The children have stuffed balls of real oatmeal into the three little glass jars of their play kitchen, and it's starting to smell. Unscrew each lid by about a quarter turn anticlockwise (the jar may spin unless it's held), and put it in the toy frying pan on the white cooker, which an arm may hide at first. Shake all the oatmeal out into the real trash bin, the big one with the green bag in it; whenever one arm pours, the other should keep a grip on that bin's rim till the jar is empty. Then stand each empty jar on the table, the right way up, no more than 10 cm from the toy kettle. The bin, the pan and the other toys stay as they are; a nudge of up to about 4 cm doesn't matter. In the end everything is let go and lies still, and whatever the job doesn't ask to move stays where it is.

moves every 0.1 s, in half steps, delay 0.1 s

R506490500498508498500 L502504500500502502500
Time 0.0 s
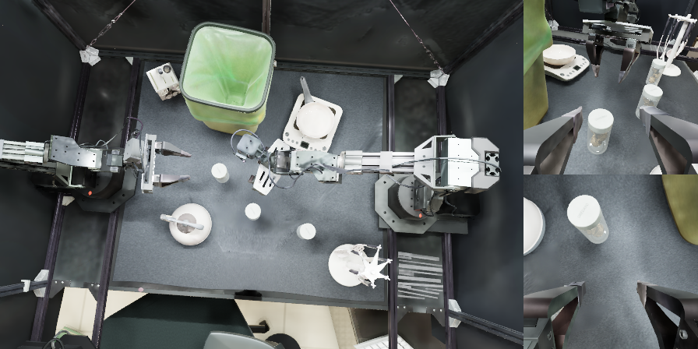C579 R498730297454588509458487410054 L457710296596527499497513599053

R514480501496516494500 L502506502502504504500
R522462501492526492500 L504510504504506504500
R520442497490532493500 L506508508506506504500
R520426495490536495500 L508508506506508504500
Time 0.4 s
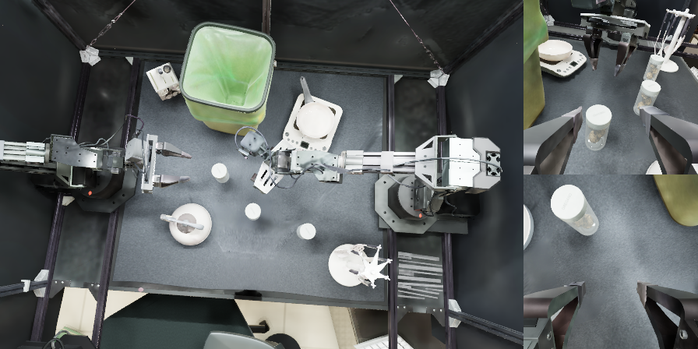C579 R503727298463592510442486420054 L457713296595531496500513599053

R520424493490538495500 L510506505506508504500
R520424491490538493500 L514508507508512504500
R522426491490538493500 L517510509508514504500
R524426493490538493500 L519514511510516503500
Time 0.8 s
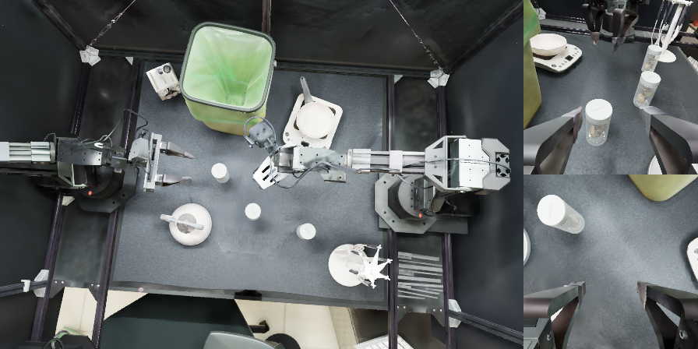C579 R509719297474596511422486439054 L459716297593535490507510599053

R522426493492538492500 L521516509510520501500
R522428491490538493500 L523518511508522500500
R524428491490538493500 L523520513508522498500
R526428493490538493500 L521522513510520493500
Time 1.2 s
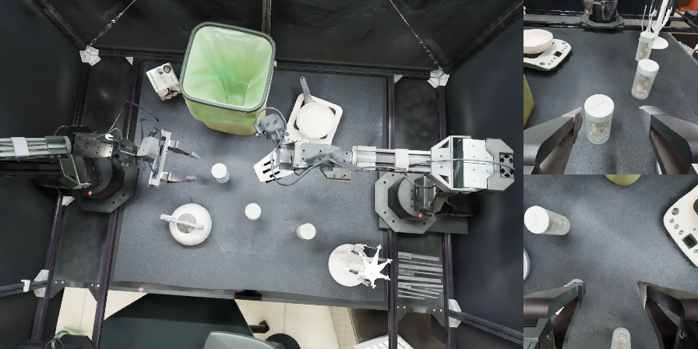C579 R514710296485598510409490461054 L461722298591537479520506598053

R524428495490538493500 L521522513507520490500
R526428497488540493500 L519522513505516484500
R526432499490538493500 L517522515501512484500
R518448499494526496500 L513512513499506486500
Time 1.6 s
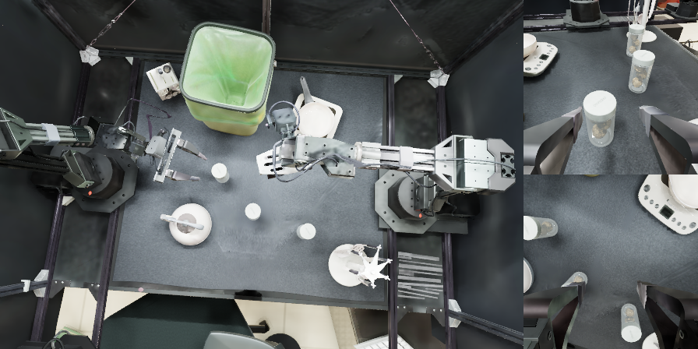C579 R519702295494600506402495483054 L464727298590532470531503595053

R514454501494522498500 L511506513499502488500
R512454499494520500500 L509502512499500488500
R512456499496520500500 L509500512501500490500
R510460501496518500500 L509498510501500490500
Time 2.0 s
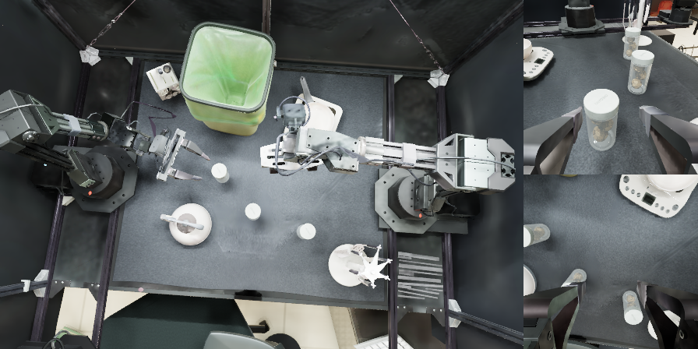C579 R521698294498600502400498495054 L465729299591527468533502594053

R506464500498512502500 L507496510502498492500
R506468502498510502500 L507496510502498492500
R506468502498510502500 L505498510502498492500
R508468500498512500500 L507498510502498492500
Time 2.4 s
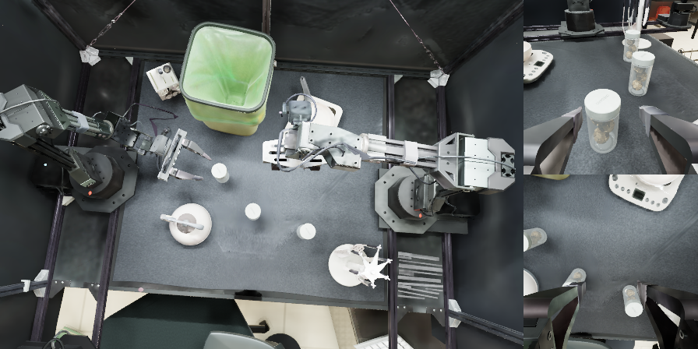C579 R522695294500600501400500500054 L465730299591525467533502594053

R508468502498512500500 L507498510500498492500
R504474502498508502500 L504496508502498494500
R500480504500504504500 L503494510
R498484502 L502490508
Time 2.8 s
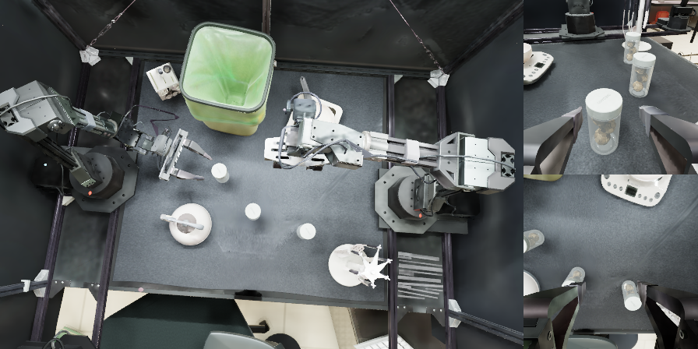C579 R523693294501600499400501505054 L466730299592523467533502594053

R498484502 L502492508
R498484502 L502492508
R500486502 L502492506
R500488502 L502492506
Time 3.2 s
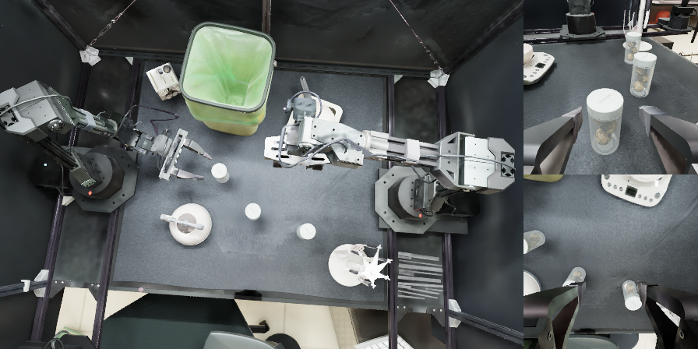C579 R523692294501600499400501505054 L466730300592523468533502594053

R500490500 L502492504
R500494500 L502494504
R500496498
hold
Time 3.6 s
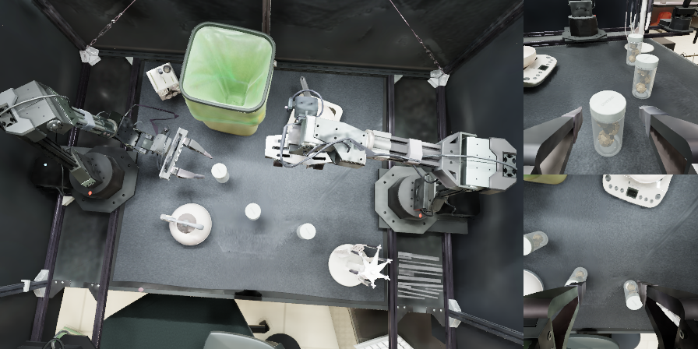C579 R523691295499600500400499506054 L466729300592522468532501595053

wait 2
L512518495
L526538493
L537556486
L543566482
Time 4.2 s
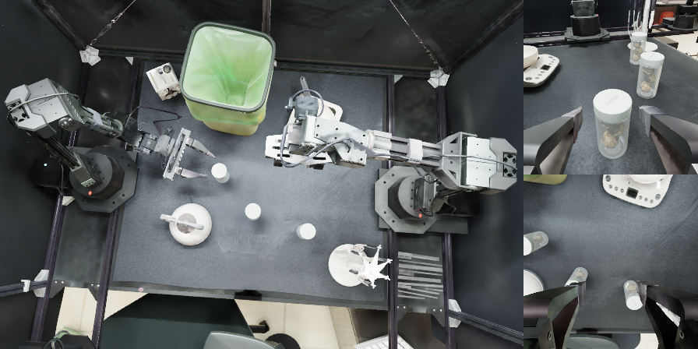C579 R523691295499600500400499506054 L470734300593522469532499595053

L541564484
L537560484
L523538487
L509518489
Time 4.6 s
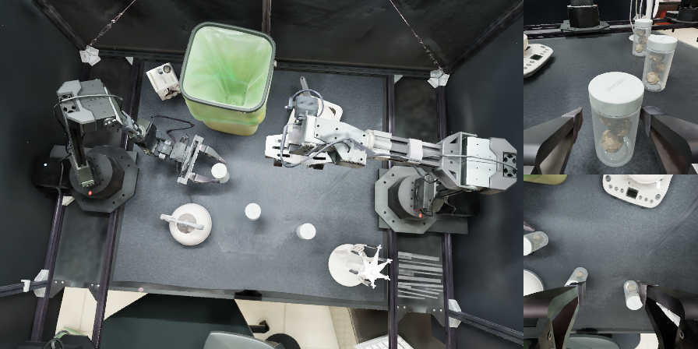C579 R523691295499600500400499506054 L476744299593522469532500595053

L502508492
L500506494
L498504492
L498504492
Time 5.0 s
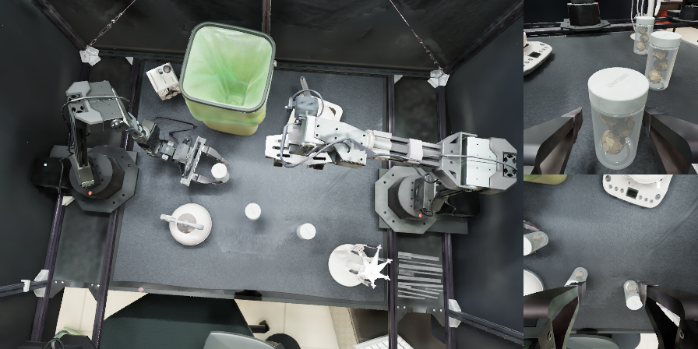C579 R523691295499600500400499506054 L477744299593522469531500595053

L498502492498502500460
L498502494498502500460
L498502498498502500460
L498502498500500500460
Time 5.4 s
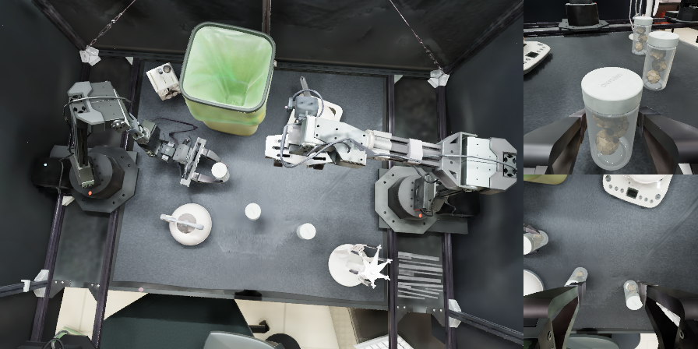C579 R523691295499600500400499506054 L477744298592521468532501595042

L498502500500500502460
R500502498500508500500 L506480500
R500502498500516500500 L512460497
R498504496500524500500 L520450497500490500490
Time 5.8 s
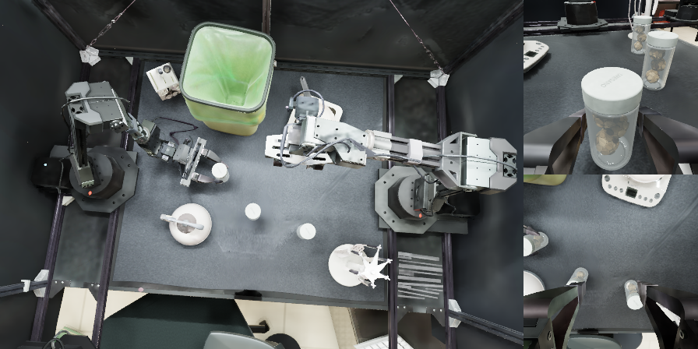C579 R523691294499600500401499510054 L477742298592523468532501595042

R498508494500530500500 L522452497502482498490
R498510494500536500500 L530454496500470500490
R498512494498538498500 L538450498500460500490
R500512494498530498500 L538456498500464500490
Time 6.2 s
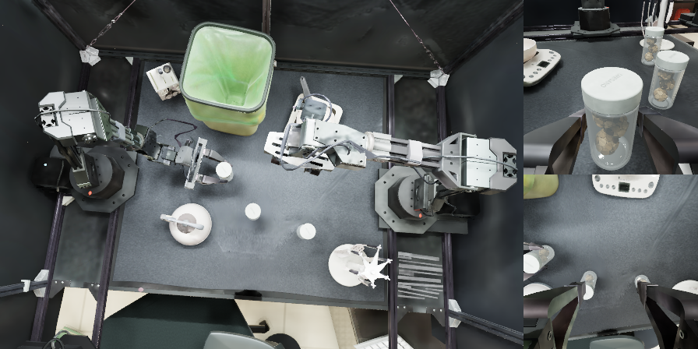C579 R522692294498600500406498534054 L483735296596524485515500599042

R502512496500524498500 L530464498498470500490
R502514494500526498500 L536462506498464500490
R500514494500534498500 L548454505500456498490
R500514494500538496500 L558452495500454498490
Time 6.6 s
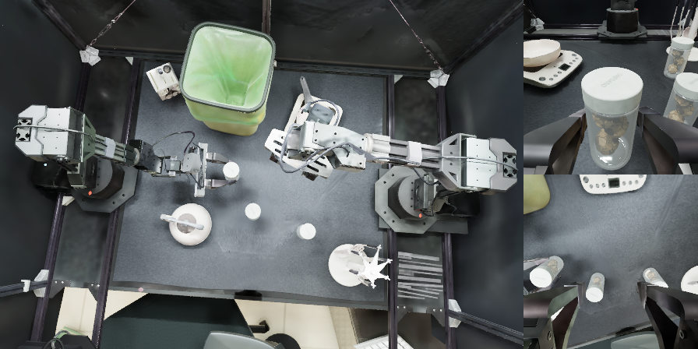C579 R521692293498600500414498552054 L489731297596527507493498600042

R500516496500538496500 L560452493496454498490
R500516496500538496500 L560456499494452496490
R500516496500538498500 L560458499494452496490
R500520494500538496500 L560466497496450496490
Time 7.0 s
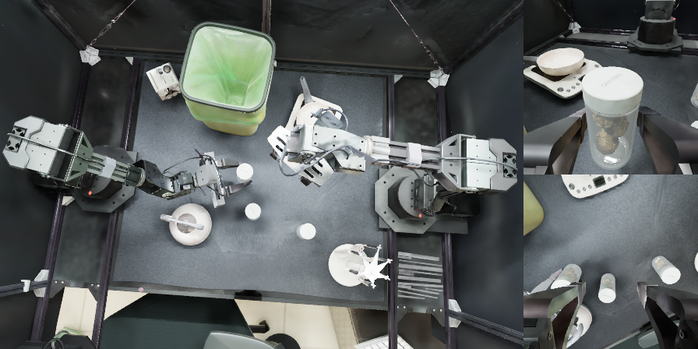C579 R521693292497600500430498571054 L499725296590527534466498594042

R500520494500538496500 L558474493496452496490
R500520494500538496500 L558472491496452494490
R500520494500536496500 L556472491496452492490
R500522494498536496500 L554472491498452492490
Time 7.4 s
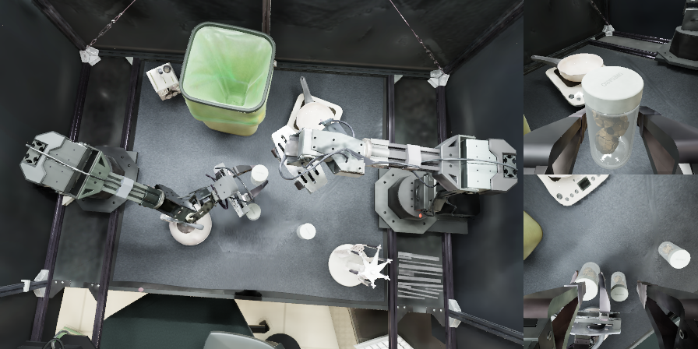C579 R520694291497600500447498585054 L507722295579526555444498583042

R502522496498534494500 L548472491500456492490
R502520498500524494500 L536476492500470494490
R502520496500520494500 L530472492500474492490
R502522496500518494500 L528472494500478492490
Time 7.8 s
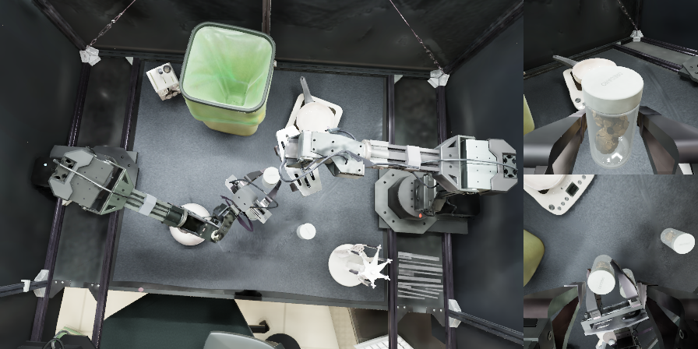C579 R520694290496600500464498593054 L514721294565524572426498567042

R500522496500516494500 L526472493500480492490
R500522498500514494500 L524472493500482494490
R502522498500510494500 L518474495502488494490
R502522498500510494500 L518472495502488494490
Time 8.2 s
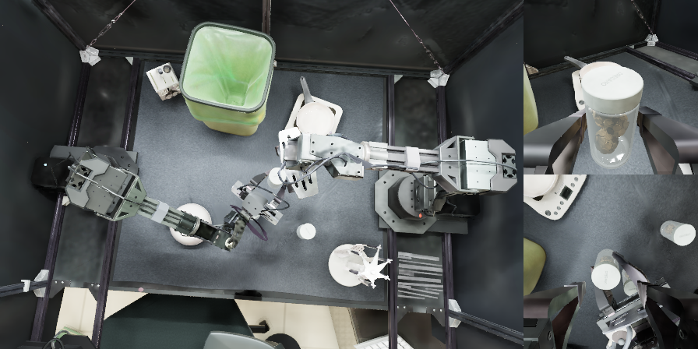C579 R520695290496600500471499596054 L516719294558523578420498560042

R502522498500512494500 L520472493502488494490
R500522496500512494500 L522470493502486492490
R502520498500508494500 L518474495500490492490
R502520500498504494500 L512474493500496494490
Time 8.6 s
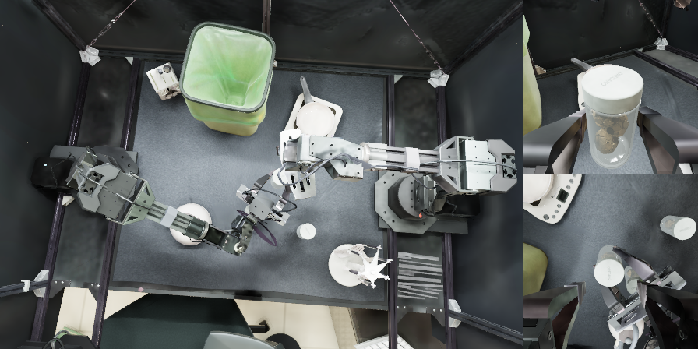C579 R519695289496600500478499597054 L518719294551522583415498553042

R504520500500502492500 L508478496
R504518500500500492500 L508478494500502494490
R504520500500500492500 L508478496500502494490
R502512500 L508476496500502494490
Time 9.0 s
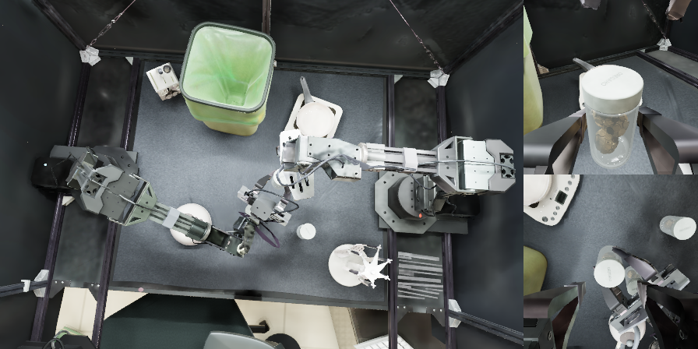C579 R520696289498600500478499598054 L518718293551522583415498552042

R502508500 L506478498500502494490
R502504500 L506482498
L502486500
L502486498
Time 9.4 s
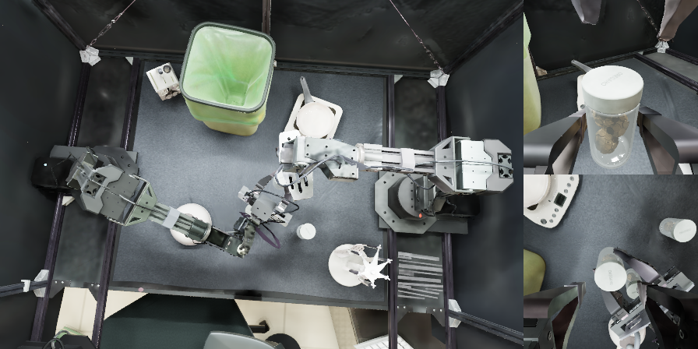C579 R520697289499600500478500598054 L519717293551521583415498553042

L500488498
L502492498
L500494500
hold
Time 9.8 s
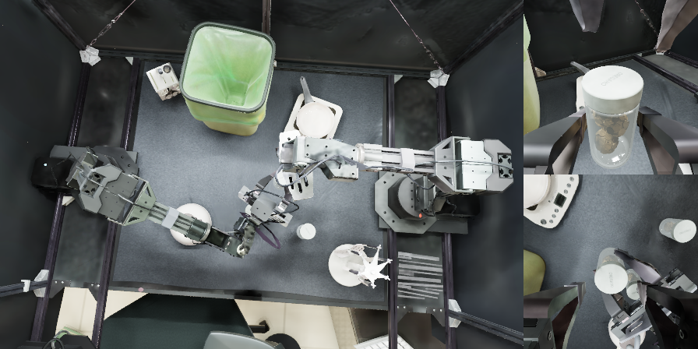C579 R520697289499600500478500598054 L519716293552521583415500553042

hold
hold
hold
R492518500
R484536501
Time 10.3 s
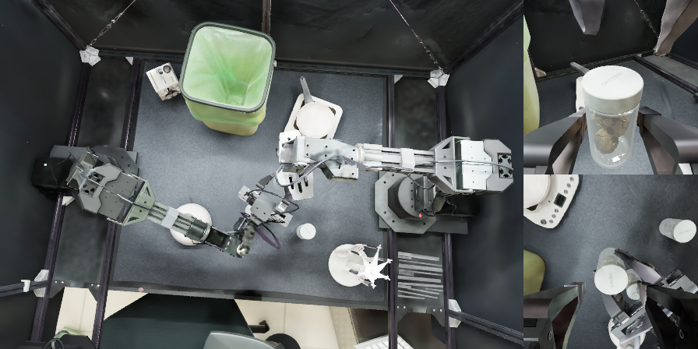C579 R519699289500600500478500598054 L519716293552521583415500553042

R484546501
R490546501
R496528500
R500512500
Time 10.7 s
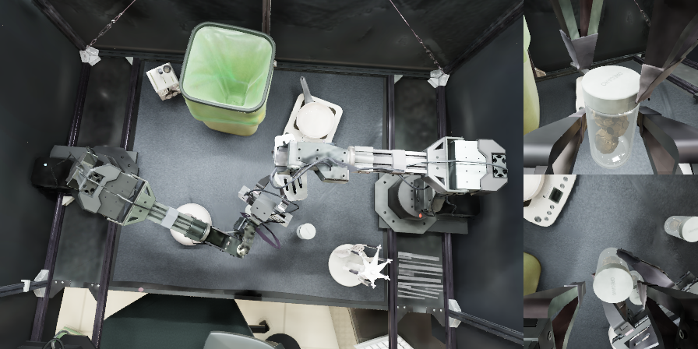C579 R518706289500600500478500598054 L519715293552521583415500553042

hold
hold
hold
hold
R498498500498500502460
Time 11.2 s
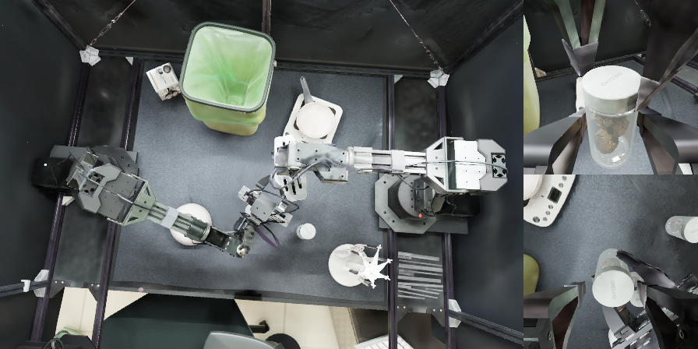C579 R518706289500600500478500598054 L519716293552521583415500553042

R498498500498500502460
R500498502500502502460
R500498500500500502460
R500498502500500500460
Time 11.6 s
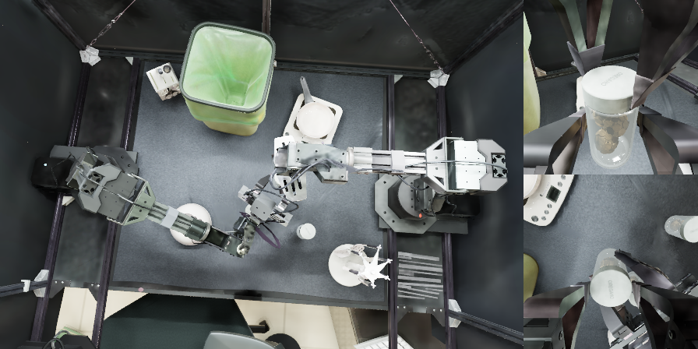C579 R518706289500600500478500598042 L519716293552521583415500553042

R500496502500472500490
R500496500500442502490
R500496500500410502490
R500496500500390500490
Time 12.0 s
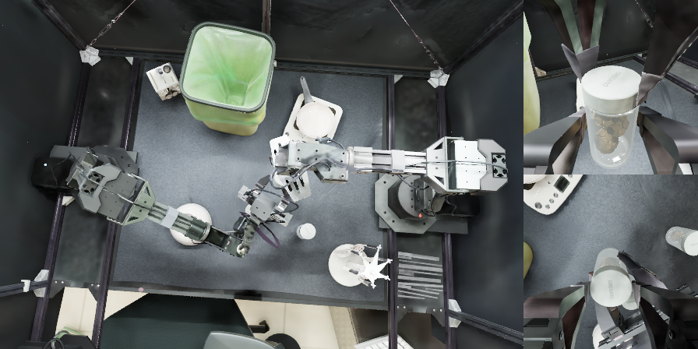C579 R518706289500600500448500585042 L519716293552521583415500553042

R500498500500382500490
R500498500500380500490
R498498502500380500490
R500498502500382500490
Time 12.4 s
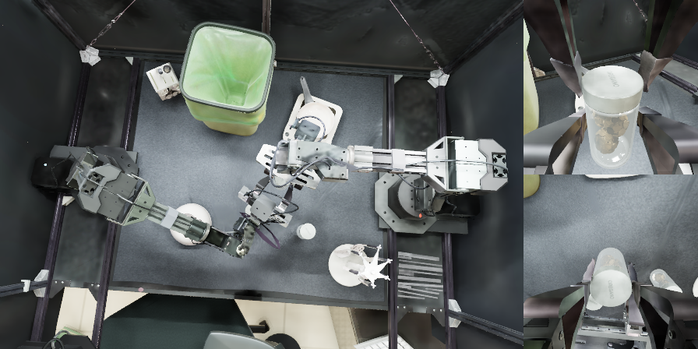C579 R518706289499600500401499514042 L520716293553521582416500554042

R498498502500398500490 L498502504
R498500504500416498490 L498502504
R498500504500452498490 L498502504
R500498502500482498490
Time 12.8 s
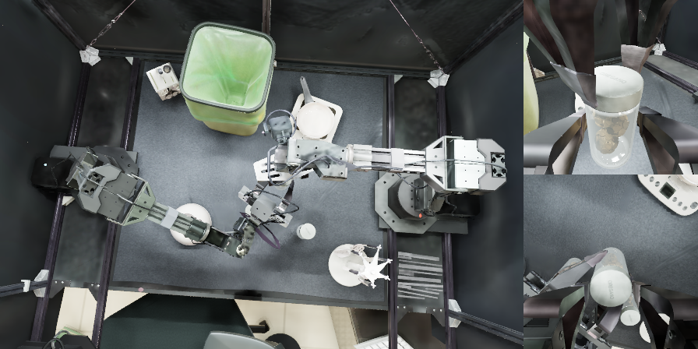C579 R517706289498600499405498469042 L519716293552521583416500554042

R500498504
R500496502
R500484504
R500472504
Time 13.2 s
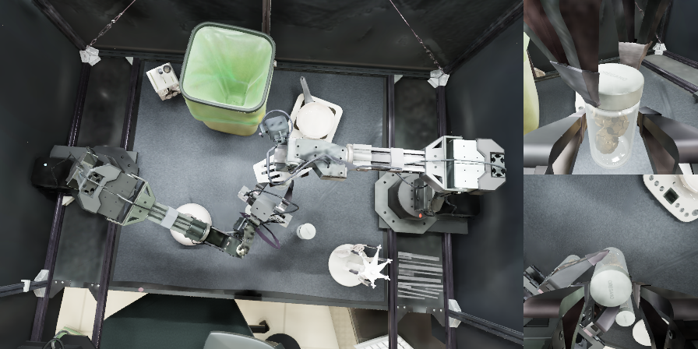C579 R517705289498600499405498468042 L519716293552521583416500553042

R500460504
R500448502 L498504502
R496462502
R492478500 L504502500
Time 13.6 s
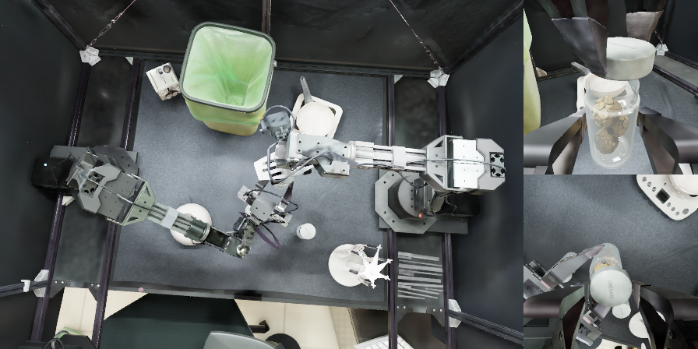C579 R519699289501600499405501468042 L519715293551521583415500553042

R490488501 L504500498
R492492500
R492494500
R490496501
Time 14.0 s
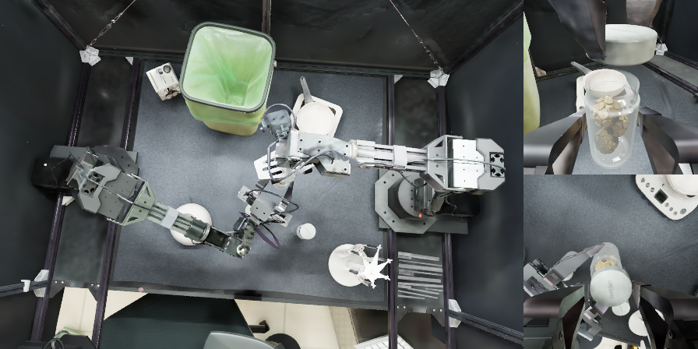C579 R518698289500600499405500468042 L519716293552521583415500553042

R492496500
R496498500
hold
hold
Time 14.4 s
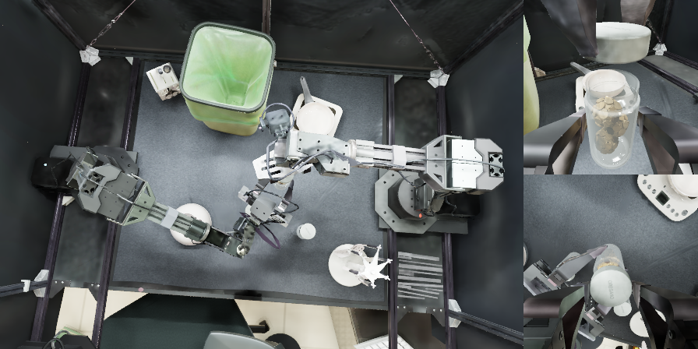C579 R518698290500600499405500468042 L519715293552521583415500553042

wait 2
R513500517
R526500537
R539502554500496500490
R546504565500492502490
R550512563500484502490
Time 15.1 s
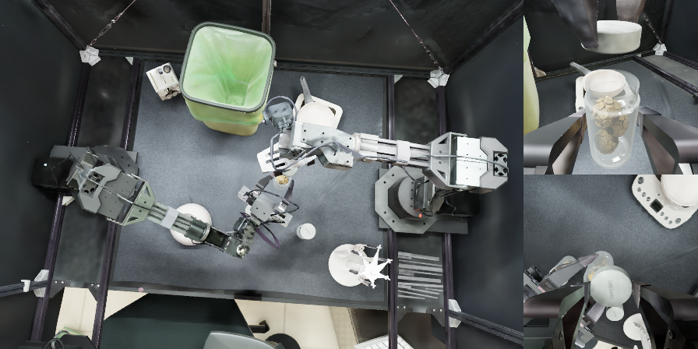C579 R522698297500600499407499464042 L519715293552521583415500553042

R550522563500480500490
R550532561500476500490
R547538559500476500490
R547540557500476500490
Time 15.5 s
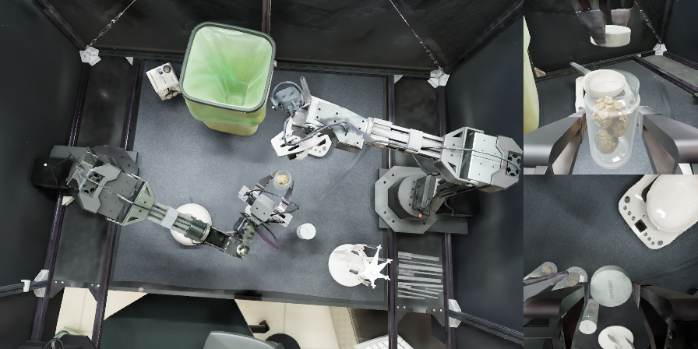C579 R530704309500600500414499448042 L519715293552521583415500553042

R547544555500476500490
R547546553500476500490
R547548553500476500490
R547548553500476500490
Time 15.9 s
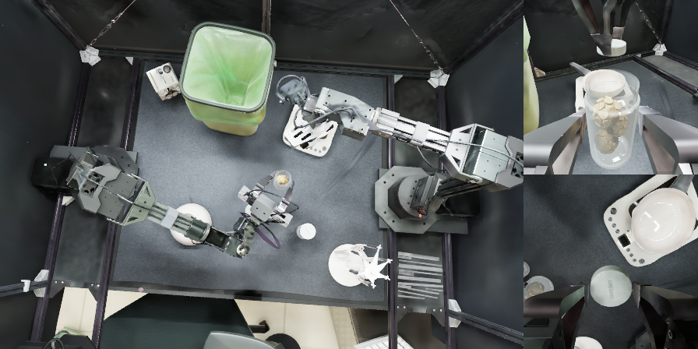C579 R536711318500600500423500436042 L519715293552521583415500553042

R545548552500476502490
R543550550500476502490
R543552550500476500490
R543554548498476500490
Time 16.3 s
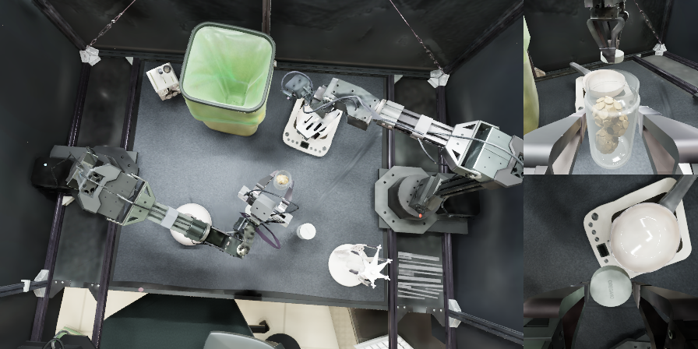C579 R542719328499600501436500423042 L519715293552521583415500553042

R543558548498476498490
R541564544498478498490 L493492514504506498490
R538566538498478498490 L485480525506512498490
R530572528498486498490 L474460538508520494490
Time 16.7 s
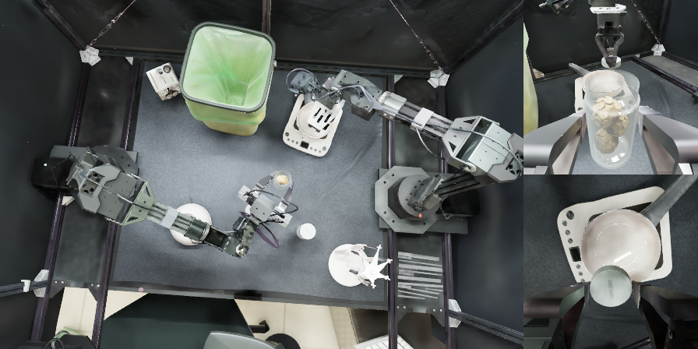C579 R549729338499600502450501414042 L518715294557519580418499558042

R525578517496494498490 L465444546508522492490
R516574507 L459436546510526491490
R512568497 L454432545510526491490
R508548494 L464450530508520494490
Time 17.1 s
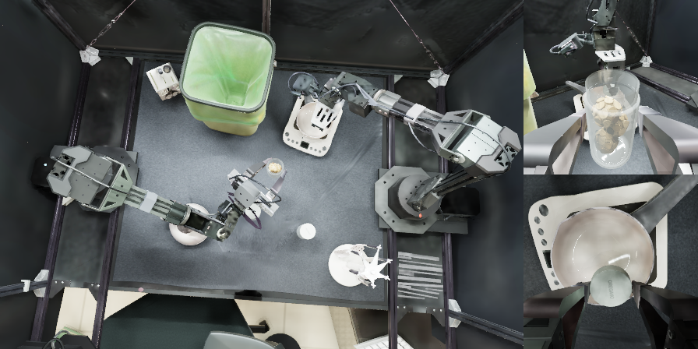C579 R551739340499600501452501413042 L513705300568512573427500568042

R508528492 L464452528508518494490
R508514492 L458450528508520494490
R509510489 L461454524506518494490
R508510492 L458454528506518494490
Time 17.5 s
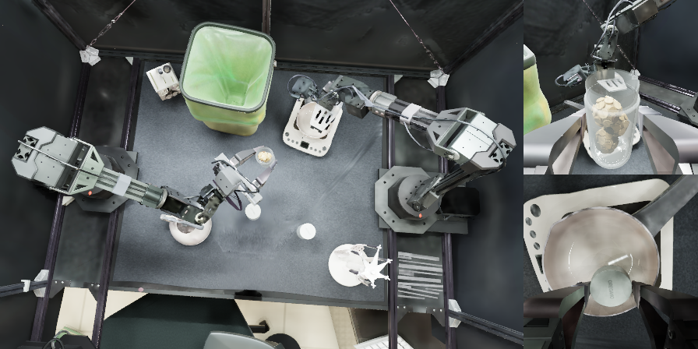C579 R550741340499600501452501412042 L507695305576506565435500576042

R510512491 L453454527508520494490
R506506494 L459460524506516494490
R504504496500502498514 L457460526506514496490
R502502498500502500508 L453458527504516496490
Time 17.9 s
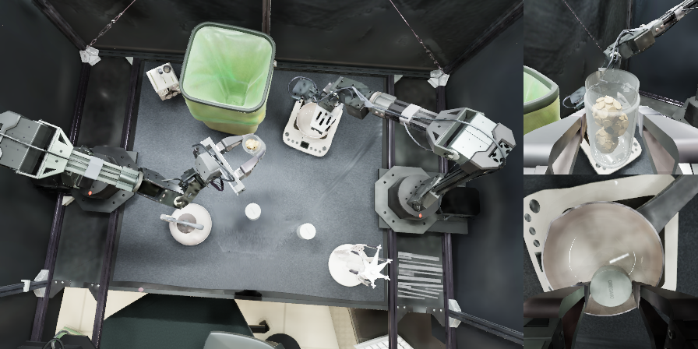C579 R551742339499600500451500413042 L501687308583500556444500583042

R502500500500502500506 L463472522502512498490
R502476500 L465476524502510500490
R500452500 L461476524504512500490
R496424502 L456470531504514498490
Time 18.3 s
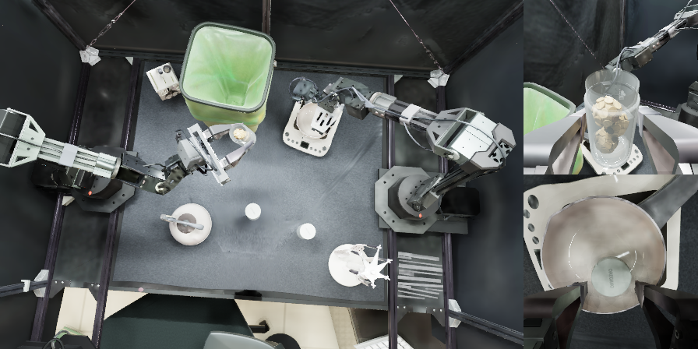C579 R553741338501600498451499413049 L494678312587496549451500587042

R488406509504506506500 L454472535502512500490
R490424507504506506500 L469490524502508502490
R484424507506514506500 L469494526500508502490
R478414507508524508500 L468492532500510502490
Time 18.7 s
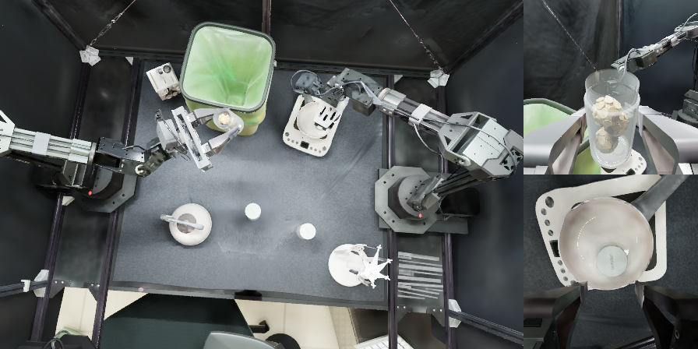C579 R552730338501600499447499415049 L488672316590493543457500590042

R480428505508520508500 L474496530500508504490
R478424503509520510500 L478504535500506506490
R476416503509524510500 L482508533498508506490
R476412503511524509500 L482506537498506506490
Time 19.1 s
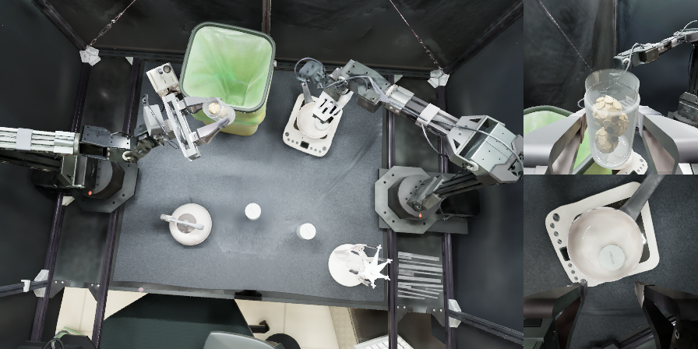C579 R550717339498600502433500426049 L482667323592492537462501593042

R474410501510526507500 L484510541500504506490
R472406502511528509500 L488512541500506506490
R476414499511524509500 L494516534500504508490
R474412499511526509500 L496520538501504510490
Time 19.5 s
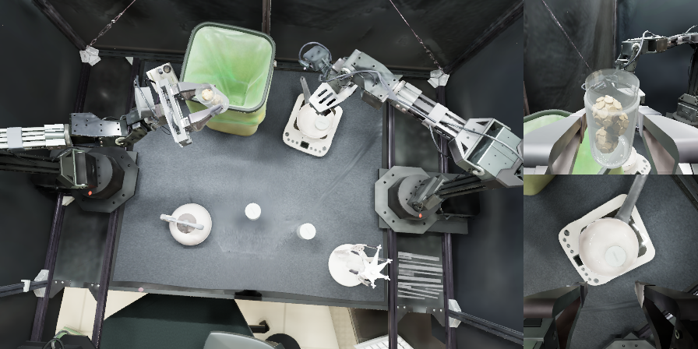C579 R547706339496600506422500437049 L479666329593492535465501594042

R472408502511530509500 L502516536498506506490
R474418501510526507500 L502512536500504506490
R470420500510526507500 L506512544500502506490
R464418500511530509500 L513514545500504506490
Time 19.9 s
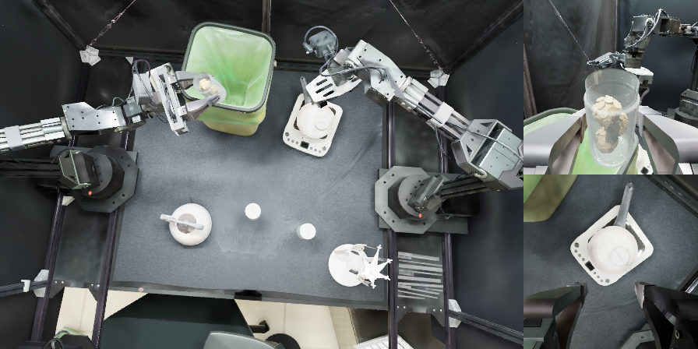C579 R544694339494599511412500453049 L479666334595494532468500595042

R466432500508524508500 L510512543498504506490
R458434500508526508500 L513512551498504508490
R448434503508530508500 L517514559498506508490
R456448501508522506500 L515514551498504506490
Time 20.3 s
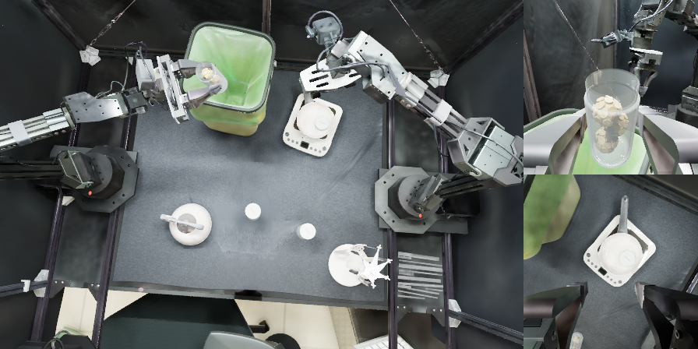C579 R537683339493599515404497471049 L480667341596497529471500596042

R448466499508522506500 L515516555496504508490
R434478500508528506500 L520516561495506510490
R420490499508532508500 L520514575495506512490
R416504497510532507500 L517514581495506514490
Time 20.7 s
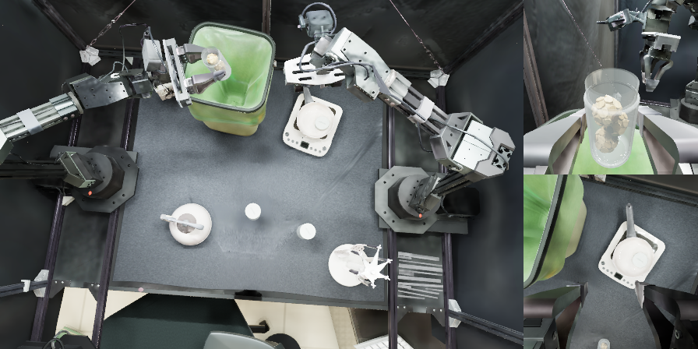C579 R527680339493598519401496488049 L482668351597503526474499597042

R422512498510530507489 L514510577493506514490
R432512500510526507489 L514510567493506514490
R446508499508520508493 L511506553495504512490
R454496501508518508500 L507504546495502510490
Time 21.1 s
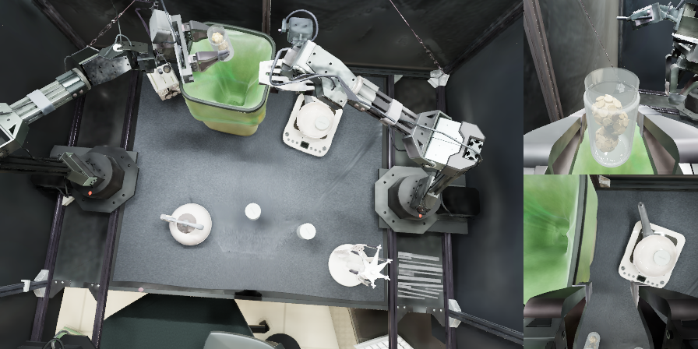C579 R515685339495597524400493506039 L484668363597513522478498598042

R460490500506514506500 L502502542495502510490
R466486500506512504500 L500498538494502508490
R472484498506510506500 L500498532494500506490
R476484497506508506500 L500502528494500504490
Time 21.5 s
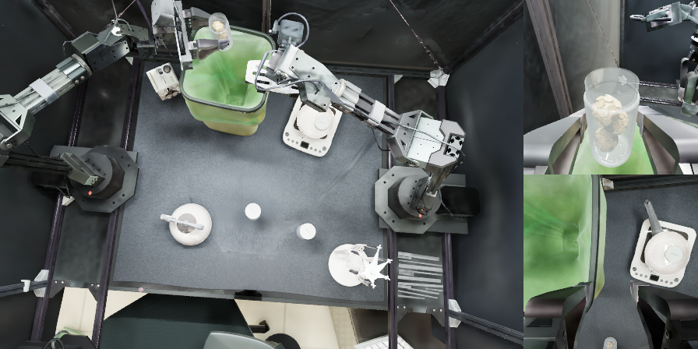C579 R510685339496596526401492514039 L483667367596518520480498598042

R478484497506506506500 L501500526494500502490
R480484499504506504500 L501498526494500502490
R480484497504508504500 L501498526492498502490
R482484497504506504500 L501500522492498502490
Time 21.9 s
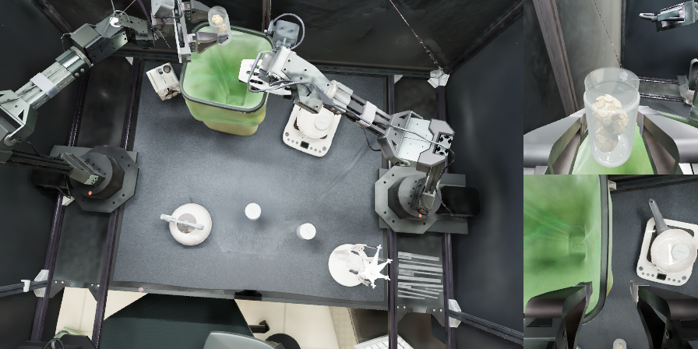C579 R507685339496596527402491518039 L483666370596521519481498598042

R488484497504502504500 L503502518494498500490
R494484496504500504500 L505504514
R496484496504500504500 L505504512494498498490
R496482496504500504500 L505504510494498498490
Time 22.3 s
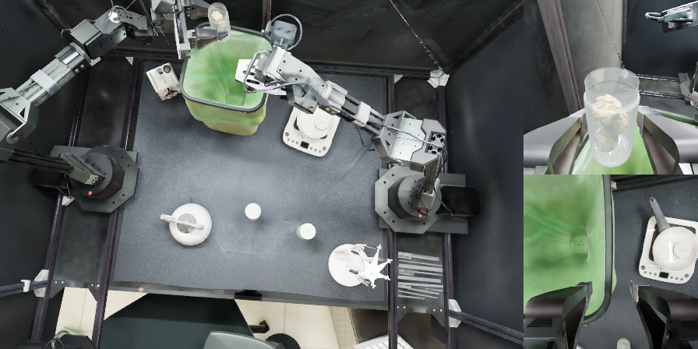C579 R506685339496596527402491518039 L482666371596523519481497598042

R496482496504500504500 L505504510494498496490
R498488498 L505504510494498496490
R500492498 L502500508496498496490
R500496500 L500500506
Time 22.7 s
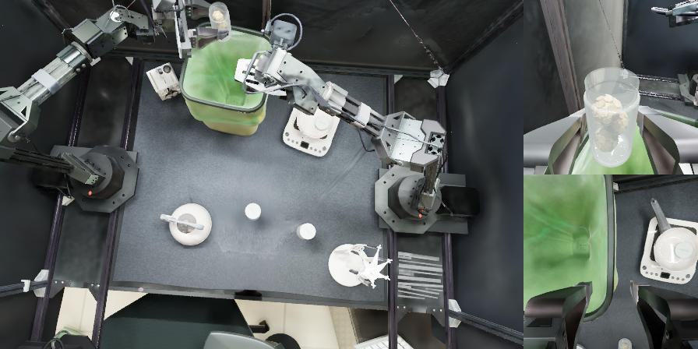C579 R506684339495596528402490518039 L483666372596522519480500598042

R500496500
R500496498
R500496500
hold
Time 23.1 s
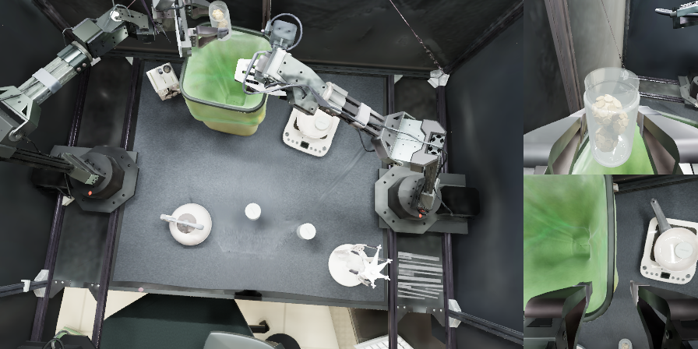C579 R506684339495596528402490518039 L483666372596522520480500598042

hold
hold
R498516506
R497530510
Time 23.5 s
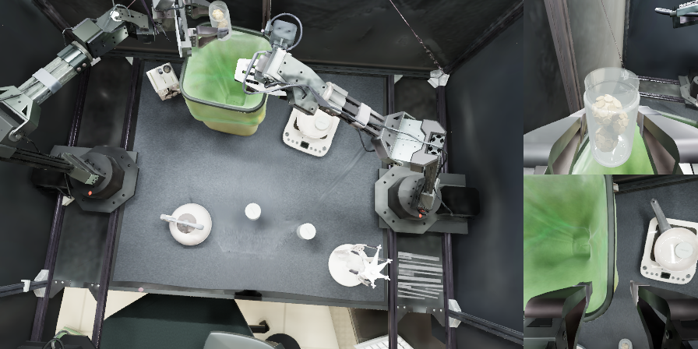C579 R505685339495596529402489518039 L483666372596522520480500598042

R499538510
R503534512
R507528512
R507524512
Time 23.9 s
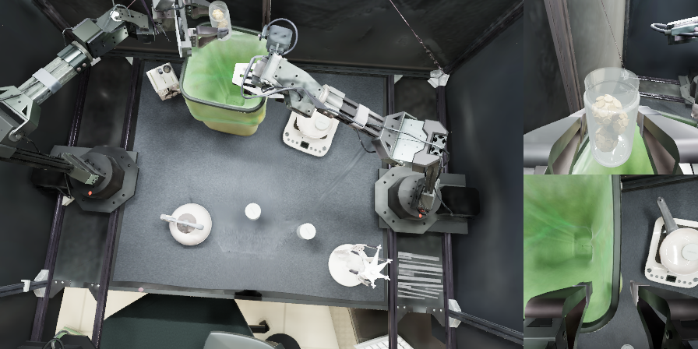C579 R504690340494596529402489517039 L483666372596522520480500598042

R507520510
R507518510
R507518510
R509518510
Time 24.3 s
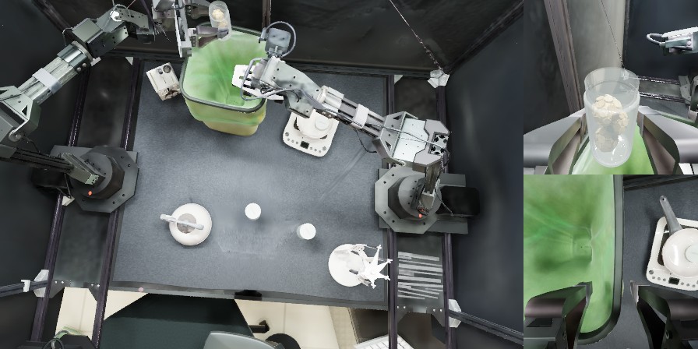C579 R503693341494596529402489517039 L483666372596522520480500598042

R508514508
R508508508
R508504506
R508500506500504500461
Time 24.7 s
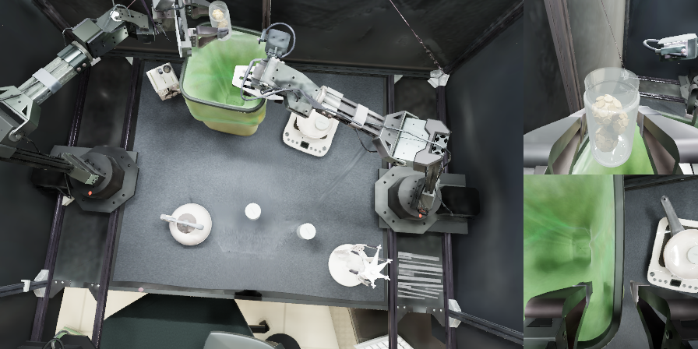C579 R503694342494596529402489517039 L483666372596522520480500598042

R508504504500502500461
R510504505500502498475
R506502504500502498491
R504502504500500498491
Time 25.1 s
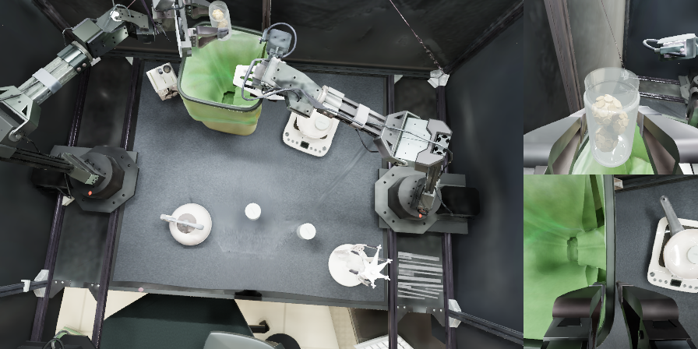C579 R504695342494595529402489518010 L483666372596522520480500598042

R504502502500500500491
L500498500526506507490
L502500498553512511490
L502500500585518517490
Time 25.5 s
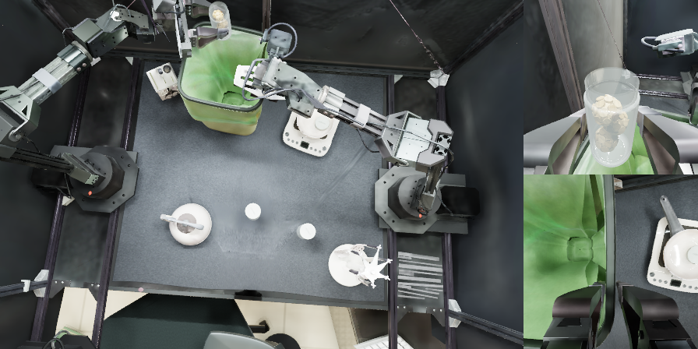C579 R504695342494595529402488518010 L483666372596522519484484597042

L500500502605522522490
L502500500614524524490
L500500502616524523490
L500498502616526523490
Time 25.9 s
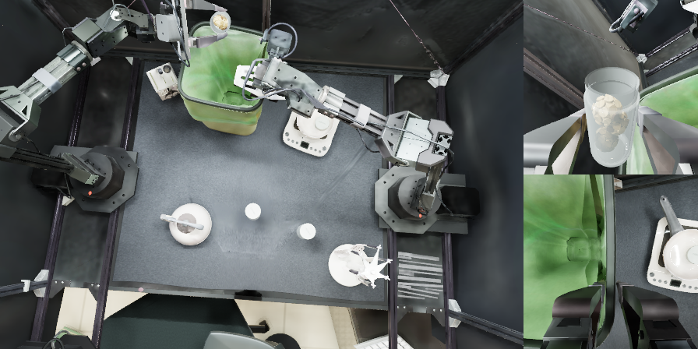C579 R504695342494595529402488518011 L483666372596521520508417555042

L500500502616526523490
L500502502614524524490
L500500504612524524490
L500500504605522522490
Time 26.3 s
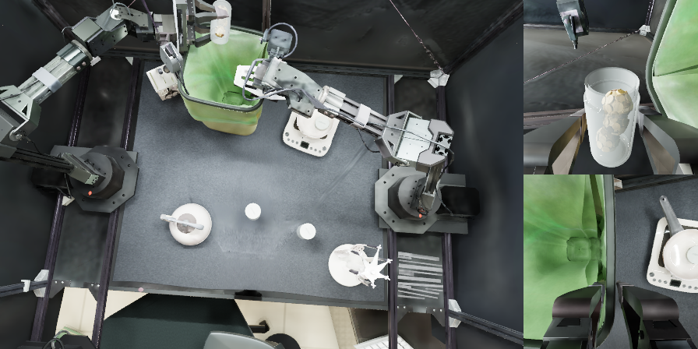C579 R504695342494595529402488518011 L483666372596522519524403490042

L500500502601522520490
L500502502589518519490
L500500502579516516490
L502500500547510509490
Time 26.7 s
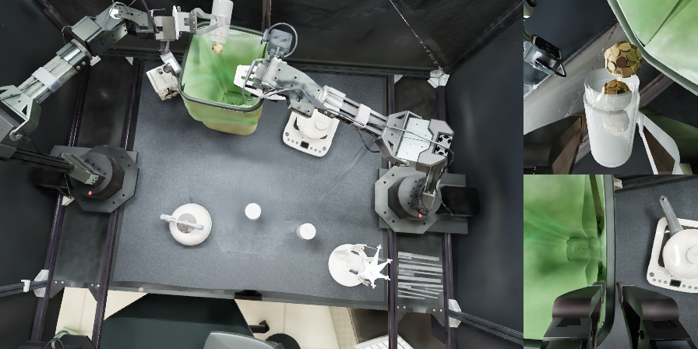C579 R504695342494595529402488518011 L483667372596522520529434431042

L500498500516504503490
hold
hold
hold
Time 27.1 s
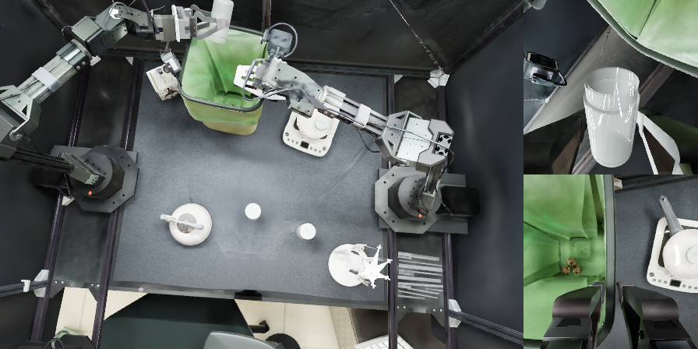C579 R504695342494595529402488518011 L483666372596522520529437428042

hold
hold
hold
hold
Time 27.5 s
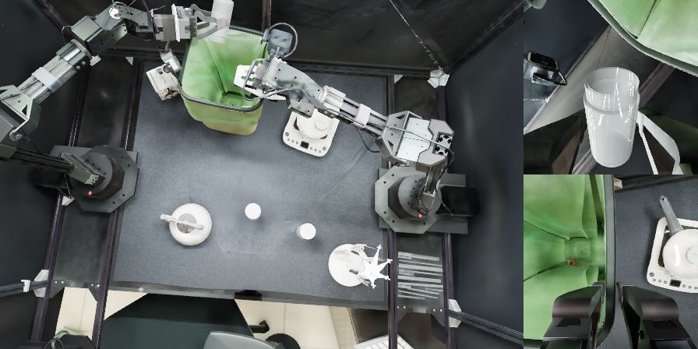C579 R504695342494595529402488518011 L483666372596522520529437428042

hold
hold
hold
hold
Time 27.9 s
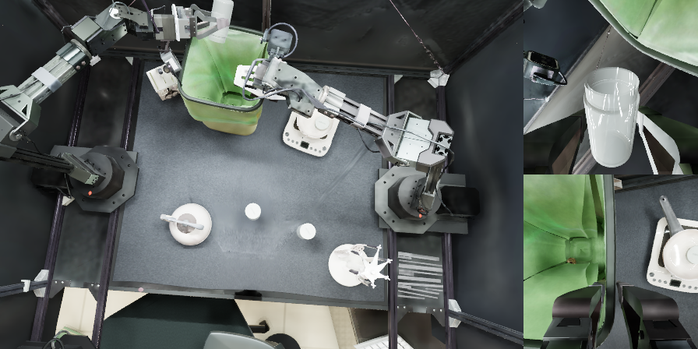C579 R504695342494595529402489518013 L483666372596522520529434431042

hold
R500500500500500500528 L500502500455490491490
R498500500500500498528 L500500500411480481490
R498500500500500500522 L500500500384474477490
R494500498500500500505 L500502500380474477490
R492498498 L499514484417486489490
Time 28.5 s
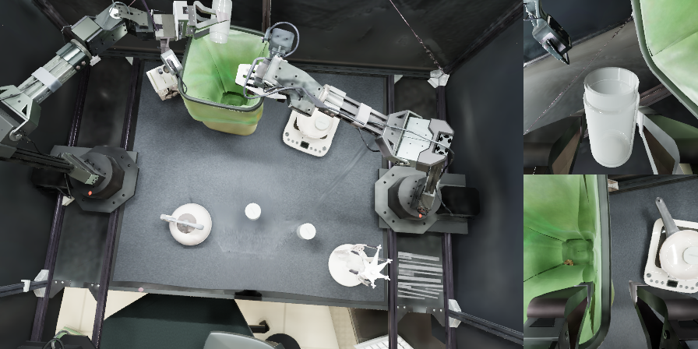C579 R505695343495596529402489519037 L483666372596522519524403492042

R492500496 L496522468456496503490
R495482490 L489530445471504512490
R497464482 L486526425473508516490
R499450478 L483518411471510516490
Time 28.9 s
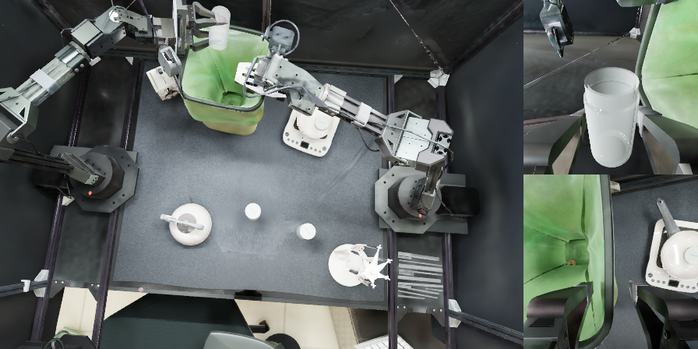C579 R505691342495595529403489520037 L481669366594529515528405511042

R499450478 L481514407471510516490
R499452478 L479510411475508515490
R499472486 L477510411475508513490
R498492492 L477510411475508513490
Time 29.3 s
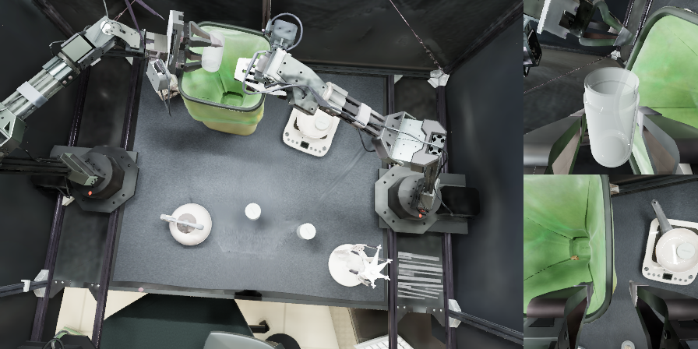C579 R506682339495595529403489520037 L477670349592540504537411528042

R496502494 L477508413475508511490
R498504496 L479510413475508511490
R498504498 L479514413475508511490
R498502496 L481516413475508511490
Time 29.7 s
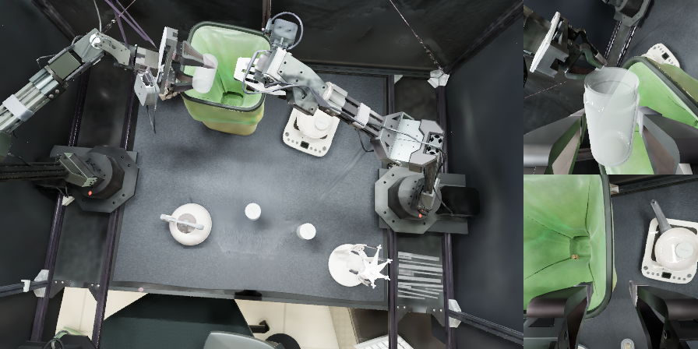C579 R505682339495596529403489519037 L474670337590544495542418538042

L483522415474506509490
L485530415474506509490
L489534418474506509490
L496544422474506507490
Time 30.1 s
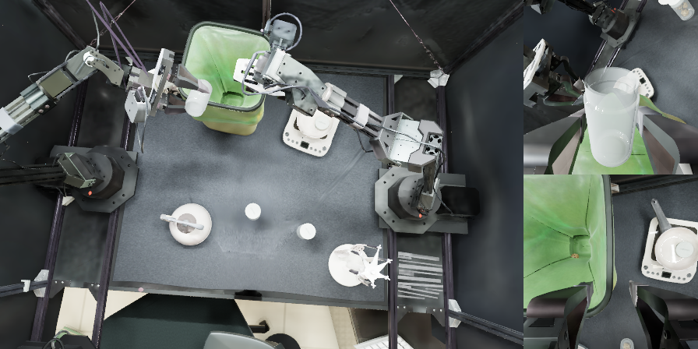C579 R505683338495596529402489519037 L471672323587547486547426549042

L500556426472506508490
L502560430472506508490
L504564438472506508490
L509572441472506506490
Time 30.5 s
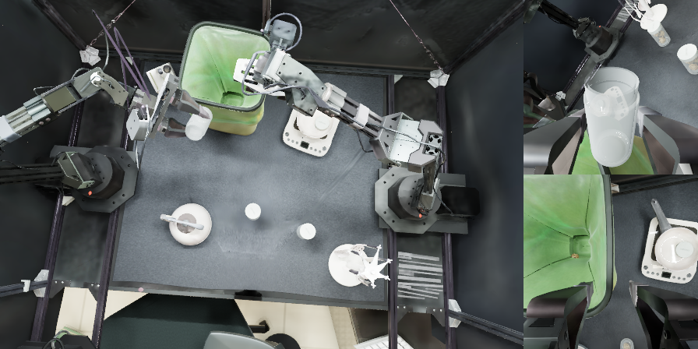C579 R505683338495596529402489519037 L471680311585547476552436557042

L511574445472506506490
L513580449470506508490
L513584451468506508490
L511584455470506508490
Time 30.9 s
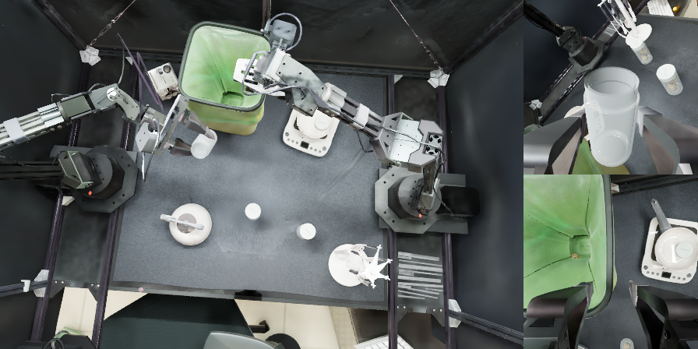C579 R505683338495596529402489519037 L474692301583543464555449565042

L509584455470506508490
L509588455469506510490
L508586457469506510490
L506586458466508508490
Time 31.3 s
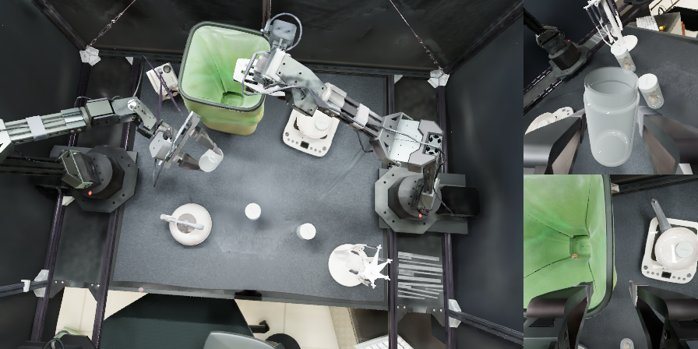C579 R505683338495596529402489519037 L476703296580540456559460571042

L504586458464508508490
L502584458466508508490
L500582458467508510490
L497582456467510510490
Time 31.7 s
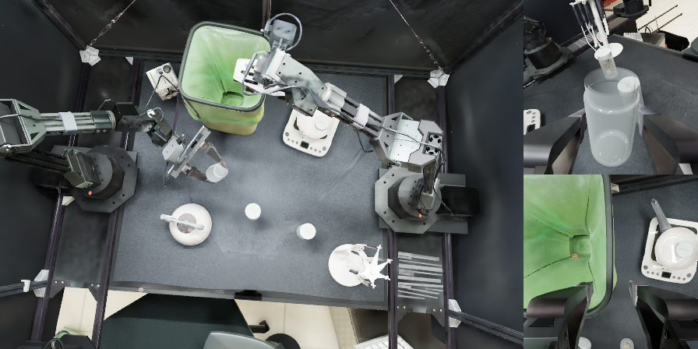C579 R505683338495596529402489519037 L478716290577533445563476574042

L496584458465510510490
L494582458465510510490
L494580462470508508490
L494570466478508505490
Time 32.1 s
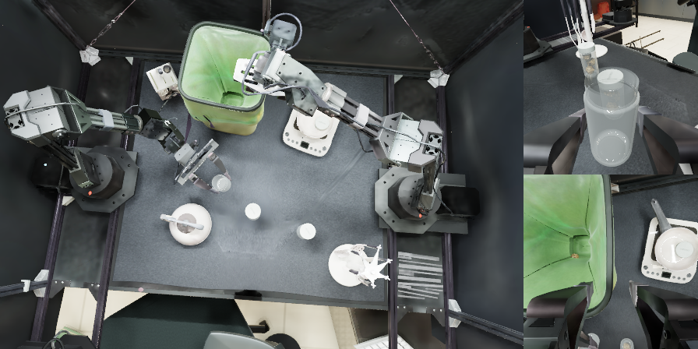C579 R505683338495596529402489519037 L479732284572525435567496574042

L494558472484506503490
L493538480490506501490
L491530484
L491526488
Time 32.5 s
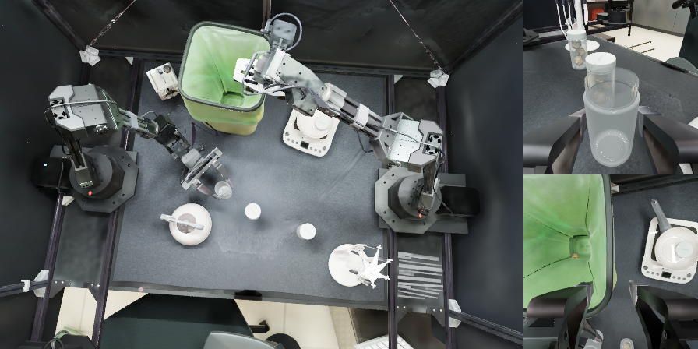C579 R505683338495596529402489519037 L479739282571522433568501573042

L491528488
L491524488
L489520489
L489518487
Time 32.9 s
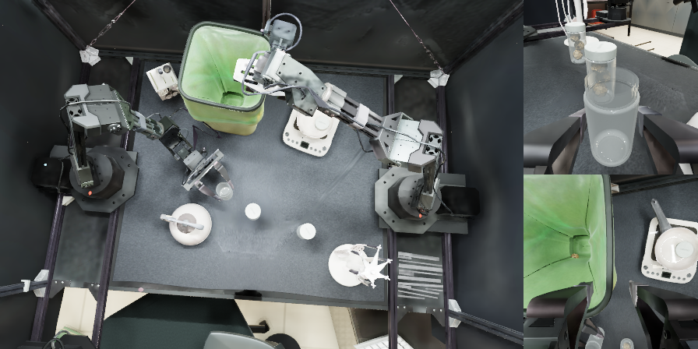C579 R505683338495596529402489519037 L479742282571522433568502573042

L489516487
L489516487
L489510489
L489506489
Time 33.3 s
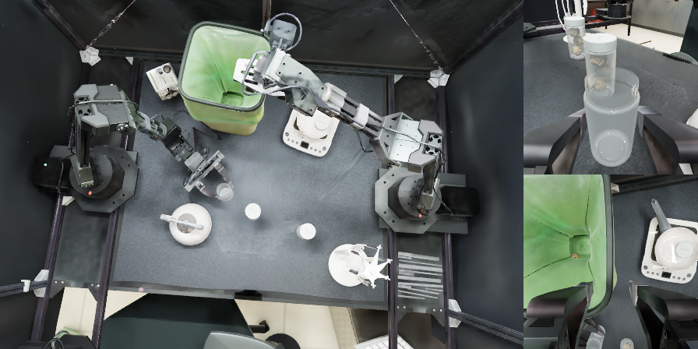C579 R505683338495596529402489519037 L479745282571521433568502573042

L487506487
L487504489
L487504489
L485506489502504502514
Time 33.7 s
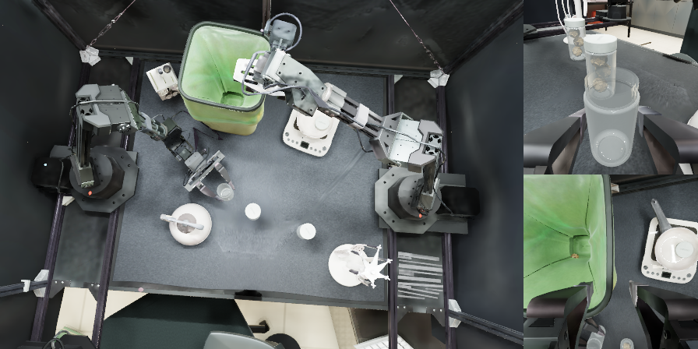C579 R505683338495596529402489519037 L480745282571521433568501573042

L487504491500502502513
L489504491500502502511
L494502494
hold
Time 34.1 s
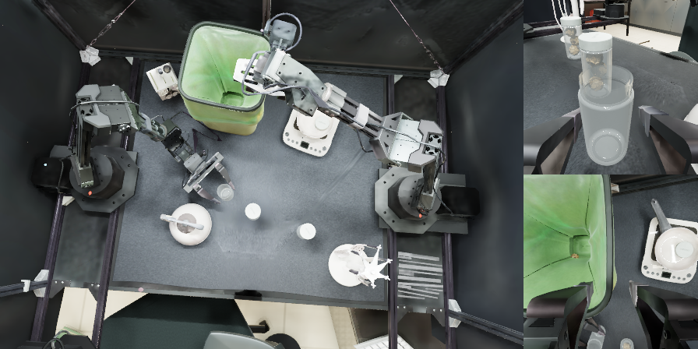C579 R505683338495596529402489519037 L478745281570522432569501572053

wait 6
L489480511
L479462521
L466436540
L461422550502496498500
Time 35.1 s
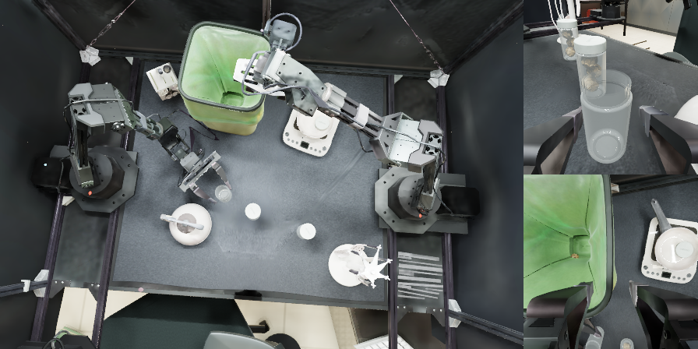C579 R505683338495596529402489519037 L474741283569522431570502571053

L471428546500486496500
L482442535500478496500
L502442528498468496500
L514436529498458496500
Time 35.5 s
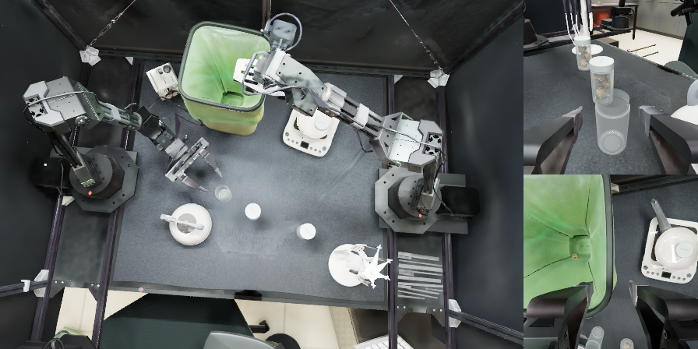C579 R505683338495596529402489519037 L471728290579520442559501581053

L530436528498454496500
L539442520498454496500
L547450513496452496500
L551456509496452496500
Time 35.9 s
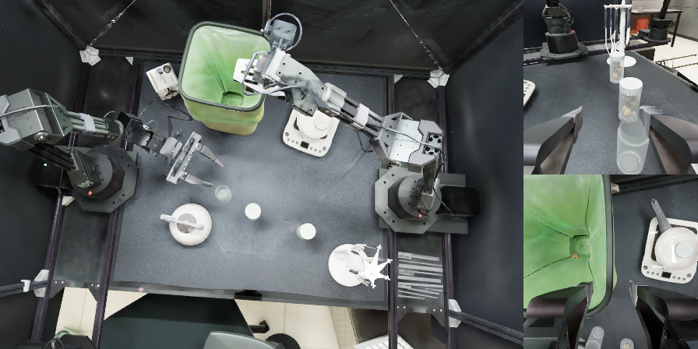C579 R505683338495596529402489519037 L476720293591518463538500593053

L552466505498452498500
L552470505498454498500
L552474503496454498500
L556470505496456496500
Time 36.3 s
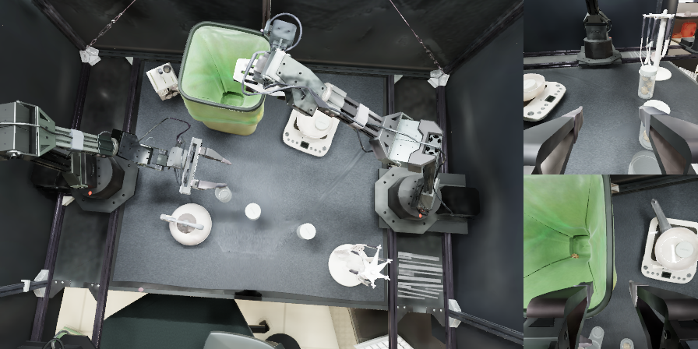C579 R505683338495596529402489519037 L485715293598517492509498600053

L556472501496456496500
L558476499494454496500
L560478493494454496500
L562480490494452498500
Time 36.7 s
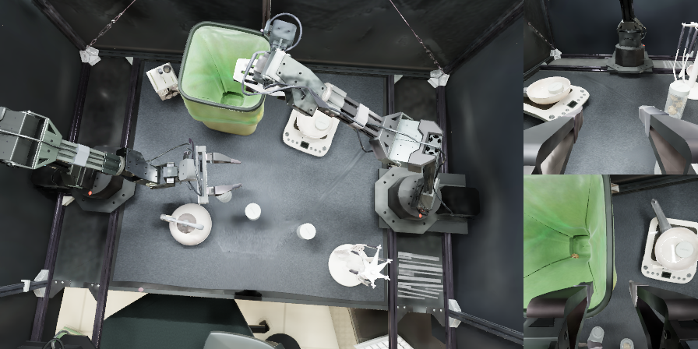C579 R505683338495596529402489519037 L494712292597516518482498598053

L561484486494452498500
L559486483494452496500
L559490473494452496500
L556494467496452496500
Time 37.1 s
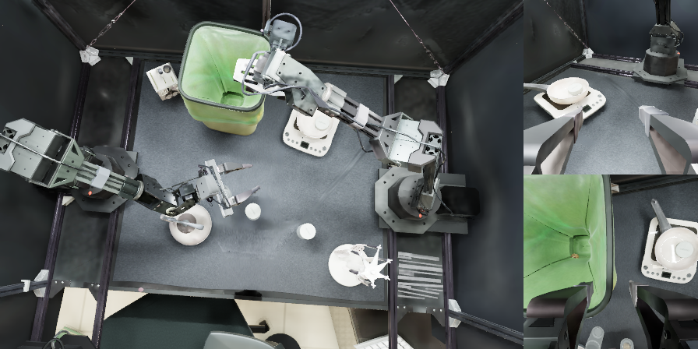C579 R505683338495596529402489519037 L504711290588516545455498589053

L543506453496452496500
L529516448494452496500
L505524442494454496500
L487530441494456496500
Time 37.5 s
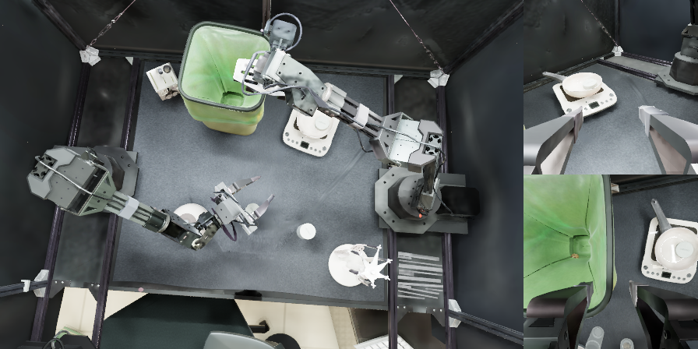C579 R505683338495596529402489519037 L507715283573516566433498575053

L471534442494458498500
L465534444494462498500
L478518461496476496500
L480514465496484496500
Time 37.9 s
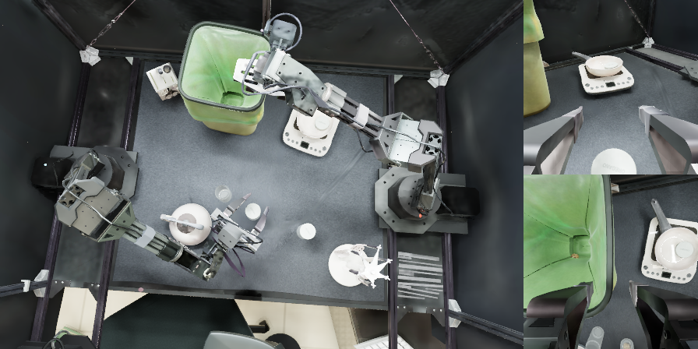C579 R505683338495596529402489519037 L501723274556517581418498557053

L480512467494486496500
L480514469494486496500
L488506469494492496500
L494500472494496494500
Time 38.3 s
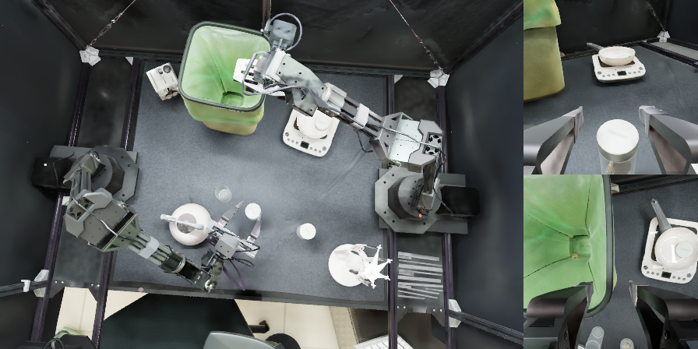C579 R505683338495596529402489519037 L497727271549519585414496551053

L499500474494498494500
L499498474494498494500
L501498474494498494500
L501496476496498492500
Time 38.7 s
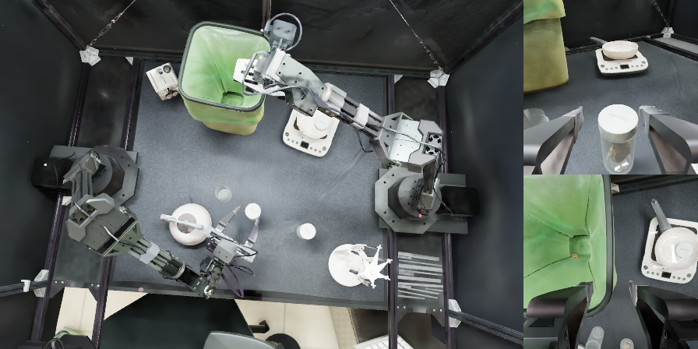C579 R505683338495596529402489519037 L495729268547520586413496549053

L501496478496500494500
L501496478496500494500
L503494480494500494500
L505492484496500492500
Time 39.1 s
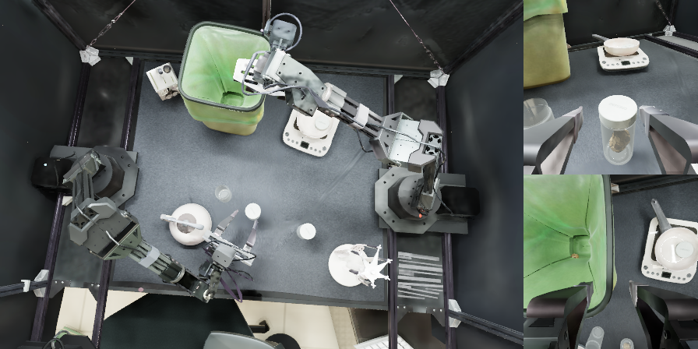C579 R505683338495596529402489519037 L494731266546520586412496548053

L507490486496500492500
L509488489496502492500
L510488491494502494500
L507488490496502494500
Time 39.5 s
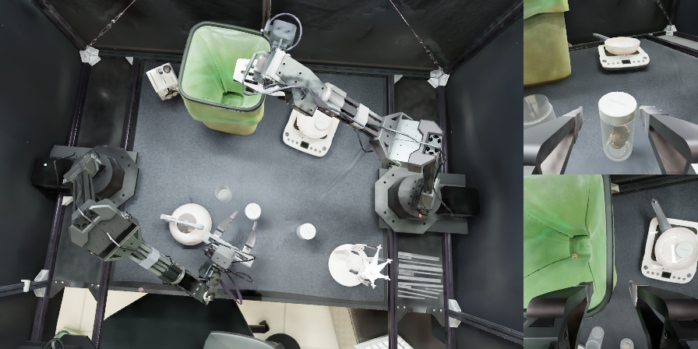C579 R505683338495596529402489519037 L494731266546520586412497548053

L508486492496502494500
L508486492496502494500
L506488492
L504488496
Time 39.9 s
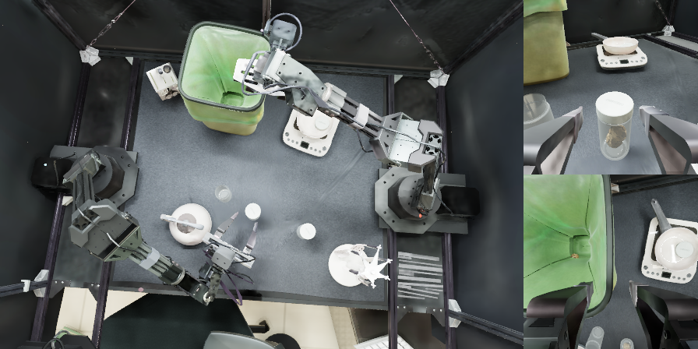C579 R505683338495596529402489519037 L494730265547520586412499548053

L502490498
L502494500
L500496498
hold
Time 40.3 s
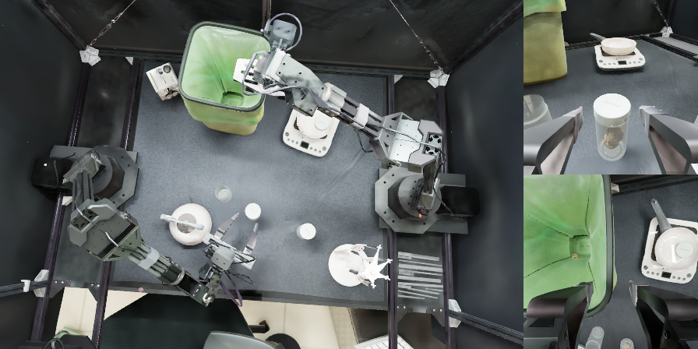C579 R505683338495596529402489519037 L495729265547521586413500549053

hold
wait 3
R500500500500500500516 L507520512
R500500500500500500516 L513536521
R500500500500500500510 L518558535
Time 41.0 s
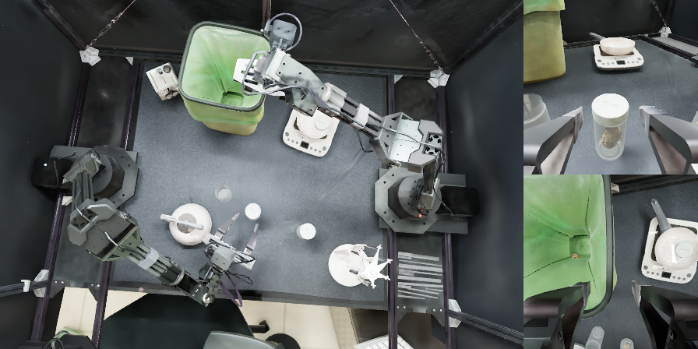C579 R505683338495596529402489519052 L496731265549521584413503550053

L521576547504498504500
R502502496498502500500 L517580551504496506500
R504504492498506500500 L515576549506496506500
R507502476496514502500 L508554536506498506500
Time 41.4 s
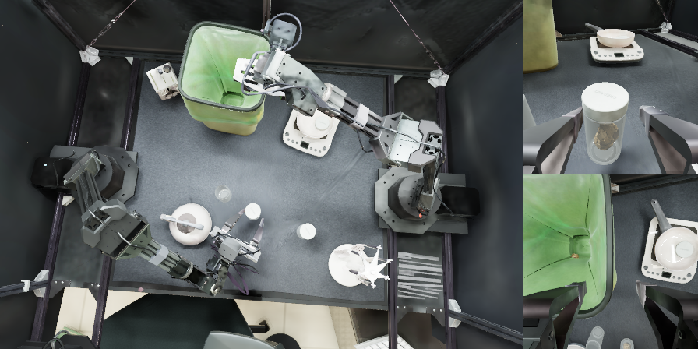C579 R505683338496596529403489522052 L500741271548521585413503549053

R512500461494520502500 L501536522504498506500
R517486443492526504500 L497522514504498506500
R520474433490530507500 L495520510504498506500
R524472431490532505500 L495520510504500506500
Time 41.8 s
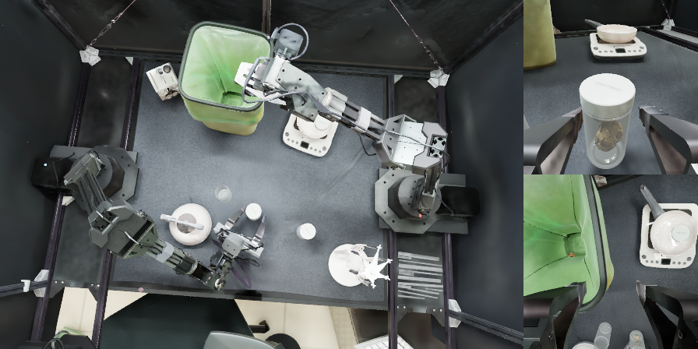C579 R507683332498597526408488537052 L500742271548521585413503549053

R526478430490534505500 L497518510504498506500
R528488430490534505500 L497514510502498504460
R528496430490534505500 L496508508502498502460
R528508432488534503500 L505484512500500502460
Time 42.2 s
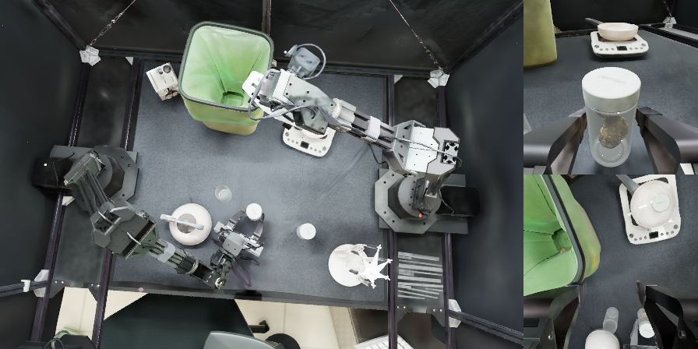C579 R511681321500598520419488558052 L500743272548521585413501549043

R526518432488534503500 L511462517500500502460
R523522439488532503500 L526440529500500500460
R521522443490530503500 L538422536
R517520455492520502500 L536430528498504496490
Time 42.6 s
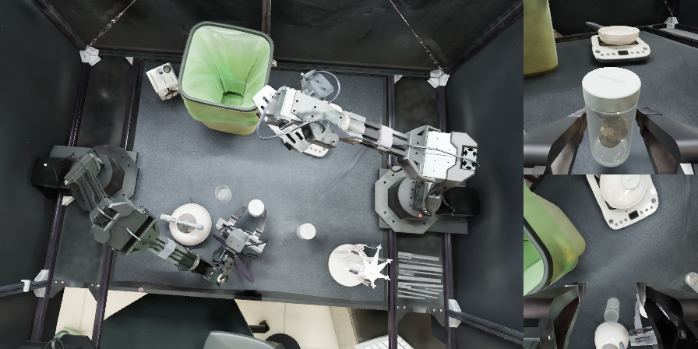C579 R514684310502599513436491576052 L504738278547521586413498548043

R517524453492522502500 L538430530498504496490
R519530449492530502500 L542428528498506496490
R517530451490526503500 L540432528498504494490
R514526457492520502500 L535438524498504492490
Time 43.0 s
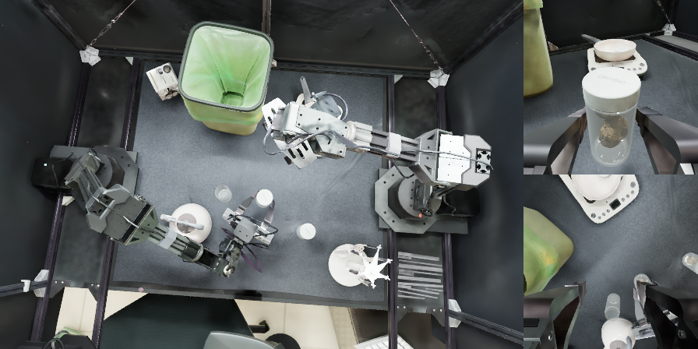C579 R516689303501600509449492586052 L509731284548521585413497550043

R514528459492522502500 L537436522498504494490
R514532457492524500500 L539434522498506494490
R514530459492520500500 L537434520498506492490
R512526461492518500500 L533440518498504492490
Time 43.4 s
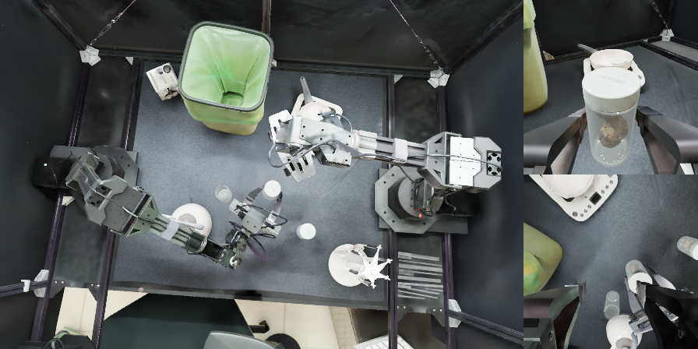C579 R518693298500600505463495593052 L514725288549522584414497551043

R512522465492516500500 L529444510498504492490
R512520467494514498500 L522448507498502492490
R510516471494512498500 L520452505498502492490
R509514477496508498500 L516454501500502492490
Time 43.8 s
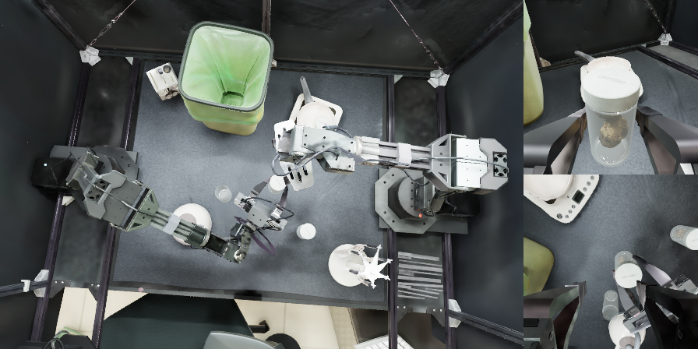C579 R519696294499600503471497596052 L516722290550522584414497552043

R509512477496508500500 L516456501500504492490
R511512477496508498500 L516454501498504492490
R511510475496508500500 L516454501498504494490
R511510477496508498500 L516454501498502492490
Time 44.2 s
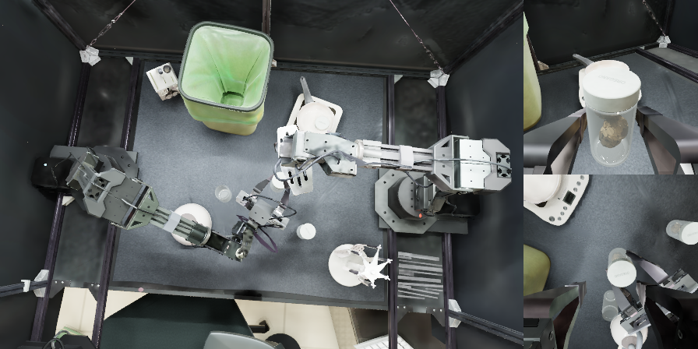C579 R519697292498600501477498597052 L518721291551522583415497552043

R509508481496504498500 L512458499498502492490
R507506486 L510462497498502492490
R507504490 L508464496500502492490
R508504492 L508464494500502492490
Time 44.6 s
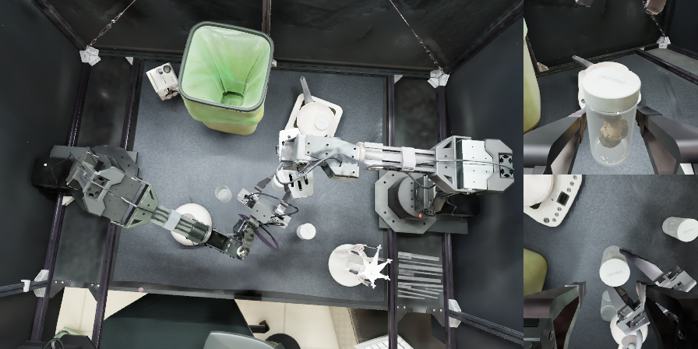C579 R519697291498600501478499598052 L518720292551522583415497552043

R506506492 L508466496500502494490
R504504494 L508466496498502494490
R504502496 L506472496498502494490
L504482496
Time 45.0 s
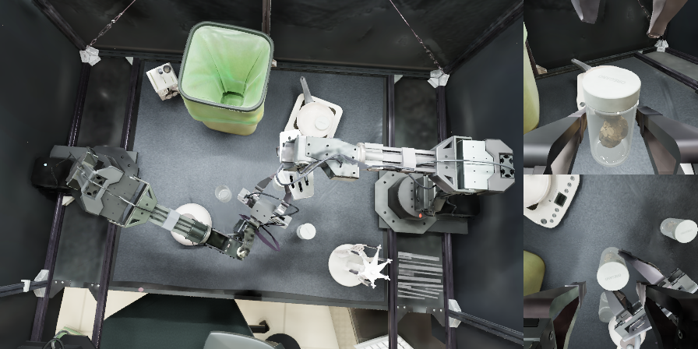C579 R520698290499600500478500598052 L519717292551521583415499553043

L502494498
hold
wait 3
R492520500
R482540497
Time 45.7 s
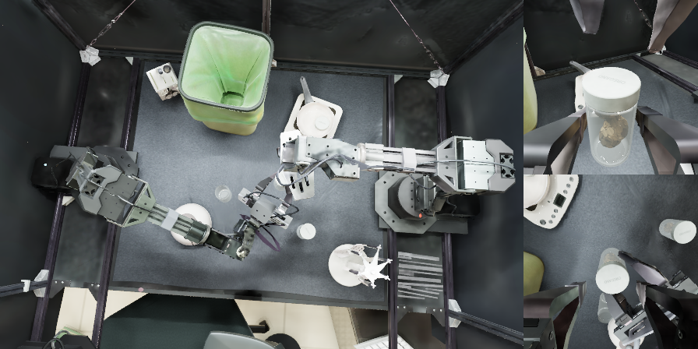C579 R520698289499600500478500598052 L519716291552521583415500553043

R484552497
R490560497
R494542500
R496526500
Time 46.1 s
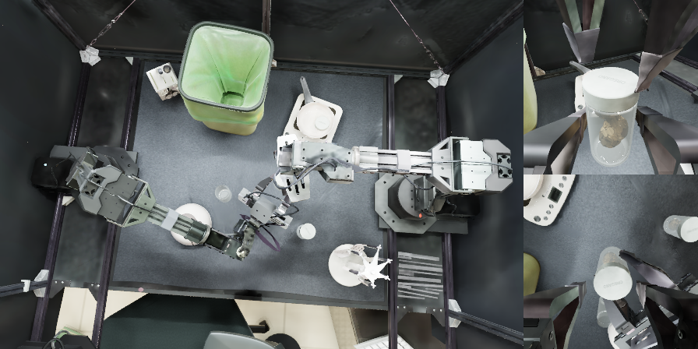C579 R518705289498600500478500598052 L519716291552521583415500553043

R496514502
R496510500
R498510500
R498510502
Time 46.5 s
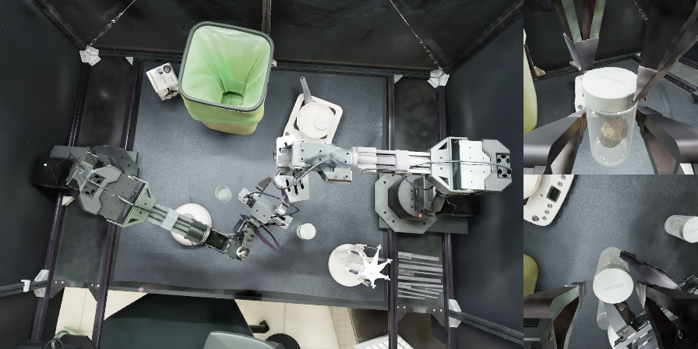C579 R518706289498600500478500598052 L519716291552521583415500553043

R498508500500500498460
R498504502500500500460
R498502502500500500460
R498502502500500500460
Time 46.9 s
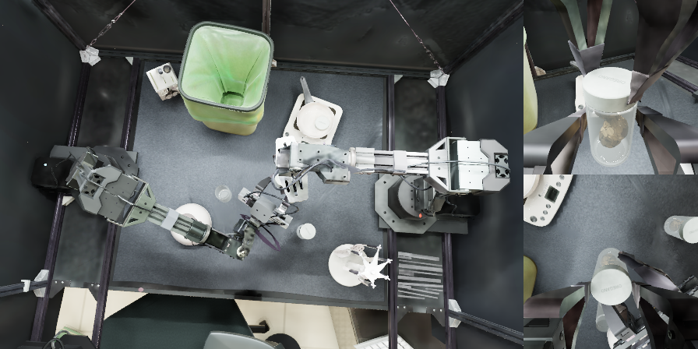C579 R518707289499600500478500598042 L519716292552521583415500553043

R500504502500500500460
R498502502500472500490
R498502502500444500490
R500500502500410500490
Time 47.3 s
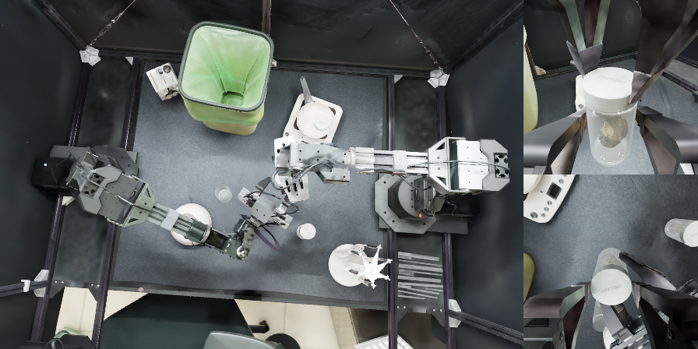C579 R518707289499600499463500593042 L519716292552522583415500553043

R500500500500390500490
R500500500502380500490
R500500500502380500490
R500500500500378500490
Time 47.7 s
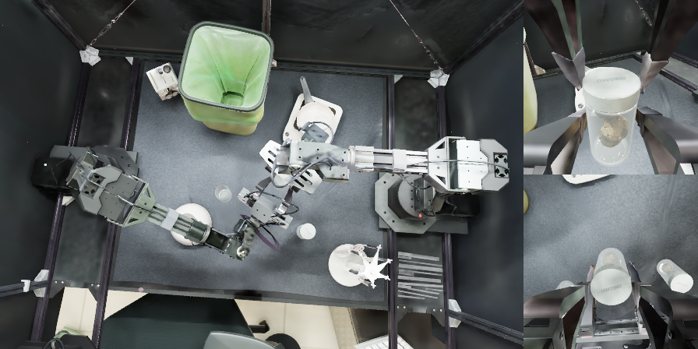C579 R518707289499600500406499534042 L519716291552522583415500553043

R500500502500378500490
R500500502500396500490
R500500504502414500490 L498496502
R500502502502452498490
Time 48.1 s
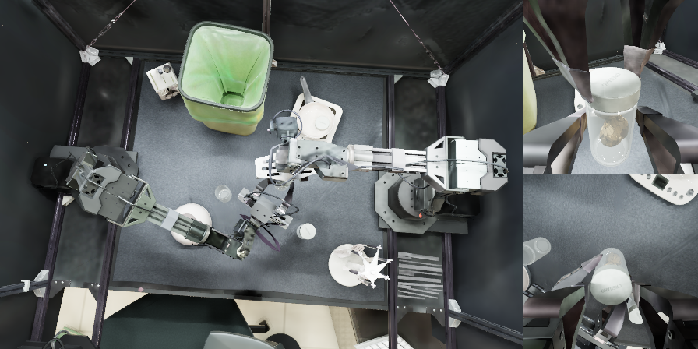C579 R518707289498600499404498473042 L519716291552521583415500553043

R500502502502480498490
R502500502
R502496502
R502486504
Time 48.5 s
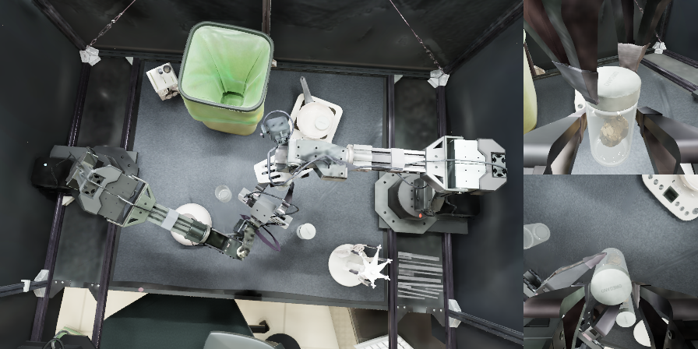C579 R518706289498600499405498469042 L519716291552521583415500553043

R502476502
R502458504
R500444502 L496504500
R500454502 L496512500
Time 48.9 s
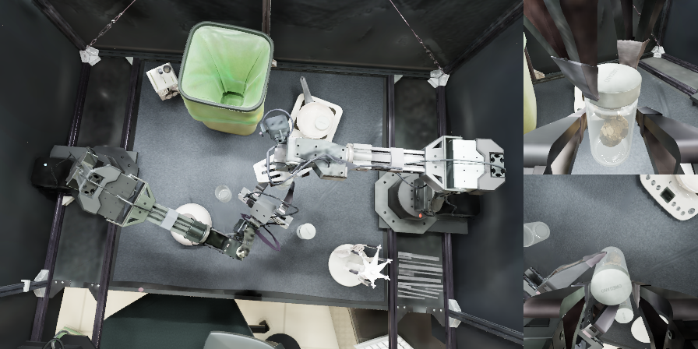C579 R518701289501600499405500468042 L519714292552520583415500553043

R500472502 L498512500
R496484502 L500510498
R496484502 L500510500
R494488500 L502506500
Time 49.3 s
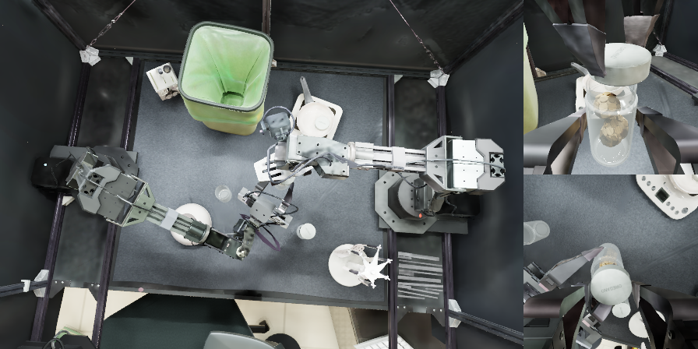C579 R518700289501600499405501468042 L519715292552521583415501553043

R494488502 L500506500
R496490500 L500506498
R498492500 L500506500
R500494500
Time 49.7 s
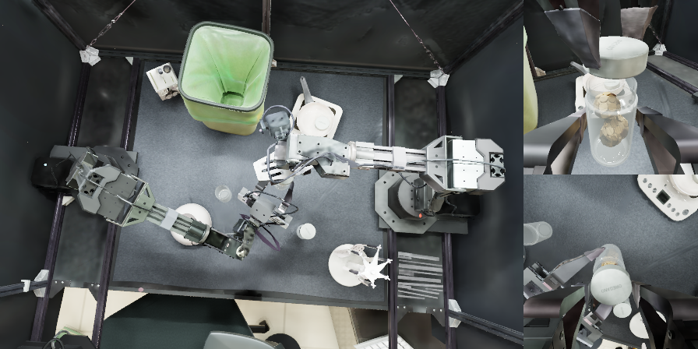C579 R518699289500600500405500468042 L519715292552521583415500553043

R500496500
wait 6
R509500520
R518502541
R530512562498504500490
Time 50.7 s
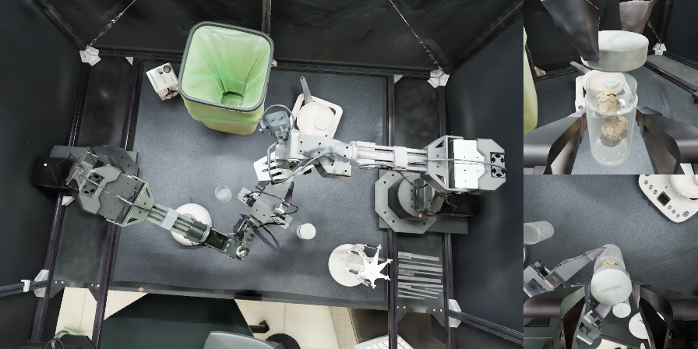C579 R519698292499600500406499466042 L519716292552521583415500553043

R536526574500508498490
R536534572498510498490
R536542568498508498490
R536546566498508498490
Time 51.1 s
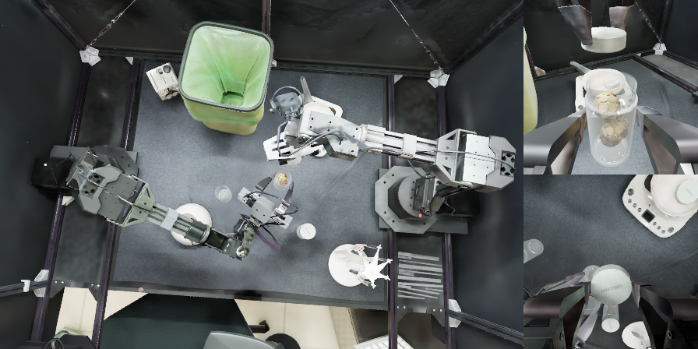C579 R524702304498600500405498470042 L519716292552521583415500553043

R536548566500510498490
R534548564500510498490
R534550566500510496490
R536550566498510496490
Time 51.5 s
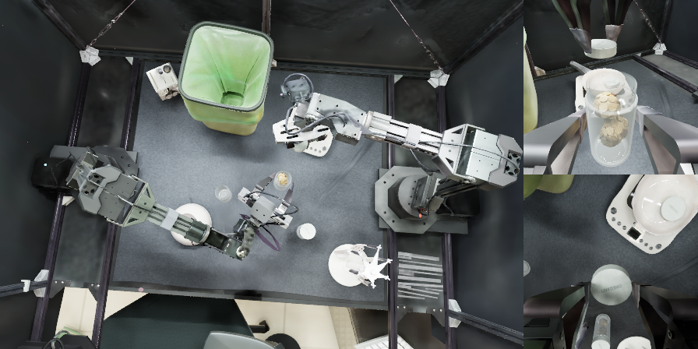C579 R529709315498600501403498475042 L519716292552521583415500553043

R536550566498510498490
R536554564498510498490 L493488512504506498490
R536556564498510496490 L487478523506512496490
R536558562498510496490 L476462535508520494490
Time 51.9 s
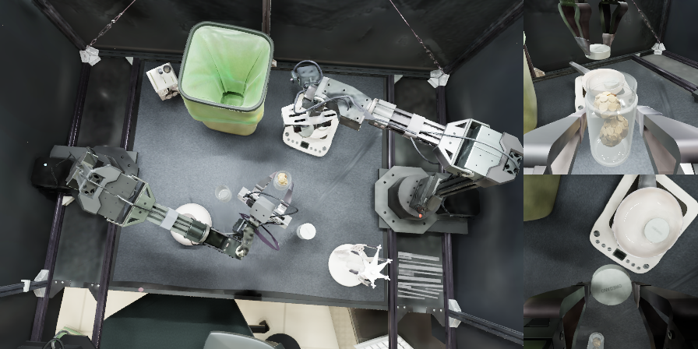C579 R534715327497600502402497480042 L519716292555519581417498556043

R536560562496510494490 L468442544507524490490
R533562560496510496490 L463432550509526489490
R535564560496510494490 L457430549509526489490
R535568556496510496490 L454430543509526489490
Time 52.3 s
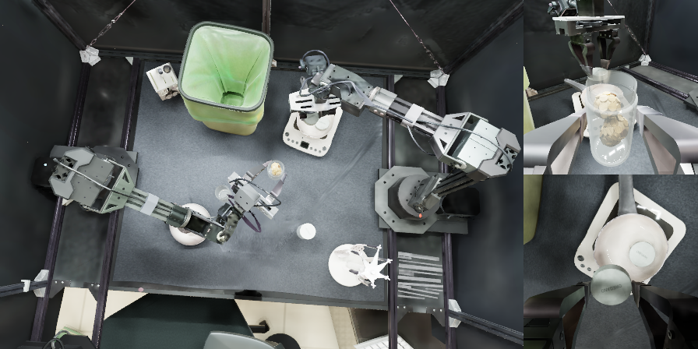C579 R540723340498600502401498485042 L512705300569511571428500570043

R533568552496508496490 L452430539509526489490
R526552535496506496490 L464450528508518494490
R519558523496504496490 L461452526508518494490
R517570517496502496490 L458450528508520494490
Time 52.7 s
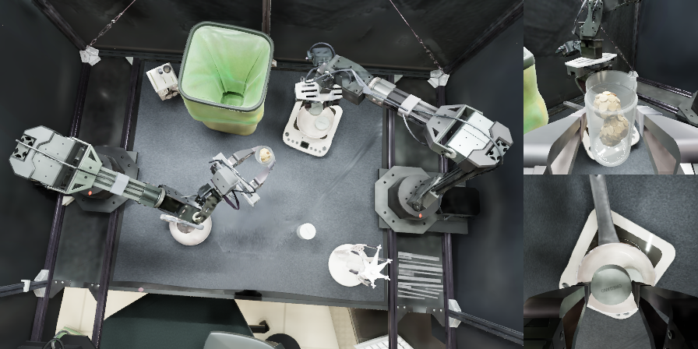C579 R543729347498600502401498488042 L507697304577505563437500577043

R515562511496502496490 L463458526504516496490
R512562503496502496490 L461458526504516496490
R510566497496502496490 L456456529506518496490
R510554493496502496490 L465466524504512496490
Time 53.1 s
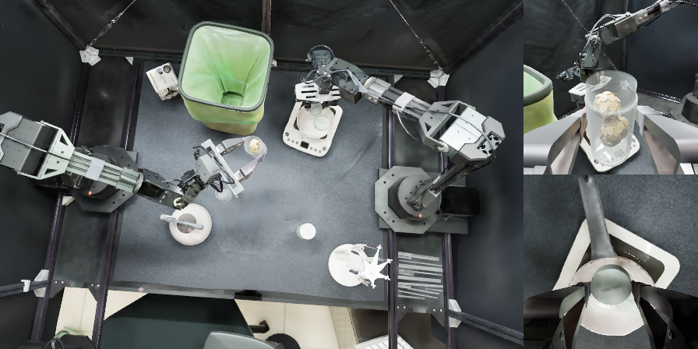C579 R544738349498600502401498488042 L500687307584500554446500584043

R510536493 L463466526504510496490
R510522493496502496490 L459466526504512496490
R510518493496502496490 L454458531502516496490
R510518491496502496490 L452460537502514498490
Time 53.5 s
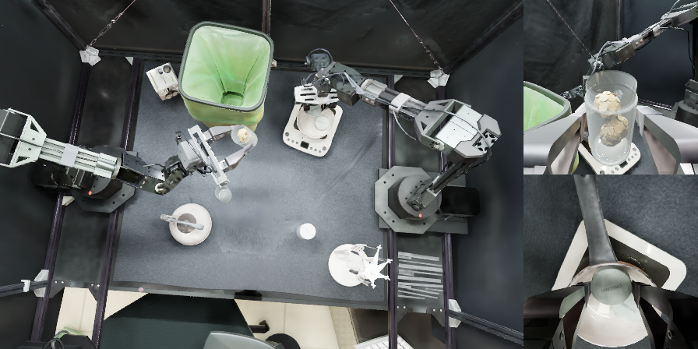C579 R544740349498600502401498488042 L493678312589495546454501589043

R510518493496502496514 L452466537502514500490
R508514496496502496508 L454470537502514500490
R504484498498502498507 L454476545500512502490
R502458498 L457480549502510504490
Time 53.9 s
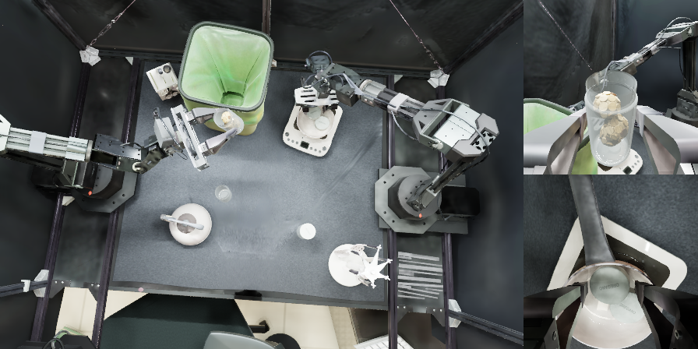C579 R545742348500600500401500488049 L485671318592493539461501592043

R498430502 L469492548500508506490
R488404507506504506500 L478498541500508506490
R486396507508504506500 L484504539500506506490
R482394505510506507500 L488506537502504506490
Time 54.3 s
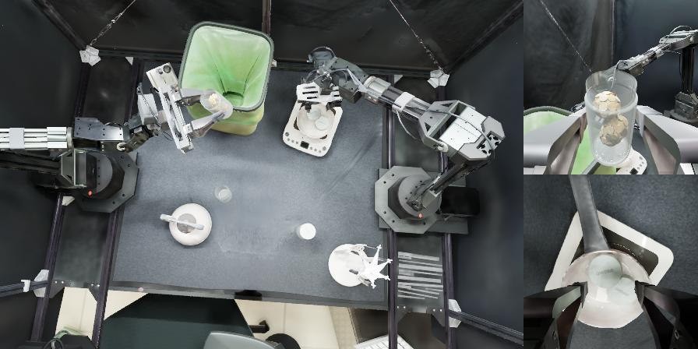C579 R546731348501600499400501490049 L480667325594493534466502594043

R478396501512508507500 L492510535502504506490
R476396497512508507500 L496510532500504506490
R480424499510504505500 L499510526
R480424499512506507500 L502504528
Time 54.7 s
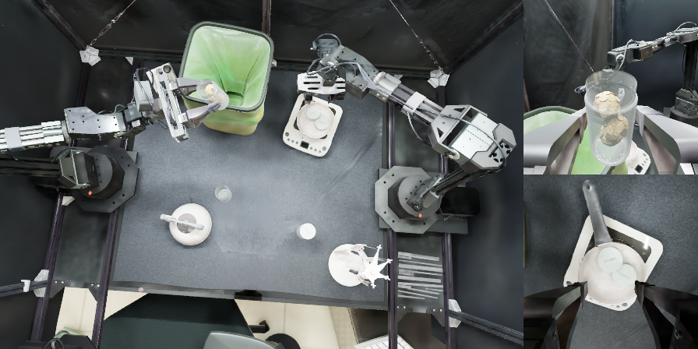C579 R543717347500600504400500496049 L478668330595495532468500595043

R478414499514510507500 L504502532500502504490
R474400497516510507500 L504504538
R480422497512506507500 L504506534
R478424495512506507500 L508508534498502504490
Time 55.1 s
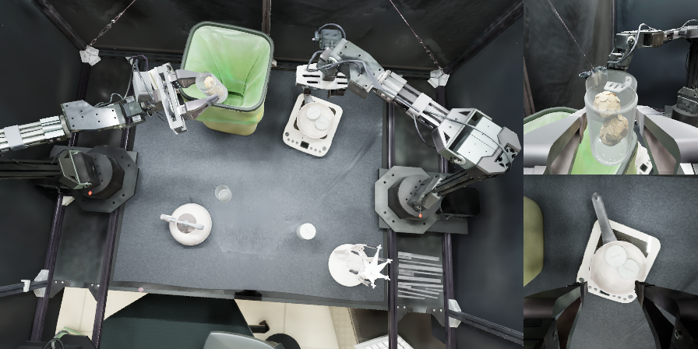C579 R541706347498600510400498501049 L478667335595496531469499595043

R476416497512508507500 L512506539496504504490
R470402494516510507500 L511506551498504504490
R476424495512506507500 L508508540
R469426492512506507500 L510508539498502504490
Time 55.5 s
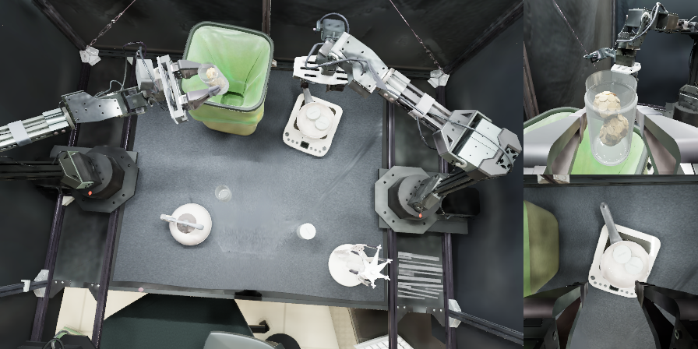C579 R537695346497599515400496507049 L479668340596498528472499596043

R464422494512508505500 L514506543496504506490
R455416489512508505500 L511506555496502506490
R443438485512508503500 L514508567496504508490
R433452484512508505500 L516510573497504510490
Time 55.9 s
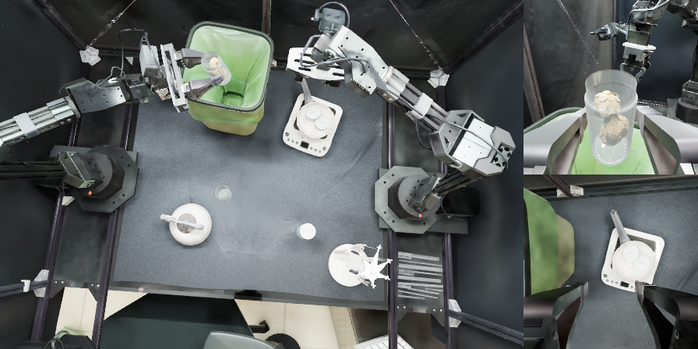C579 R530683345496597522401493513049 L481668348597503525476499597043

R423478480510508505500 L515506579495504514490
R421494480510506503500 L513504581495504514490
R445498487506502504500 L509504558497502510490
R451500489506502504489 L505502550497502510490
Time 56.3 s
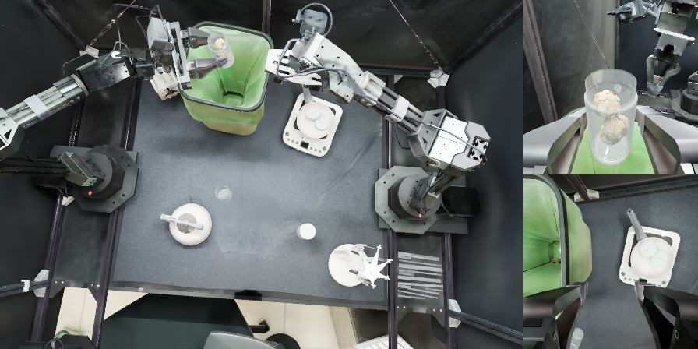C579 R519683342496597526402491516049 L482669359597510522478499597043

R456502493506504504489 L505496548496502508490
R451506487504502502493 L503494550496500508490
R463500488 L500496542496498506490
R469490490 L500496534496498504490
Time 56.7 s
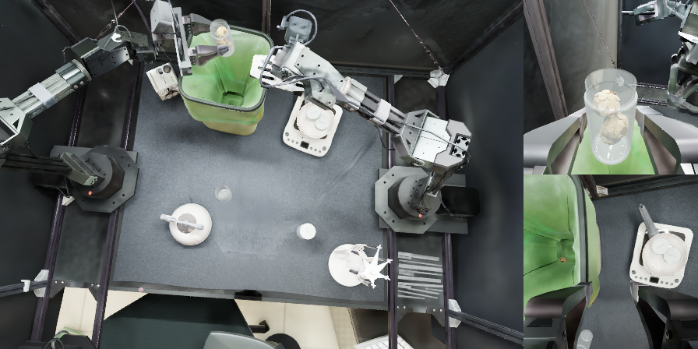C579 R512685341496596527402491518039 L483668365597517520480499598043

R474486493 L500494528496500504490
R473484491 L498494528496498504490
R476486493 L495492526
R479486491 L497494526496498502490
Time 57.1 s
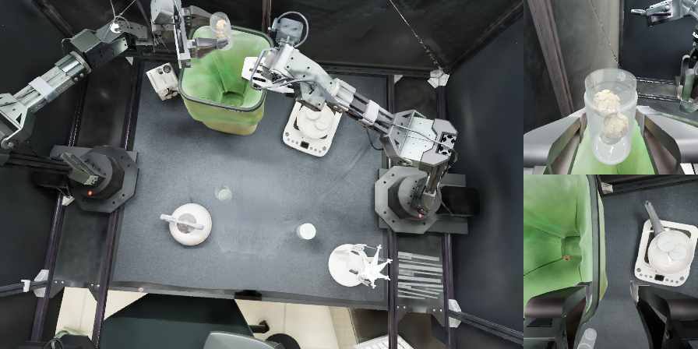C579 R509685340496596527402491518039 L482667367596520520480498598043

R480484493504500504500 L499492524
R479484491504500504500 L499492524494498500490
R481486491 L499494522494498500490
R490486493 L501496518
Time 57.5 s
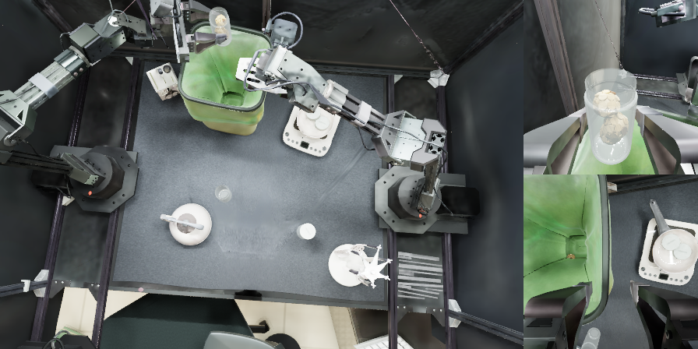C579 R506684340496596527402491518039 L482667370596523519481498598043

R496486496 L501496514
R496486496 L503496512496496496490
R496486496 L503498512496496496490
R496486496 L503498510496496496490
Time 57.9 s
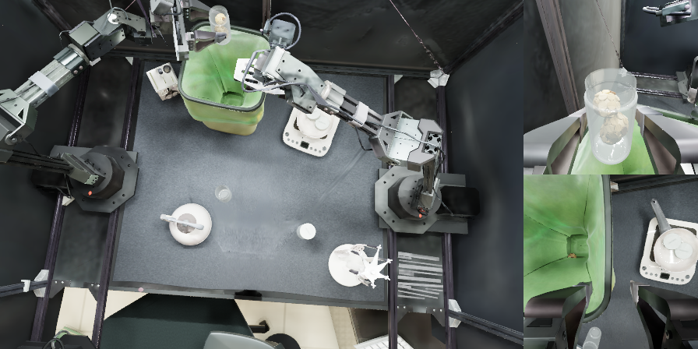C579 R505684340496596528402491518039 L482667370596523519481499598043

R498490496 L501496510
R498492496 L500498506
R500494498
R502496500
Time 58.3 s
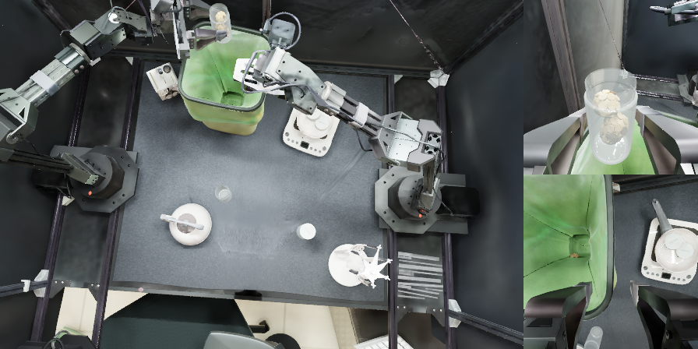C579 R505683339495596528402490518039 L482666371596522520480500598043

hold
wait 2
R500514504
R501530510
R501524510
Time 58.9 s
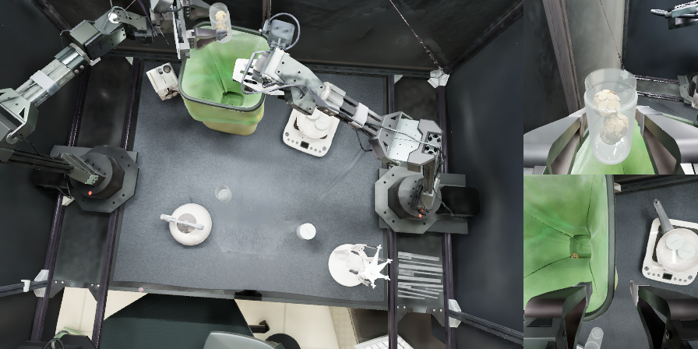C579 R504686339495596529402490517039 L482666371596522520480500598043

R505522510
R507524512
R507524512
R507520512
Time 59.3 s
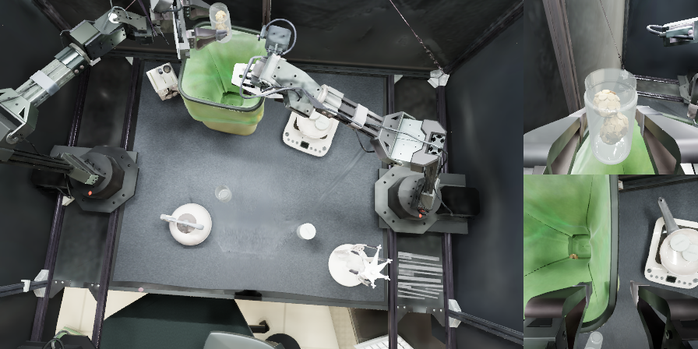C579 R504690340495596529402490517039 L482666371596522520480500598043

R507516512
R507512510
R506512508
R506512508
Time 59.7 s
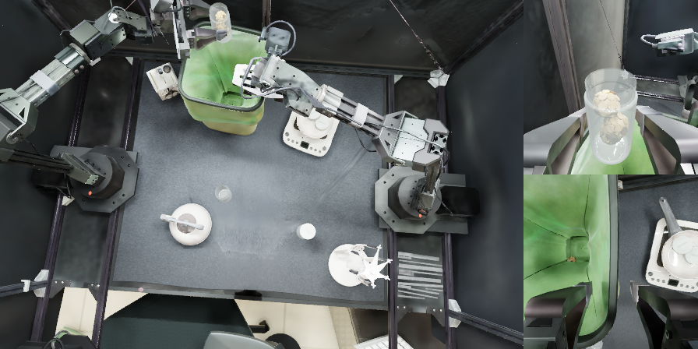C579 R504694342495596529402490517039 L482666371596522520480500598043

R507510510
R506504508
R506498506
R508498504500502500461
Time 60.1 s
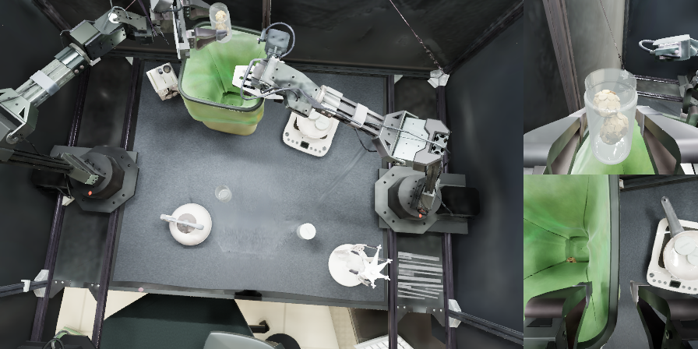C579 R503695342495596529402490517039 L482666371596522520480500598043

R508498504500502500461
R506498506500502500475
R502500502500500500491
R502498502500500500490
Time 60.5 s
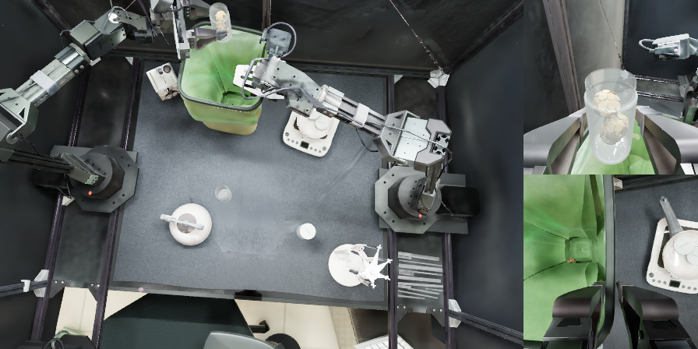C579 R504695342495596529402489518010 L482666371596522520480500598043

R502498502500500500490
L500500500526506507490
L500500500555512511490
L500500500587520517490
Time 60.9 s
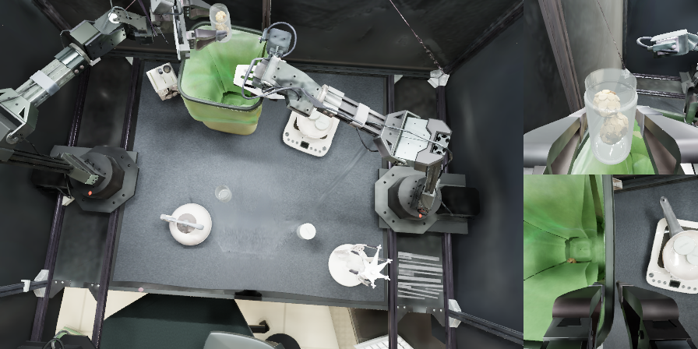C579 R504695342495596529402489518010 L482666371596522520483485597043

L500498502605524522490
L500496502616526523490
L500496502618526523490
L498498502618526523490
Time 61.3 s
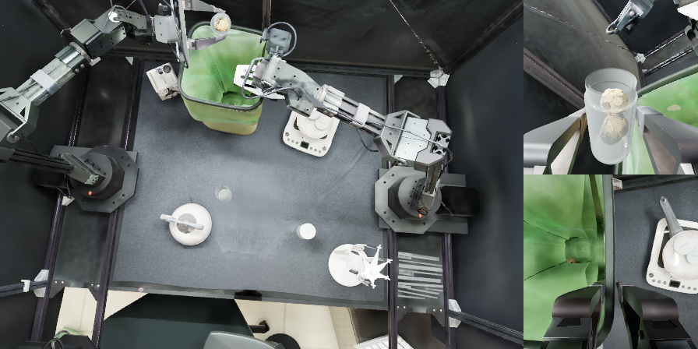C579 R504695342495596529402489518010 L482666371596522519505423563043

L498496502618526523490
L498498504615524521490
L500498502613524522490
L500496502607522520490
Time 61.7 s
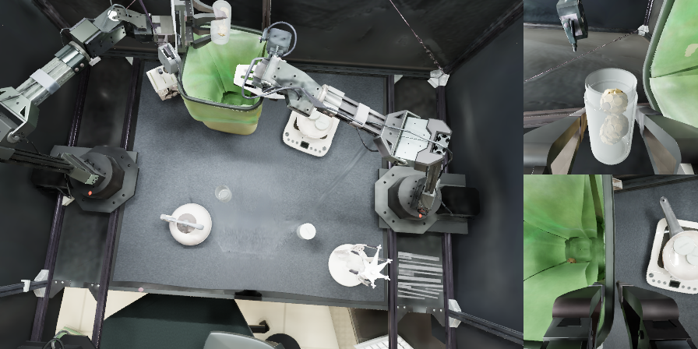C579 R504695342495596529402489518010 L482667371596522519525405481043

L500496500601522520490
L500496500591520519490
L500494500581518515490
L500492498549512509490
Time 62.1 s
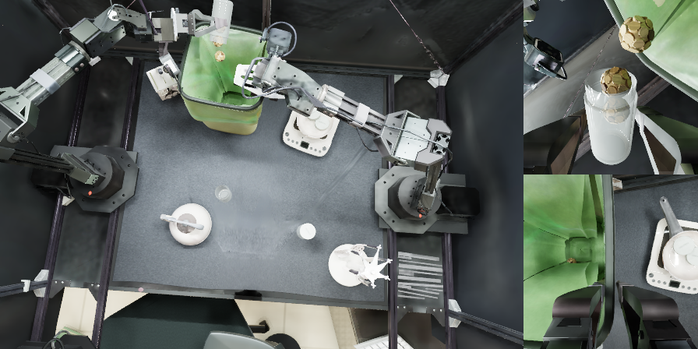C579 R504695342495596529402489518010 L482667371595522520530433432043

L502492498520504503490
L500494498
L500494498
L500492496
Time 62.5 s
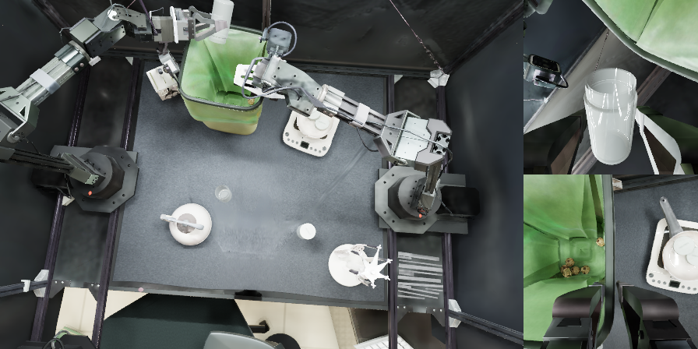C579 R504695342495596529402489518010 L482667372595522520530437428043

L502492496
L500494496
L502494496
L502494496
L500496498
L500496498
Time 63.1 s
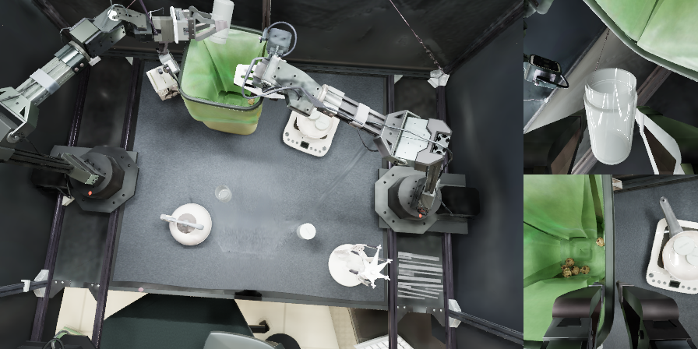C579 R504695342495596529402489518010 L482667371595522520530437428043

hold
hold
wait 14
R500500500500500500528 L500500500455492491490
R502500500500500500528 L500500500409482481490
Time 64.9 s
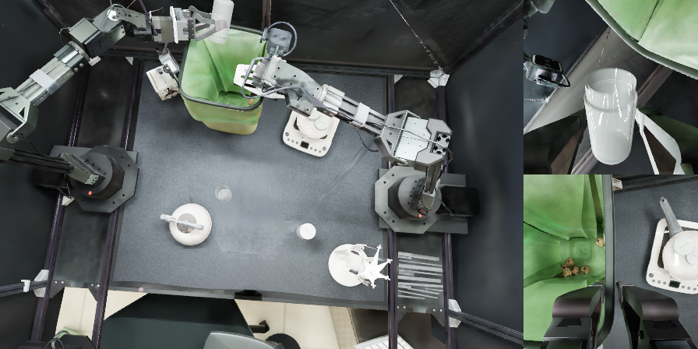C579 R504695343495596529402489518024 L482666371596522519529425440043

R500500500500500500522 L502502500382476477490
R500500498500500500505 L500504504378472475490
R498500496 L495516490415482489490
R498502496 L492526472452496503490
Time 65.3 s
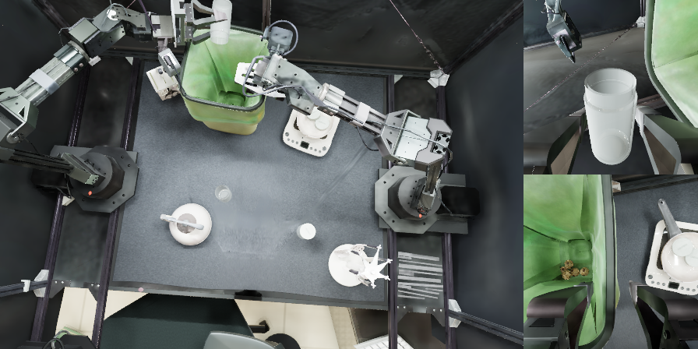C579 R505695343495596529402489518037 L482666370596522519523403499043

R499480490 L485534447469504514490
R499458482 L482536429469506518490
R499442480 L481530415469508518490
R497444478 L483526409469508518490
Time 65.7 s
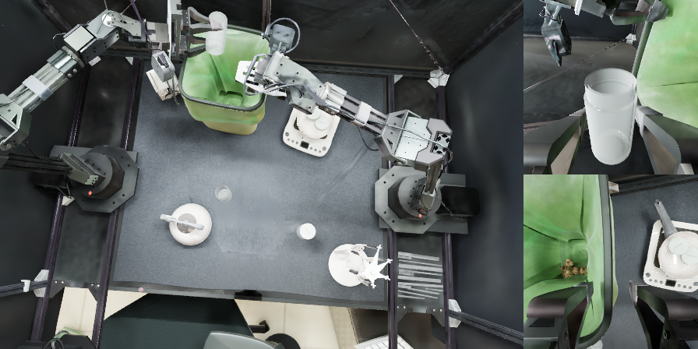C579 R506687341495596529402489519037 L478669359594533512531406516043

R495452478 L481522413471508518490
R491478486 L481520413471508518490
R492498492 L479518413471508516490
R490510497 L479518415473506514490
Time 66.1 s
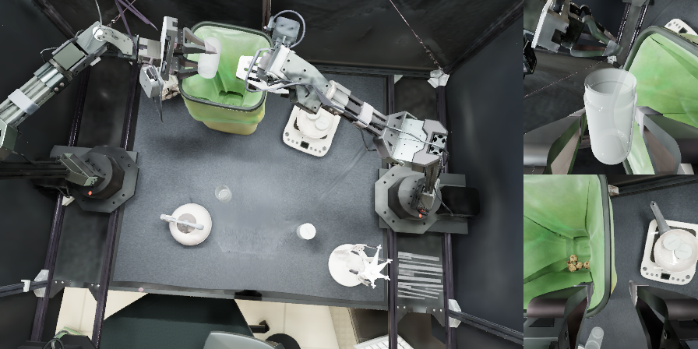C579 R506681339494595529402489519037 L474669344591541502539413529043

R490510499 L479522415473506514490
R490510499 L479524415473506512490
R490512499 L479526417471506512490
R492510498 L479534419471506512490
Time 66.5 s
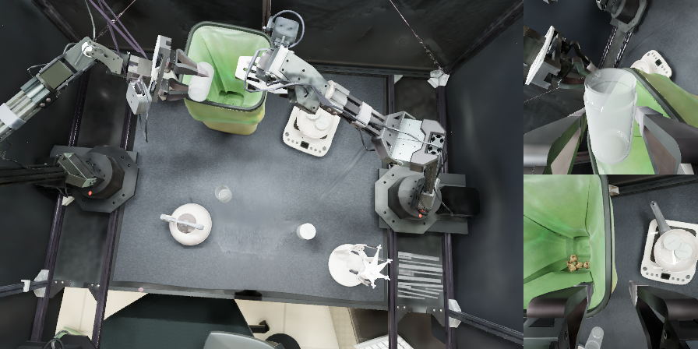C579 R506682339495596529402489518037 L470669330589545493544420540043

R496504498 L479540419471506512490
L480544423471506510490
L482558429471506510490
L482570435469506510490
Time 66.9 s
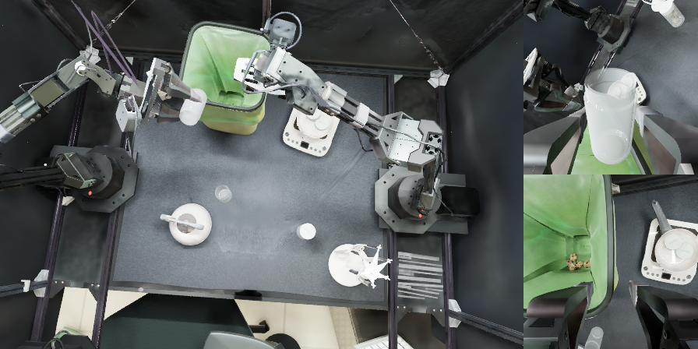C579 R505683339495596529402489518037 L466675317587546483548428550043

L484576439469506510490
L487580445467506510490
L489586451465506510490
L489588455467506510490
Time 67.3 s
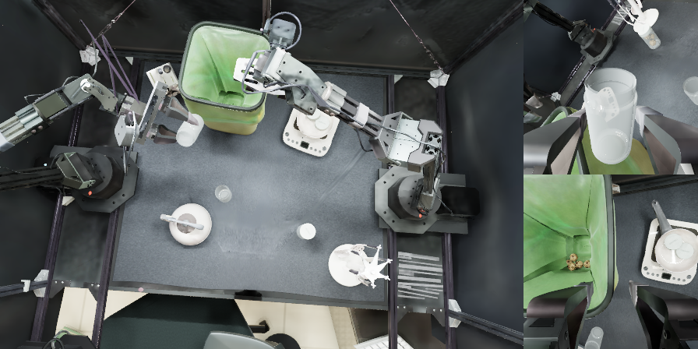C579 R505683339495596529402489518037 L464684309585545473551437558043

L494592458465506510490
L494596458463506510490
L494594460463508510490
L494596462463508512490
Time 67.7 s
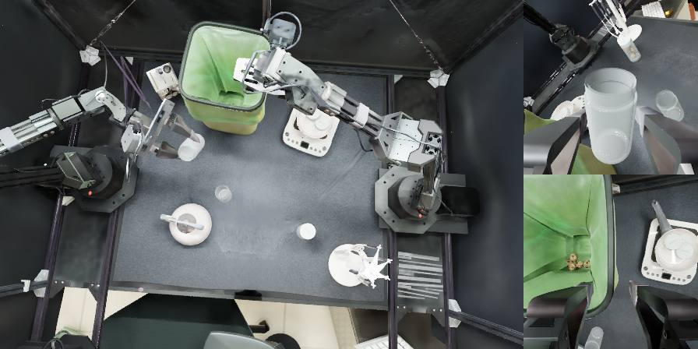C579 R505683339495596529402489518037 L463698301582541461556451567043

L496594464461508512490
L496596464459508512490
L494592464459508512490
L494594466457508512490
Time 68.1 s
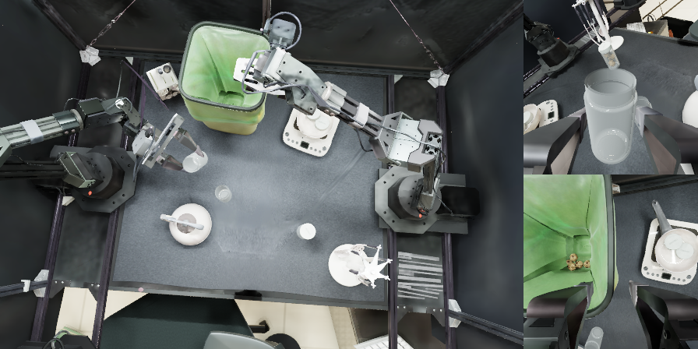C579 R505683339495596529402489518037 L463712296578535448562468572043

L492592466457508514490
L492592466457508514490
L490590467455508515490
L490586469461508512490
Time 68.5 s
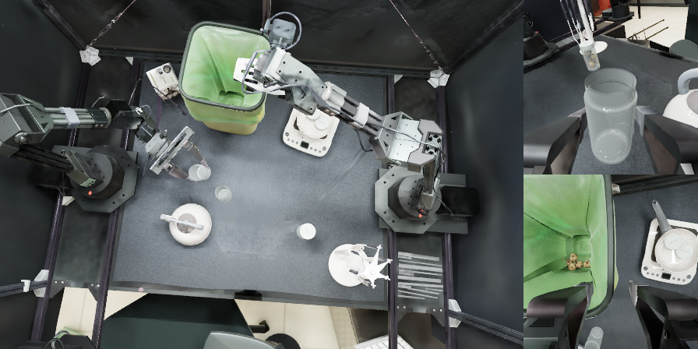C579 R505683339495596529402490518037 L463726292573527438567488574043

L488576473469506512490
L489564475476506509490
L491542480484506507490
L489534481490504505490
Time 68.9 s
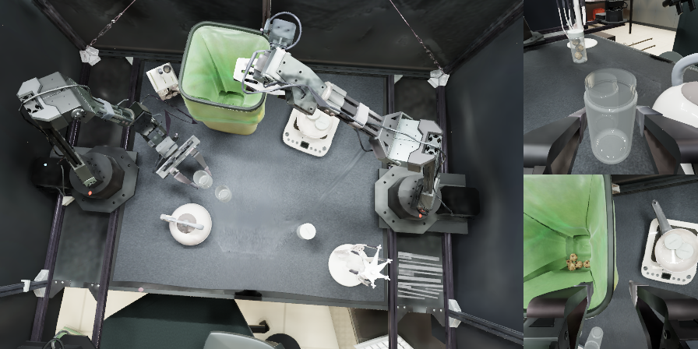C579 R505683339495596529402490518037 L463735290572522434568499573043

L489532483494504502490
L489532485496504502490
L489528485496504502490
L487522483496504502490
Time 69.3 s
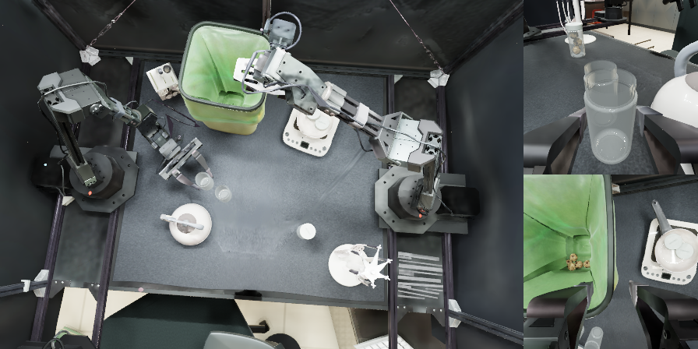C579 R505683339495596529402490518037 L464740290572522434568499573043

L487520483496504502490
L487520485496504502490
L487520483494504502490
L487516483494504502490
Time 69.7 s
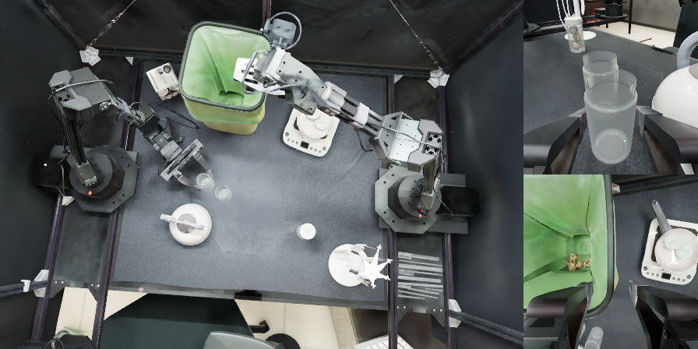C579 R505683339495596529402490518037 L464743290572522434568499574043

L487508483496506502490
L487504483496506502490
L487504485496504502490
L487504483496504502490
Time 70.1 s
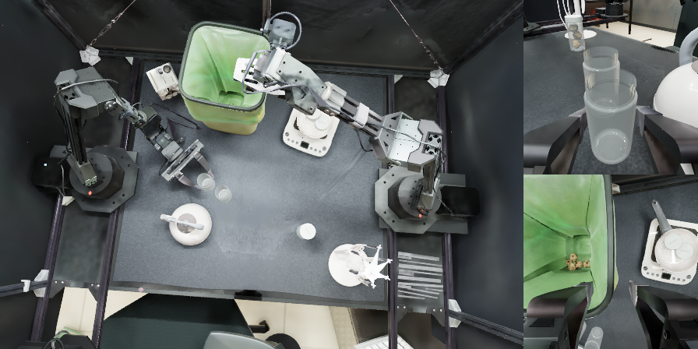C579 R505683339495596529402490518037 L464744290572522434568499574043

L485502483496504502514
L487502485496504502512
L489502489496502502510
L492502492
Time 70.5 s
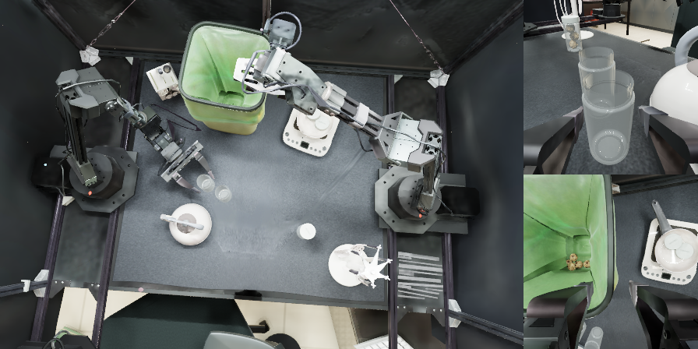C579 R505683339495596529402490518037 L463744288571521433569500573053

L494502496
hold
hold
hold
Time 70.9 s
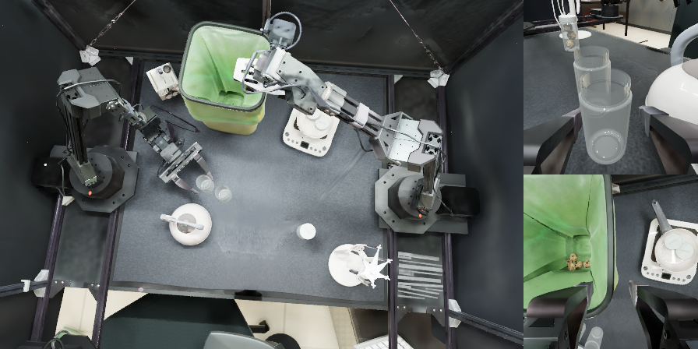C579 R505683339495596529402490518037 L462744288571521432569501572053

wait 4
L489482511
L479464521
L466438540
L459422548
L476416535502488498500
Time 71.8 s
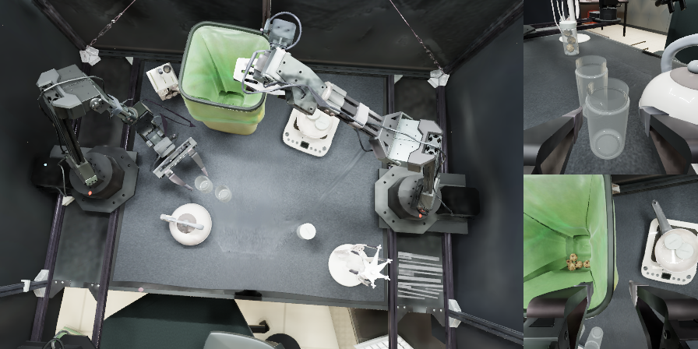C579 R505683339495596529402490518037 L457736292570521432569502572053

L499416518502478498500
L528424492502474498500
L549434479502472500500
L564450468502472502500
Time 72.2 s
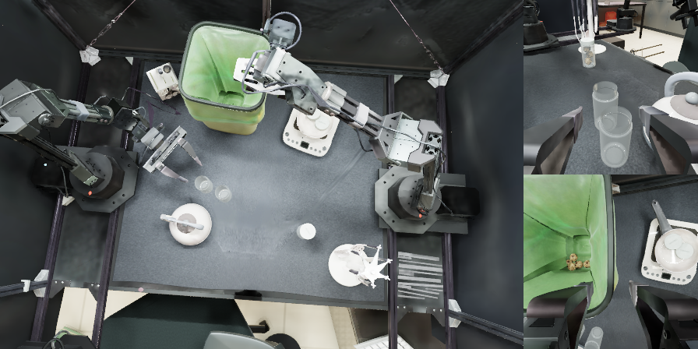C579 R505683339495596529402490518037 L461722292580523445557501582053

L572462466502470502500
L572472468500470502500
L574480468500470502500
L576486466500468504500
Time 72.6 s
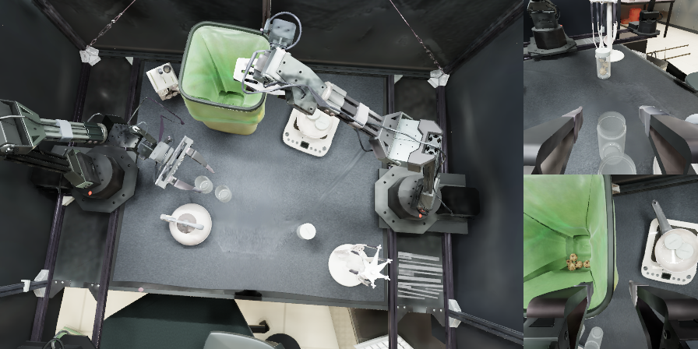C579 R505683339495596529402490518037 L472719285587526459543500591053

L576488466500470504500
L580488465498470502500
L582492465498468502500
L582496465498468504500
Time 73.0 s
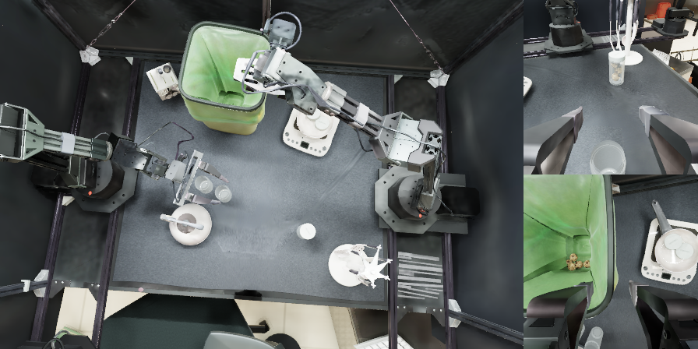C579 R505683339495596529402490518037 L484719278592529475527498596053

L582498461496468504500
L582502463494468502500
L580502461494470500500
L578502460494470500500
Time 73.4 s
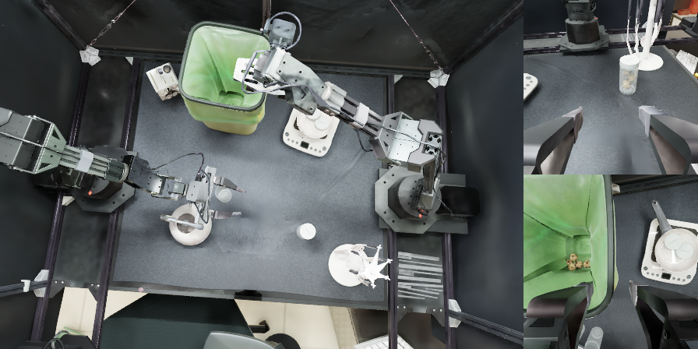C579 R505683339495596529402490518037 L496722272594532491510498599053

L580502459494470498500
L580502455494470496500
L580504455496470494500
L576504456496470492500
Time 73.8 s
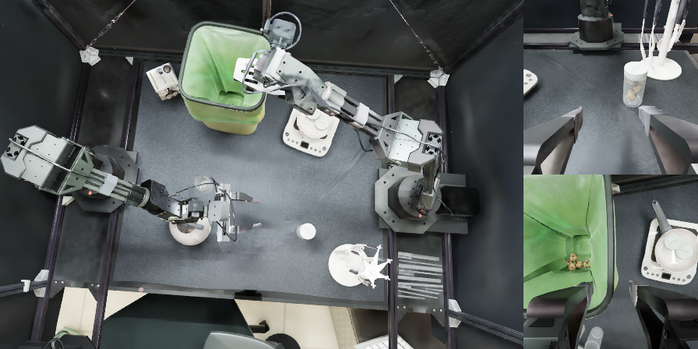C579 R505683339495596529402490518037 L507725266594532506495498600053

L576508456495470490500
L574510458495472490500
L566506460495476488500
L550498469495482490500
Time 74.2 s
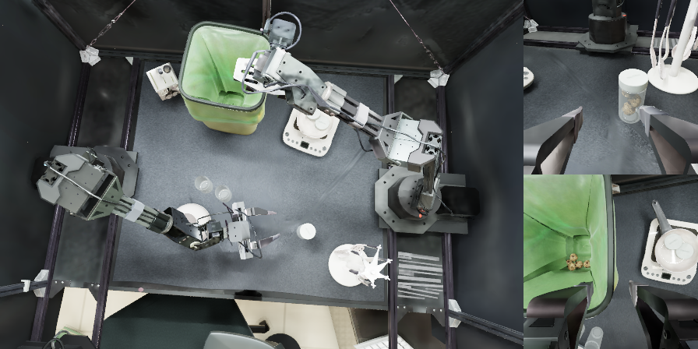C579 R505683339495596529402490518037 L519731259593529522477498597053

L545488473497484490500
L543482476497486488500
L539480476497488488500
L533478476497492488500
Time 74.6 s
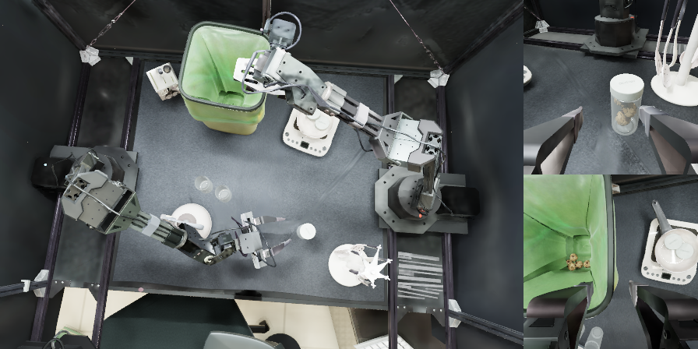C579 R505683339495596529402490518037 L524732256592526530469497595053

L529474480497494490500
L527474480495494490500
L525474483495494490500
L525474481497496490500
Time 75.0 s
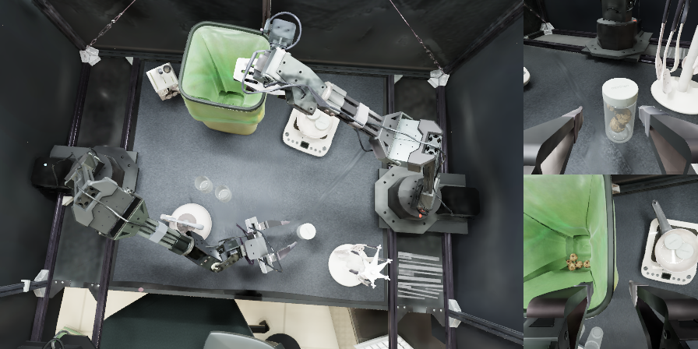C579 R505683339495596529402490518037 L527733255591524534465498594053

L523474479498496492500
L519474483498498492500
L515472487496500492500
L511472489496500492500
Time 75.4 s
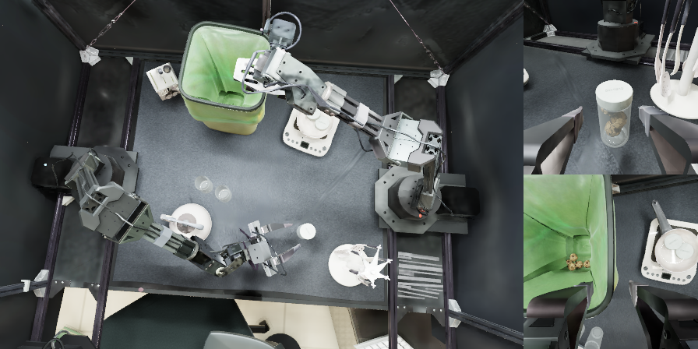C579 R505683339495596529402490518037 L529733254590523536464497593053

L511470489496500492500
L509470489496500492500
L509472489496502494500
L508476492
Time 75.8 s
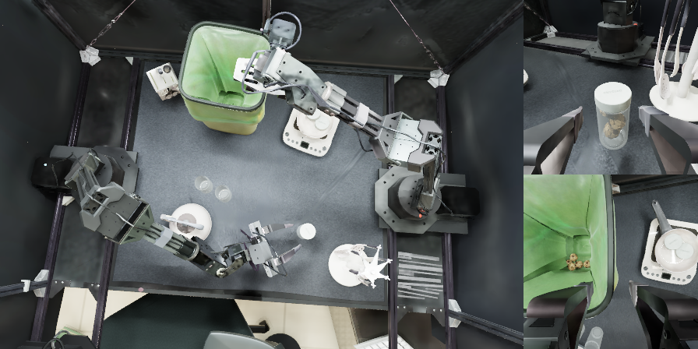C579 R505683339495596529402490518037 L529732253591523536464498593053

L506480494
L504480496
L502484498
L502486498
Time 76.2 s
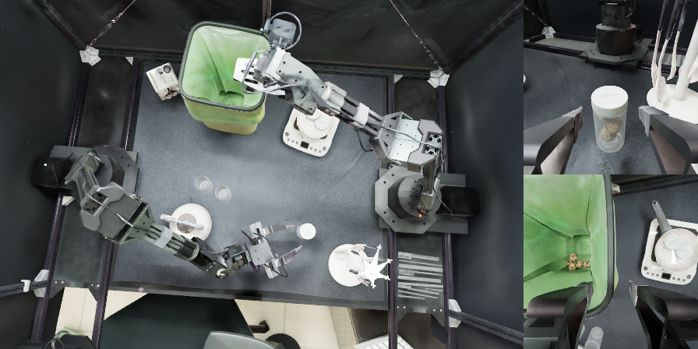C579 R505683339495596529402490518037 L530731253591522535464499593053

L500492500
L500494498
hold
hold
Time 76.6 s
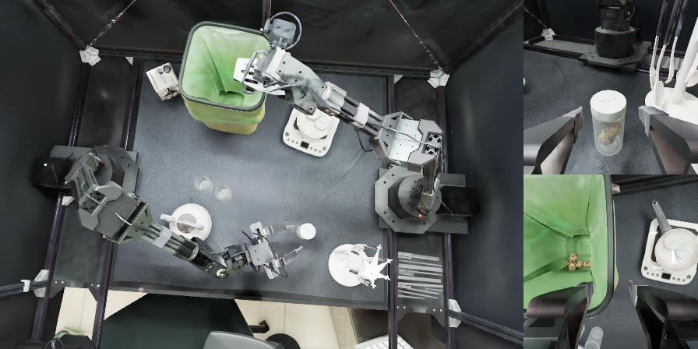C579 R505683339495596529402490518037 L530730253591522535464500593053

hold
R500500500500500502516 L512520507
R500500502500500500516 L525538513
R500500500500500500510 L539562522
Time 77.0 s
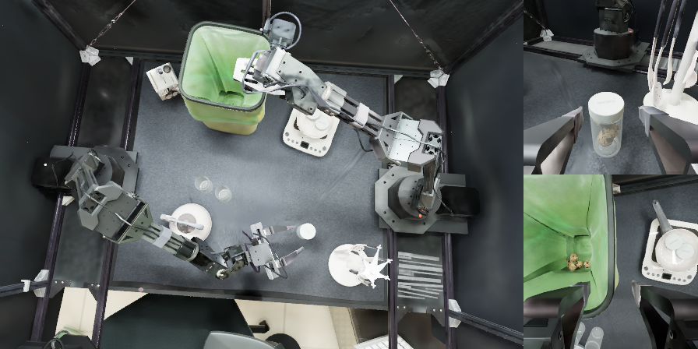C579 R505683339495596529402489518051 L532729251592520534466501594053

L546584533
L544584538
L540580536
L523558525
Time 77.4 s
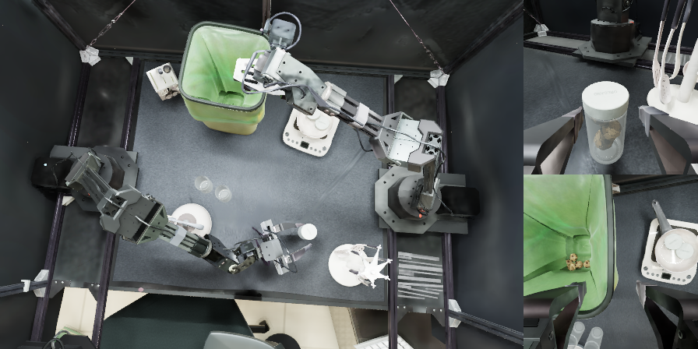C579 R505683339495596529402490518052 L539740255592521534465500594053

L511536515
R502500496498504502500 L503524510
R503502490498506502500 L500522508
R509502477496514502500 L501522512
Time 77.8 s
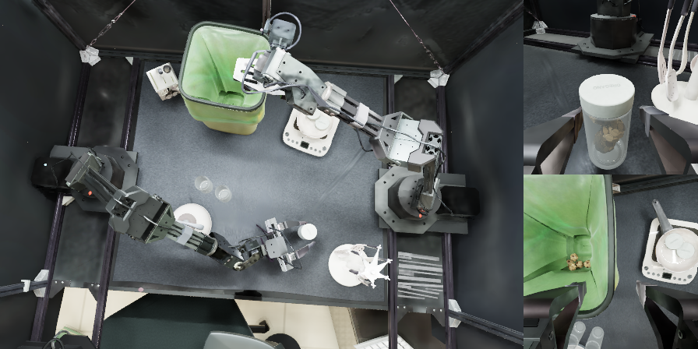C579 R505683339495596529403488521052 L540742256592521534465500594053

R514500463494520502500 L501522512
R517490447492528502500 L499518510500498502460
R520484437490532501500 L500510506500498500460
R522484433490534501500 L496484508500498500460
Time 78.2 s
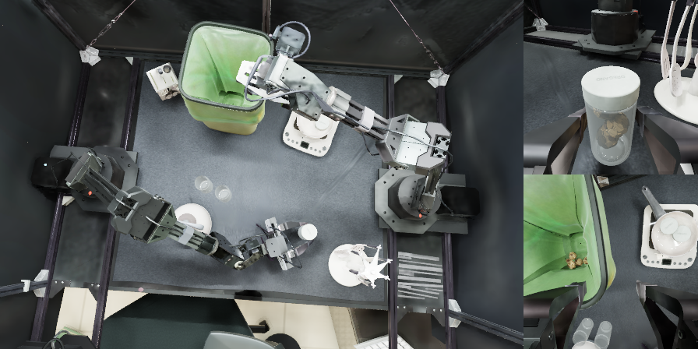C579 R507681332497597526408487536052 L540744257591521534465500594043

R524486433490534501500 L493466516500498500460
R524496433490534503500 L486448529500488500460
R524506433488534503500 L480432537500480498490
R526516434488536501500 L473424548500474496490
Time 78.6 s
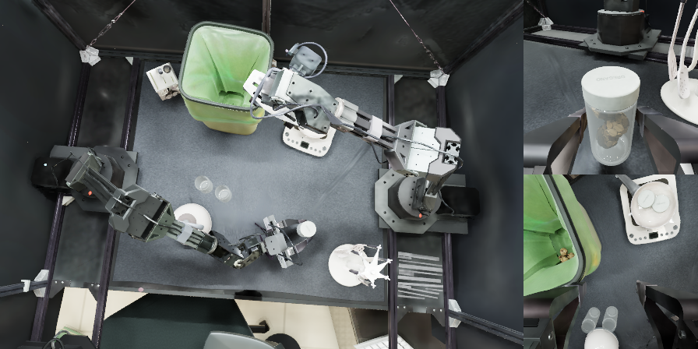C579 R512680319499598519421488560052 L538739262588522542458499591043

R524524435488536501500 L465424552500470498490
R519526447490528501500 L469432546500474498490
R516524457492520500500 L474444536500478498490
R515530455492524498500 L468448544500476496490
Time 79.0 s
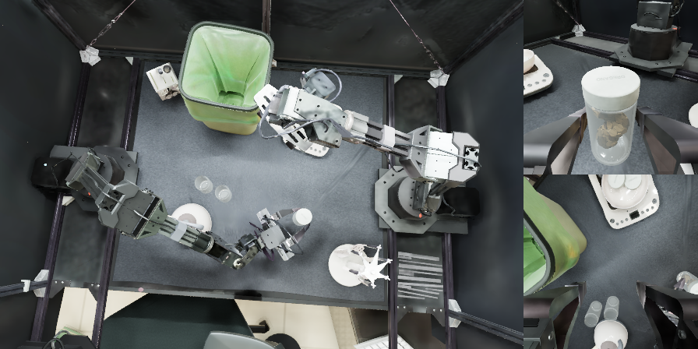C579 R514682312500599515432489572052 L534733269582522553445499584043

R517536449490530501500 L463446554500470496490
R519544443490534501500 L457444563500466498490
R517546441490534501500 L458442567500466498490
R515548445490532501500 L460446564500468498490
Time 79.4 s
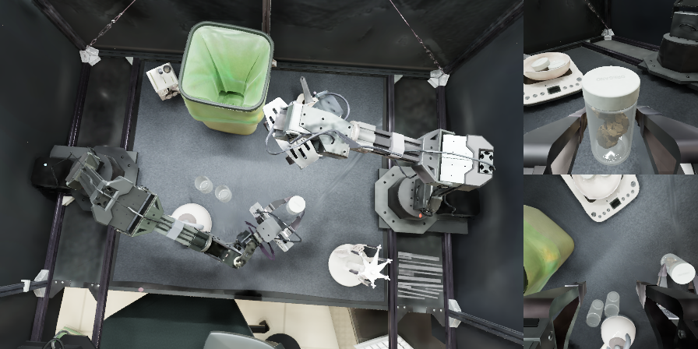C579 R517688302499600509451492587052 L527726280569522569429500570043

R513546451490528499500 L463448556500472498490
R512538461492522498500 L468456544502478498490
R512534465492520498500 L476460533502482498490
R510530469494518498500 L480464527500486500490
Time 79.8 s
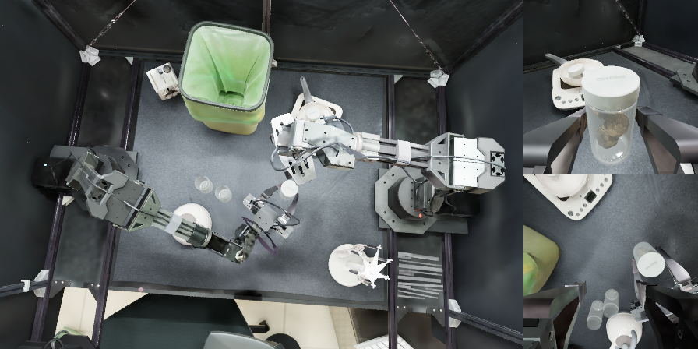C579 R518693297498600505464495593052 L523722287560521578421500561043

R510528469494516496500 L483466523500488500490
R509524475494512496500 L489464519500492498490
R509522479496508496500 L493466512500494496490
R509520481496508496500 L495468510500496496490
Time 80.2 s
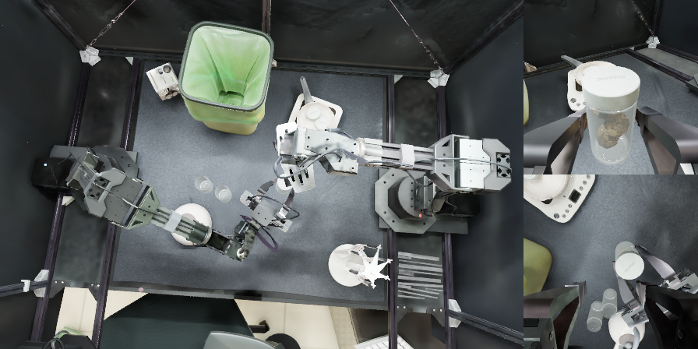C579 R519695293498600502472497596052 L521721290555522581417499556043

R509518479496508496500 L494468508500494496490
R509518479496508496500 L493466510500494496490
R509518479496508496500 L492466508500494496490
R507516486498506496500 L496470506
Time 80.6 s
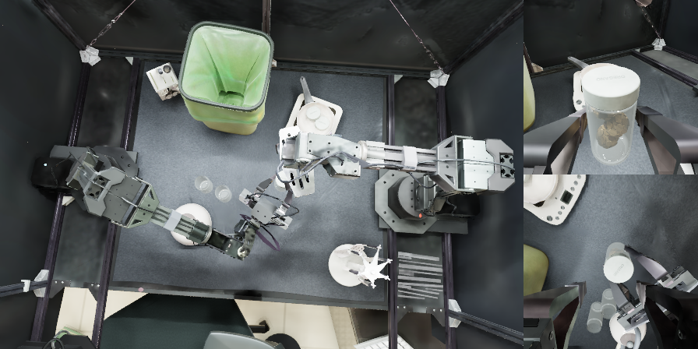C579 R520696291497600501477498597052 L519719292552521583415499553043

R505512490 L498474502
R506512494 L500474500
R506514494498500494500 L500474500
R506514494498500494500 L502474500
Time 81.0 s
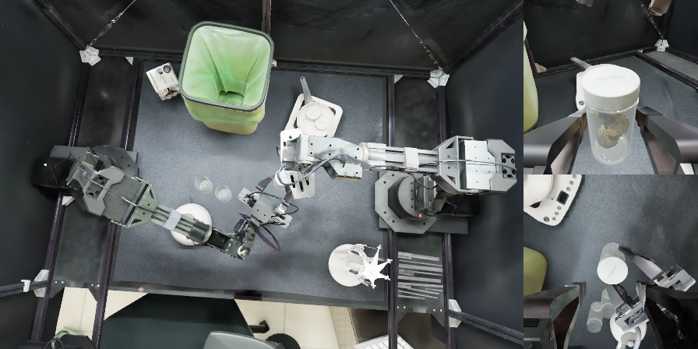C579 R520696290497600501478498598052 L519718292551521583415499553043

R506514496498500494500 L502478500
R504512498 L500488500
R502508498 L500494500
R500508498
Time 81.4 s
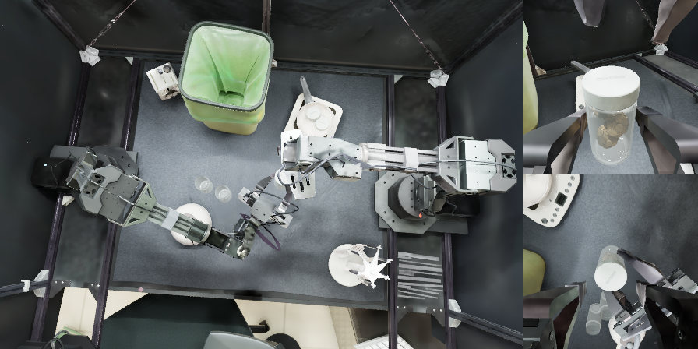C579 R520697290498600500478499598052 L519716292551521583415501552043

R500508498
R500506500
hold
hold
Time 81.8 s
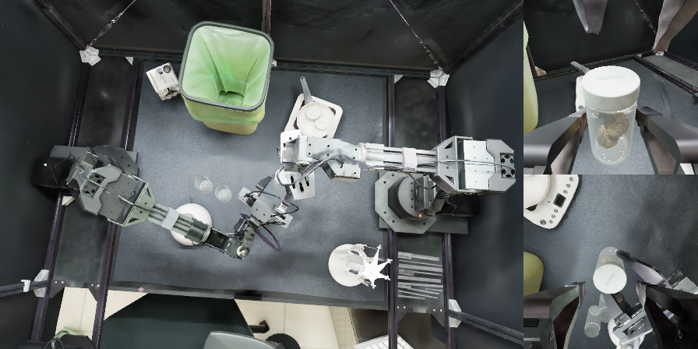C579 R520698289499600500478500598052 L519716292552521583415501553043

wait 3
R490518503
R482538503
R484550503
R490550503
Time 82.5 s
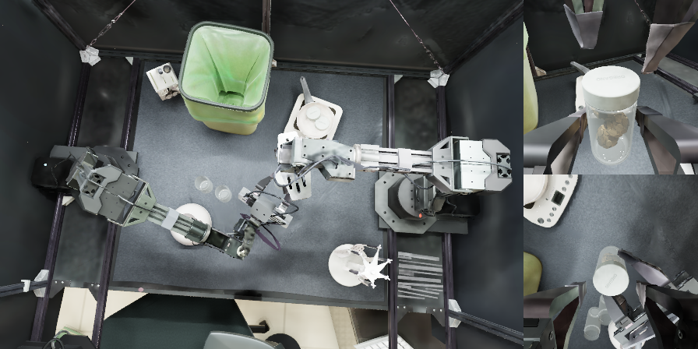C579 R518703290499600500478500598052 L519716292552521583415501553043

R496530504
R498514502
hold
hold
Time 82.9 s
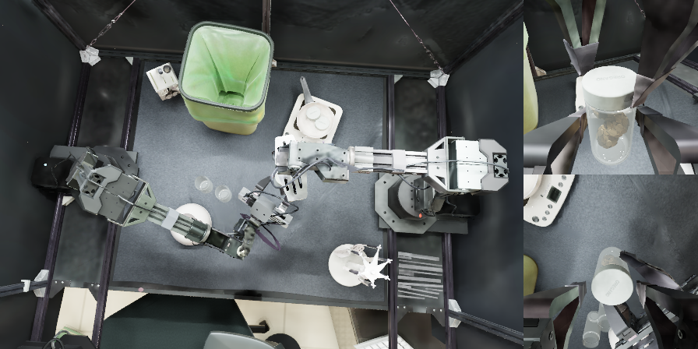C579 R518707290499600500478500598052 L519716292552521583415501553043

hold
hold
R500500504500500500460
R500500502500500500460
R500500502500500500460
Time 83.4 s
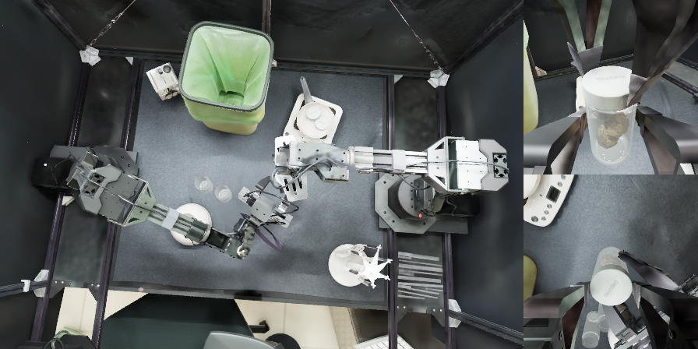C579 R518707289499600500478500598043 L519716292551521583415501552043

R500500502500500500460
R500500500500500500460
R500500500500472500490
R500500502500442500490
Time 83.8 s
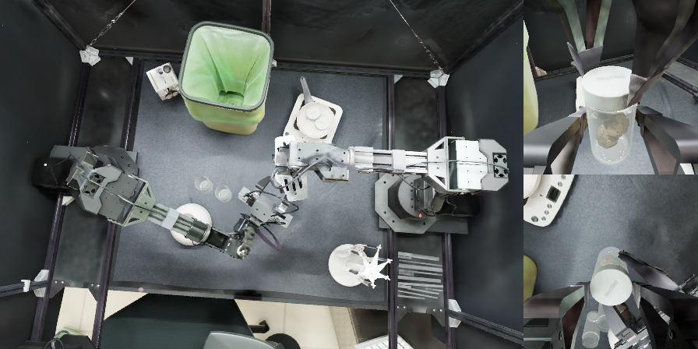C579 R518707290499600500468500595043 L519716292551521583415500552043

R500500500500410500490
R500500500500390500490
R500498500500382500490
R500498500500380500490
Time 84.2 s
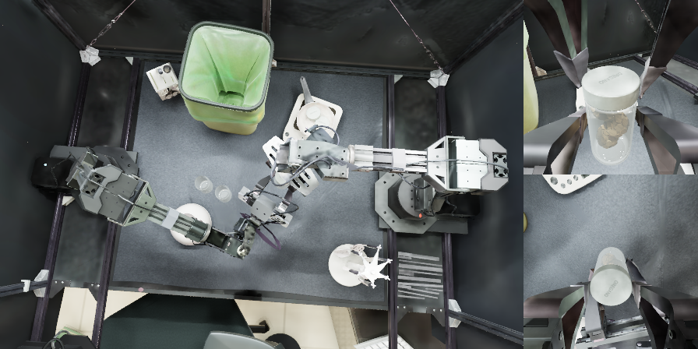C579 R518707290499600499420500559043 L519716292551521583415500553043

R500498500500380502490
R500498500500380500490
R500498502500398500490
R498498502502416500490
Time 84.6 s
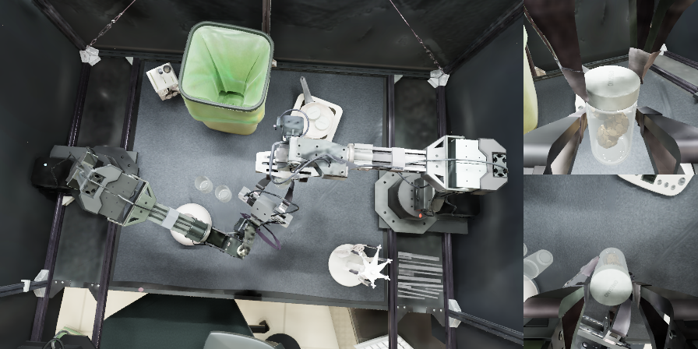C579 R518707290499600499401499488043 L519716292552521583415500553043

R498498500502452500490
R500498502502482500490
R500496500
R500494500
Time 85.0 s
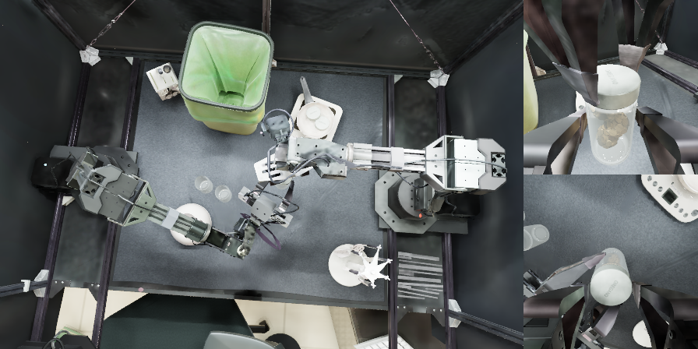C579 R518707290498600499405498469043 L519716292551521583415500553043

R500482502
R500472500
R500456500
R500444500 L500502496
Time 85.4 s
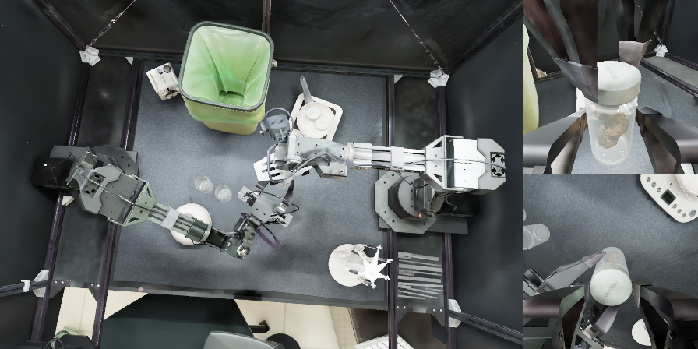C579 R518703290500600499405500469043 L519715293551520584415500552043

R500458500 L500506498
R494474500 L502504498
R492486500 L504502496
R492490500 L504500498
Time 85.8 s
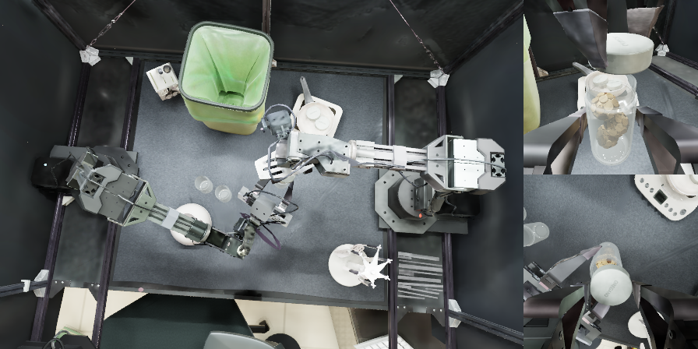C579 R519700290501600499405501469043 L519716293551521584415500552043

R492488500
R492488500
R494492500
R496496498
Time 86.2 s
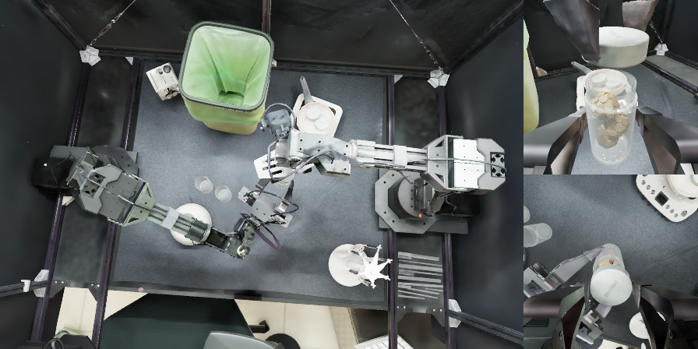C579 R518699290499600500405499469043 L519716292551521583415500552043

hold
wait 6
R511500521
R520502541
R525506555500510500490
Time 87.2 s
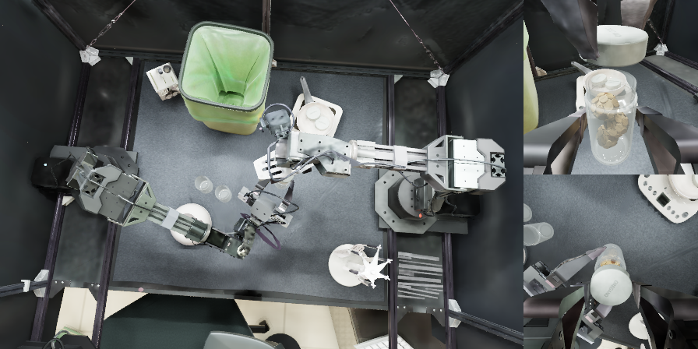C579 R519699293499600500406499467043 L519716292551521583415500552043

R527506557500518500490
R531514556500528500490
R533522560500538500490
R536530566500546500490
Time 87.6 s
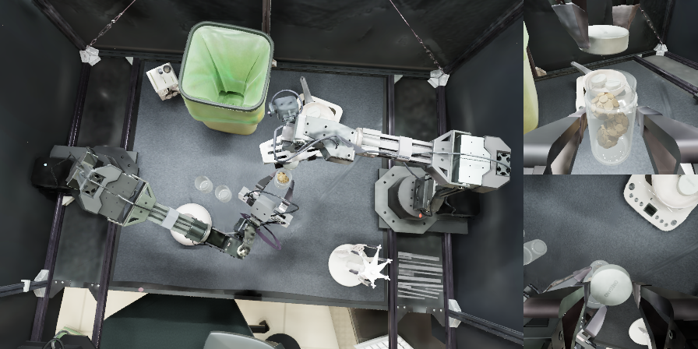C579 R522701301499600500402499480043 L519716292551521583415500552043

R538538568498548500490
R538542564498548500490
R538546562500548498490
R537550558500548498490
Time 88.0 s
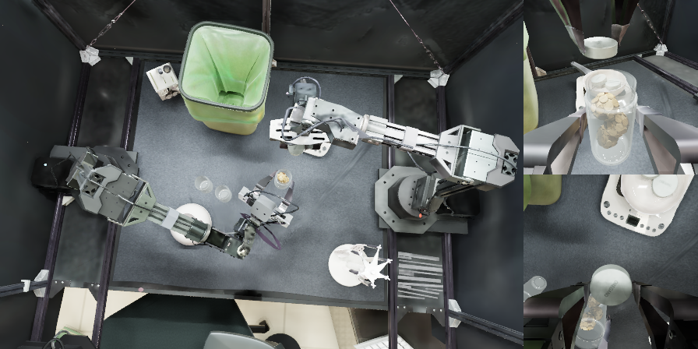C579 R527708312499600500400499509043 L519716292551521583415500552043

R537550558500548500490
R537550560500548500490 L496498506502504500490
R537550560500548500490 L493494510502506500490
R537552558498548500490 L483478525504514498490
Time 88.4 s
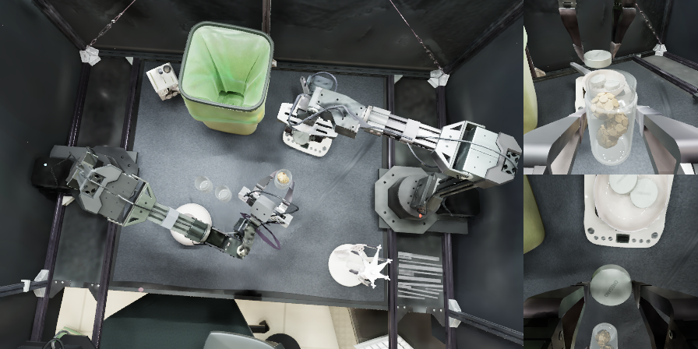C579 R532717323498600501408498540043 L519716293554520582417499555043

R537556554498546498490 L476460537506518494490
R535560552498546498490 L467444546510522491490
R533564550498546496490 L461438552512524493490
R526548533498532496490 L470456538508518496490
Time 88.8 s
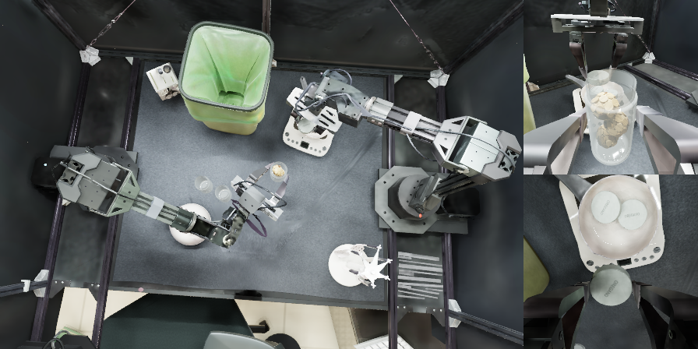C579 R536725332497600501422497562043 L514706299565513575425500566043

R523540523498524496490 L470456534506518496490
R523538519498522496490 L464454530508522496490
R523536517498522496490 L466454528508518494490
R521546515498514496490 L462452534508518494490
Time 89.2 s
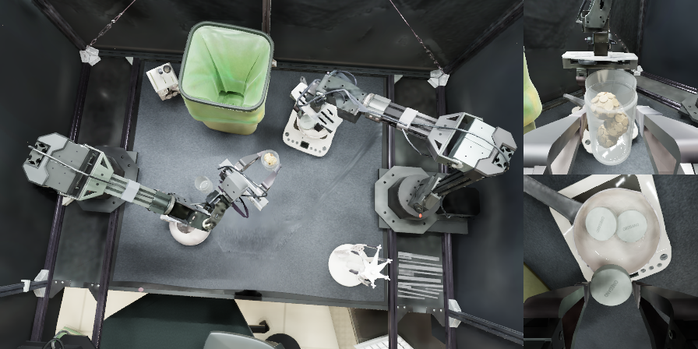C579 R537728335498600501429497570043 L510698303573508568432501574043

R521558515498510496490 L458450532508520496490
R521556511498508496490 L460454530506516496490
R518554505498506496490 L458456530506516496490
R516556503 L456458531506518496490
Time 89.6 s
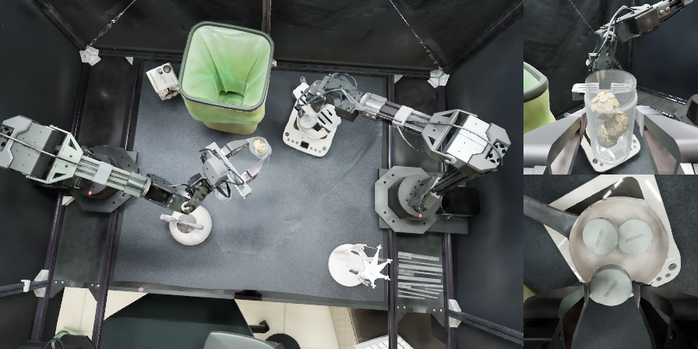C579 R538736337498600502431497573043 L503689307581502559441501581043

R516548499 L463468526504514498490
R516532497 L464470528504514498490
R516518497 L462472528504516498490
R516514499 L456468537504516498490
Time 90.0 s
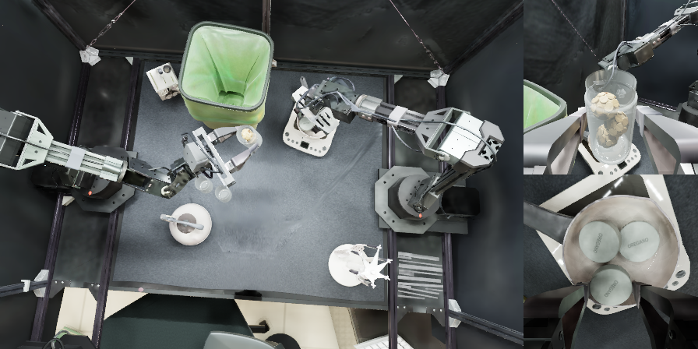C579 R538740337498600501432498573043 L496678312587496549451502587043

R516512497 L454470541504514500490
R512510499498502498514 L454478541504512502490
R508504502498500498507 L456482541502512504490
R504480500498500500506 L459486546502512504490
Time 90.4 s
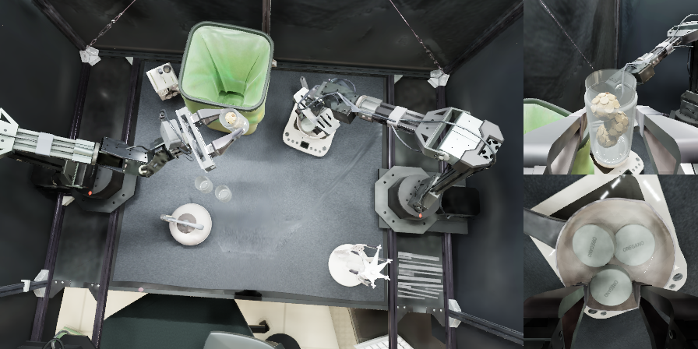C579 R540742337499600501432499574049 L488671317590493542458501591043

R500454498 L461492550500512504490
R496428500502498502500 L471504552500510506490
R490404507504494504500 L479510547502508508490
R490412507504494504500 L488518539503506510490
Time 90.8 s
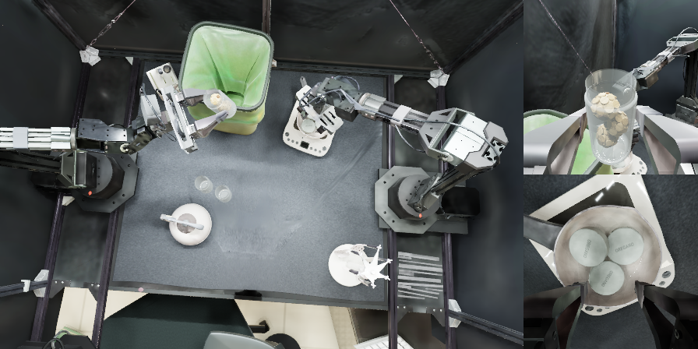C579 R541734337501600499432502574049 L482666325593491535465502594043

R490410505506488506500 L492520535501504510490
R488404503510482505500 L498522532500504508490
R488398503510480505500 L498520534500504508490
R486398503510478505500 L500516538500502508490
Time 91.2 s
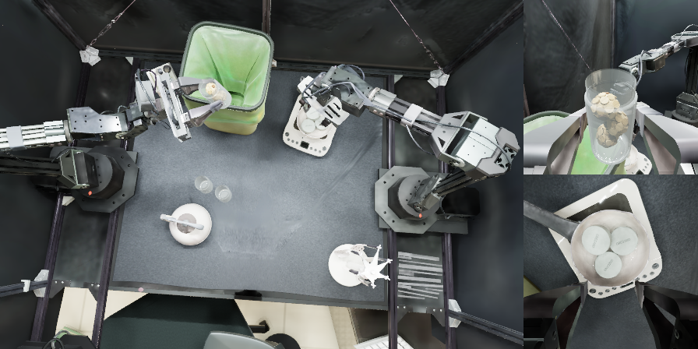C579 R541720337501600502426500567049 L480666331595494532468501595043

R486398501510478505500 L502516540498502508490
R484394501512478505500 L504512542498502506490
R486424499508484504500 L508514532
R484422501510484503500 L510516535498502506490
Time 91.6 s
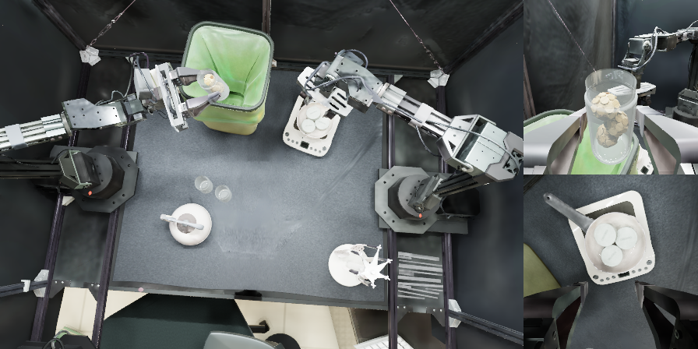C579 R540708337501600506420497560049 L479666336595495531469500595043

R480416501510480503500 L512516541496504506490
R478402499510476505500 L511514553496504506490
R482428499508482506500 L508516544
R474430499508482504500 L512516539
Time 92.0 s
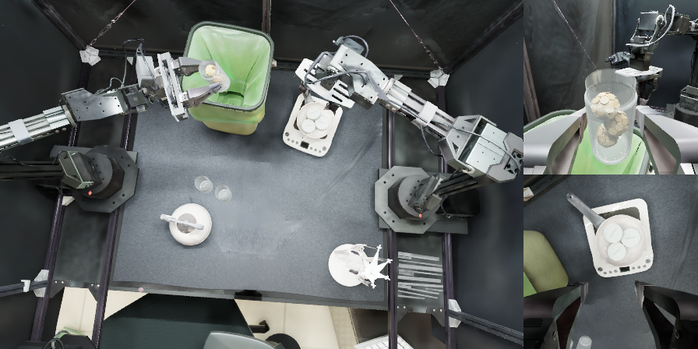C579 R538695338499599510414494551049 L479667342596498528472499596043

R466424500510480503500 L515516545496504506490
R458418500510476503500 L515516555494504506490
R442434501510476503500 L514518569495504510490
R430450502510478501500 L516518575495504512490
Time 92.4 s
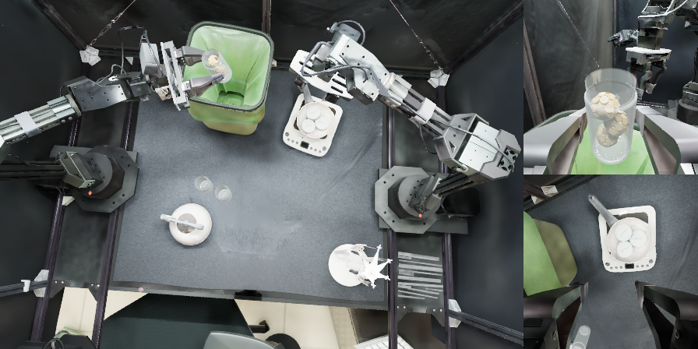C579 R533685339498599514409492541049 L481667348597501525475499597043

R420472501510478501500 L517514581493504514490
R418490501508478502500 L515514581493504516490
R442494499506484504500 L511514559495502510490
R450496501506486504489 L507510552495502510490
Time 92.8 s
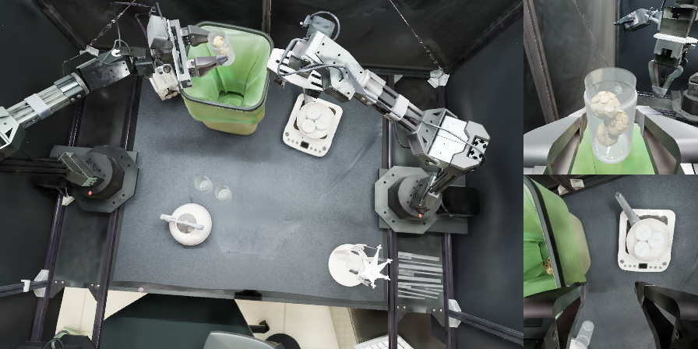C579 R520684340497598518405492530047 L483668360597510522478498598043

R452496503506486504489 L505504550495502510490
R450498499506486504493 L503504552493500510490
R462494496506490504500 L503506544494498506490
R468488496506490504500 L502506536494498506490
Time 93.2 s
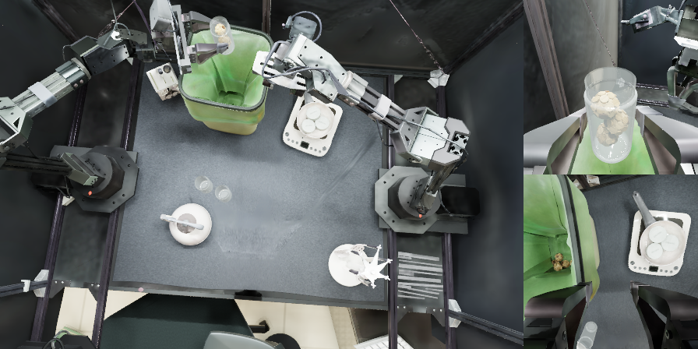C579 R513686340496598520403491524039 L483667366597516520480498598043

R470484498504492504500 L502502530494500504490
R472482498504492504500 L500500530494498504490
R476480497504492504500 L500502530494498504490
R476480495504492504500 L500502528492498502490
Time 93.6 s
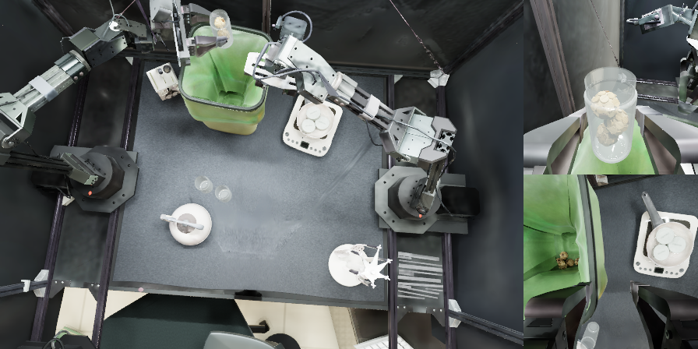C579 R510685341496598520403491522039 L482666368596519520481498598043

R476480493504492504500 L499502526492498502490
R476480493504492504500 L499502526494498502490
R482482495504494504500 L501504524494498500490
R488482495502494504500 L503504520494498500490
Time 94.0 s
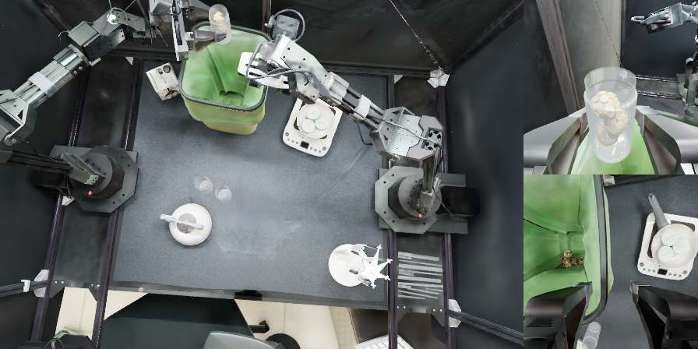C579 R507685341496598521402491519039 L481666370596522519481498598043

R492482494502496506500 L505506516494496498490
R494484494502496504500 L505504514494496496490
R494484494502496506500 L505506514494496496490
R496484492502496504500 L505506512494498496490
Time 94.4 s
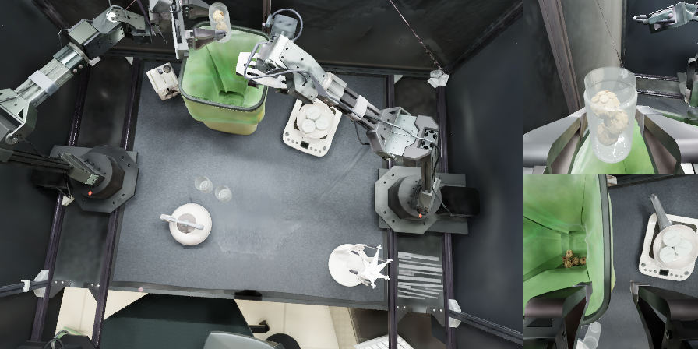C579 R506684341495598521402491518039 L482666371596522519481498598043

R496486494 L503504510
R498486494 L502504508
R500490498 L500498504
R502492502
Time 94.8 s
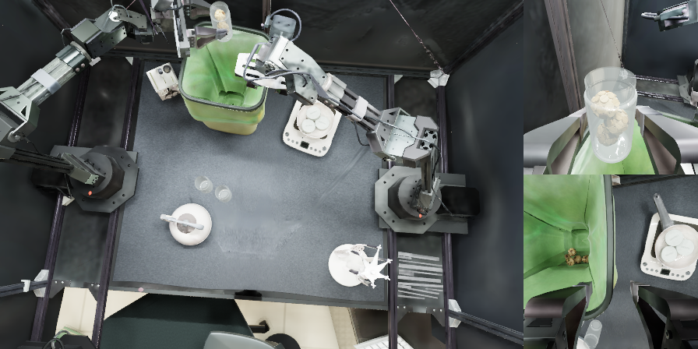C579 R505683340494597522402490517039 L482666372596522519480501598043

R504494502
R502496500
R502496500
hold
R502496502
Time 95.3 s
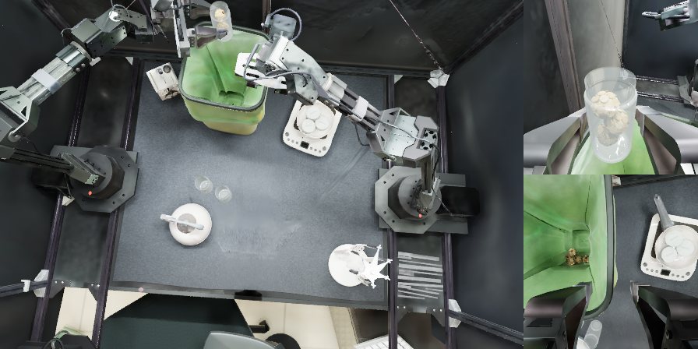C579 R506683340494597522402490517039 L482666372596521519480501598043

hold
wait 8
R498520504
R498536508
R500532508
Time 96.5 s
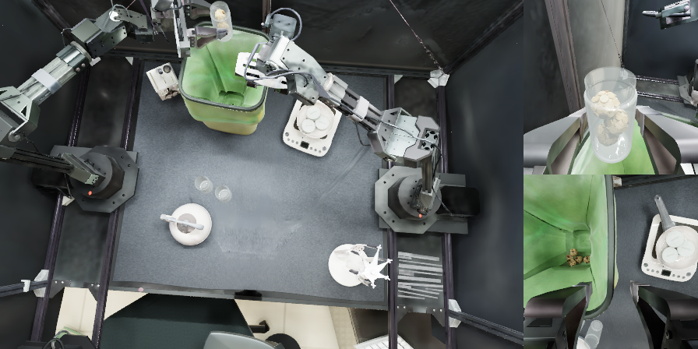C579 R505685341493597523402489516039 L482666372596522519480501598043

R500532506
R502532506
R502534506
R502528506
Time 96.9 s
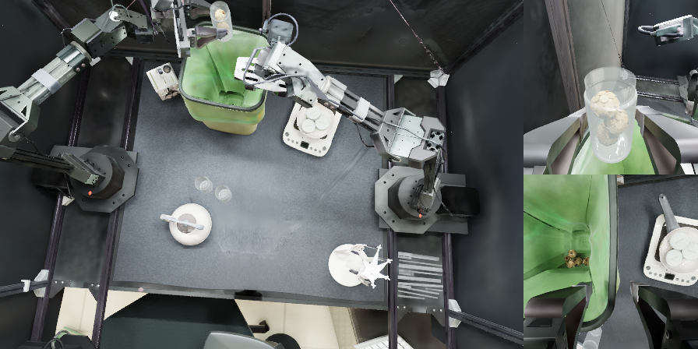C579 R504690342493597523402489515039 L482666372596522519480501598043

R502526504
R504520504
R504520504
R502520504
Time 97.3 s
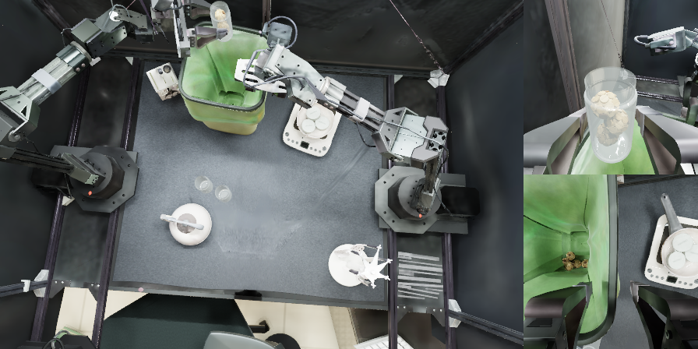C579 R504693343493597523402489516039 L482666372596522519480501598043

R504520504
R504514502
R504508500
R504504500498502500461
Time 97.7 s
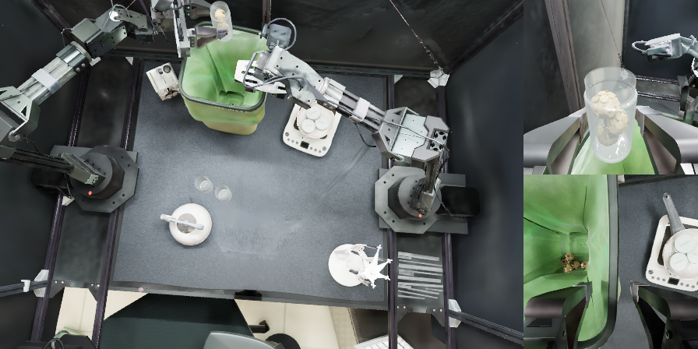C579 R504695343493597523402489516039 L482666372596522519480501598043

R504504500498504500461
R506504500498504500475
R504506498498502500490
R502504500500500500490
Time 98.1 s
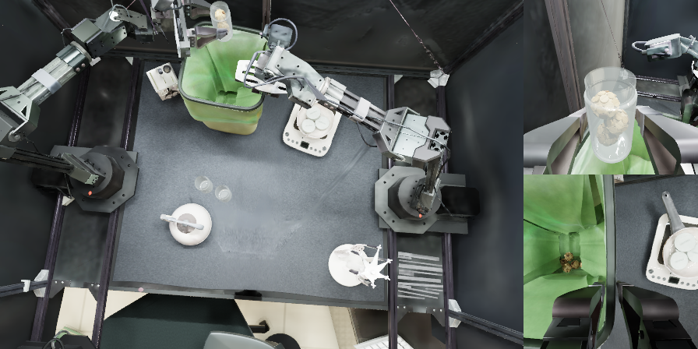C579 R505695343493597522402489517011 L482666372596522519480501598043

R502502502500500500490
L500498500526506507490
L498498502555510511490
L498498502587518517490
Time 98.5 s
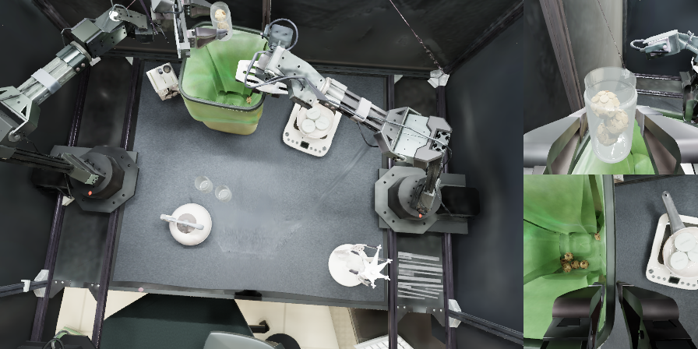C579 R505695343492597522402488517011 L482666372596522519484484597043

L500500502605522522490
L500502502614524524490
L498502502614524524490
L498504504614524524490
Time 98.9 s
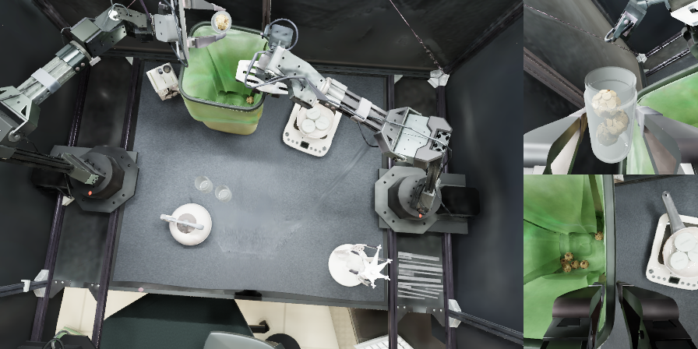C579 R505695343492597522402488517011 L482666372596522519505422562043

L498502504614524524490
L500502504612524524490
L500500504611524522490
L500500502605524522490
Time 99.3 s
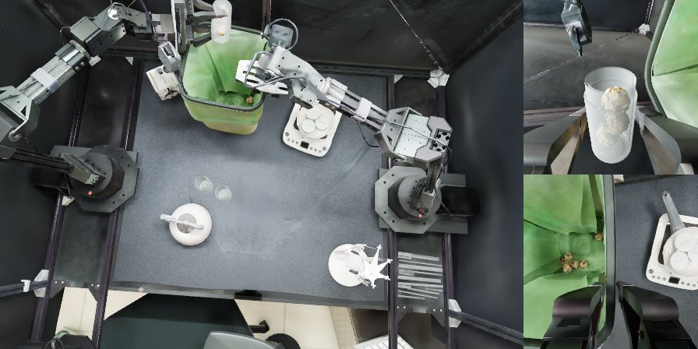C579 R505695343492597522402488517011 L482666372596522519525405480043

L500502502599522520490
L500504502589518519490
L500504502579516516490
L500500502547510509490
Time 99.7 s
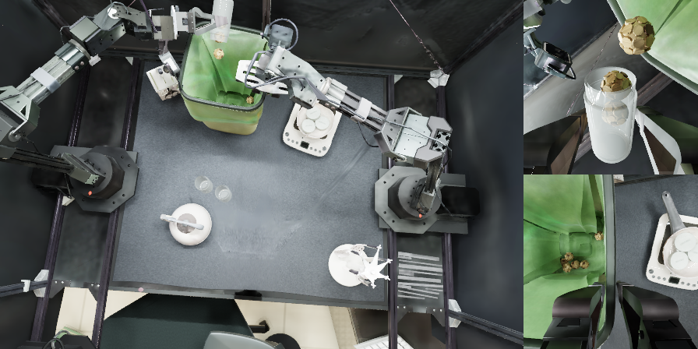C579 R505695343492597522402488517011 L482666372596522520529432433043

L502502500514504503490
hold
hold
hold
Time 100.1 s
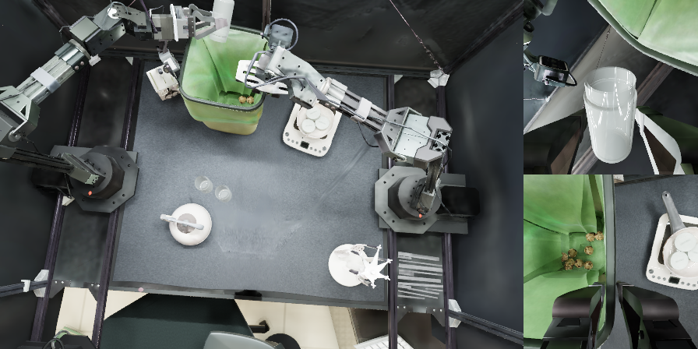C579 R505695343492597522402488517011 L482666372596522520529438427043

hold
hold
hold
R500502500500500498528 L500502498453490491490
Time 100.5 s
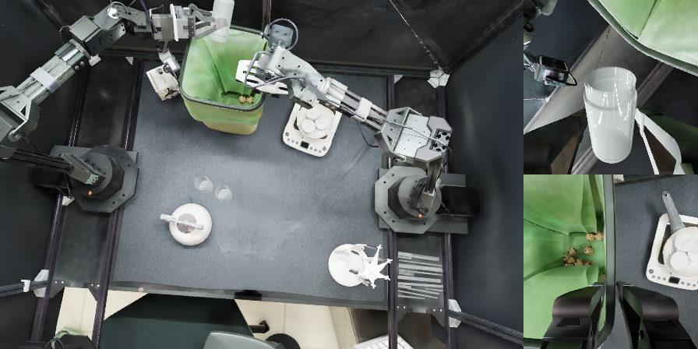C579 R505695343492597522402488517013 L482666372596522520529434431043

R500502498500500500528 L500502498409480481490
R500502500500500500522 L500502500384474477490
R498500502500500500505 L498502502380474475490
R498496502 L493514484415484489490
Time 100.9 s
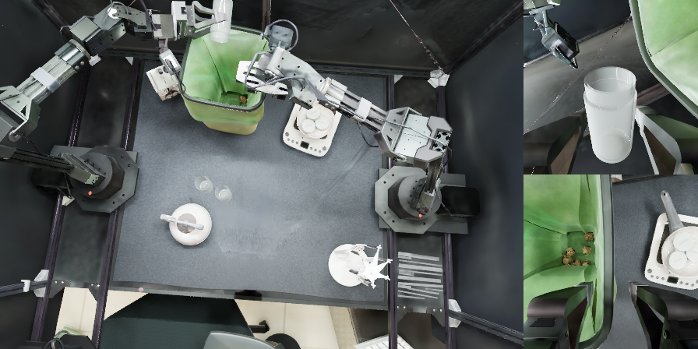C579 R505695343493597522402490517037 L482666372596522519524403491043

R498496500 L484524471452496501490
R498476496 L477528445471504510490
R498456492 L468522432473506514490
R501442488500500500516 L463516422471508514490
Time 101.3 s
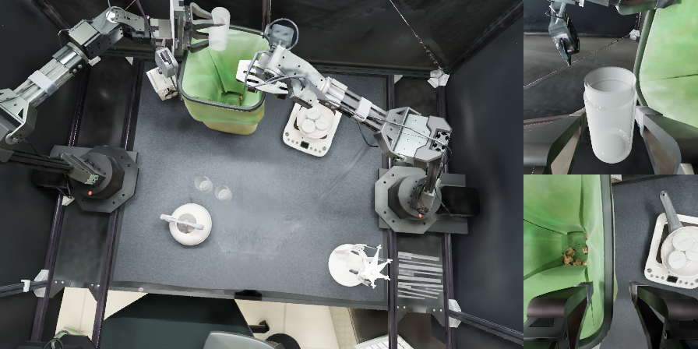C579 R505692342493597522402489518037 L479669366595529515527404511043

R501440486500500500516 L465514416471510514490
R499454486502498500510 L467508414473510514490
R499470486 L469508414473508514490
R495486490 L467508416473508512490
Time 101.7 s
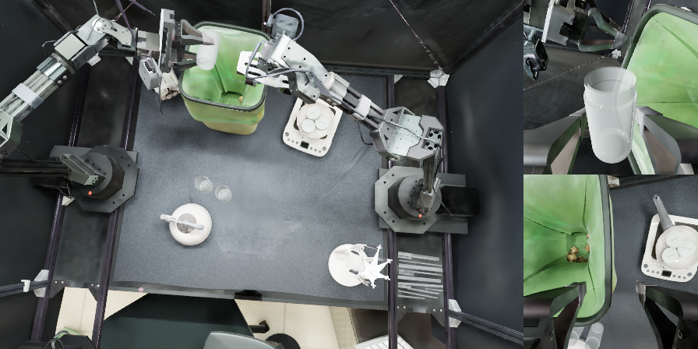C579 R506684341493597522402489518052 L473670352593538505535410526043

R496492492 L467508416473508512490
R496498494 L467510416471508512490
R496498492 L467510418471508510490
R496500494 L465514418473508510490
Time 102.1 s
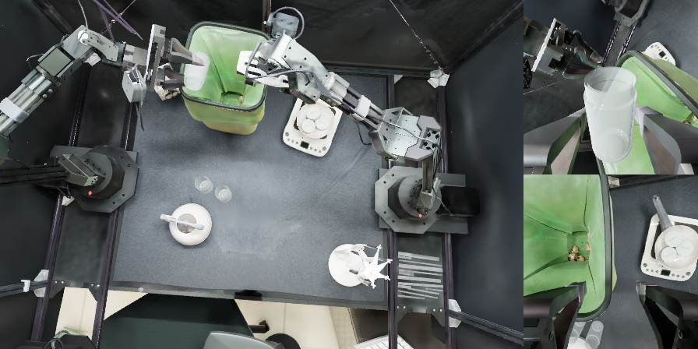C579 R506683341493597522402489518052 L467670337590543493542419540043

R496500494 L465518418473508510490
R496500494 L465526422471506510490
R498498496 L466532424471506510490
L466542428471506510490
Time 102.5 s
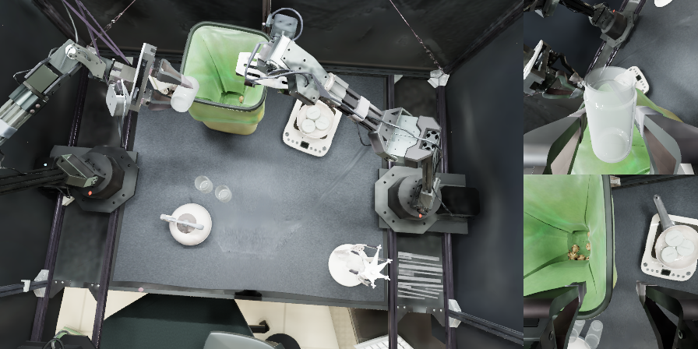C579 R506683340493597522402489517052 L461672324588545483547428551043

L466552432469508510490
L469560440468508508490
L469566448468506508490
L472574458466504508490
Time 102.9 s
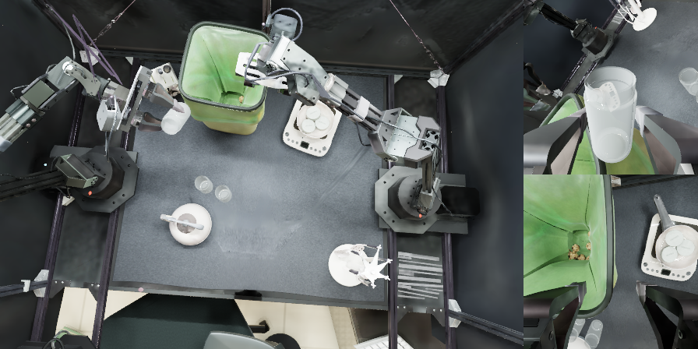C579 R506683340493597522402489517052 L455681313584545471553439560043

L474578463466504508490
L476580467466506506490
L478584469468506506490
L480586473466506508490
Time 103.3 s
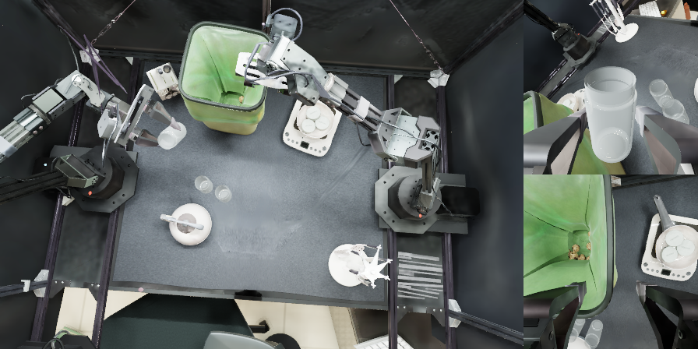C579 R506683340493597522402489517052 L451693308582543461557452567043

L483586475464506508490
L484584473464506508490
L484586471464506508490
L486584469464506508490
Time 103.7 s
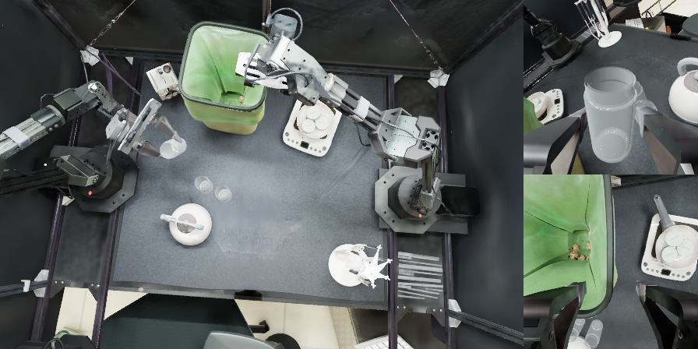C579 R506683340493597522402489517052 L449707304578538450562467571043

L486582467464506508490
L488580465464506508490
L488580461464506508490
L488580461464506508490
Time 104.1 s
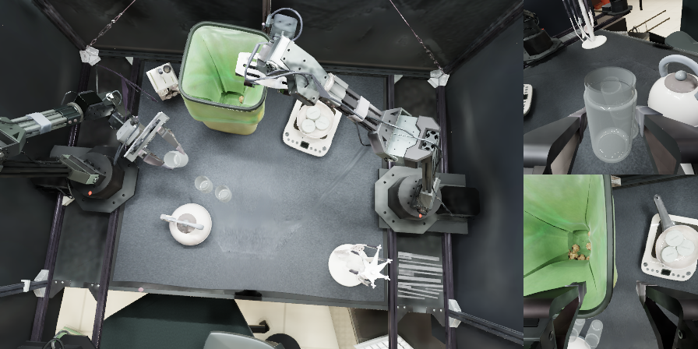C579 R506683340493597522402489517052 L448719300575532442565481573043

L488578457464508508490
L488572459466508508490
L488564459468508508490
L490566463478506505490
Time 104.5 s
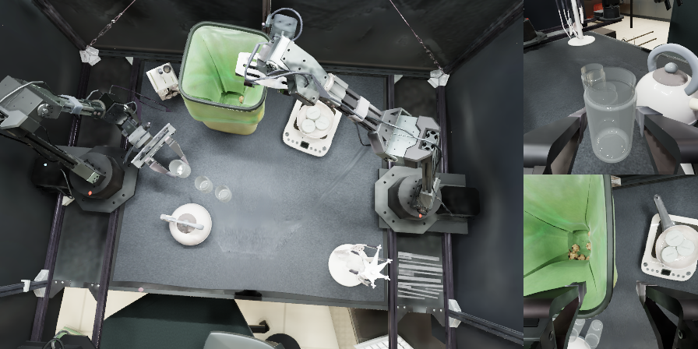C579 R506683340493597522402489517052 L447732296572524435568496573043

L490570465486504503490
L490562473492502502490
L491554480
L491530484
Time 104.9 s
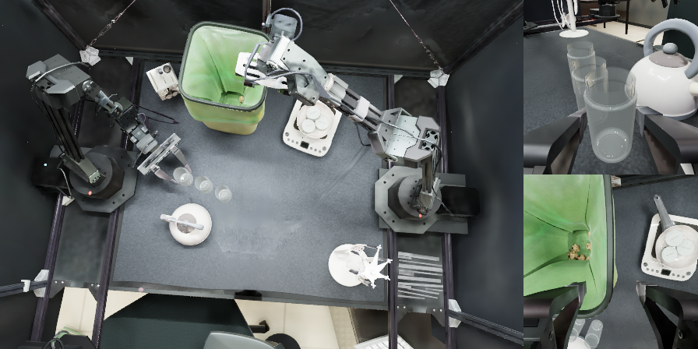C579 R506683340493597522402489517052 L447744294571522433568500573043

L489510485
L489502485
L489502485
L489502485498504502514
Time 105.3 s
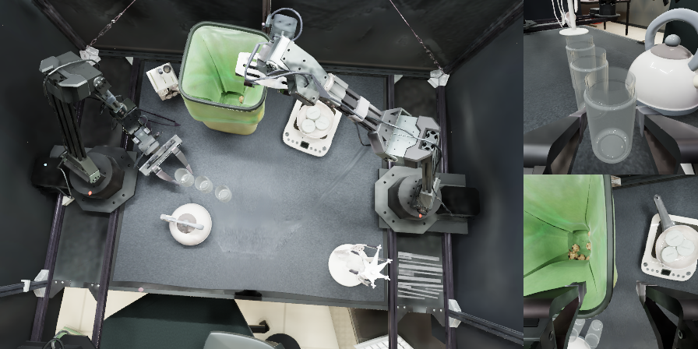C579 R506683340493597522402489517052 L447744293572521433568500573043

L489500485498504502512
L489500485498504502510
L491496486
L493496488
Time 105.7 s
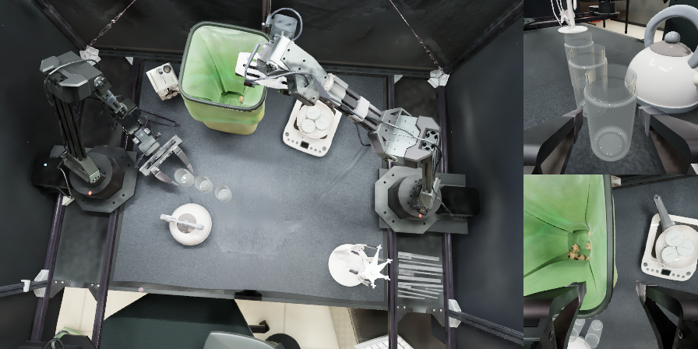C579 R506683340493597522402489517052 L447745293571522433569501573053

L493498490
L498496494
L488482505
L479466515
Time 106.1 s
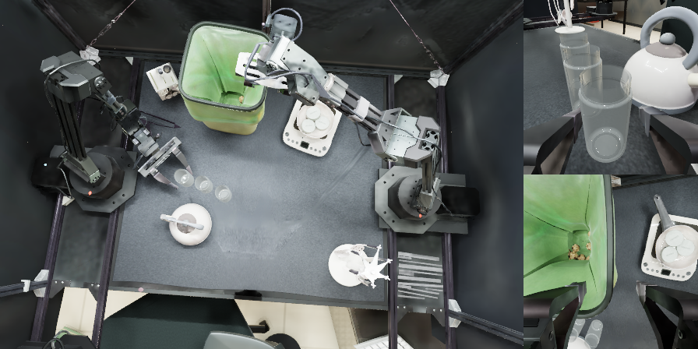C579 R506683340493597522402489517052 L446744292569522431570502571053

L470448532
L468444540
L470448536
L479466525
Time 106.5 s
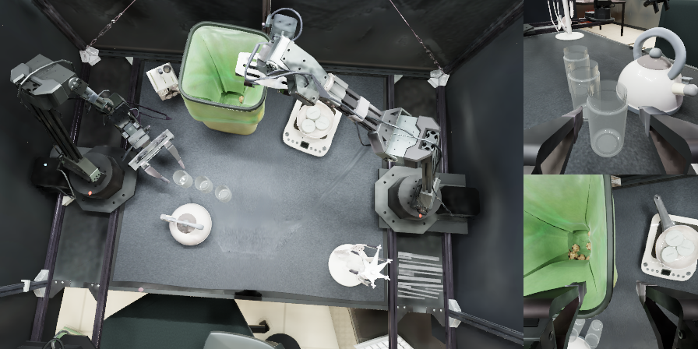C579 R506683340493597522402489517052 L440735296570521431570502571053

L485472521
L487474523
L487474525
L491478525
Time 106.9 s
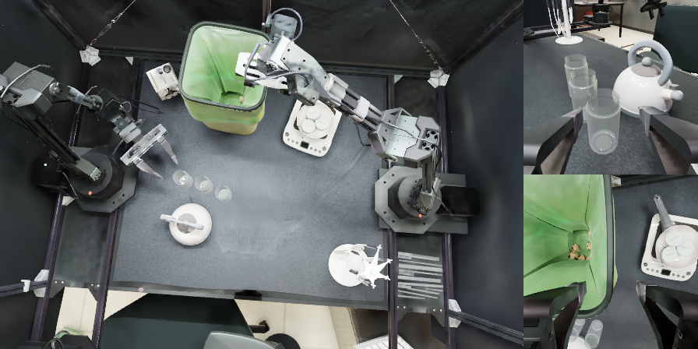C579 R506683340493597522402489517052 L437730298569521431571503571053

L493484522
L495486524
L495486524
L497486524
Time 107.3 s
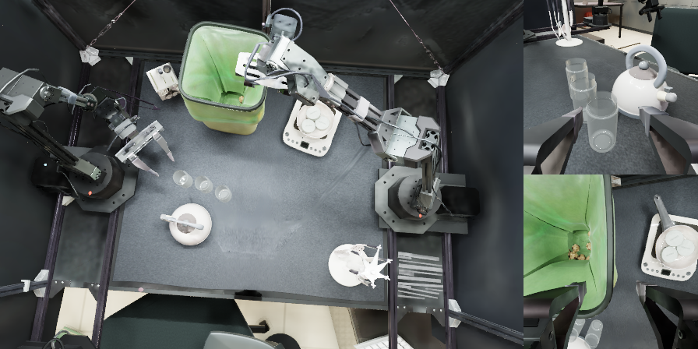C579 R506683340493597522402489517052 L435728299569521430571503571053

L497486522
L499492520
L503494518504496498500
L505498518504496498500
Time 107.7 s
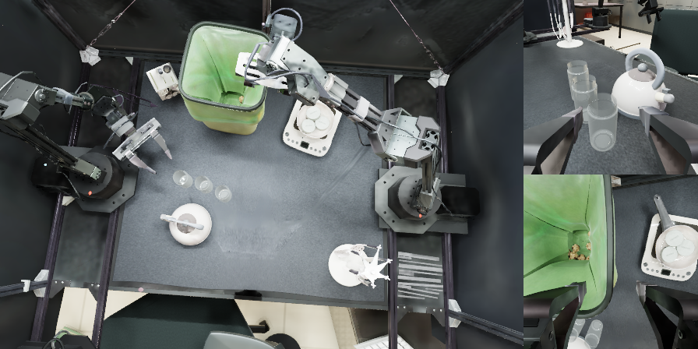C579 R506683340493597522402489517052 L434727300569521430571502571053

L505498516
L505498516
L505498516
L503500514
L502500508
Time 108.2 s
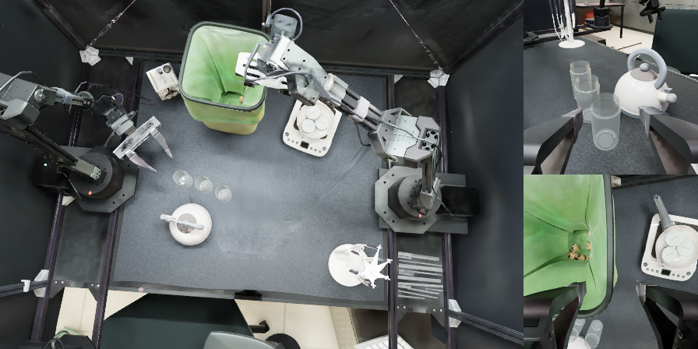C579 R506683340493597522402489517052 L435727301570521432570501572053

L500500504
hold
hold
hold
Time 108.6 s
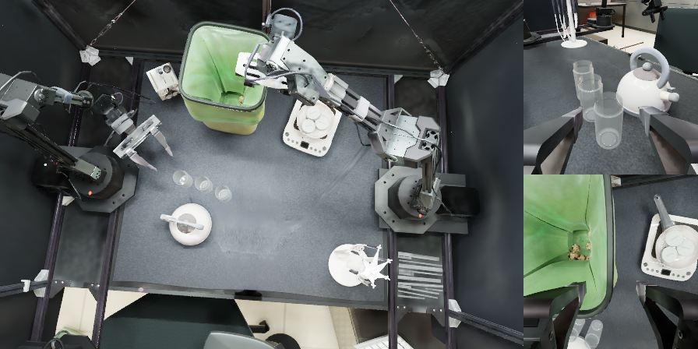C579 R506683340493597522402489517052 L435727302570521432570501572053

hold
hold
hold
hold
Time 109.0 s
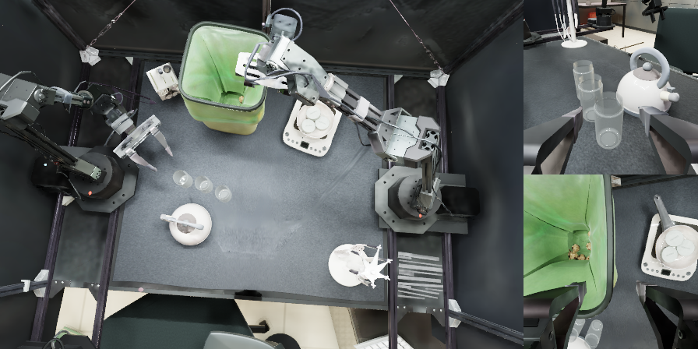C579 R506683340493597522402489517052 L435727302570521432570501572053

hold
hold
hold
hold
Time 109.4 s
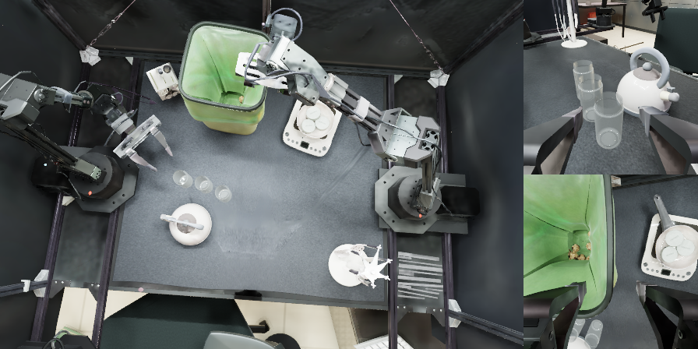C579 R506683340493597522402489517052 L435727302570521432570501572053

hold
hold
hold
hold
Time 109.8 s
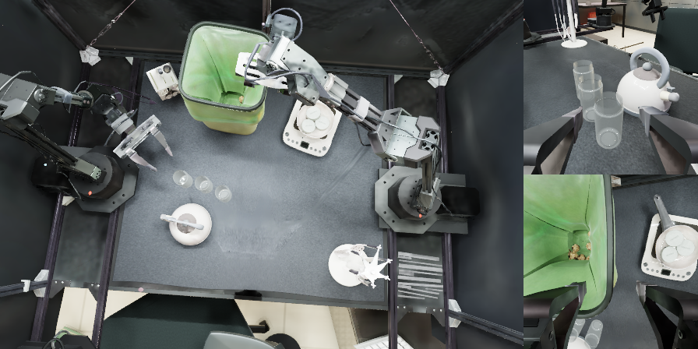C579 R506683340493597522402489517052 L435727302570521432570501572053

done
